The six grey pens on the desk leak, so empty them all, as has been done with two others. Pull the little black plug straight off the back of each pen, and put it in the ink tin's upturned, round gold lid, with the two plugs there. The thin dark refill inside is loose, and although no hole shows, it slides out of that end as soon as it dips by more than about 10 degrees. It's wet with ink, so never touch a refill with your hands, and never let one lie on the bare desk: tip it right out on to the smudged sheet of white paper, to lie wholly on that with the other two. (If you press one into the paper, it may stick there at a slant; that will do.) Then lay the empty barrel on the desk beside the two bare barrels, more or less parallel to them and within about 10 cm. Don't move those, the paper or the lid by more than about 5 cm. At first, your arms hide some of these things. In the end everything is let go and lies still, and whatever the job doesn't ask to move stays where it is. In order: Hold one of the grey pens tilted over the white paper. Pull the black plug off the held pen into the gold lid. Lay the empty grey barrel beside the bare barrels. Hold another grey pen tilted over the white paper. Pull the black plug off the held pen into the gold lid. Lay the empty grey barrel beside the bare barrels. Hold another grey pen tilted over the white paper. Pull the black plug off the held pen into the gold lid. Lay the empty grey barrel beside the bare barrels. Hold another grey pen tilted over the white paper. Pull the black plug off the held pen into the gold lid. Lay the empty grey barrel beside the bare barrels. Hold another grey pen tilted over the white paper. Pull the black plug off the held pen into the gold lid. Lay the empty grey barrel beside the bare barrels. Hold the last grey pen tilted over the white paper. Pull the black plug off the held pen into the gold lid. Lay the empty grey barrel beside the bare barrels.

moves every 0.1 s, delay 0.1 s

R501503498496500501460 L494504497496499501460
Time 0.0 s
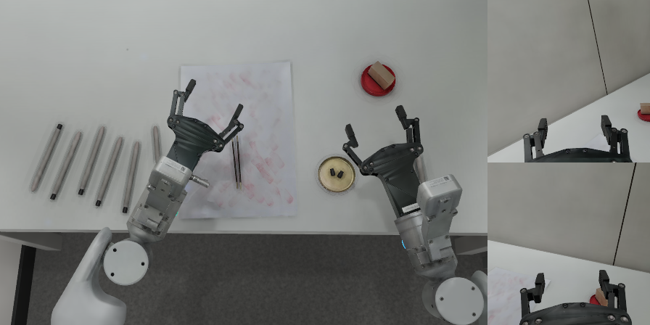C574 R539668316468495594594489532071e580679176 L481664325546491588588522457071e418678195

R502506496492501501460 L488507494492498501460
R504510490484502502463 L475514487485496503464
R506515485477502504482 L465521482478495504482
R507514483475502504493 L459522478476494505492
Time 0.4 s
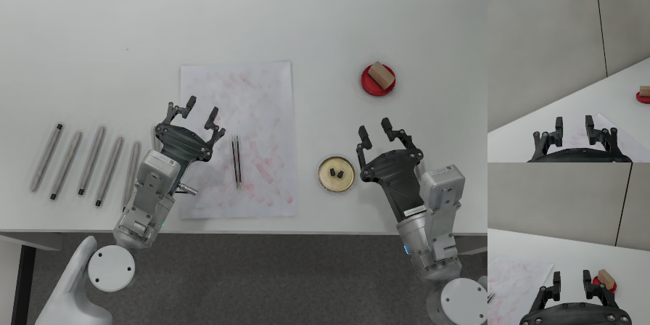C574 R540674313469517594595501531023e579679175 L471671321541513590589516457024e412676191

R508515484474503504500 L458522477475494506500
R507512485474503504500 L457522478475494506500
R506512485474503505500 L456521479475494505500
R506511486474503505500 L456521479475493505500
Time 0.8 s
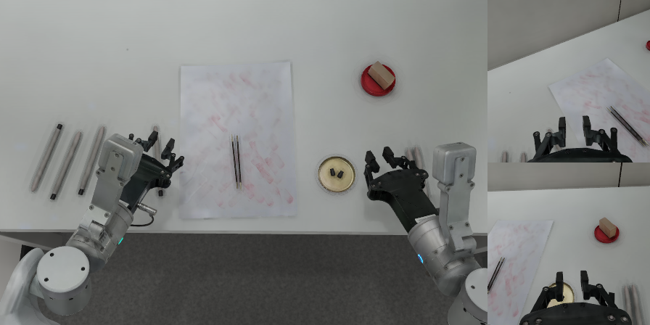C574 R543683305470552580595519523022e578679180 L453683311531551580591508460022e405672189

R506511486474503505500 L457520480475493505500
R509511489477502503500 L457520480475494505500
R510518484473502502500e544473533 L455521481474494506500e439433522
R510516486477501501500e538474528 L448526477472493509500e439420524
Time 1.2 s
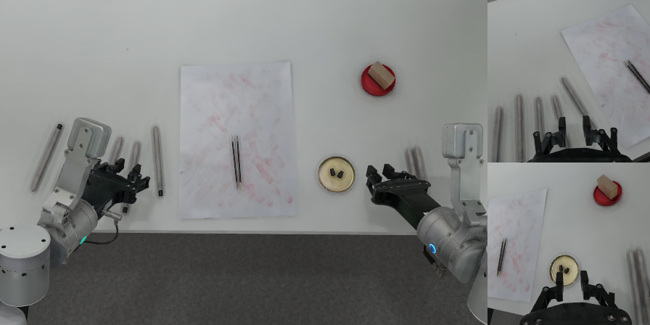C574 R543687300467570563594532513022e583675189 L441691304523576561593500465022e396662195

R510513489481501500500e534474523 L442527475470492509500e451419524
R509507494489501499500e527479514 L447521479477492508500e467436518
R506501501 L457511488485493507500e482456512
L480502497495497504500
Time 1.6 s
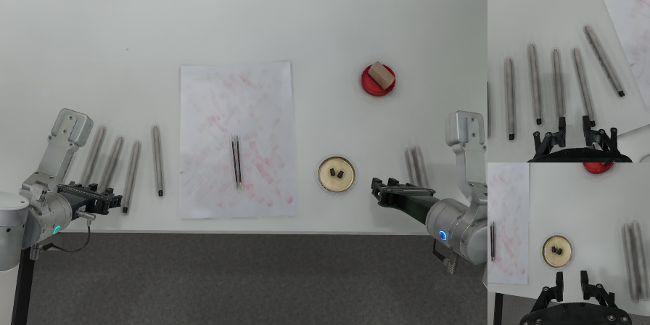C574 R546690298467579551594534507022e593669195 L425700297511592537596499472022e383642202

Re505496500 L496499501
Re505496500
hold
hold
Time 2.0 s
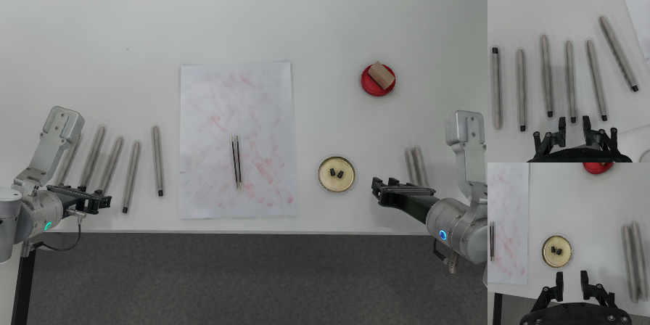C574 R546690298467579551594534507022e594668195 L424699297510593536596500473022e382639204

hold
L502503507
L503507515
L508513527
L510518537e518500534
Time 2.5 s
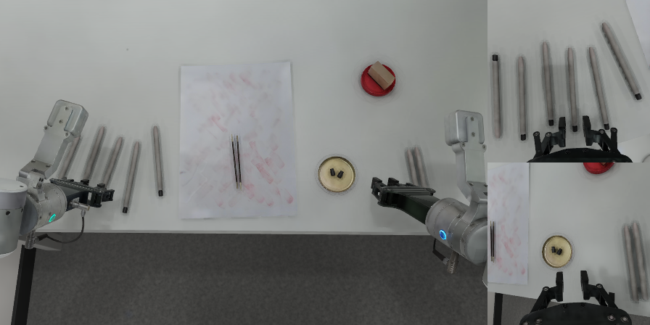C574 R546690298467579551594534507022e594668195 L425702303510592537596501473022e385640208

L511517534e516493533
L504512528
L503510519500499500500
L503510511
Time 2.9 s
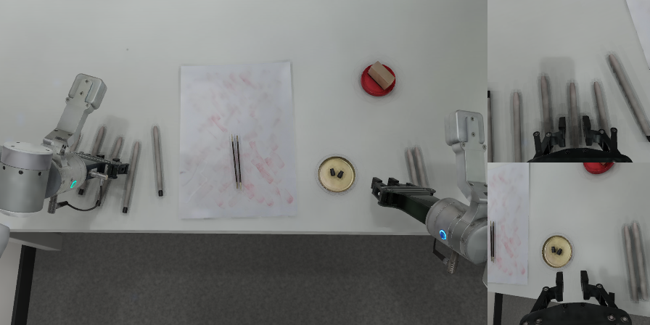C574 R546690298467579551594534507022e594668195 L428708315510592537596500473022e391639218

L502510506e503491509
L502510504e501489508
L497505502
L498503499
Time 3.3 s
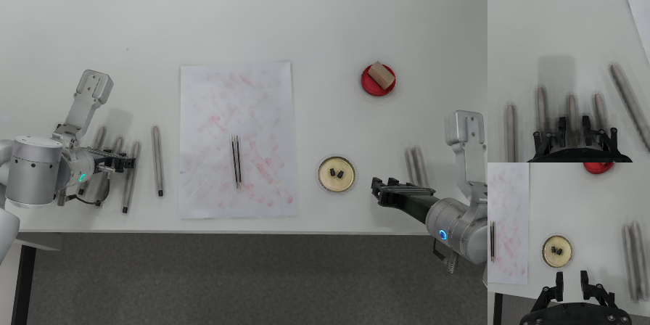C574 R546690298467579551594534507022e594668195 L429711317511592537596500473022e393638221

L499503498
L499503498
L499503498
L499503498
L499503498
L499503498
R491500499500499502500 L500502499499500500478
R481501499499498504500 L500501500499500500478
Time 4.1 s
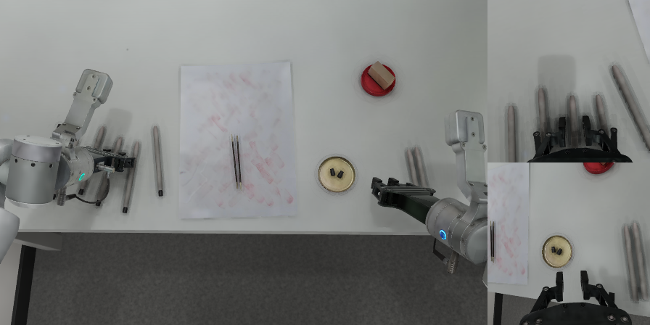C574 R545690298466579551593535507022e594668196 L429711317511592537596500473012e393638221

R461503498498496509500e500496508 L500492500499500500489
R445503498497495513500e498496512 L501483501500500500493
R440505497497494513500 L514477504501497495493e496487503
R435504497497494514500 L526477506502494489493e498488503
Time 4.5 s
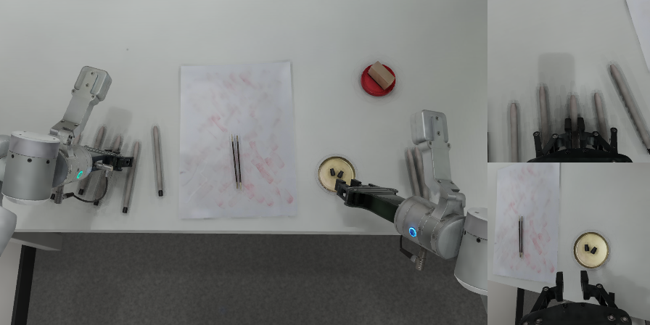C574 R524692297450573546585551512022e591668199 L432707317513592536597496476008e393637222

R434504496497494514500e481505514 L541481509503490483493
R434504496497493514500e482502515 L556486510502487477493
R442505497497494512500 L564490509502487475493
R444504497497495512500 L564491510502486474493
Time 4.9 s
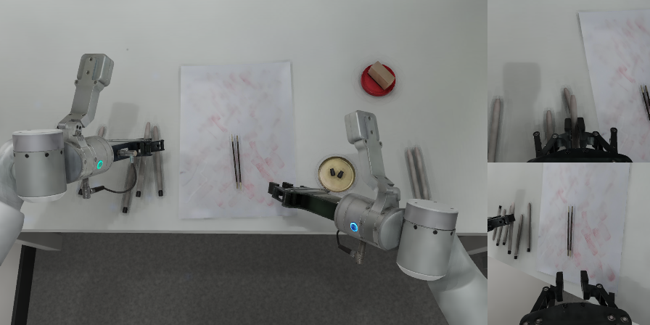C574 R498693297432563538572568516022e583670204 L453700321533584543594466493008e395639223

R461503498498496509500 L559493508502487476493
R475502499499497505500e494498508 L555493507502488478493
R490501500e502496506 L539495503501492485493
R498500500 L525497501500496491493
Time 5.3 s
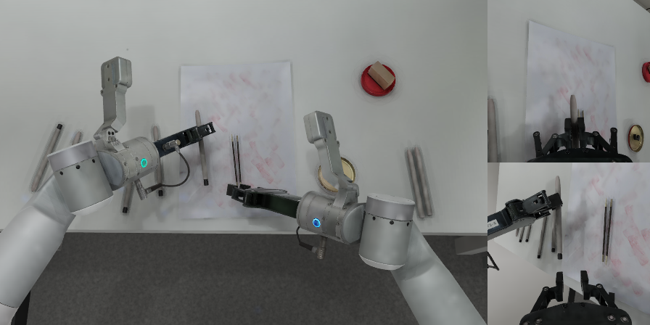C574 R486694297425557534565574518022e577671207 L474697323549571551580440507008e399646223

L511498501500498495493
L505499500
hold
L501498501
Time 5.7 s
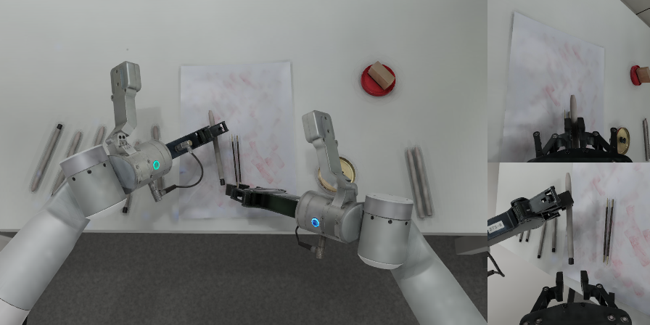C574 R486694297425557534565574518022e578671208 L477697323551569552577437508008e400648223

hold
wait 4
R493505502
R487510504
R485511505
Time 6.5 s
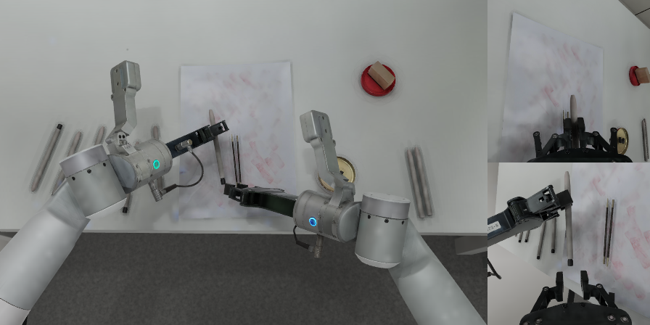C574 R484696298425557534565574518022e576671209 L477697323551569552577437508008e400648223

R486510506
R488508505
R490507504
R495503502500500500484
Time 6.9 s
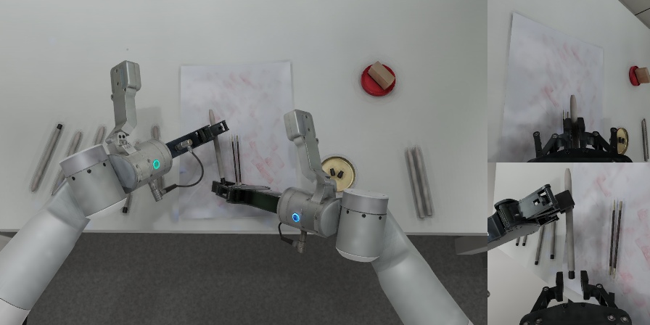C574 R479700300425557534565574518022e573671210 L477697323551569552577437508008e400648223

R498500501500500500484
R499500501500500500490
hold
R501500495
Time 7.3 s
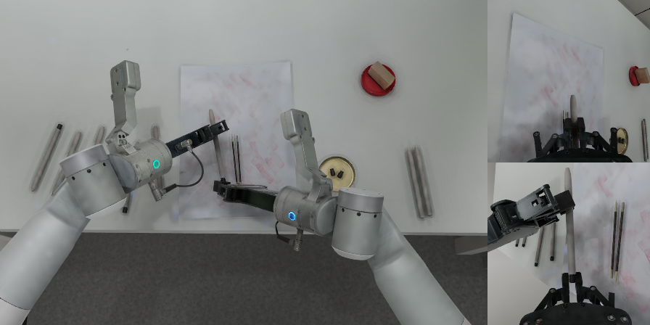C574 R479700300425557534565574518007e572671210 L477697323551569552577437509008e400648223

R502500490
R503501484
R503501482
R511501486500501496500 L509501504501502501493
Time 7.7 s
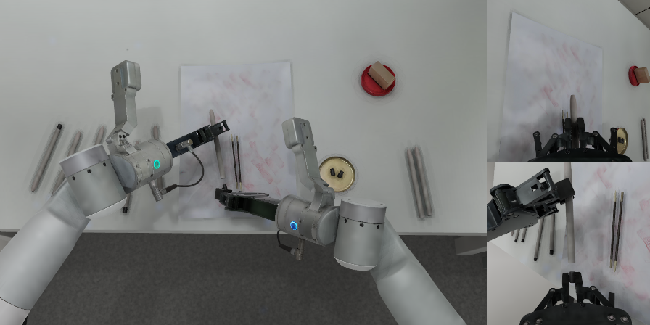C574 R480700295425557534565574519007e575672208 L477697323551568552577436508008e402648224

R520503492501502492500 L518502508503504502493
R536501503502502484500 L533502511506506503493
R550502510502502476500 L540502513509507505493
R555496517504503474500 L534498507516505504493
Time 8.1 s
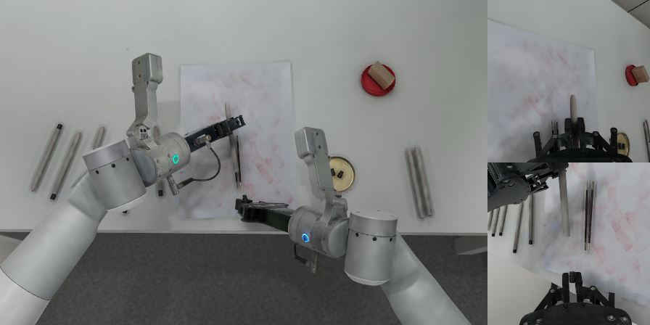C574 R494702294442573536581556516007e579670207 L488697328551566555580440497008e406649226

R556497517505503473500 L522495501523502503493
R555498517504503473500e518475522 L515499493523502503493
R554499517503503473500e519471524 L513499491523502503493
R546500516503502478500 L508500493516501502493e501516486
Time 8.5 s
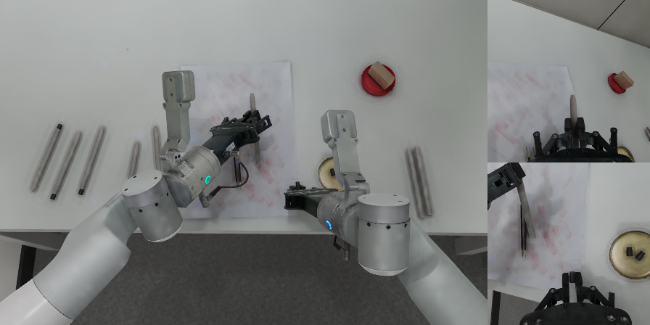C574 R518702300477588541597519513007e584663214 L495693329550544575582449474008e407653224

R533502511503501484500 L507503493509501500493e503513490
R523508506502501489500 L504500497505500499493
R516511504501501492500e511483509 L503502497
R508514502500500496500e512482509 L502501498
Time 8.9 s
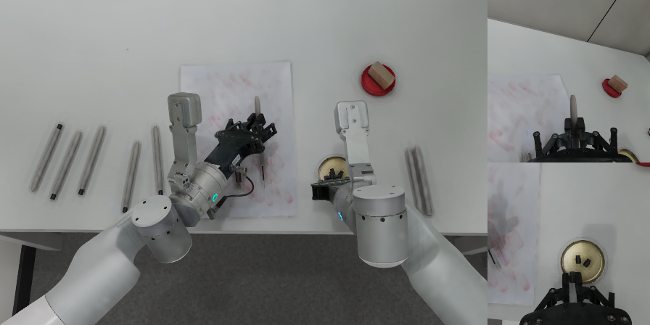C574 R527705302493590543599502512007e587658218 L496693328550537578582452470008e407657221

R506512503 L501501499
R503508501500500499508 L501498505
R502503500500501500508 L500494510
R501493500500501500506e506488506 L498489517
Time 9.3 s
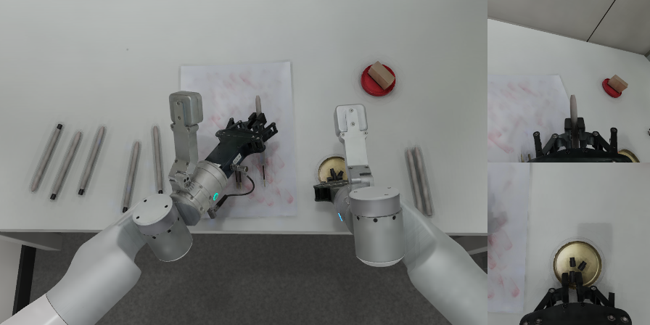C574 R529708303494590543599501512013e590654219 L496693329551538578582452470008e408656222

R500485500e508483509 L498486520
R503474500503501506500 L498485521
R503470495504502514500 L498485520
R507471491504504519507 L498486520
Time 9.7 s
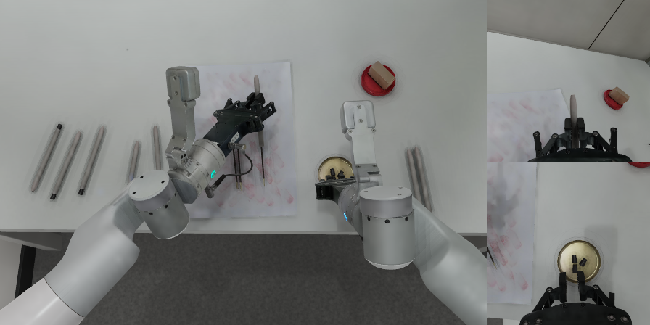C574 R529699302486588546599511511014e596650217 L495688337551538578582452470008e411654226

R506473489504505522507 L498486521
R507482490503504516505e527492474 L498488518
R506490493502503509500e518492483 L499489515
R502496496501501504500 L500494508
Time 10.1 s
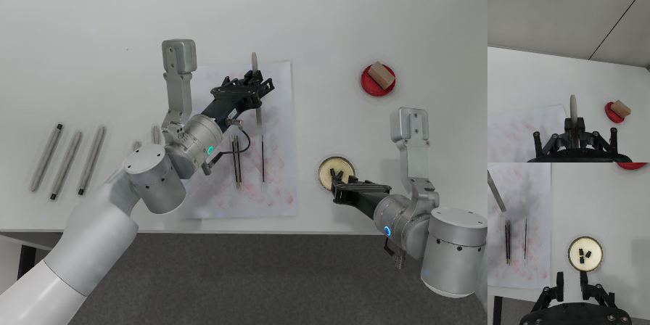C574 R530690298468580552594533507021e606648208 L495683344551538578582452470008e413651230

L500497503
hold
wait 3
R492501499500499504500 L499503491495499498493
R484502498501499508500 L498508482491499496493
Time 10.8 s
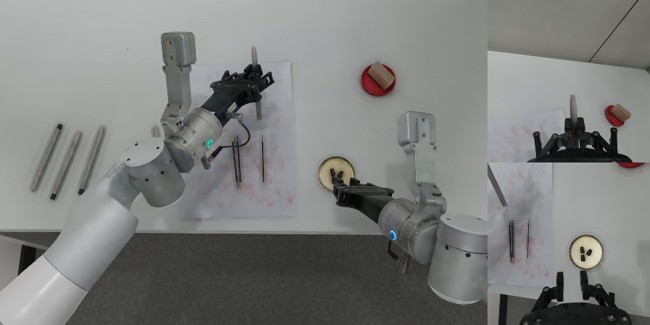C574 R529690298465578552593537508021e607648206 L495683344551539577582450472008e413651229

R468505496502497515500 L495517463484498492493
R452507493504495522500 L492524448477497489493
R448510490503496524500 L492525445477498489493
R447511489502496524500 L492523448478498490493
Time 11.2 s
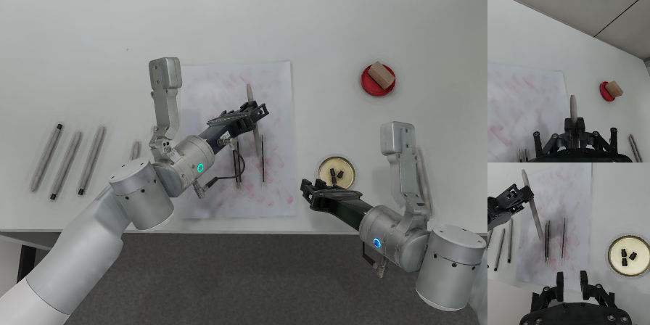C574 R512691297442561554578561516021e604653203 L492691326555553565574433492008e406654223

R454513496502496518500 L494518463484499493493
R463516502501498511500 L496511477491499496493e494507487
R474514507500499505500 L498505489496499498493e499506492
R481513508 L499502496
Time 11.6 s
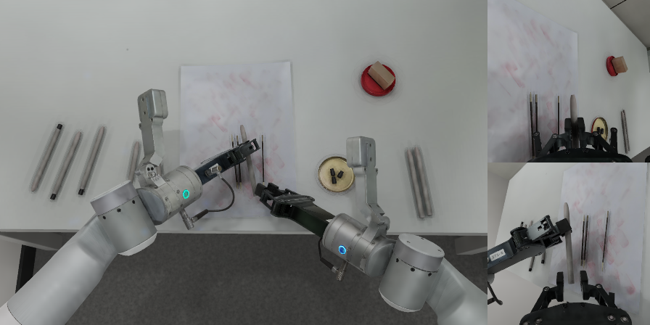C574 R496696297430547553564574520021e598661203 L490696315558559556569428505008e402656217

R488508509e484509506
R490506506e487507504
R494503503500500500479
R497501501500500500479
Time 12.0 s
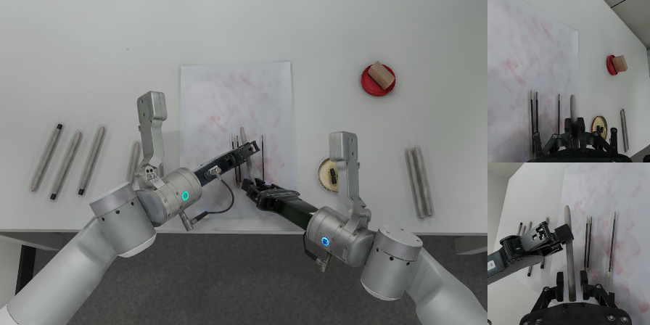C574 R492699300429547553564574521012e593664205 L490696315558559556569428505008e402656216

R499500501500500500488 L500501499500500500515
R500501501500500500493 L500501499500500501515
R509501501500501497493 L496496496500500501512
R517501500500501495493 L492491492
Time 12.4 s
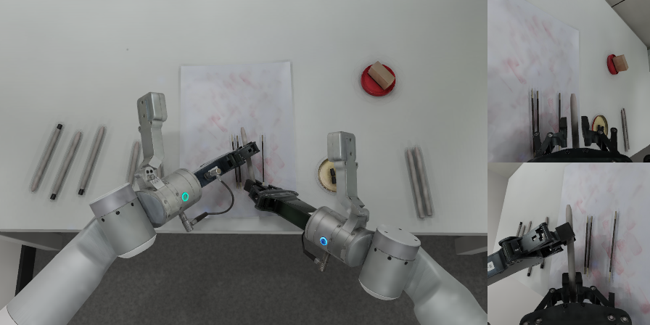C574 R493699300431548553566573520008e594663205 L490696314558559556570428505021e400656215

R536500499501501490493 L481491487499501504500
R551501498501502485493 L472494483498503508500
R560501498502502483493 L458498480497505516500
R562501498502501483493 L449502478497506522500
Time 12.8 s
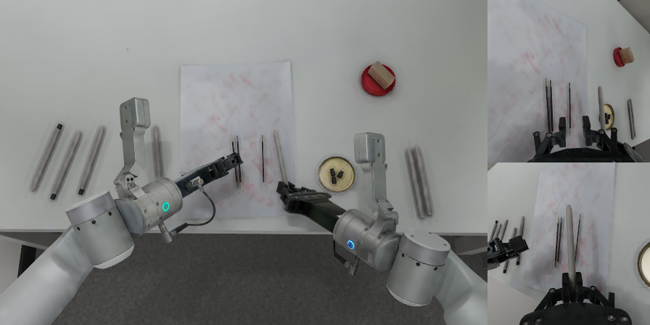C574 R512700299442560555579559519008e603657201 L478694307552569551579438504022e394650212

R564501498502502482493 L446503478497507524500
R563500498502503482493e522480485 L446505477496508524500
R563501498502502482493e519481484 L445505477496508524500
R563503497501502482493 L445506477496508524500
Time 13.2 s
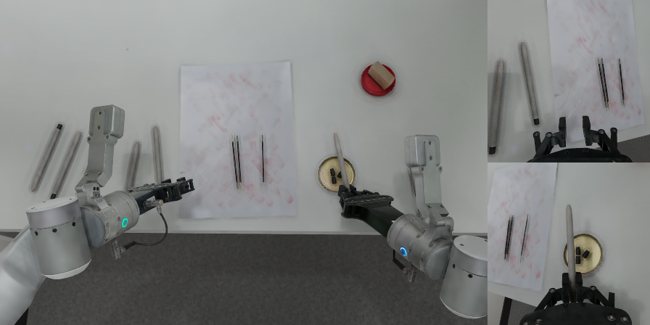C574 R538701297461572558592536517008e612647195 L455697297529585543595470496022e386641209

R564503496501502482493 L452505480496507522500
R563502496501502482493 L457504483497506520500
R558503497501502483493 L471502488498504513500
R552502497501502485493 L482501493499502508500
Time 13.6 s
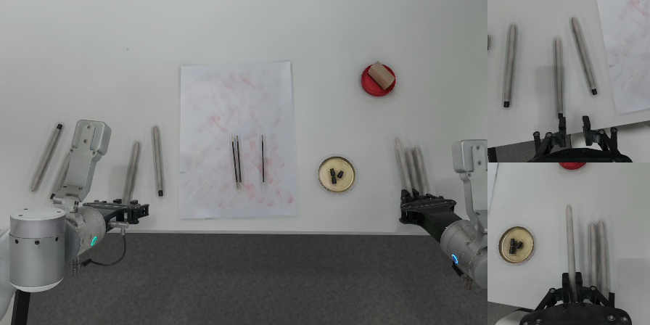C574 R564701296483578560598511515008e619639190 L437699291508592538599496488022e382636206

R536503496500501490493 L492501497500501504500
R523503497500501493493 L497500499
R510503498499500497493
R503502498
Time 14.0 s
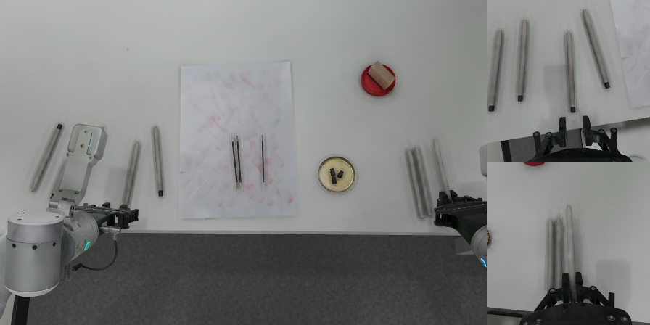C574 R574702294492580560599500513008e621635187 L435699290505593538599500487022e381635205

hold
hold
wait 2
R500503501500502500493 L501504510
R500505501500504500493 L502508519
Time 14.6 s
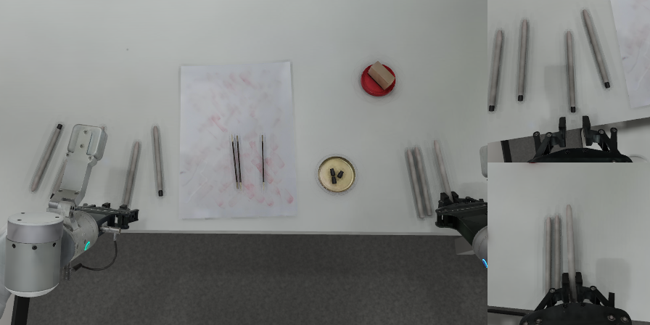C574 R575702294493580560599500512008e621635187 L435699291505593538599500487022e383636207

R498515501 L505513534
R498524500 L505516546
R498523498 L506516543
R499516498 L505515536e520500528
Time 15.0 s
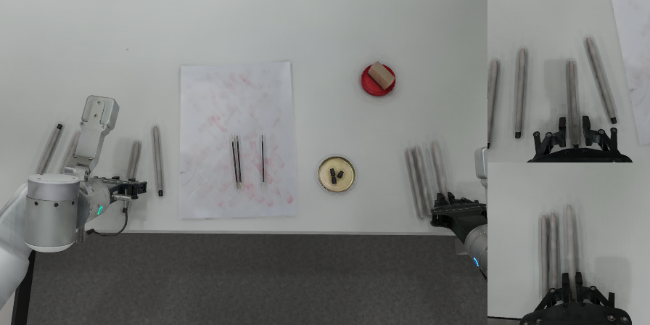C574 R575709295494580560599500510008e620638188 L437706307505592538599500487022e390640216

R499508499500500500514 L503513523e512496519
R499503499500500500508 L499509514
R499492500500500500505 L500510508
R500484499 L501511505
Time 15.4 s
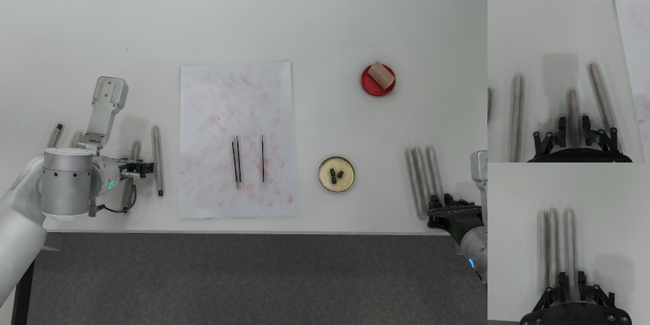C574 R574710294494580560600500510015e619638188 L438711314505592538599500487022e394640222

R488476500500499503506 L501507502499500500478
R476475499499499506507 L500505499499500500478e499493503
R455481496498497512505 L499494498499500500489e496488503
R438486495497496516500 L498484498499500501493
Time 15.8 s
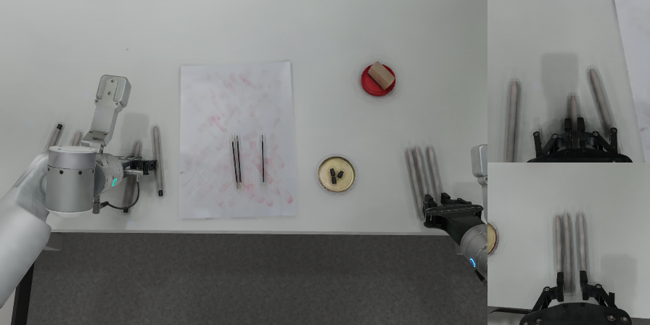C574 R565702293485580558599510511021e619639190 L439711314506593537599499487008e395639223

R432490493496495518500 L511476502501498496493
R432491494497495519500 L525475503502496490493
R432492494496496519500e480528511 L544480504503492482493
R432492493496496518500e476530512 L558485505503489476493
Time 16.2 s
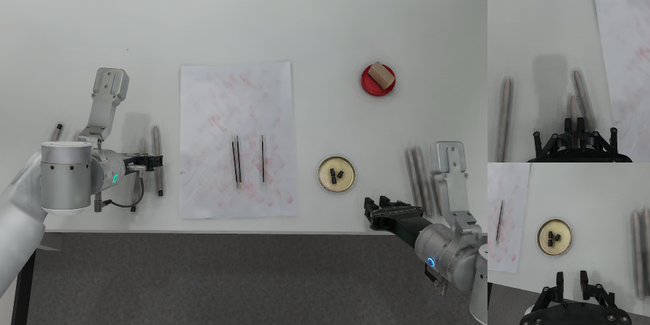C574 R537698291460576552592537516021e613647194 L448702315516590540599485494008e395639223

R432494492496496518500 L566490503503490474493
R432494492495496519500 L567491503503490473493
R437495492495496517500 L562493501503490475493
R442494493496497516500 L557494501502490478493
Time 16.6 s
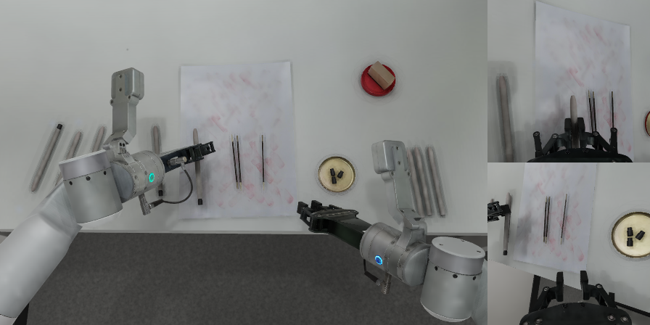C574 R513696289441567546580557519021e605656199 L472698316539579547588453506008e398644222

R458495496497498511500 L542496500501494484493
R474498497498499507500 L527497499501497490493
R488499499499500503500 L511499500500498495493
R496500499 L505499500e504507498
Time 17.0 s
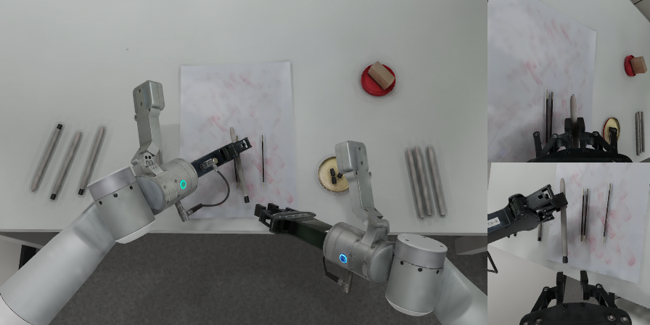C574 R497694288431559542570569519021e598661202 L487697315550569552575436513008e402651221

Le503505498
hold
hold
hold
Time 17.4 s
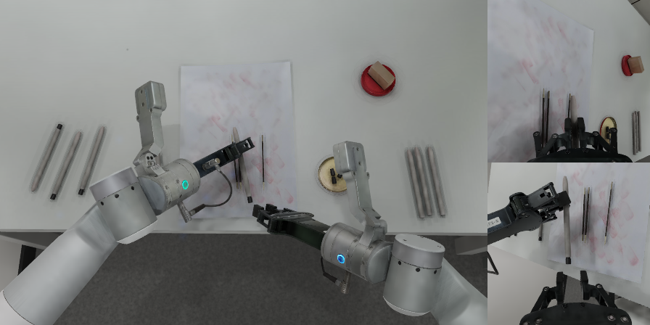C574 R497694288431559542570569518021e597662202 L487697315551569552575435513008e403652221

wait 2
R494504503
R489508506
R487509507
R487508507
R490507506
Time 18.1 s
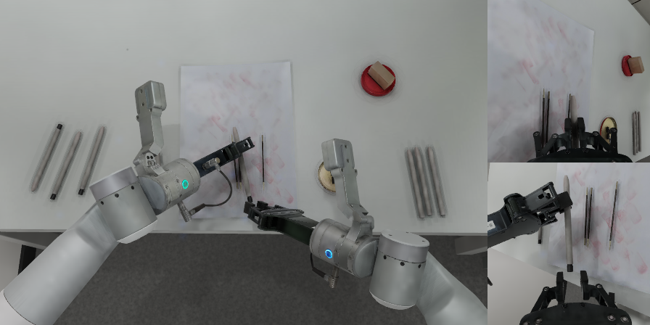C574 R492698291431559542570569518021e593664204 L487697315551569552575435513008e403652221

R492506505
R496503503501500500484
R499500501501499500484
R500500501500500500491
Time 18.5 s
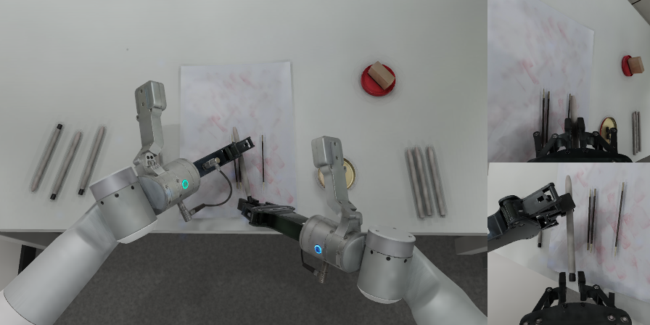C574 R490699292431559542570569519007e591664206 L487697315551569552575435513008e403652221

R501501501
R502501495
R503501489 Le502505497
R504501483 Le502505497
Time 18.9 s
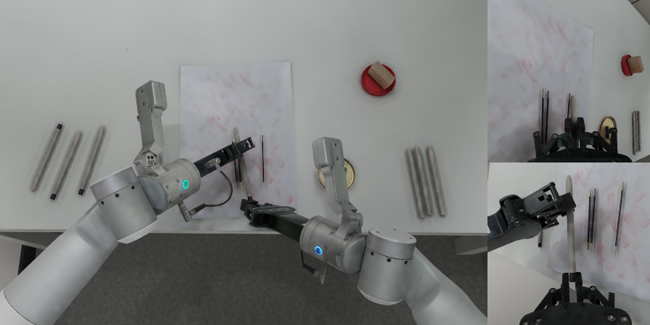C574 R491699290431559542570569519007e592664204 L487697316551569552575435513008e403652221

R506502482
R515502492501500494500 L503501507502504502493
R525503503502500488500 L506501515504508503493
R539500521505499480500 L510500525509511505493
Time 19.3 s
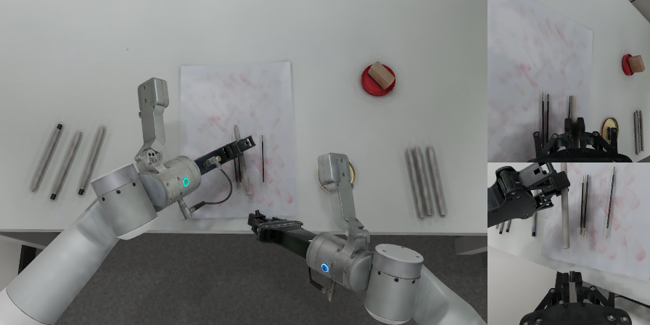C574 R496700286436564543576563519007e596662203 L488697318552568551577436507008e405652223

R550501533507499473500 L512500531514513507493
R555499541508500471500 L509498521520508505493
R555500541508500471500 L504495510524502503493
R546501535506500475500 L502498499523501502493
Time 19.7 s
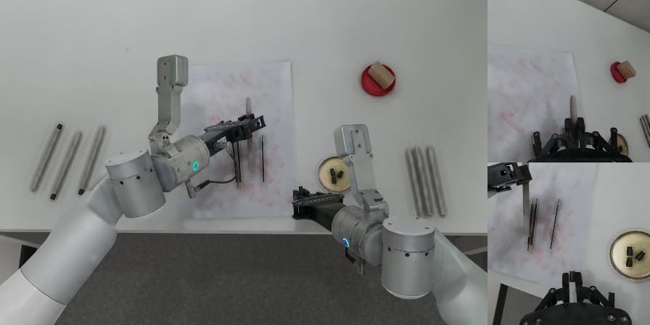C574 R519702300467581549594525523007e597656211 L492695328554555564581444480008e407652225

R536502527505500480500e494492515 L503498498522501501493
R523506519504499486500 L501500498515500501493
R515511512502500491500 L501502497508500500493
R507514505500500496500 L501500499504500500493
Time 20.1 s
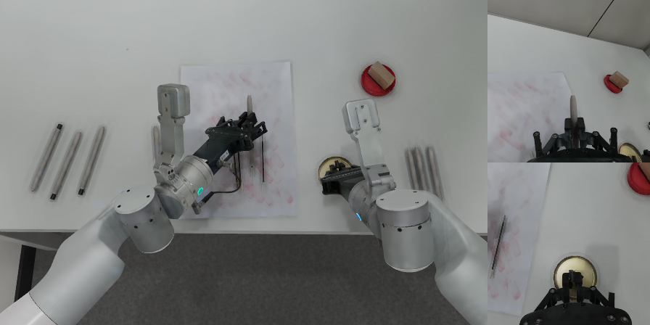C574 R531704308485584553597502524007e595653215 L493693328554538575580451466008e405655220

R502515501 L500502499
R500509500500500500508
R500504498500500500508
R500494499500500500506 L500497505
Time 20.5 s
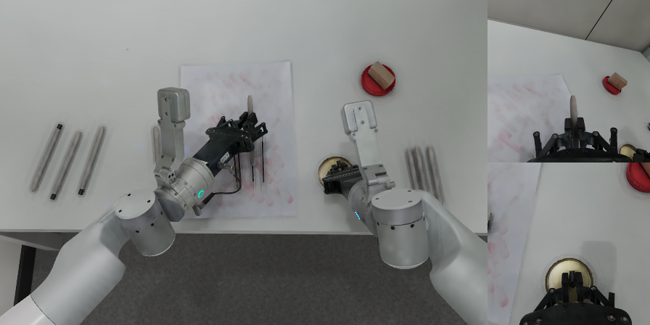C574 R531707309486584552597501524013e595653216 L492693328554537575581451466008e405655220

R500488499 L500493511
R495483498500501505500e507493500 L499488517
R490482495500502510500e509495496 L499486520
R482485489501504517508 L499485521
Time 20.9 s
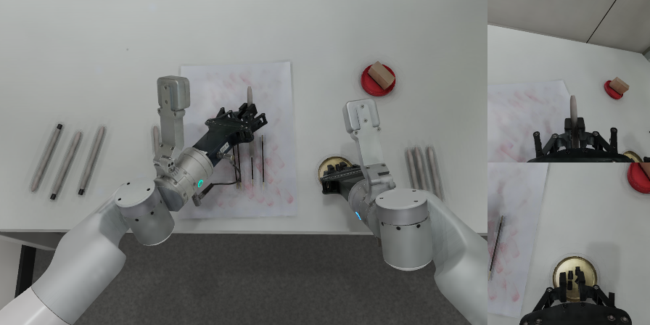C574 R528702307480583552597509523014e597653214 L492691334554538575581452466008e407655223

R473488484501505524508 L499484521e511498510
R471493479500505526505 L499484521e511498510
R472493479500506526500 L499485521
R472494478499506527500 L499487519
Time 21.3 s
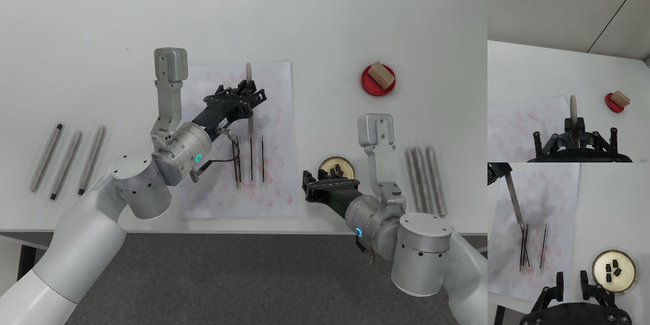C574 R516696301456569558589544516021e600657205 L492685342554538575581452466008e411653227

R471494478499505527500 L500488516
R475496481499505524500 L500493508
R477496482499505521500 L500496503
R483498487499503514500
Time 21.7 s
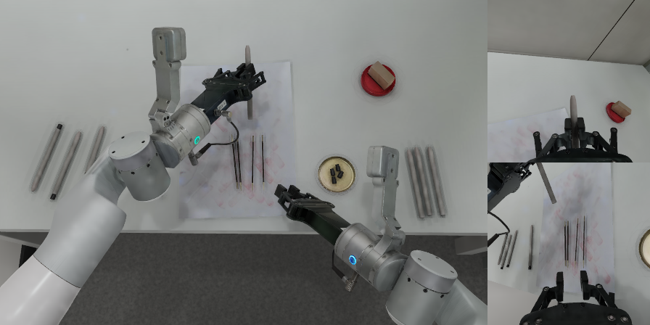C574 R504693295439548562568573510021e600662196 L492683346554538575581452466008e413651230

R489500491499501509500
R496499497500501504500
R499501498e497504495
Re497504496
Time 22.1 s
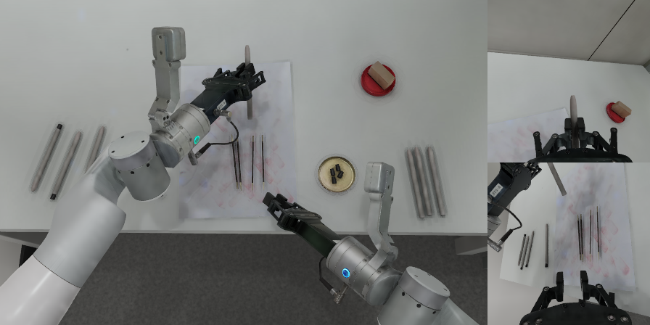C574 R502693293436544563563577509021e599665192 L492683346554538575581452466008e413651230

hold
hold
hold
L500504492496500499493
L500508484492500498493
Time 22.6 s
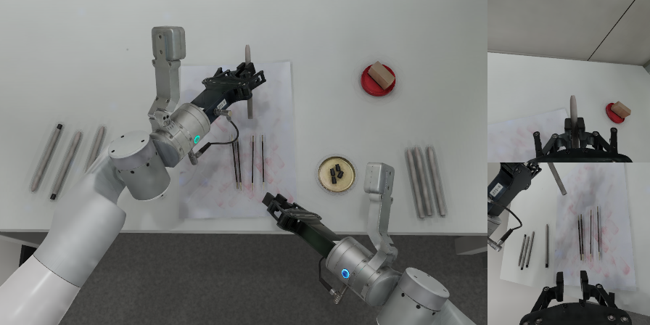C574 R502693292436544563563577509021e599665192 L492683345554539574580450467008e412652229

L499517467484500498493
L499524452477499497493
R496502506502499502500 L499523450477499496493
R492504511504498503500 L499522454479500496493
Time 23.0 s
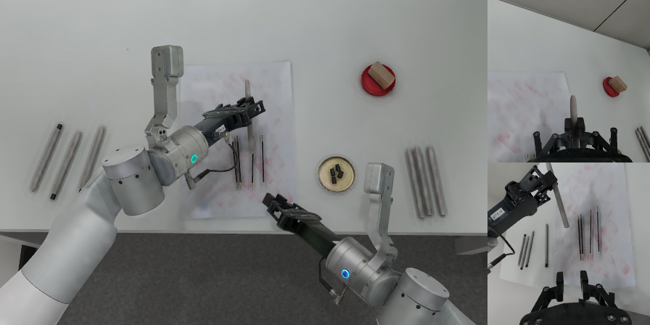C574 R501693293435542563562578511021e597666193 L492691328556557560578440485008e408653225

R486510518503498503500 L499516468486500498493
R480512523503498503500 L499510480492500499493
R482510519 L499505490496500499493
R486507513 L498502497
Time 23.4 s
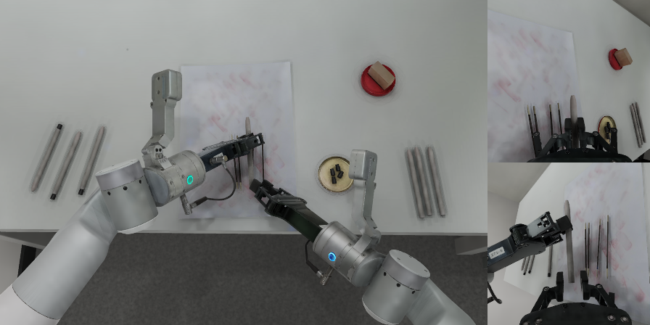C574 R495697301432537563558580516021e592668197 L491696318557564551577436494008e406654222

R490505510
R491504508 Le502504498
R496502505500500500478 Le502504498
R498500502500500500478
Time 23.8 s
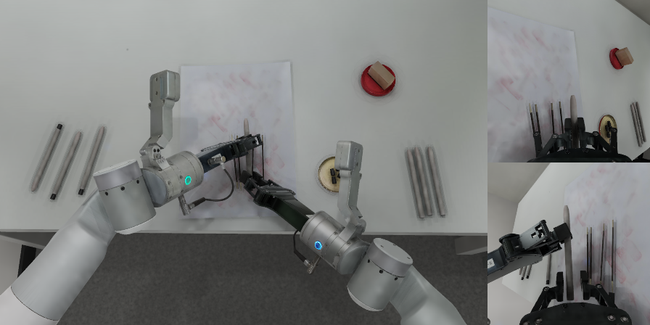C574 R491699304432537563558580516011e588670200 L491696318557564551577436494008e406655221

R500500501500500500489 L500501500500500501515
R501500501500501499493 L500501500500500501515
R510501500500501497493 L496495496500500500512
R519500499500500494493 L492490492
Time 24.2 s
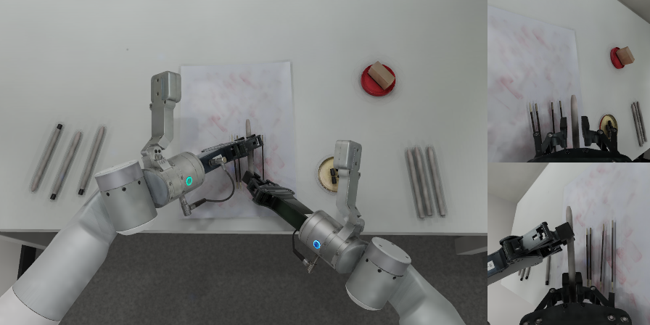C574 R492699303433538564560579516008e590668199 L491695317557564551577436494021e405655221

R542502498499500488493 L480492487499500505500
R557501498500501483493 L472495482498501511500
R566500499501502481493 L461500479496502518500
R566500496500501481493 L453504477495502524500
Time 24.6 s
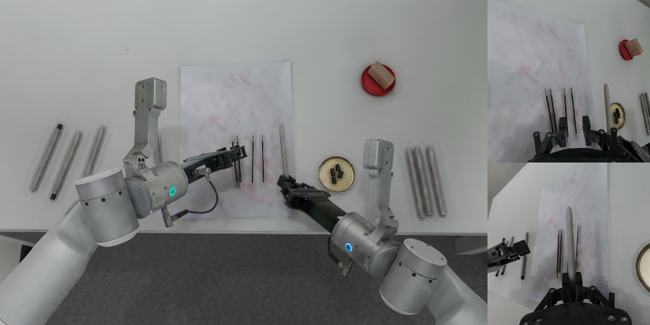C574 R513700301444553563576564514008e600662196 L479694310547574548586449495022e399651218

R568501496500501480493e528477487 L451507476494502527500
R568500497500501480493e525477487 L453507476494503527500
R568502496499501480493 L458506479495503523500
R569502496500501480493 L463506481496502521500
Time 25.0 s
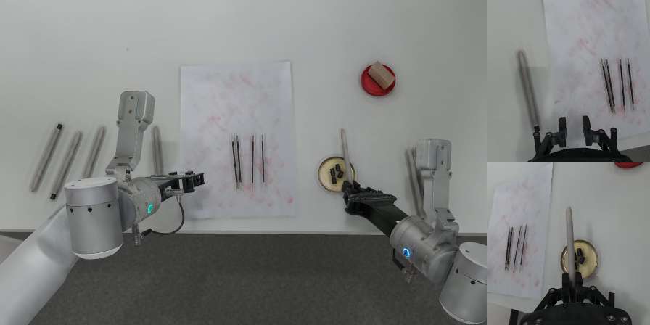C574 R540701298462568562591540512008e611652191 L459697301516590540599485495022e394645218

R568501497500501480493 L474505487497501515500
R568501496500501479493 L485502492498502508500e494485503
R563500497500501481493 L492501497499501504500e494483503
R558500497500501483493 L496499501
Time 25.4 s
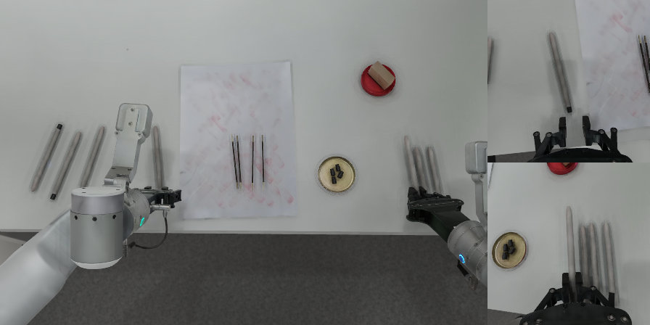C574 R567702296483577562599513511008e618641187 L451699297503593537600500493022e392641219

R542500498500501488493
R527501498499501492493
R513501499499501496493 Le497491502
R505500501 Le497491502
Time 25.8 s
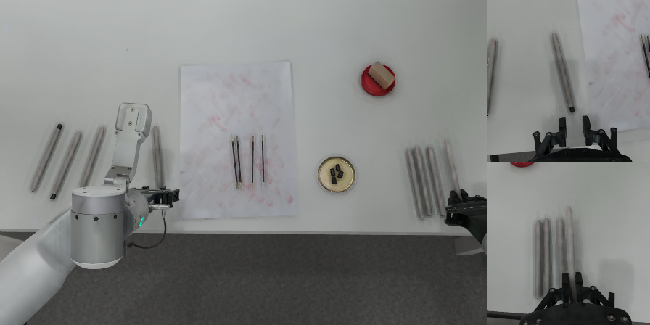C574 R579702295493579561599500510008e621636185 L452699297503593537600499493022e392639219

L498499501
hold
hold
hold
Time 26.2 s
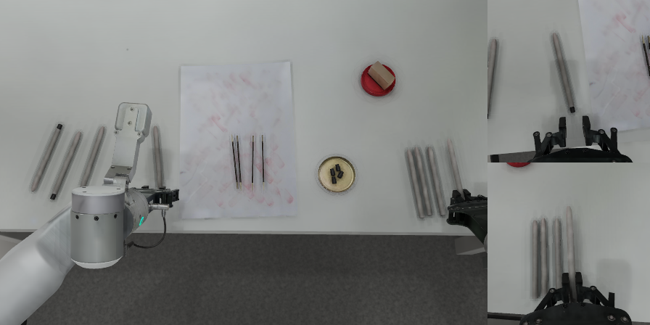C574 R579702295494579561599500510008e621636185 L451699297502593537600500493022e391637220

hold
hold
hold
hold
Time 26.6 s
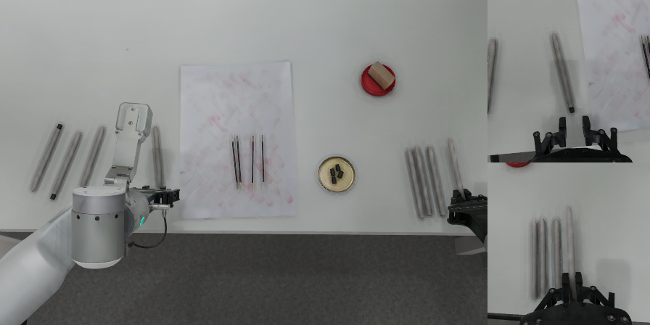C574 R580702295494579561600500510008e621636185 L451699297503593537600500493022e392637220

R501505500 L498503509500498500500
R501509500 L497507519500496500500
R501516499 L495513534500492500500
R500521499 L494517545500490500500
R500519498 L495517542500491500500e524499524
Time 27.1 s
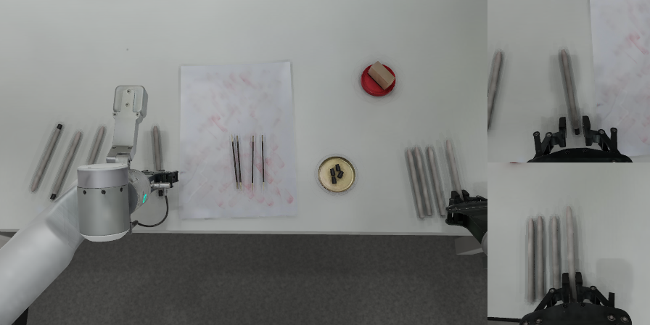C574 R580707295494579561600500510008e620638185 L449704310499593538600500504022e398638226

R499514499 L496515535500493500500e522497521
R500507500501500500514 L495512523501496501500
R500502499501500501508 L499511512500498500500
R500492499500500500505 L500512506
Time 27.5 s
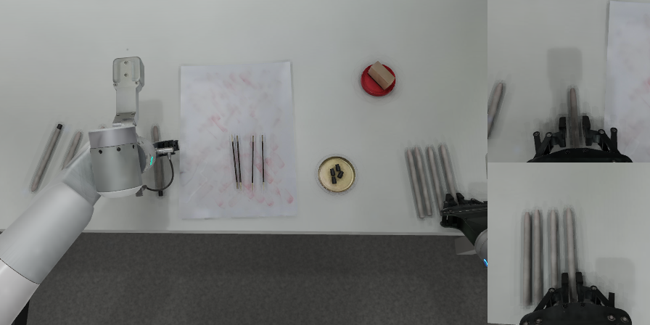C574 R580710296494578562600500510016e620639185 L448709321496593538599499511022e405639232

R501484498 L500513503
R490477501501500502500 L500508501500500501478
R481476503501500505500 L500504499500500501478
R459481503500500509507 L501495498499500500489
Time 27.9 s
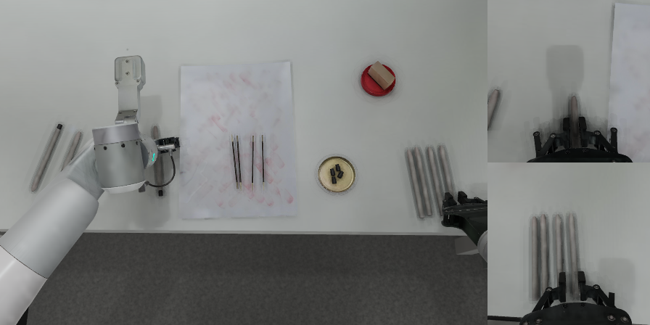C574 R576704295492579561600504509015e619639186 L448712322496592538599500511008e406639233

R443486504501500513507 L501487498499500500493
R433490503501499515505 L509479503501501496493
R435492504501501514500 L517476506502502492493e496490501
R433492504501501515500e473534514 L535479510504503485493e499496501
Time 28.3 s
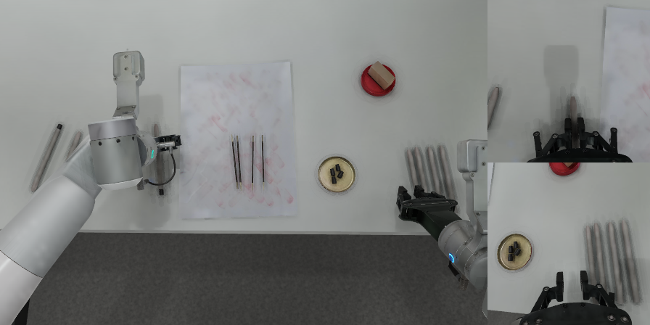C574 R552700297478575562597522508021e613648191 L452705322502593538599493510008e406638233

R432493502500500515500 L549483514505504478493
R434493502500500515500 L557489514505505475493
R435494503500501515500 L557491515505505475493
R435494503500501515500 L552493512504505477493
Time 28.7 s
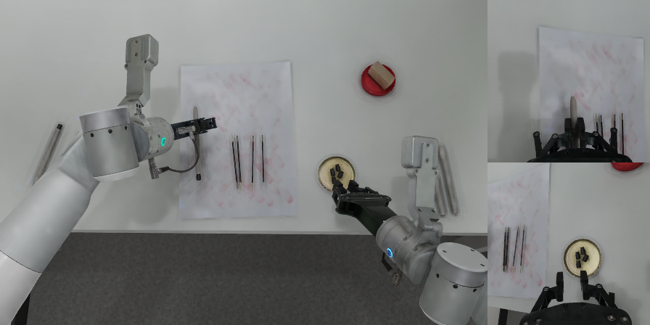C574 R525697299463568563590543507021e601660197 L475699328537583543591458502008e408639234

R434494502500501515500 L546494511503504479493
R440494502500501514500 L531497508502502486493
R445495502500500512500 L519499504501501492493
R462496502501500508500e473514503 L509500502501501496493
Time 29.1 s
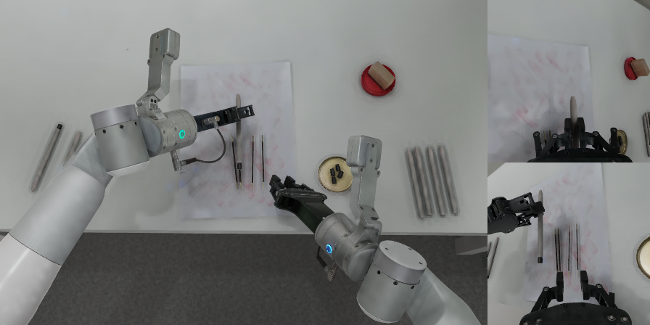C574 R500695301451559564580559506021e589668201 L489697331556571543579439497008e412643234

R476497501501500506500e481510499 L503501501e503506499
R490500500499501503500
L502501499
hold
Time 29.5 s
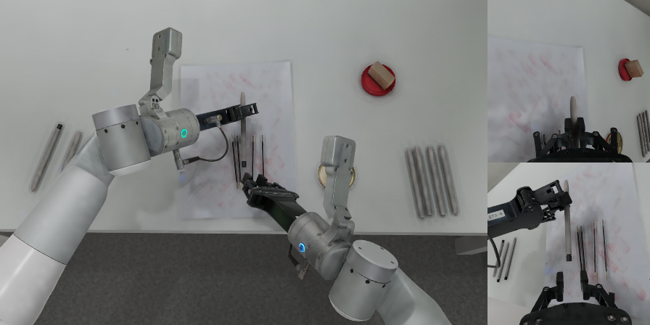C574 R494694301448557564577563507021e583671202 L489697331557570543579438496008e413644234

hold
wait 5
R496505505
R491509510
R489509512
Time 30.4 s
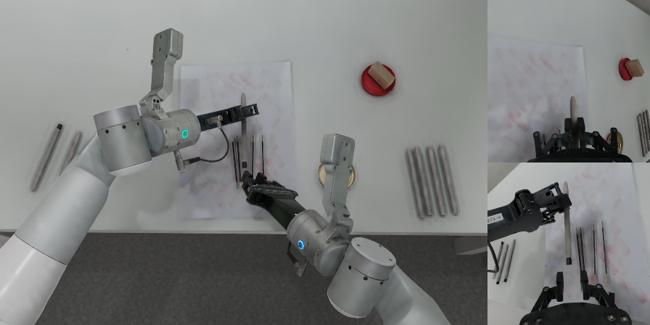C574 R492696303449557564577563506021e581672203 L490697331557570543579438496008e413644234

R489509512
R491507510
R493506507
R496503504501499500484
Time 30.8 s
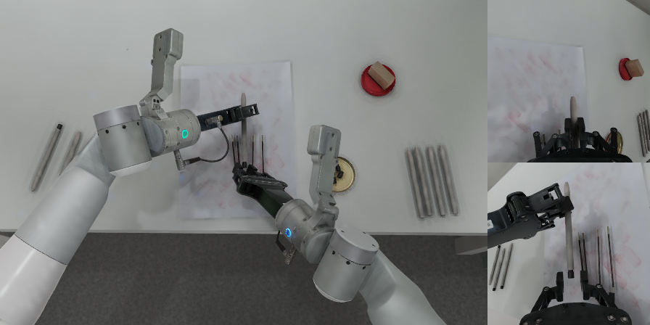C574 R489699307449557564577563506021e577672206 L490697331557570543579438496008e413644234

R498501501501499500484
R500500500500500499491
hold
R501500495
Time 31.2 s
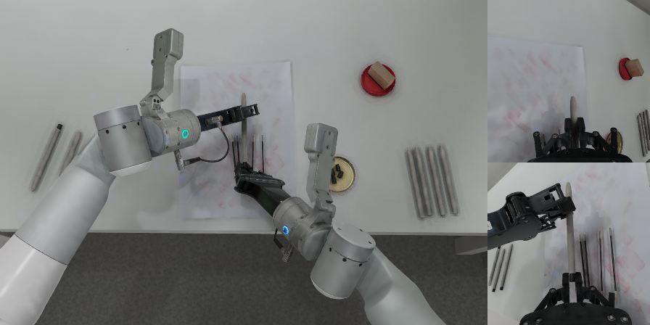C574 R489700308448557564577563506007e577672206 L490697331557570543579438496008e413644234

R501500489
R500501483
R500502481 L498500500
R511502486500499495500 L497501500502503502493
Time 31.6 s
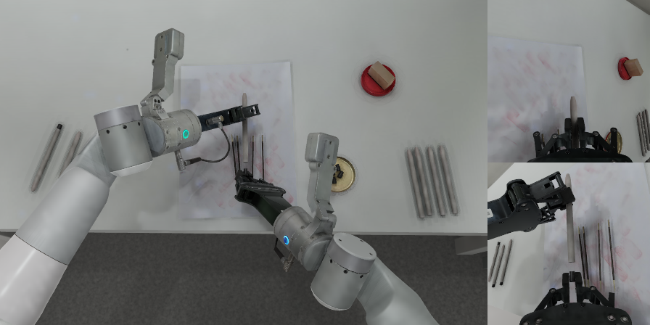C574 R489700302448556564577563507007e579672204 L490697331557570543579438496008e413644234

R523503493500499490500 L497502500503506504493
R542501504501499481500 L494502499508509506493
R556500511501498474500 L492500499513512507493
R561497517501498472500 L490497496519507503493
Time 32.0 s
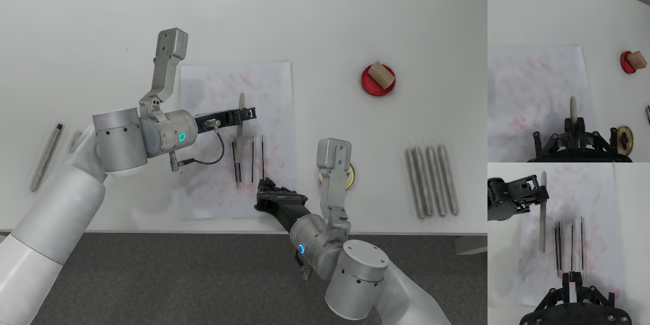C574 R505702302464569563591541507007e585669205 L487698331557569544582446478008e410644232

R562497518501498471500e512484514 L489493494524502499493
R551500515501499476500e508489510 L489498488523501497493
R540502512501500482500 L491499488521501497493
R527507507501499488500 L494500490514501498493
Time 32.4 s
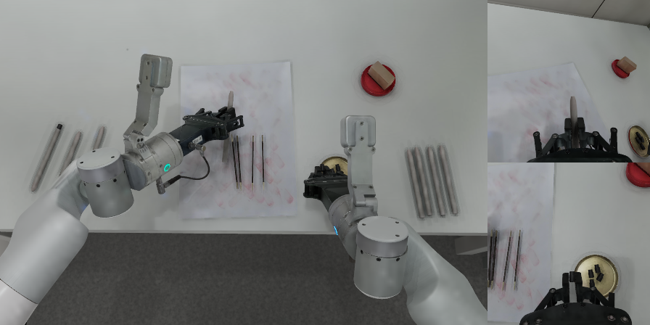C574 R526702307488578562599507509007e589663210 L482694330560547565579455459008e401646224

R519510506501499492500 L497501492508501499493
R509514502500499495500 L499500497504500499493
R503514500 L500502498
R501509499500500500508 L501501498
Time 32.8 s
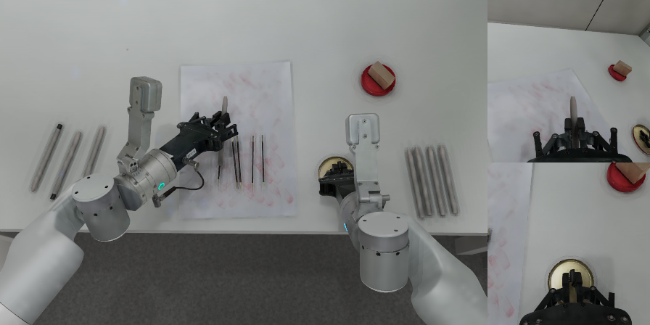C574 R531706308493578562599500510007e591662210 L481694328561541568579457456008e398648220

R501504499499500500508
R501494500500501500506 L502496505
R501485500 L503492511
R499474493497500507500 L503487517
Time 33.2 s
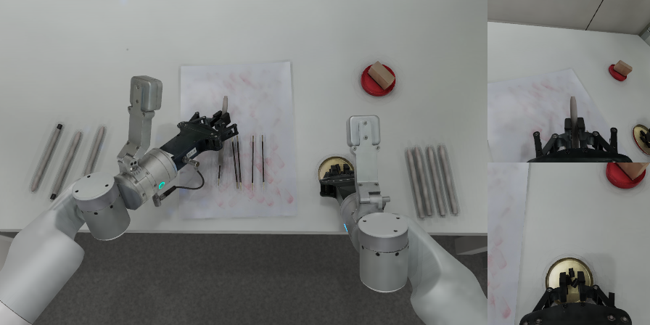C574 R531705308494578562600501509014e592662209 L482693330561542568579457456008e399647221

R499469486494500513500 L503486519
R504469483493501517508 L503485521
R503473479492500520508 L504485521
R505481485495501515505 L504484521
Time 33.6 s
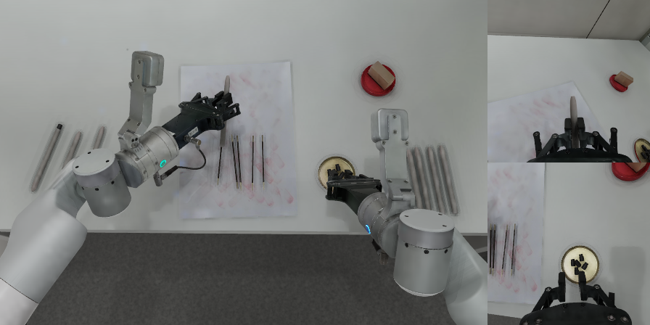C574 R530693300472580553596527508021e596660206 L483688338561542568579457456008e403646226

R505489491497501508500 L504485520
R501496495498500504500 L503487517e512499510
R501498499 L502488514e511500508
L502493508
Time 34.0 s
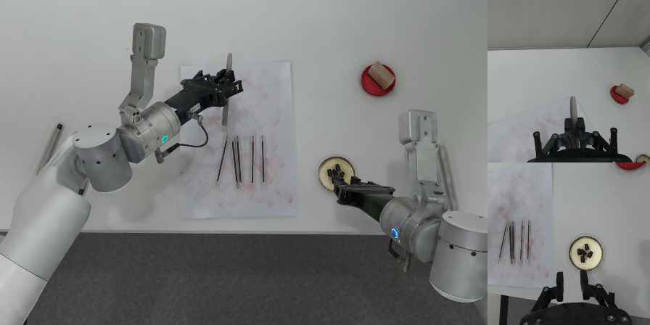C574 R531690298467579552593535507021e599659203 L484683345561541568579456456008e407645230

L501497503
hold
hold
R491502498501500503500 L501503492497499499493
R481503498501499508500 L501507483492498497493
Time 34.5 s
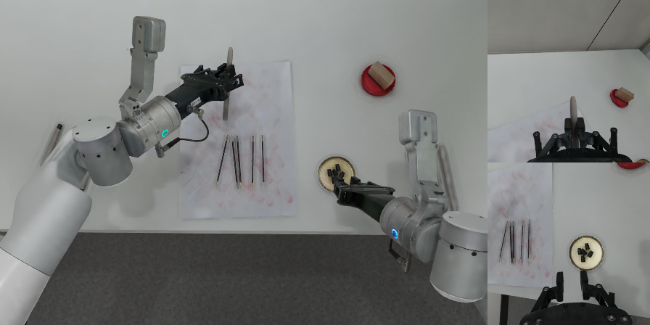C574 R530690298466578552593536507021e599660202 L484683345561542568579455457008e407645229

R460505495502499517500 L502517464484497493493
R446507495503499523500 L502522450477495491493
R437510491502498526500 L503525446476495491493
R436511492502499527500 L504522450478495490493
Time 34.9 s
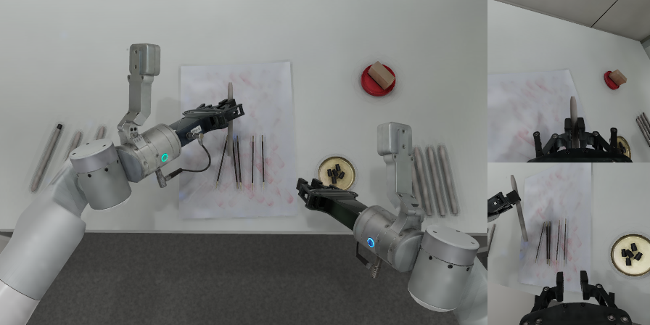C574 R509691298443560555577562512021e593667198 L485691327562554557575437479008e402648223

R443513495501499522500 L502517464484496493493
R452515498500499516500 L501511477491498497493
R466513506500499508500 L501504490496499498493
R477514510 L500501497e501505497
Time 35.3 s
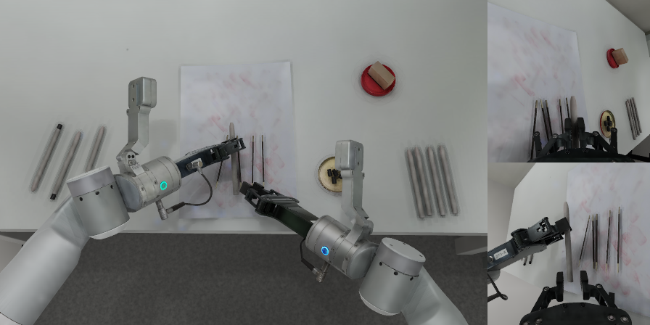C574 R489697298429544555560579515021e584673196 L485696316563559550571430493008e399651218

R485507512
R488504509
R494502505501500500478
R498500502501500500478
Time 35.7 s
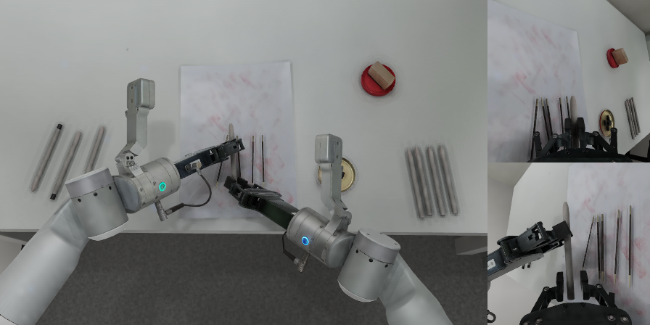C574 R485699301429543555560579515012e579674199 L485696316563559551571430493008e399652218

R499500501500500500489 L501500499500501500515
R500501501500501500493 L500500500500500500515
R510501500500501497493 L494495496500500500512
R519501498500500493493 L489490491
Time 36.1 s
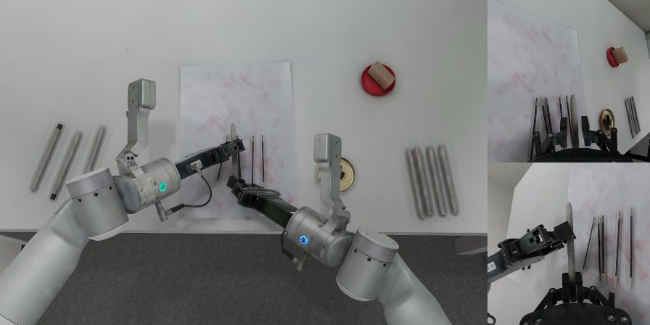C574 R486699301430545556561578515007e581673199 L484695316563559550571430493021e397650217

R540501497500500486493 L470491486500502507500
R556501496500501481493 L456495483499503512500
R565499498500501478493e528487494 L442499485498504517500
R565499496500500477493e526486495 L436503485498506521500
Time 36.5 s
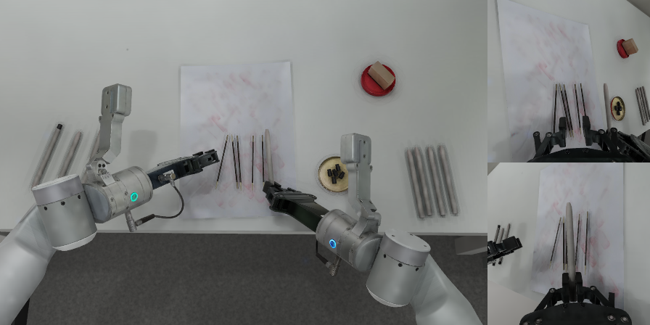C574 R507701299445563555580559513008e590669198 L468694309556569546581441491022e390644212

R566499496500501478493 L433504486499506523500
R567501495500501478493 L433505486498506523500
R567500496500501477493 L433506485498506522500
R566500496500501477493 L433505485498505522500
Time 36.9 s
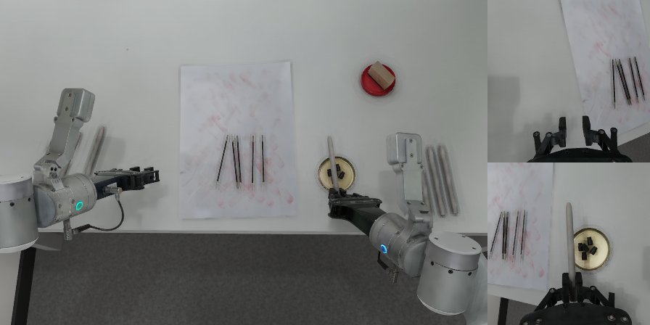C574 R535702296470579554595529511008e600662195 L440697304533585541594471483022e383636207

R560499497500500479493 L439505485498505521500
R557499496500500481493 L444504487498505519500
R540499497500500487493 L460503490498504513500
R525500498500500491493 L475502494499502508500
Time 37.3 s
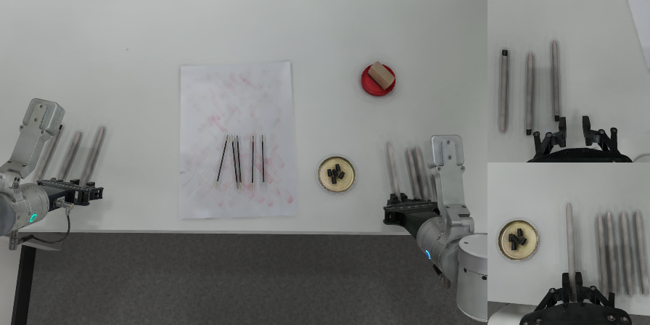C574 R557702293491584553599504510008e607656194 L417698299512592537597497476022e379631203

R510500499500500496493 L488501497499500504500
R503499500e505493502 L496500498e498493500
Re504494502 Le499494500
hold
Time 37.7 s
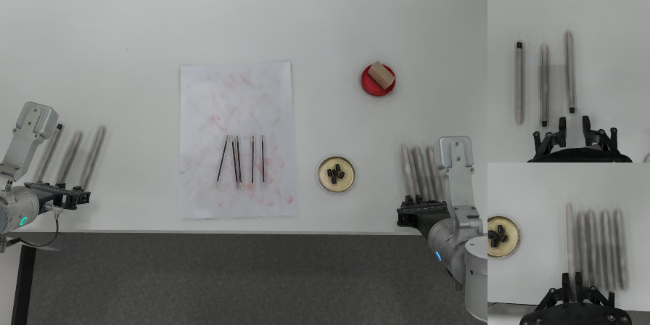C574 R560702293494585553600500510008e609653193 L415699298509593537597500476022e379629203

hold
hold
hold
hold
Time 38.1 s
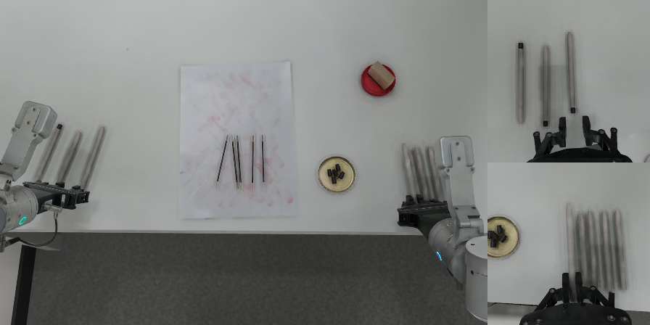C574 R560702293494585553599500510008e610653193 L414699299509593537597500476022e379629204

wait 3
R500507500 L502504510
R500513500 L504508519
R501519499 L509513533500501499500
R500521499 L511517544
R500518498 L511517542e524502539
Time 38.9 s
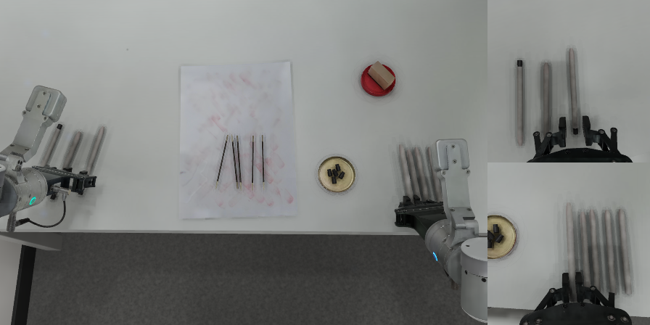C574 R560707294494584553599500510008e609654193 L417704311510593536597500475022e384631212

R500514498 L509515535e522496534
R500507499500500499514e502497501 L503512524
R500503499500500499508e503496502 L503511514
R502492500500500500505 L501511507
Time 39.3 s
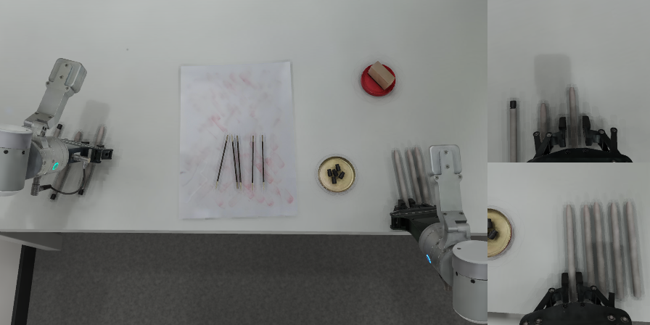C574 R559710293494584553599500510016e609654193 L420710321510593536597499475022e392632223

R502485500 L501511505
R493478502500500502500 L501507502500500500478
R482477501500500504500 L501505499500500500478e500493503
R461481502500500510507 L500495498500500500489e497488501
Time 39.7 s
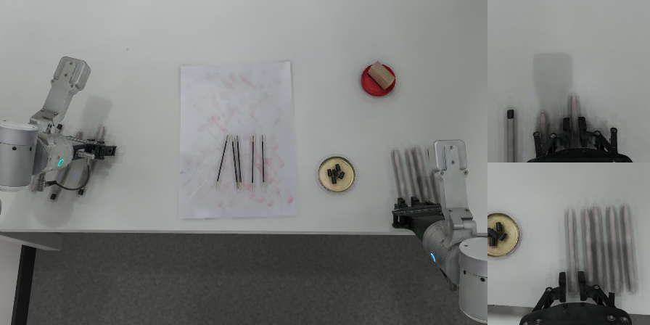C574 R556703293492585552599504510015e608654195 L421712323511592537597499476008e393632224

R445487502500499515507 L498485498499501502493
R438491501500499517505 L511477502500499496493
R437493501499499517500 L525476504501496490493
R436495501499499517500 L544481505501493482493
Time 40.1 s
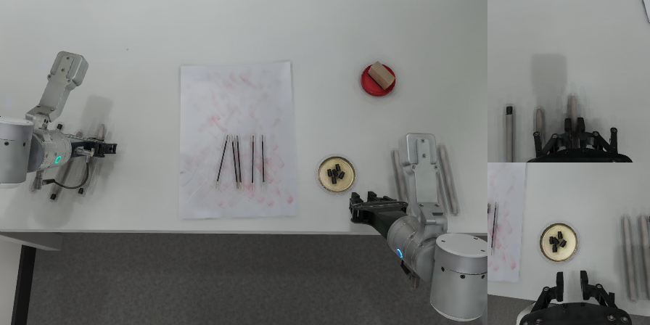C574 R532699294472580552596527511021e601660199 L425704322515592537597493478008e393630224

R436495501499500517500 L559487505501491475493
R437496500499499517500 L566491505501490473493
R436496500499499517500 L566492505501489473493
R437498499498500516500 L562494504501491475493
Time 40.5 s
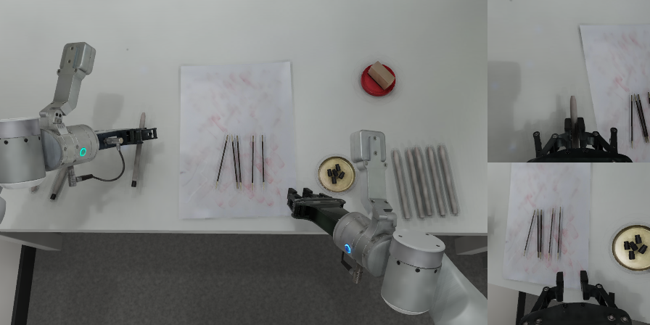C574 R506696296452570552586550512021e589667203 L451699324543580542589456492008e394635224

R436498498498499517500 L557495503501492477493
R442498498498499515500 L540497501500494484493
R448499499498499513500 L526499500499497490493
R463499499499499510500 L512499501500498496493
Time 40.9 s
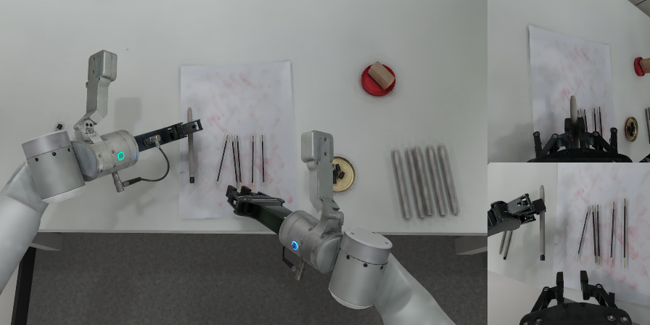C574 R484695296438560551574566512021e579672205 L467697325557568546577436499008e396641223

R478500500499500506500 L504500500
R491502500
R497502499
R500502500
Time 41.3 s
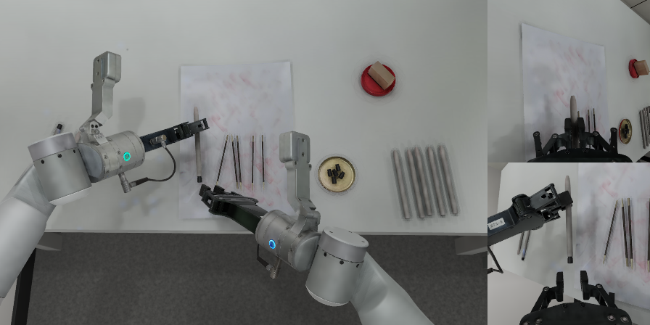C574 R476694296433555550568572512021e573673206 L469697325558567547576435500008e397642223

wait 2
R494506504
R489510507
R486509508
R486509509
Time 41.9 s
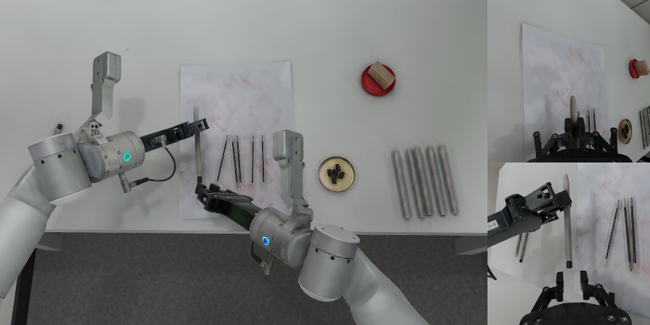C574 R473698299433555550568572511021e571673207 L469697325558567547576435500008e397642223

R489507508
R492506506
R496503504501500499484
R498500501501500499484
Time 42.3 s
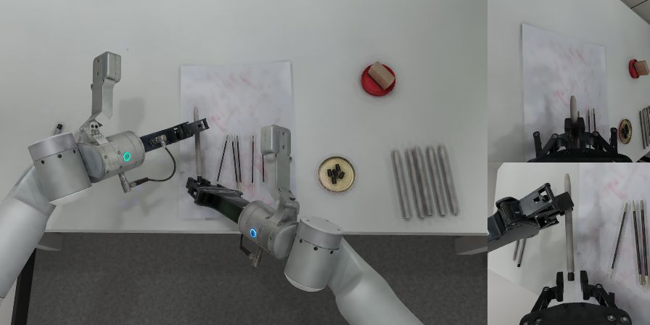C574 R469700301434555550569572512015e567673209 L469697325558567547576435500008e397642223

R499499501500500500491
hold
R501500495
R501500489
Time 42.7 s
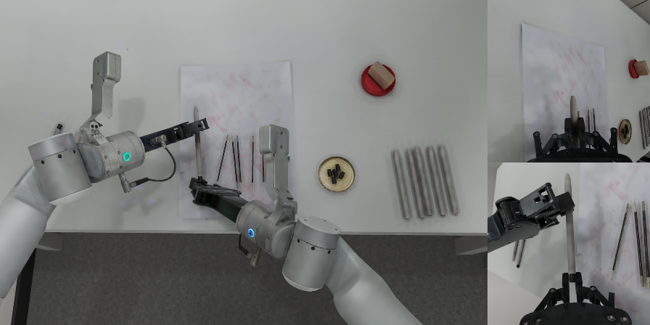C574 R469700301434555551569572512007e568673209 L470697325558567547576435500008e397642223

R501501483
R502501480
R516502486500501495500 L503502502501504499493
R531504494499502489500 L507502503501507499493
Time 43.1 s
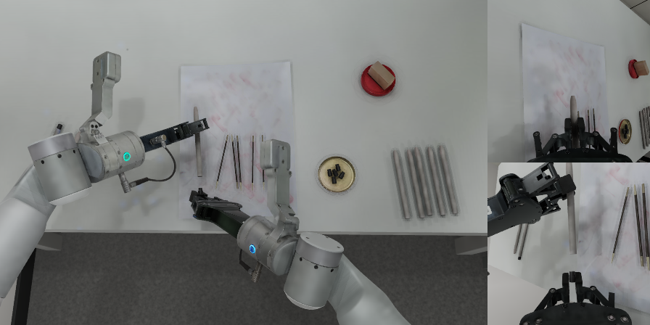C574 R471700295435556551570571511007e570674206 L469697325558567547575434499008e398642224

R549501503499504482500 L514502506503513498493
R562499510499505477500 L521500510506519497493
R567497515500505476500 L517500509510515498493
R567497516500505476500 L513497508514510497493
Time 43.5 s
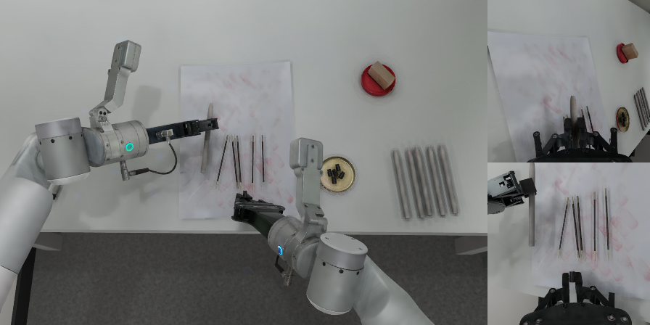C574 R496702296460576552590544504007e577671207 L476697328570560538570433476008e403642229

R567497515499505476500 L507497504519505496493
R567497515499505476500 L504496502522502496493
R557499513500504480500 L503498497520501496493
R545502510500503484500 L504497498518501496493
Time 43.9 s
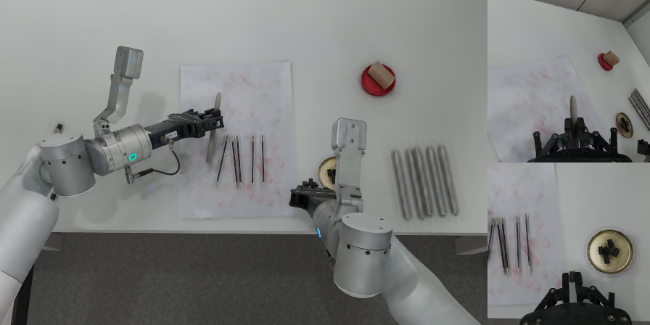C574 R522702301491585552599512496007e583664213 L478694330575542551565440453008e402644226

R531507506499502488500e527466521 L503498498512501497493
R526508508501502490500e517476514 L502500498507500498493
R511512504500501496500 L502499499504500499493
R504515501 L502500498
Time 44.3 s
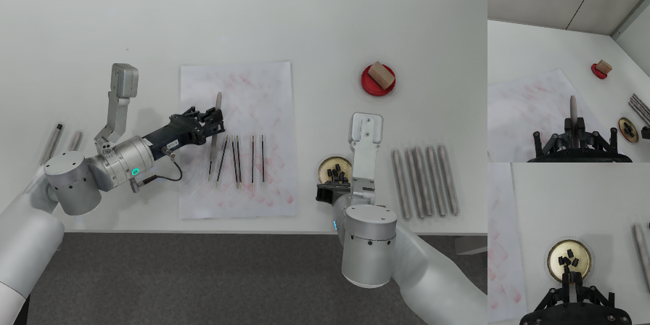C574 R531706302503586551600501494007e590657217 L479694330577532556563445445008e401647224

R502509500500500499508
R501504499500500499508e505492504
R500493500500500500506e507487507 L502496505
R502484501 L503492511
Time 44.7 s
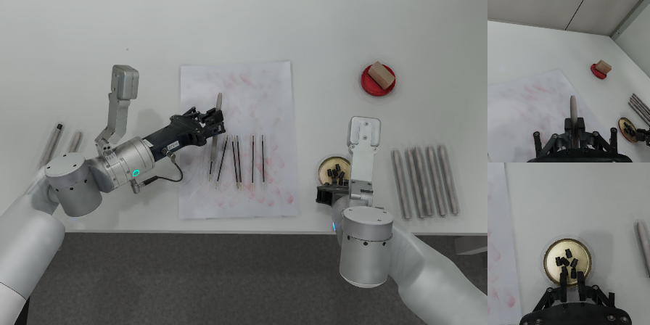C574 R532707302503586550600500494014e591655218 L479694330577532555563445445008e402647224

R484480500502499508500 L504487517
R467481498504498516500 L505485519
R451485494506497523507e505503493 L505485520
R441488492506496527507e503508489 L505485520
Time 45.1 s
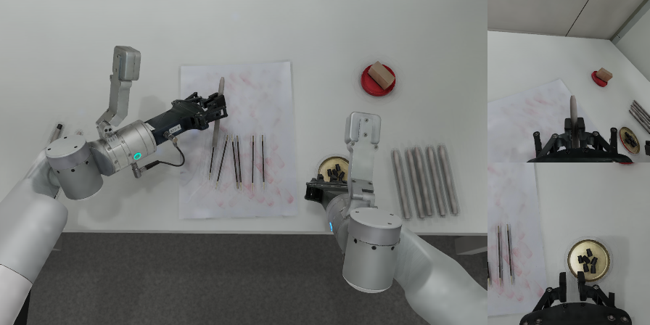C574 R518699302483581556597522497017e592655217 L481689337577532555563445445008e406645229

R438491491506496528505 L504485521
R436491491506496529500 L505485521
R441493489505496527500 L504488517
R446494491505497525500 L504490514
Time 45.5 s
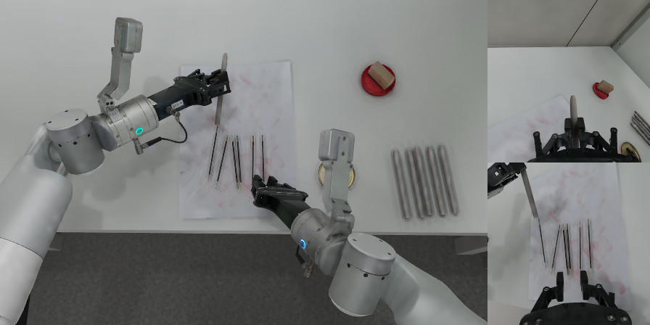C574 R492694300449560562580560508021e590661212 L482684345577532555563445445008e411643234

R462498493503498518500 L502494507
R477501494501499510500 L502497502
R490501498500500504500
R497502499
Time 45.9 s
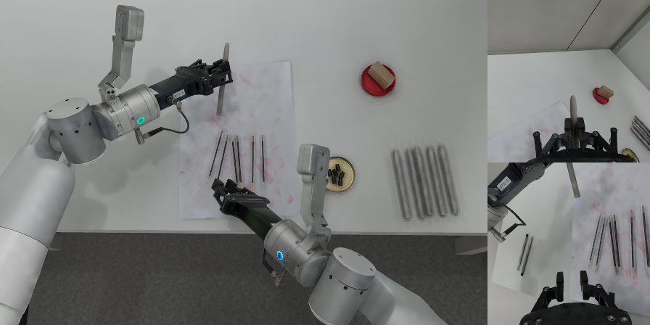C574 R480693298438547563568573512021e586666209 L483683347577532556563445445008e414642236

hold
Re498503497
Re498503497
hold
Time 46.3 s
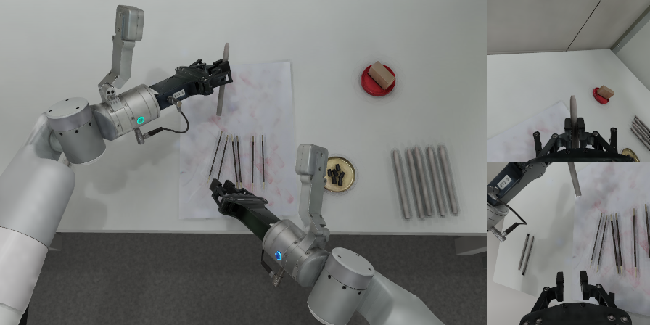C574 R480693298438547563567573512021e585666209 L483683347577532555563445445008e413642236

hold
hold
L498504492496499500493
L495507485492498500493
L488516468484495499493
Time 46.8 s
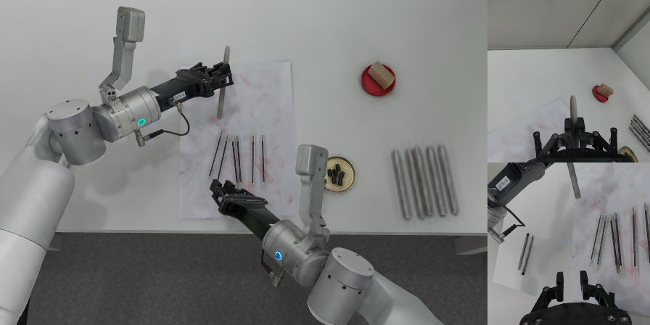C574 R480693298438547563568573512021e585667208 L482684345576535555563443448008e411642234

L484522455477493498493
R495502502500501502500 L483524451476494499493
R491504505499503504500 L484521454478494499493
R485509510499502503500 L489515467485496499493
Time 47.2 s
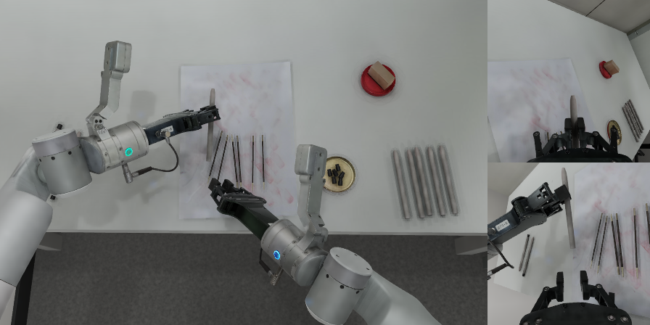C574 R479694299438546564566575510021e583667209 L475693326571553547567429479008e399644225

R481512515499501502500 L493510479491498500493
R484509514 L497504491496499500493
R489506511 L499501498
R492504509
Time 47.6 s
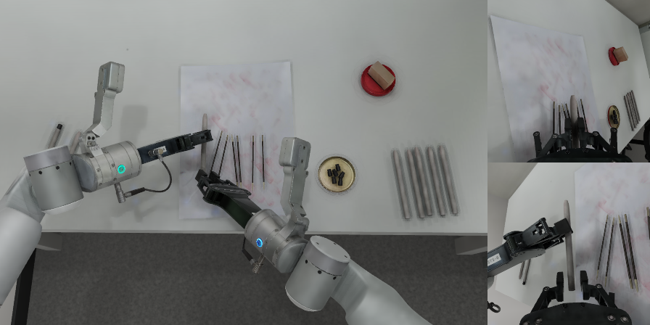C574 R473698305438546564565576508021e577669211 L473696321570556544567427486008e396644221

R493503507
R496501504501500500479
R498499502501500500479
R499498501501500500489 L500500499500500500515
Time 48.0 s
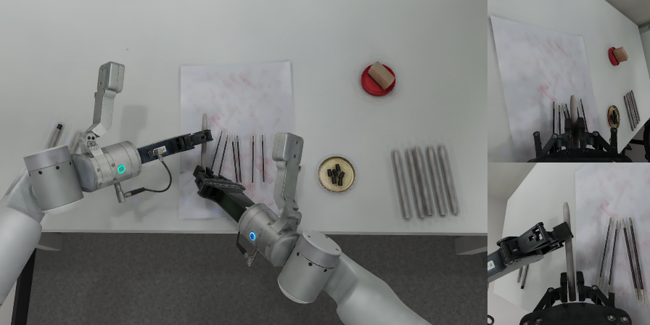C574 R471699306438545564565576509008e575669213 L473696321570556544567427486008e396644221

R501499501500500500493 L499499500500500500515
R509500500500500497493 L494495497500500500512
R518500499500500495493 L489491493e492500490
R537500496499499490493 L477491488500501504500e486495486
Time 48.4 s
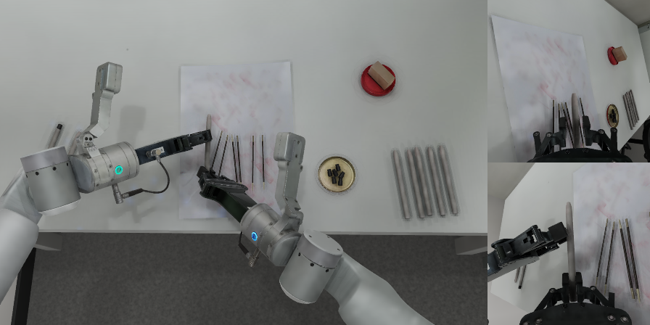C574 R475700306440548564568573509008e578667212 L471694320570556544567427486022e393642219

R552500493499499485493 L468495484500502508500
R561498494500499482493 L453499482500502514500
R562499492499498482493e534486490 L446502481500504518500
R564499494499499482493e531485489 L443504480500504520500
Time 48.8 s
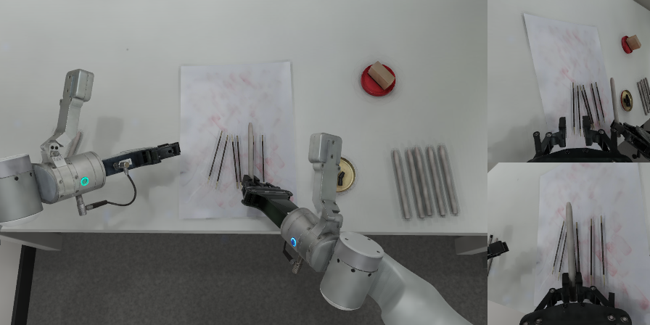C574 R498701302453564561584554509008e591662210 L453694313560569541579441483022e387637212

R563500492499499482493 L443504480499504521500
R563500491499499482493 L443504480499505521500
R564499493499499482493 L444504481500505520500
R564499493499499482493 L444505480500504520500
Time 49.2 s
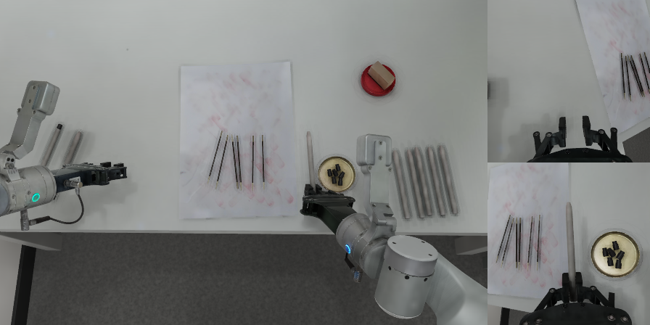C574 R525702297471576558595530508008e603654205 L428696305539584538592468476022e380630206

R563499493499499482493 L444505479499504521500
R557499493499499483493 L450504481499504519500
R552499494499499484493 L456503483500504516500
R536500495499499489493e510492490 L470502488499502511500
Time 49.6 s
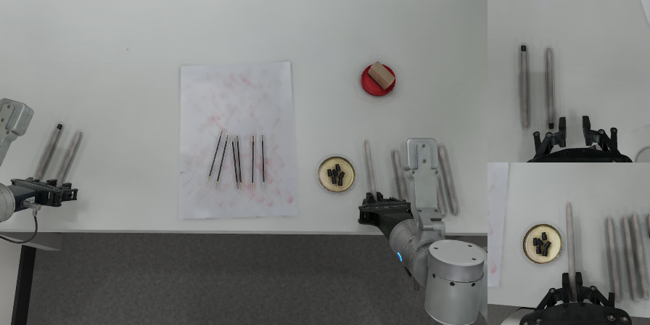C574 R549702294490583555599506509008e611647201 L407698298516592537595495471022e377625200

R523500497499499494493e506496492 L481502492499501506500
R510500497 L492500497500501503500
R503499499 L497500498
hold
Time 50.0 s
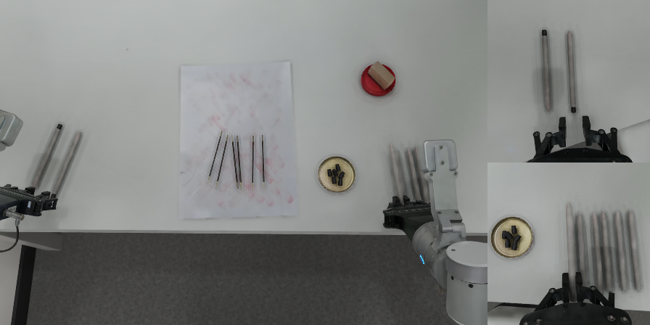C574 R555702293494584554599500510008e613645199 L402699296511593536595500470022e376624199

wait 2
R499506499 L503504509
R499511499 L505507518
R500518499 L510513533
R500521499 L512517544
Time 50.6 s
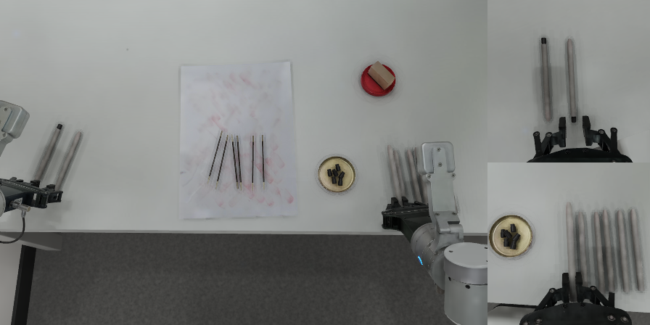C574 R554705293494583555599500510008e613645198 L403702304511593536596500470022e380627205

R500518499 L514517542
R499513499 L511515535
R499507500500500500514 L507513523e515499523
R500503499500500500508 L504512513e509497515
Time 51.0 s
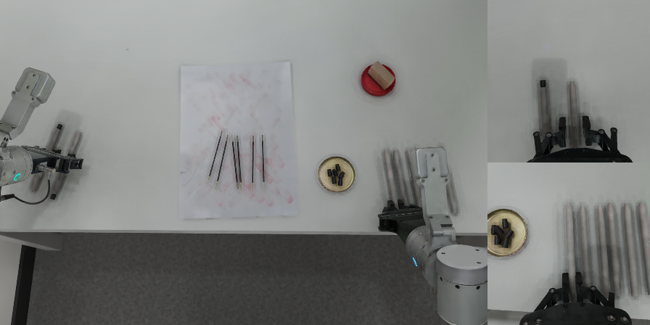C574 R554711293494584554599500510009e612647198 L409708318512593536595499470022e387631218

R500492500500500500505 L499511507
R501483500 L501511504
R488476502500499503506 L501507502500500500478
R476475503499499507507 L500504499500500500478
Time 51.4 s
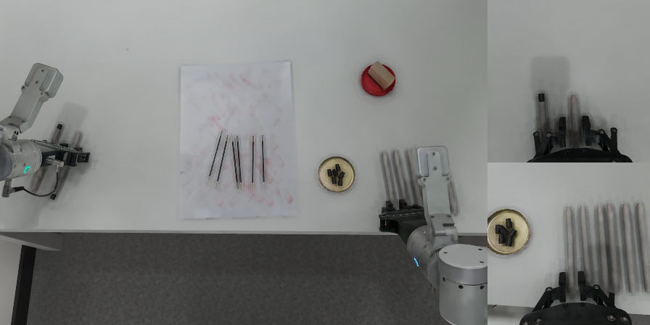C574 R553706292493584553599502511017e611647199 L409711320512592536595500470012e389630221

R454481504497497514505 L499495498499500500489
R440486505496495519500 L499486499499500500493
R433490504495494520500 L510479502501498497493
R434492505495495520500 L519477503501496494493e497491498
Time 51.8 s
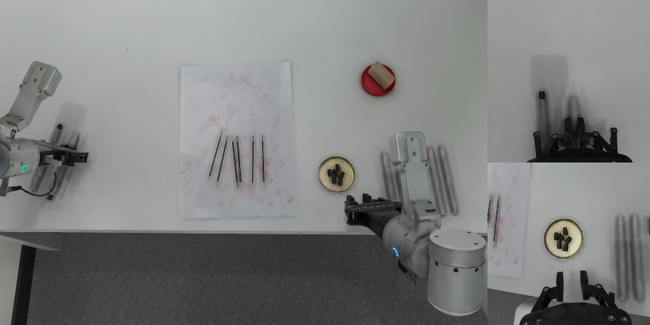C574 R530700294469582547595527516021e605651205 L410707320512592536596498472008e389630221

R432492505495495521500e470522515 L538482504501492488493e500500500
R433492505494495520500e467522514 L551486507502487484493
R433494502494495520500 L562492506502487480493
R433494503494495521500 L563494505502487480493
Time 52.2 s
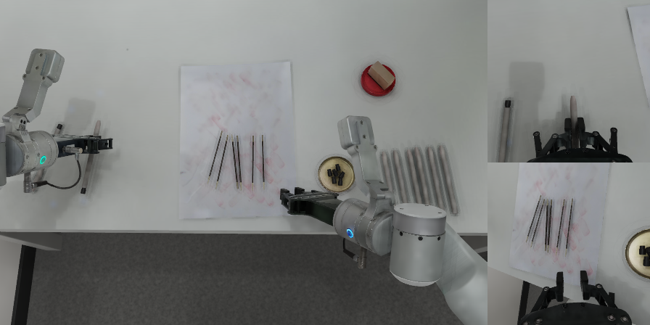C574 R502697296442572538581555520021e594658212 L430700322527587541596476488008e390632220

R439494504495495519500 L562495505501486480493
R444495503495495517500 L563495505501486480493
R460497502496497511500 L557496505501487482493
R475499502498498506500 L553496503501489483493
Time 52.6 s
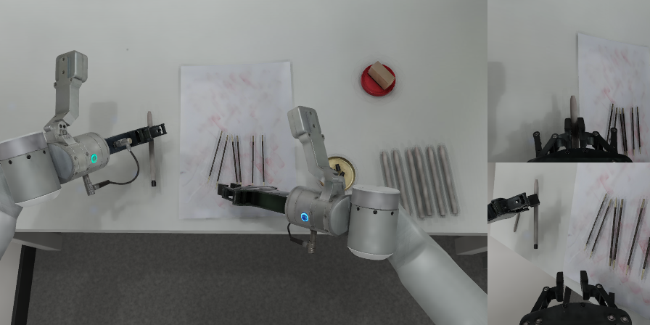C574 R479695297424558529564574520021e583662216 L454698324541577550586449508008e393639220

R489498502499499503500 L537497502501493488493
R497500501 L523499500500496493493
L510500501500498497493
L505500500
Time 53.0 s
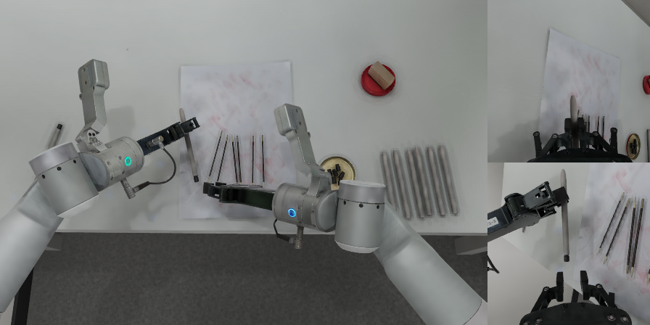C574 R477695298422556528562576520021e579663218 L465697324546571553578439514008e396644221

hold
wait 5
R493504502
R487508504
R484509505
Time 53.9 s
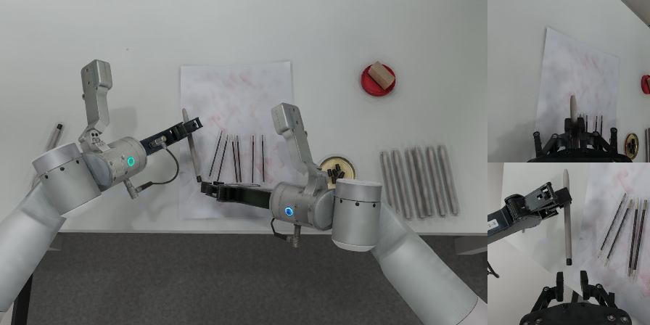C574 R474696299422556528562576520021e577663219 L465697324546571553578439514008e396644221

R485509505
R488507504
R491506504
R496503503501501500484
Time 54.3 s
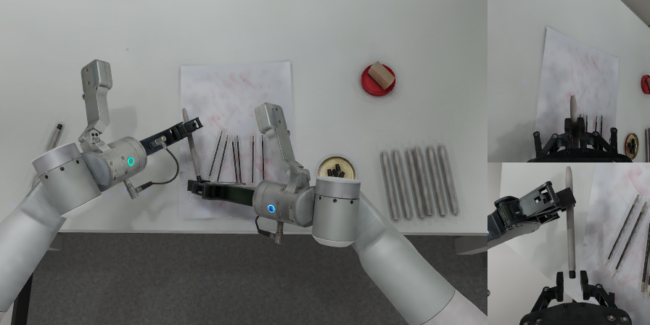C574 R469699301422556528561576520021e573663220 L465697324546571553578439514008e396644221

R499501501501501500484 Le502506498
R500501500500500500491 Le502507497
hold
R502501494
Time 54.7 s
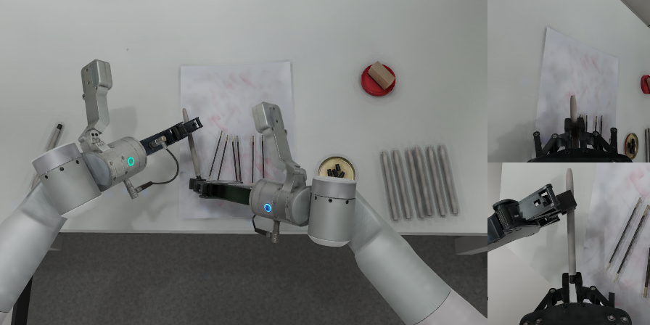C574 R469700301422555529562576521007e573663220 L465697324546571553578439514008e396645220

R503501489
R504501483
R505501482
R517502489500502495500 L508501501501501501493
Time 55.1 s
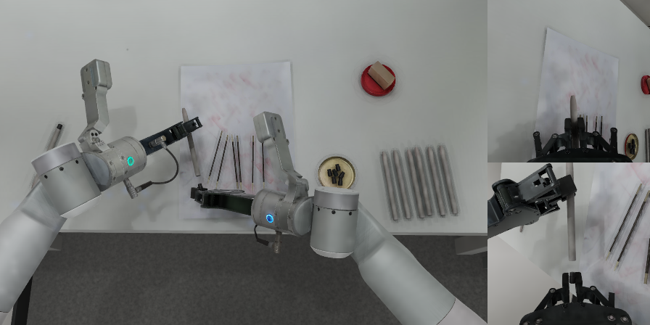C574 R470700295422556528562576521007e576664218 L465697325546571554578439514008e398646221

R529503497500504490500 L515502504501503502493
R546501510502506482500 L534502509501507504493
R558501518502507476500 L547501515502510507493
R563497524503508474500 L556499516503511507493
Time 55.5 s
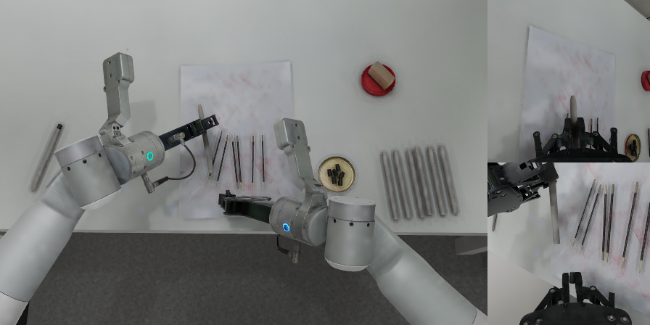C574 R488702297441574534581557515007e581662217 L478698328546573551583444505008e405646227

R563497524503508473500e505486512 L554499516504510507493e542502527
R562498523503507473500e503485513 L543498511508508505493e529506514
R560498523503507474500 L533496506512505503493
R552501519502507478500 L520498500517502502493
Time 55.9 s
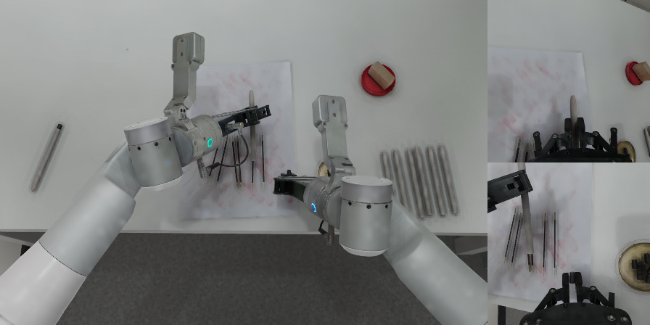C574 R515702305480589541598520506007e584656222 L495697333545570555587452490008e415648233

R540502515501505483500 L516496495522502500493
R527507510501503489500e506483510 L509498492521501501493
R518510507501502493500e508483509 L509499492520501501493
R513513504500502495500 L508499494514501500493
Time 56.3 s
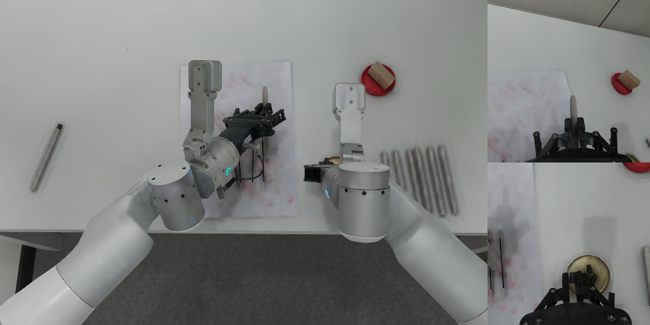C574 R527705309498591542600502501007e585652226 L500693332546548575587458473008e413653229

R505514502 L504503494507500500493
R500509500500500500508 L502500498504500500493
R500504499500500500508e505490504 L501502498
R501494500500500500506e507485507
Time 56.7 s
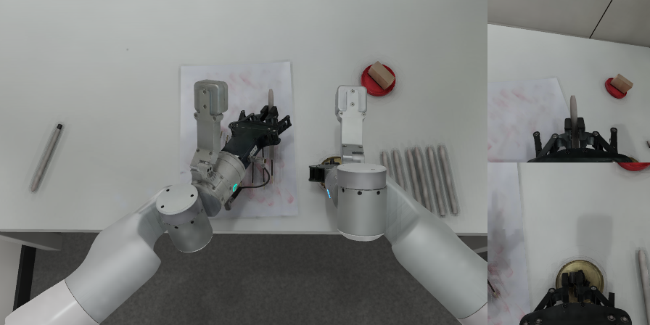C574 R527709309499591542600501500013e586649226 L501693331546542578587460470008e413655227

R503483502
R504474493503499507500 L499497505
R505468484505498515500 L499494511
R510471478506498519507e551487466 L499489517
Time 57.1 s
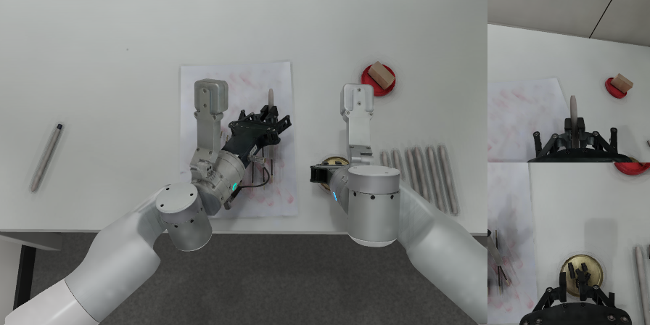C574 R528699306489589545599512502014e594645223 L501693333546543578587460470008e414654228

R509474474507498521507e552486458 L500485520
R511483480505499514505 L500484521
R509491487502499509500 L500484521
R504496494501500504500 L500484521
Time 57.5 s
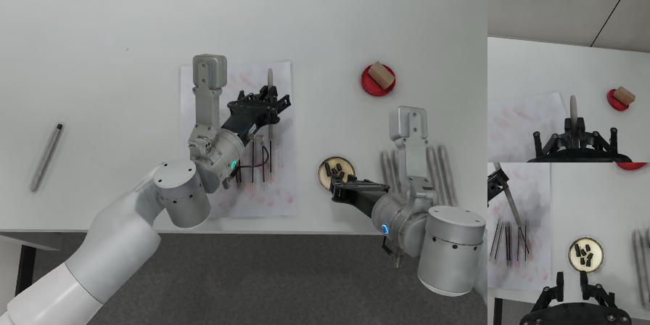C574 R530691299469580551594532507021e608641211 L501689339546543578587460470008e416652231

R503500498 L500484522
L500486519
L500488515
L500493508
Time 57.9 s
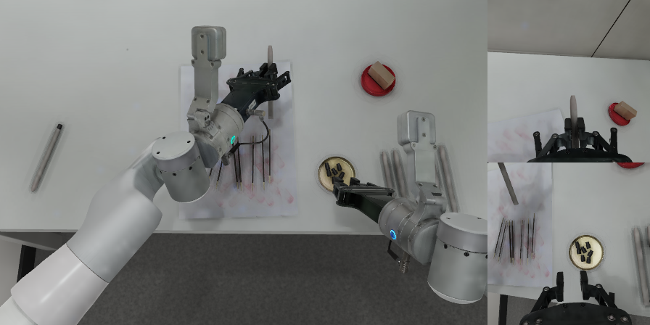C574 R531690298467579552594534506021e610641209 L501683347546543578587460470008e420649235

L500496503
hold
hold
hold
hold
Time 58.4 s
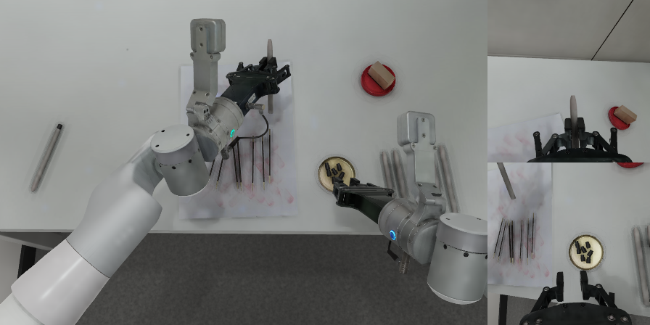C574 R531691298468579552594534506021e610641208 L501683348546543578587460470008e420648235

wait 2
R492501500501499504500 L497504491495499498493
R483501500501499508500 L493508483491499496493
R465505499502498516500 L483517465484498491493
R450506500503497523500 L477524450477496488493
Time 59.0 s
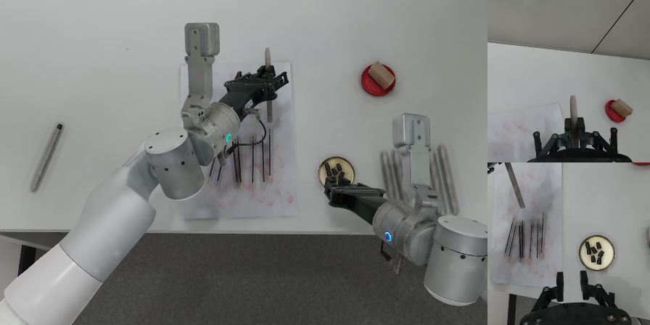C574 R522690299456572554588546510021e608644208 L498686340549550572584450478008e416649232

R444510498502497526500 L475526447476496488493
R443510498503497527500 L478523450477497489493
R452513501502498520500 L482518465484498492493
R461517504500498513500 L488511479491498495493e491507485
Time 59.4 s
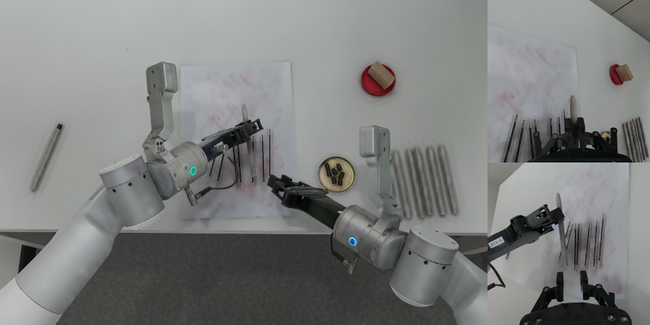C574 R499693300432548555566573517021e602654207 L489695322554563556575434501008e406653223

R472513509500499506500e476519506 L495506490495499498493e498506492
R482513510e479514507 L498503496
R488509509
R491507507
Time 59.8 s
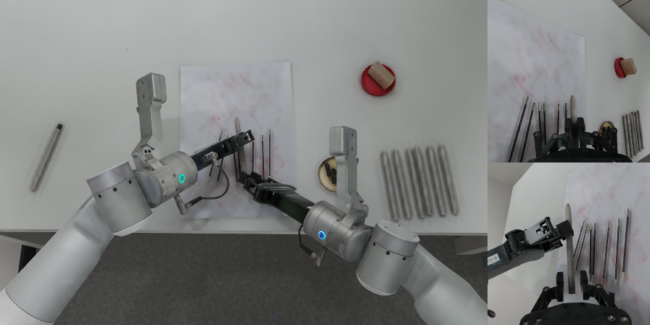C574 R490698304429545555562577518021e594660210 L488696319555564553574433504008e404654221

R495503504500500500479
R498500501500500500479
R500500501500500500489 L500500500500500500515
R501500501500500500493 L499500500500500500515
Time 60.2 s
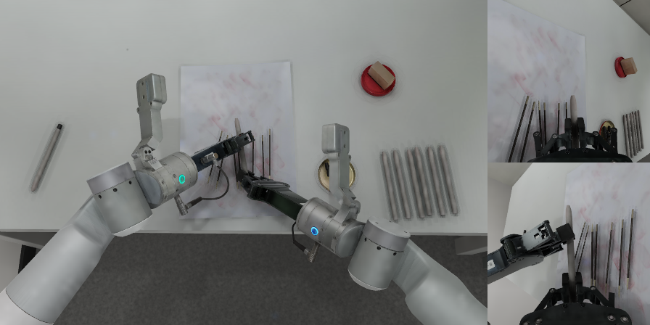C574 R489699304429544555562577518008e592660211 L488696319555564553574433505009e404654220

R509501501500500498493 L495495495500500501512
R518501500500500495493 L491489491
R538501498500501490493 L475489488502501503500
R553500497501501487493 L460492486504502507500
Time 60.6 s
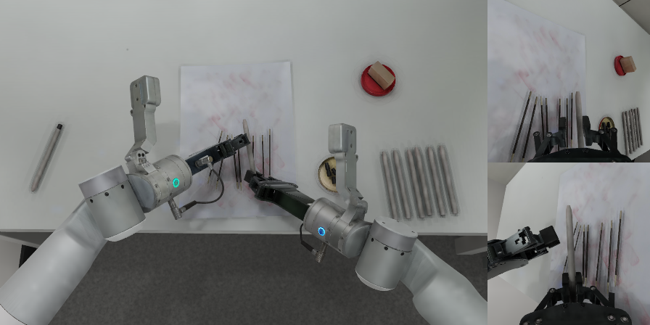C574 R497700303433550555568572517008e597657209 L483693316554565553575434503022e399652217

R562500498502502485493 L444498486506503511500
R563501497501502484493 L438502487507505513500
R564501497501502483493 L433505487506505514500
R564500497502502484493e524481481 L434505487506505514500
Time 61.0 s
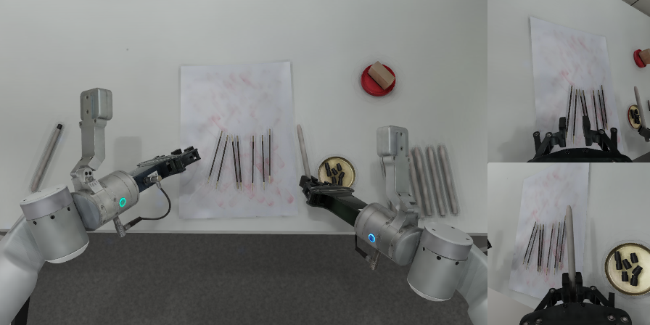C574 R522701301448564557583554515008e608649203 L458693311546568557586449492022e387644207

R564500497502502484493e521481480 L434505487506504514500
R565503495500502484493 L434506487506504515500
R565502495500502483493 L434507486506505515500
R565501497501502483493 L434507486506505514500
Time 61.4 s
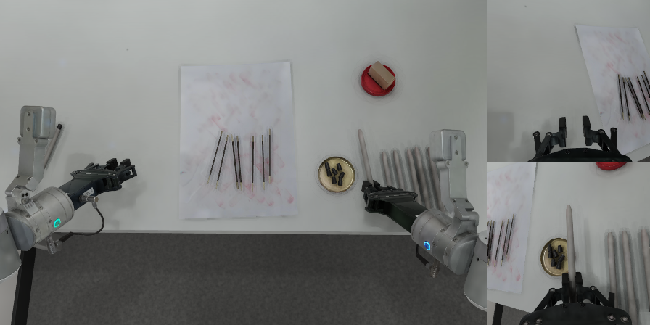C574 R549701299466574558594533513008e617640195 L431695307536570561593469480022e378633195

R564500497502502484493 L432507486506504514500
R564501496501502484493 L432507486506503514500
R558503494500502485493 L437507487505503513500
R553502495500501486493 L442507487505503512500
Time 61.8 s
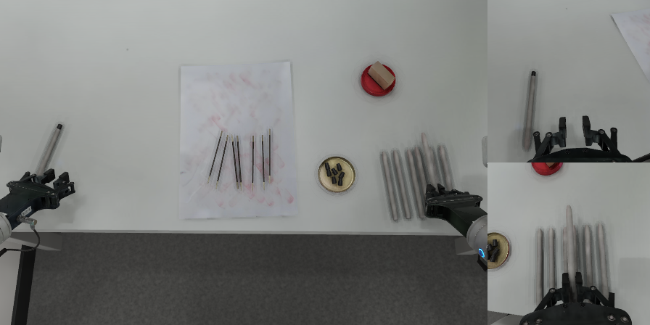C574 R574701297485578560599510511008e621631189 L404696303527570567595491472022e373624186

R537502496500501490493 L460505491503502509500
R525502497500501494493 L474504493501501506500
R511502498 L489501498
R505502499 L495502499
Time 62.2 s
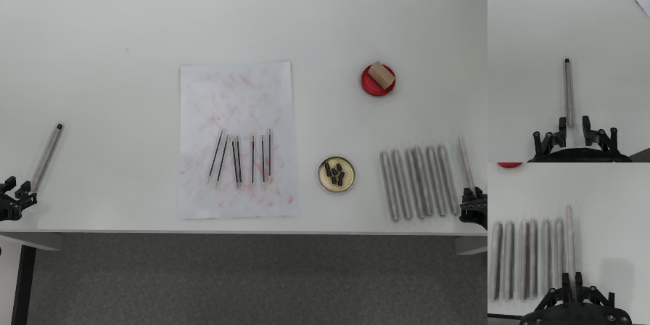C574 R585701296494579561599500511008e623628186 L392697301522569569595500470022e373620183

R502501499
R501501499
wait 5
R501506499 L502507507
R500511499 L504514514
R499517500 L507519520
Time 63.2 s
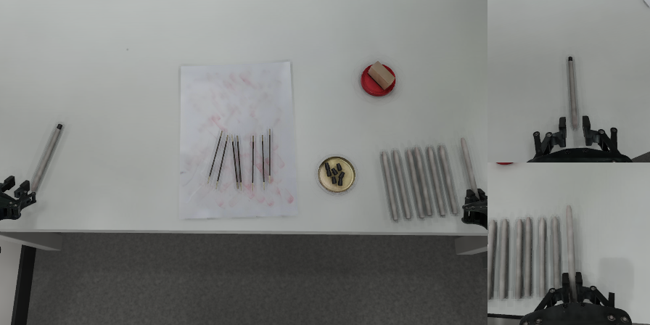C574 R586704295494580560599499510008e623628186 L393701303521569569595501469022e373623186

R498520501 L507522523
R499517500 L506518517
R499512500 L504513511
R499506501500500501514 L501511507
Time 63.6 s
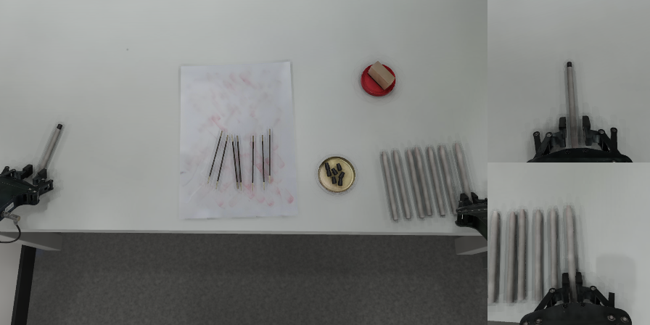C574 R586710295494580560599500510008e622630187 L395709310521570569595501470022e376631192

R499502500500500501508 L501511504
R499492500500500500505 L500506502500500500478
R500484499 L500504499499500500478
R489476504500501502500 L499495498499499500489
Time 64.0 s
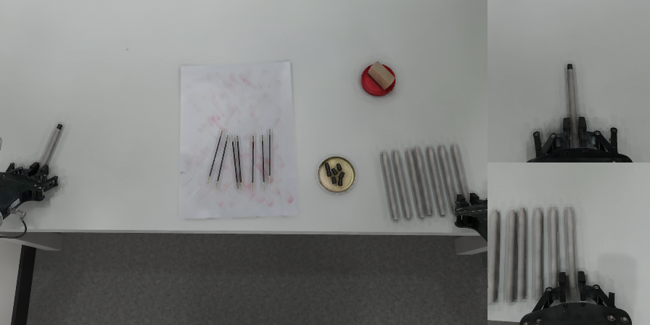C574 R585709295494580559599500510015e622630187 L396710312522569569595500469010e377633193

R479475506500501505500 L499486498499499500493
R456480510499500510507 L509478499500499497493
R442486512498500512507 L519475500500498494493
R433490513498500514505 L539481496498496489493
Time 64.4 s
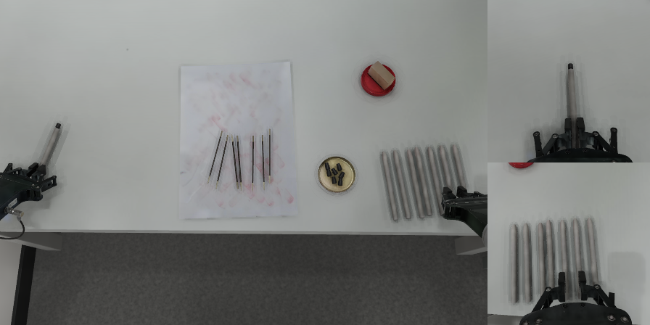C574 R570702298485581557599513508021e620633192 L400705310524569568596495472008e376631192

R434491514497500515500 L554485494497494484493
R434492514497501515500 L563491491497494482493
R434491514498501514500e472531524 L563494491497494482493
R433492513498501515500e469531523 L565495491496494482493
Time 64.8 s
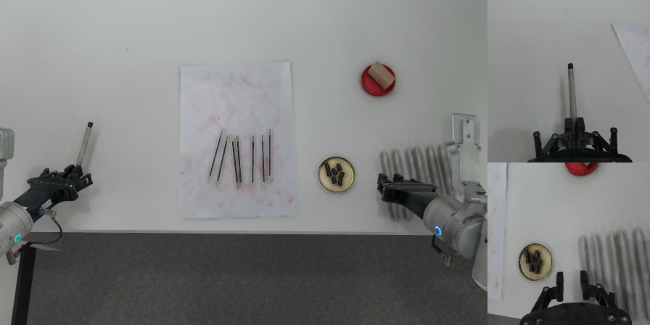C574 R544699304469578554594533506021e611644202 L423700307533566568594470483008e376632191

R433494511497501516500 L565494491496494482493
R435494511496501515500 L566493491497494481493
R434492512497501514500 L565493491497494481493e511528503
R434493513497501514500 L559494491497494483493e513529503
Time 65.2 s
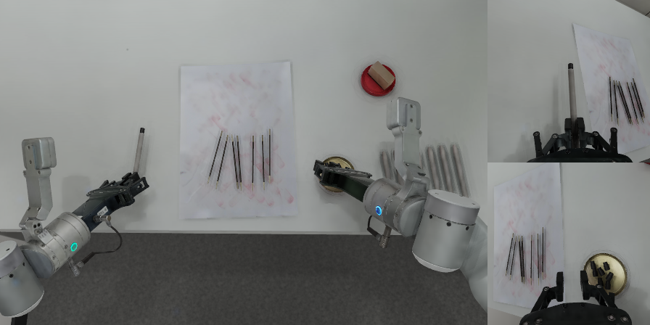C574 R517697309454572552585553503021e598654212 L449698303543559568584446495008e379639193

R433493511497500515500 L554495491497494484493
R434492512497501515500 L538497494498497489493
R434493511496501515500e453515514 L525497496499499493493
R439494510497501513500e455513511 L510498498499499497493
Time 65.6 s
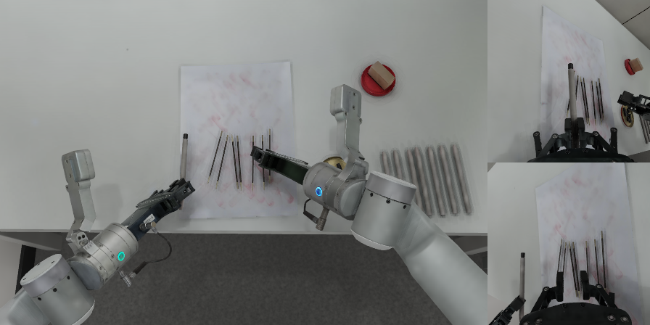C574 R490695314440563549572570499021e582659219 L465696300548554569574432502008e383647194

R445495509497501512500 L505499498
R462496507498501509500
R475495505499500505500
R489498503
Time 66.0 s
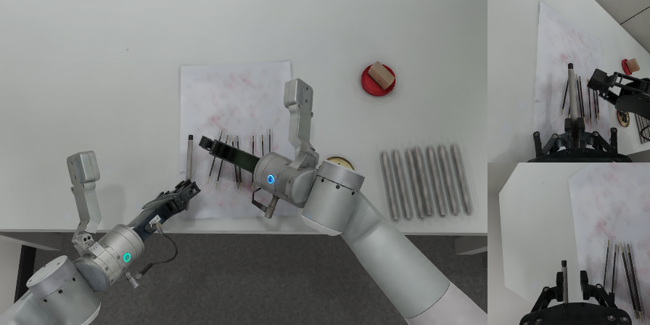C574 R474694317432556548562578496021e570662223 L466696299549554569573432502008e383648194

R496497502
R500498501
R499498501
R499498501
R499498501
R499498500
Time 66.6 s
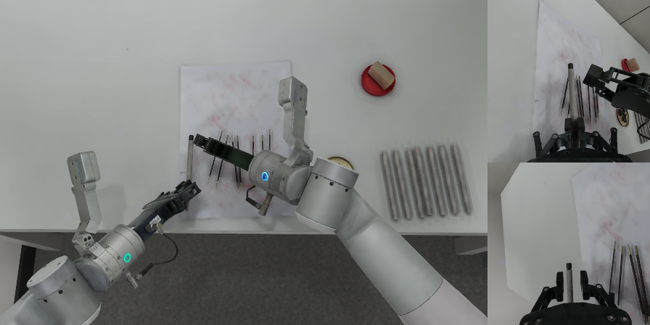C574 R473694318432556548562579496021e568662224 L466696299549554569573432502008e383648194

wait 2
R495503504
R490506508
R488509509
R488509508
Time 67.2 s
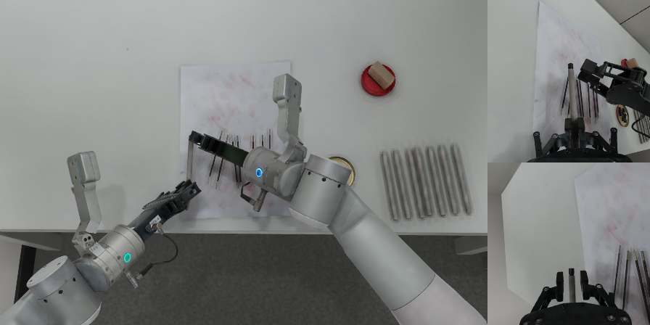C574 R470696320432555548562579497021e565661225 L466696299549554569573432502008e383648194

R491508506
R493507505
R496504503500500500484
R498501500500500500484
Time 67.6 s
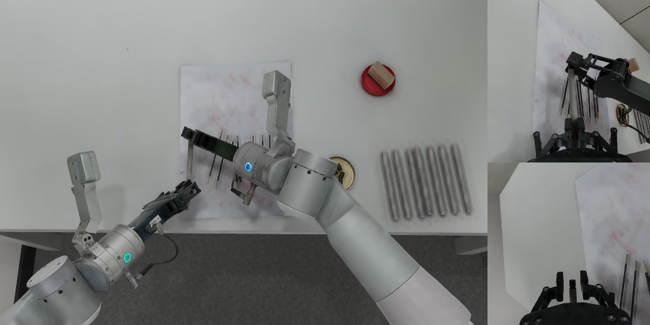C574 R467698322432555548561579497015e561660227 L466696299549554569573432502008e383648194

R500500500500500500491
R500501500
R500501506e501493506
R500501511e498489509
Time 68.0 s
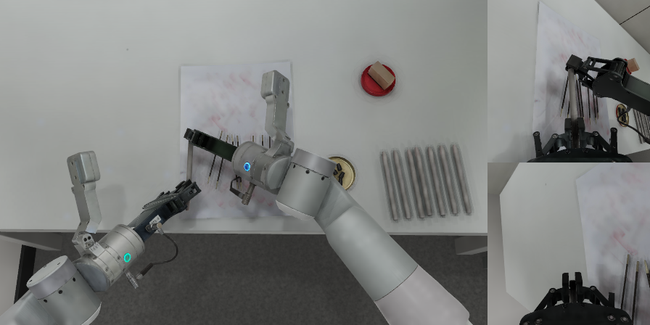C574 R466698323431555547561579497007e560659228 L465696300548554569573432502008e383648194

R502501517
R501501519
R511502512500500496500
R522501506501499492500
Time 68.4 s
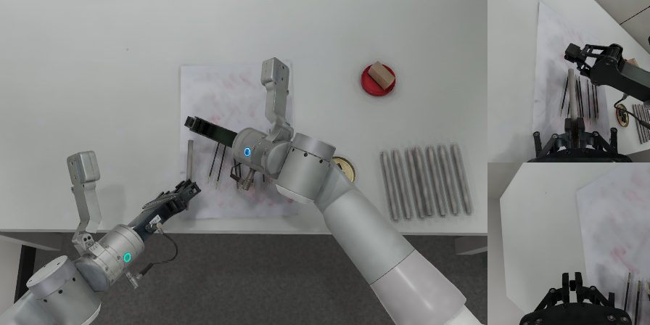C574 R467699328432556548562578497007e560655231 L466696299549554569573432502008e383648194

R543503497503497484500
R557502490504496479500
R564501486504496477500 L507501507499495499493
R564501483504495477500 L514501514499490499493
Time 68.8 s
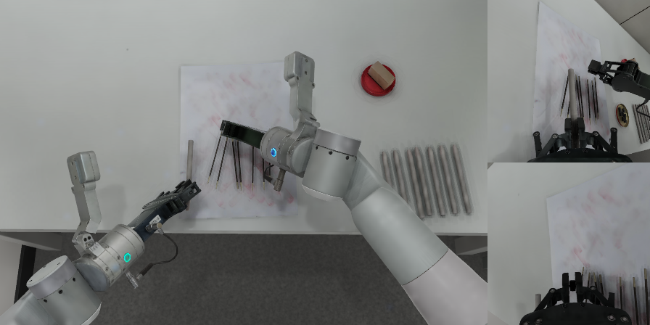C574 R489700325449572547582557502007e572653230 L466696300546554570573432505008e387651197

R563501483504495477500 L530501528498482498493
R564502483504495477500 L541502539497475497493
R563501483504495477500 L547499537495477494493
R563502484504496477500 L540499534492481494493
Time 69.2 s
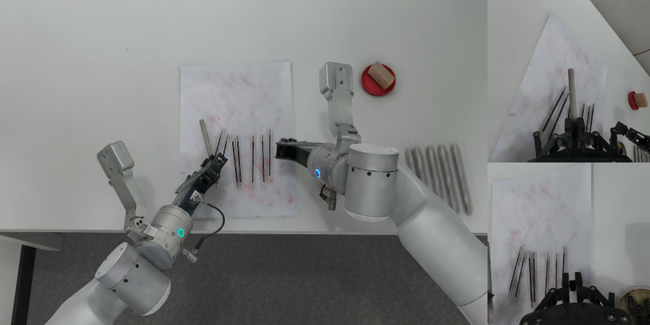C574 R515701317472584547596526511007e586649226 L480698313525558578565430531008e403662209

R550503487503497481500e521497488 L523496528485489492493
R539505490502497485500e516499489 L513492522480496490493
R525509491501498491500 L500489522480497490493
R519512494501499494500 L501490519480499489493
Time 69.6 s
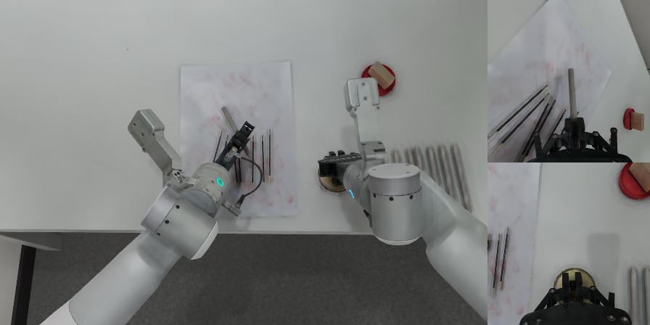C574 R530702312488586549599505515007e593648223 L488697320525573564554435553008e419664221

R509516496500499497500 L498492514485499492493
R504517497 L498494511491499495493
R502511498499501500508 L499498505496499498493
R501505499499501500508 L498499502
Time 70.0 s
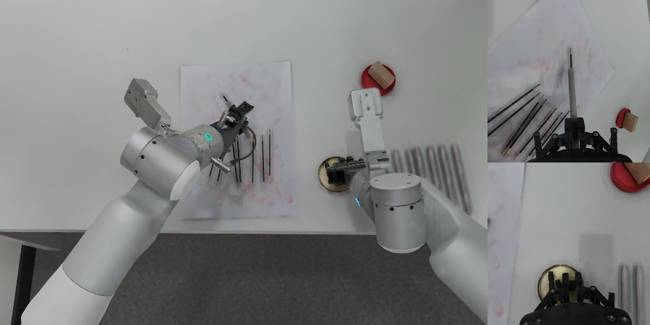C574 R534707311492587549599500516009e595648221 L488695325532581549547441566008e424659229

R500495500500500500506
R500487499
R511481497500501503500 L502496495
R523480494500502505500 L504493490
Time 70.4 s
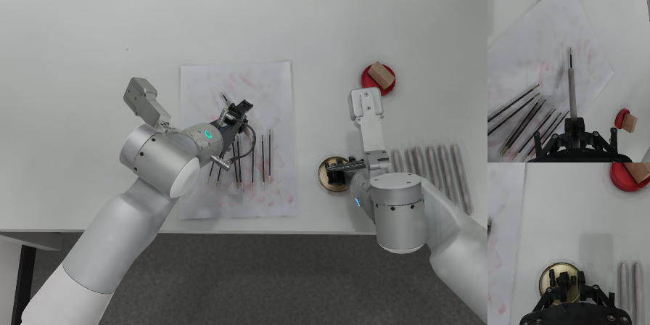C574 R534704310491587549599501516014e596647220 L488695325532581549547442566008e424659229

R541482489500503509507 L506490486
R550484483500503512507 L507490484
R561485482500505512505 L508489483
R559486481499505513500 L508489482e491497499
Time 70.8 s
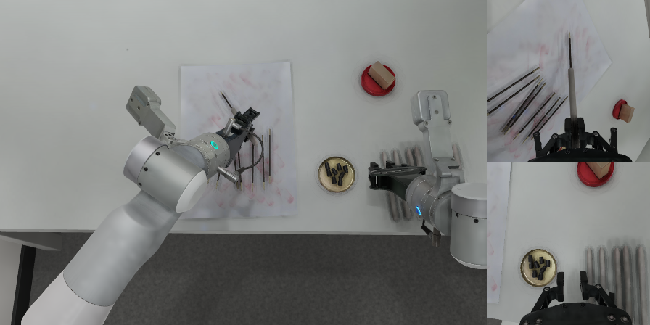C574 R552695304477583550597519513021e611639206 L492690318532581549547441566008e423659228

R555488483499505511500 L508489482e490494500
R550489484499505509500 L507487483
R535493488499503507500 L506489485
R523497493500502504500 L505491488
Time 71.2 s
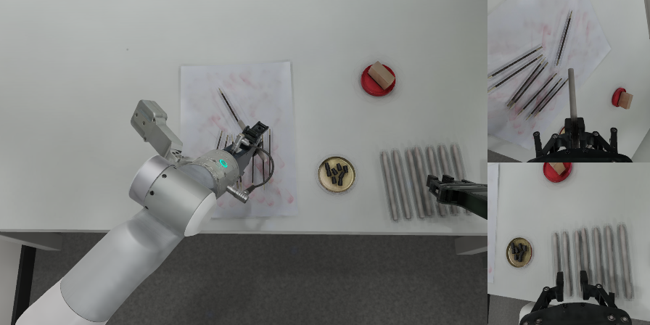C574 R570690298467580551594534508021e621630191 L495685311532581549547441566008e421658228

R511500497 L502496494
R506501499 Le495495502
R502500500 Le495495502
R502500500 L498500501
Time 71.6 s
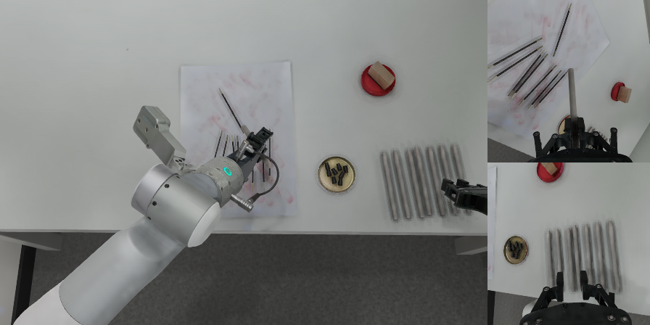C574 R573690297467579551593535507021e623628188 L495684309532581549547442566008e420658228

hold
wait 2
R492500501499499500500 L499503498503501501493
R482500503498499501500 L499505496506503502493
R460499506497497504500 L499513490511507505493
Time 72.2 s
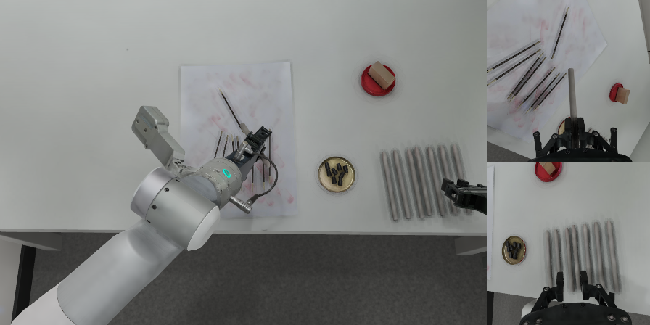C574 R570690297467580550593535506021e621630191 L495684309532579553549439563008e417658226

R445500508495496505500 L498517486516509507493
R435499510494495506500 L498523480518511507493e470504473
R434498511495495507500 L499524480520512508493e470502471
R433498511495495507500 L497523481517510508493
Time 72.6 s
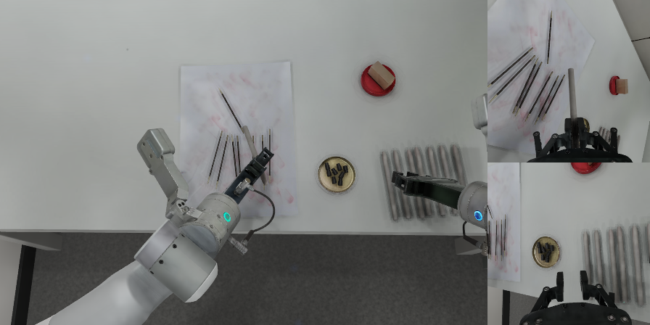C574 R550691301459580543591542508021e615637202 L494689305533566567560430539008e409660218

R434499510494495506500 L499521481514509506493
R433498510494495506500 L499514487510506504493
R434498510494495506500 L499512491504504503493
R434499509494495506500 L500505496502502501493
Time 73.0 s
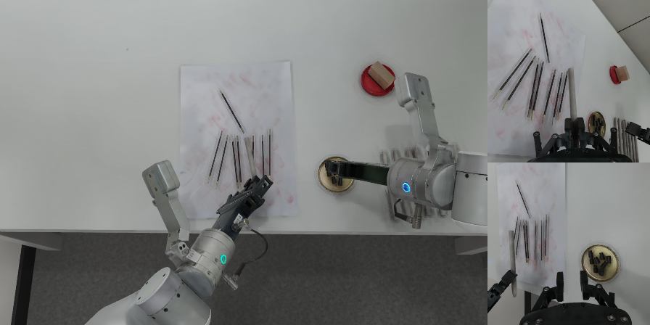C574 R521691307448579532585552509021e599644219 L494695300537554575569429517008e402661210

R434499509494495505500 L500503498
R443504508496496504500
R452508508497497504500e459507517
R469514507498498502500e470508510
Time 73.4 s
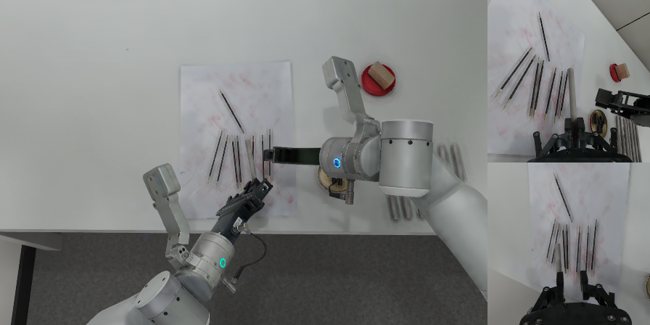C574 R499693311442578525581557510021e584647229 L494696299537554576569429516008e401661210

R479515504
R488514502
R489512500
R494506500500500500479
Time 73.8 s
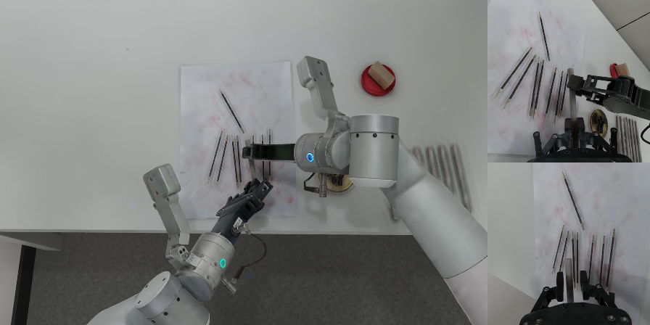C574 R492699313441577524581558510021e577649231 L494696299537554575569429516008e401661210

R497502499500500500479
R499500499500499500489 L499500500500500500515
R499501500500499500493 L499500501500500501515
R509501500501500496493 L496496495500500500512
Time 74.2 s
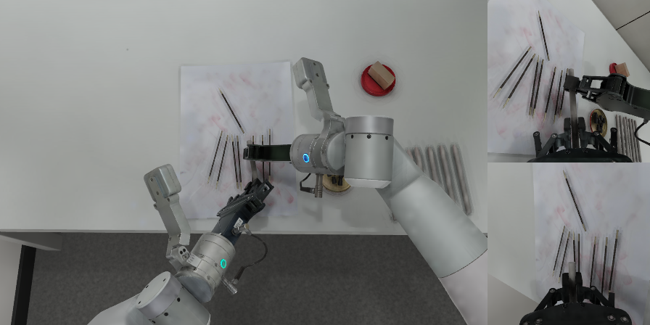C574 R492699313441577524580559510007e577649231 L494696299537554575569429516014e401661209

R518500499502500494493e512492500 L495491490
R539500500503501488493e523489497 L491491489499502502500
R557502500505501482493 L489491490498505505500
R563501500506501481493 L482491498497510510500
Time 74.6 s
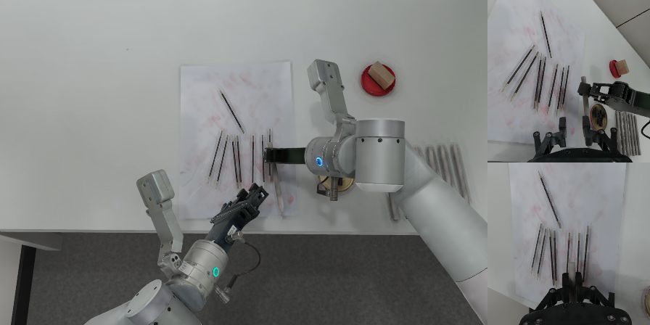C574 R507700313456585527590543510007e583646230 L491693295538557573572432515021e397657209

R566502499506501480493 L476491504495514514500
R566502499506501480493 L471491510495516517500
R565503499506501480493 L471491513496517518500
R556507499505501483493 L473492513496515516500
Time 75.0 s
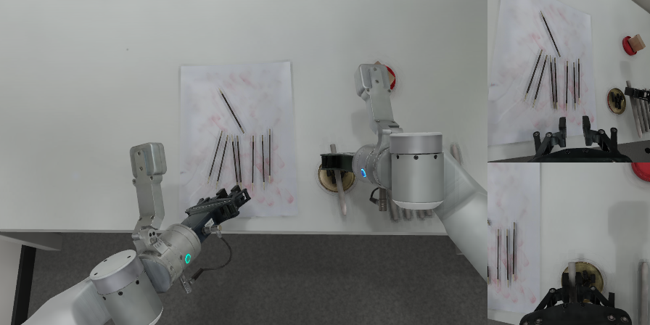C574 R535702311484592535599513510007e593642226 L481692296540571558588452499021e391648212

R546510499504501486493 L477493511496513514500
R526517498501500492493 L484495508498508509500
R509521497 L490496507499504505500
R501519498 L496500502499502503500
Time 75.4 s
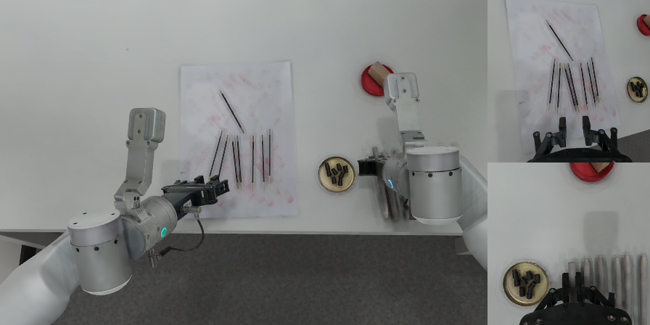C574 R547707311496592538599500510007e598642223 L474690299536579550593465488021e390642215

R499515498e500499501 L499499501
R499508499500500500514e501497501
R501501501501500500508
R501492501501500500505
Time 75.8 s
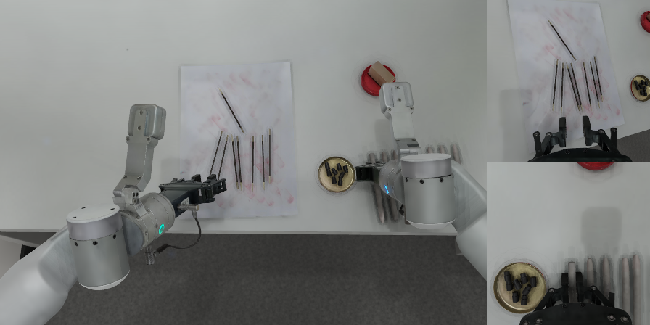C574 R547711311496592538600501510016e598642222 L474690300535579550593466488021e391641216

R501487500
R501474497501500502500
R503465492502500504500
R507466484505500508507
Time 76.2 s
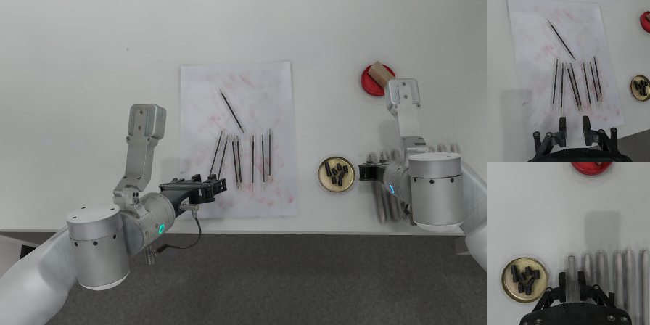C574 R547702308494592539600503509015e602639219 L474690300535579550593466488021e391641216

R509471478506500511507
R509484479504500508505
R506491486503500505500
R502496493
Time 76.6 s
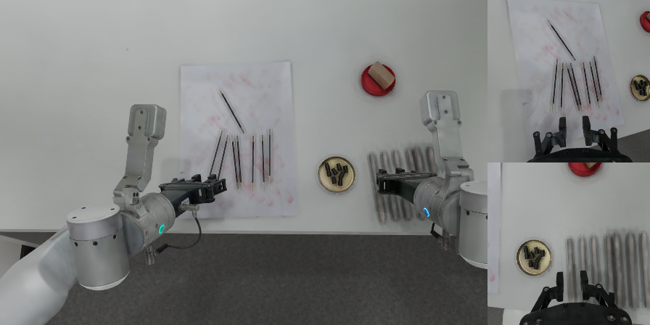C574 R550694301483587546598514510021e611636210 L474690300535579550593466488021e391641216

R502499498
hold
hold
hold
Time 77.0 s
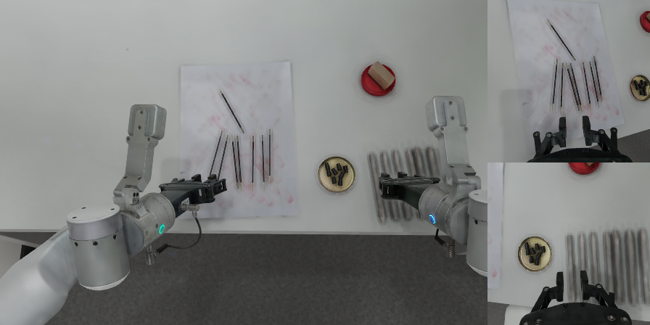C574 R550693301483587546598514510021e612636208 L474690300535579550593466488021e391641216

hold
hold
hold
hold
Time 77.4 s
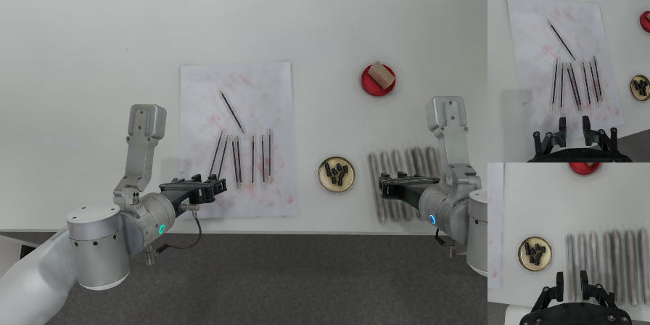C574 R550693301482587546598515510021e612636208 L474690300535579550593466488021e391641216

hold
hold
hold
hold
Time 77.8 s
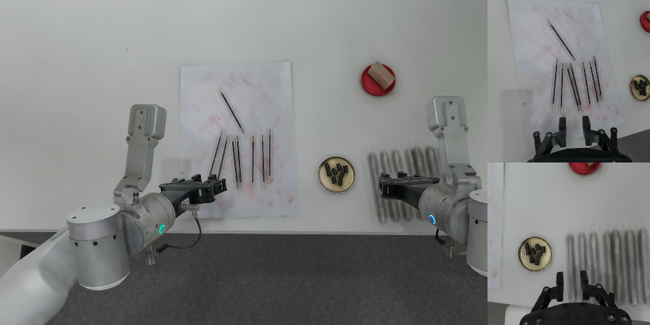C574 R550693301482587546598515510021e612636208 L474690300535579550593466488021e391641216

hold
hold
hold
hold
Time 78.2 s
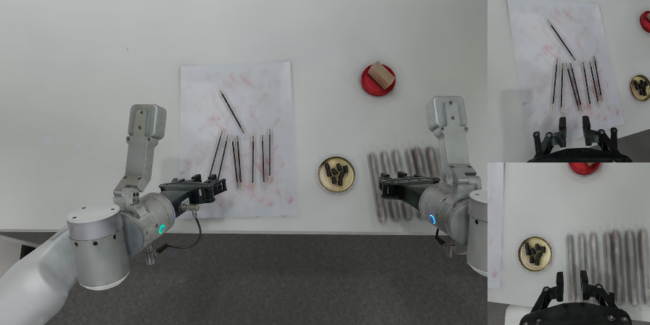C574 R550693301482587546598515510021e612636208 L474690300535579550593466488021e391641216

done
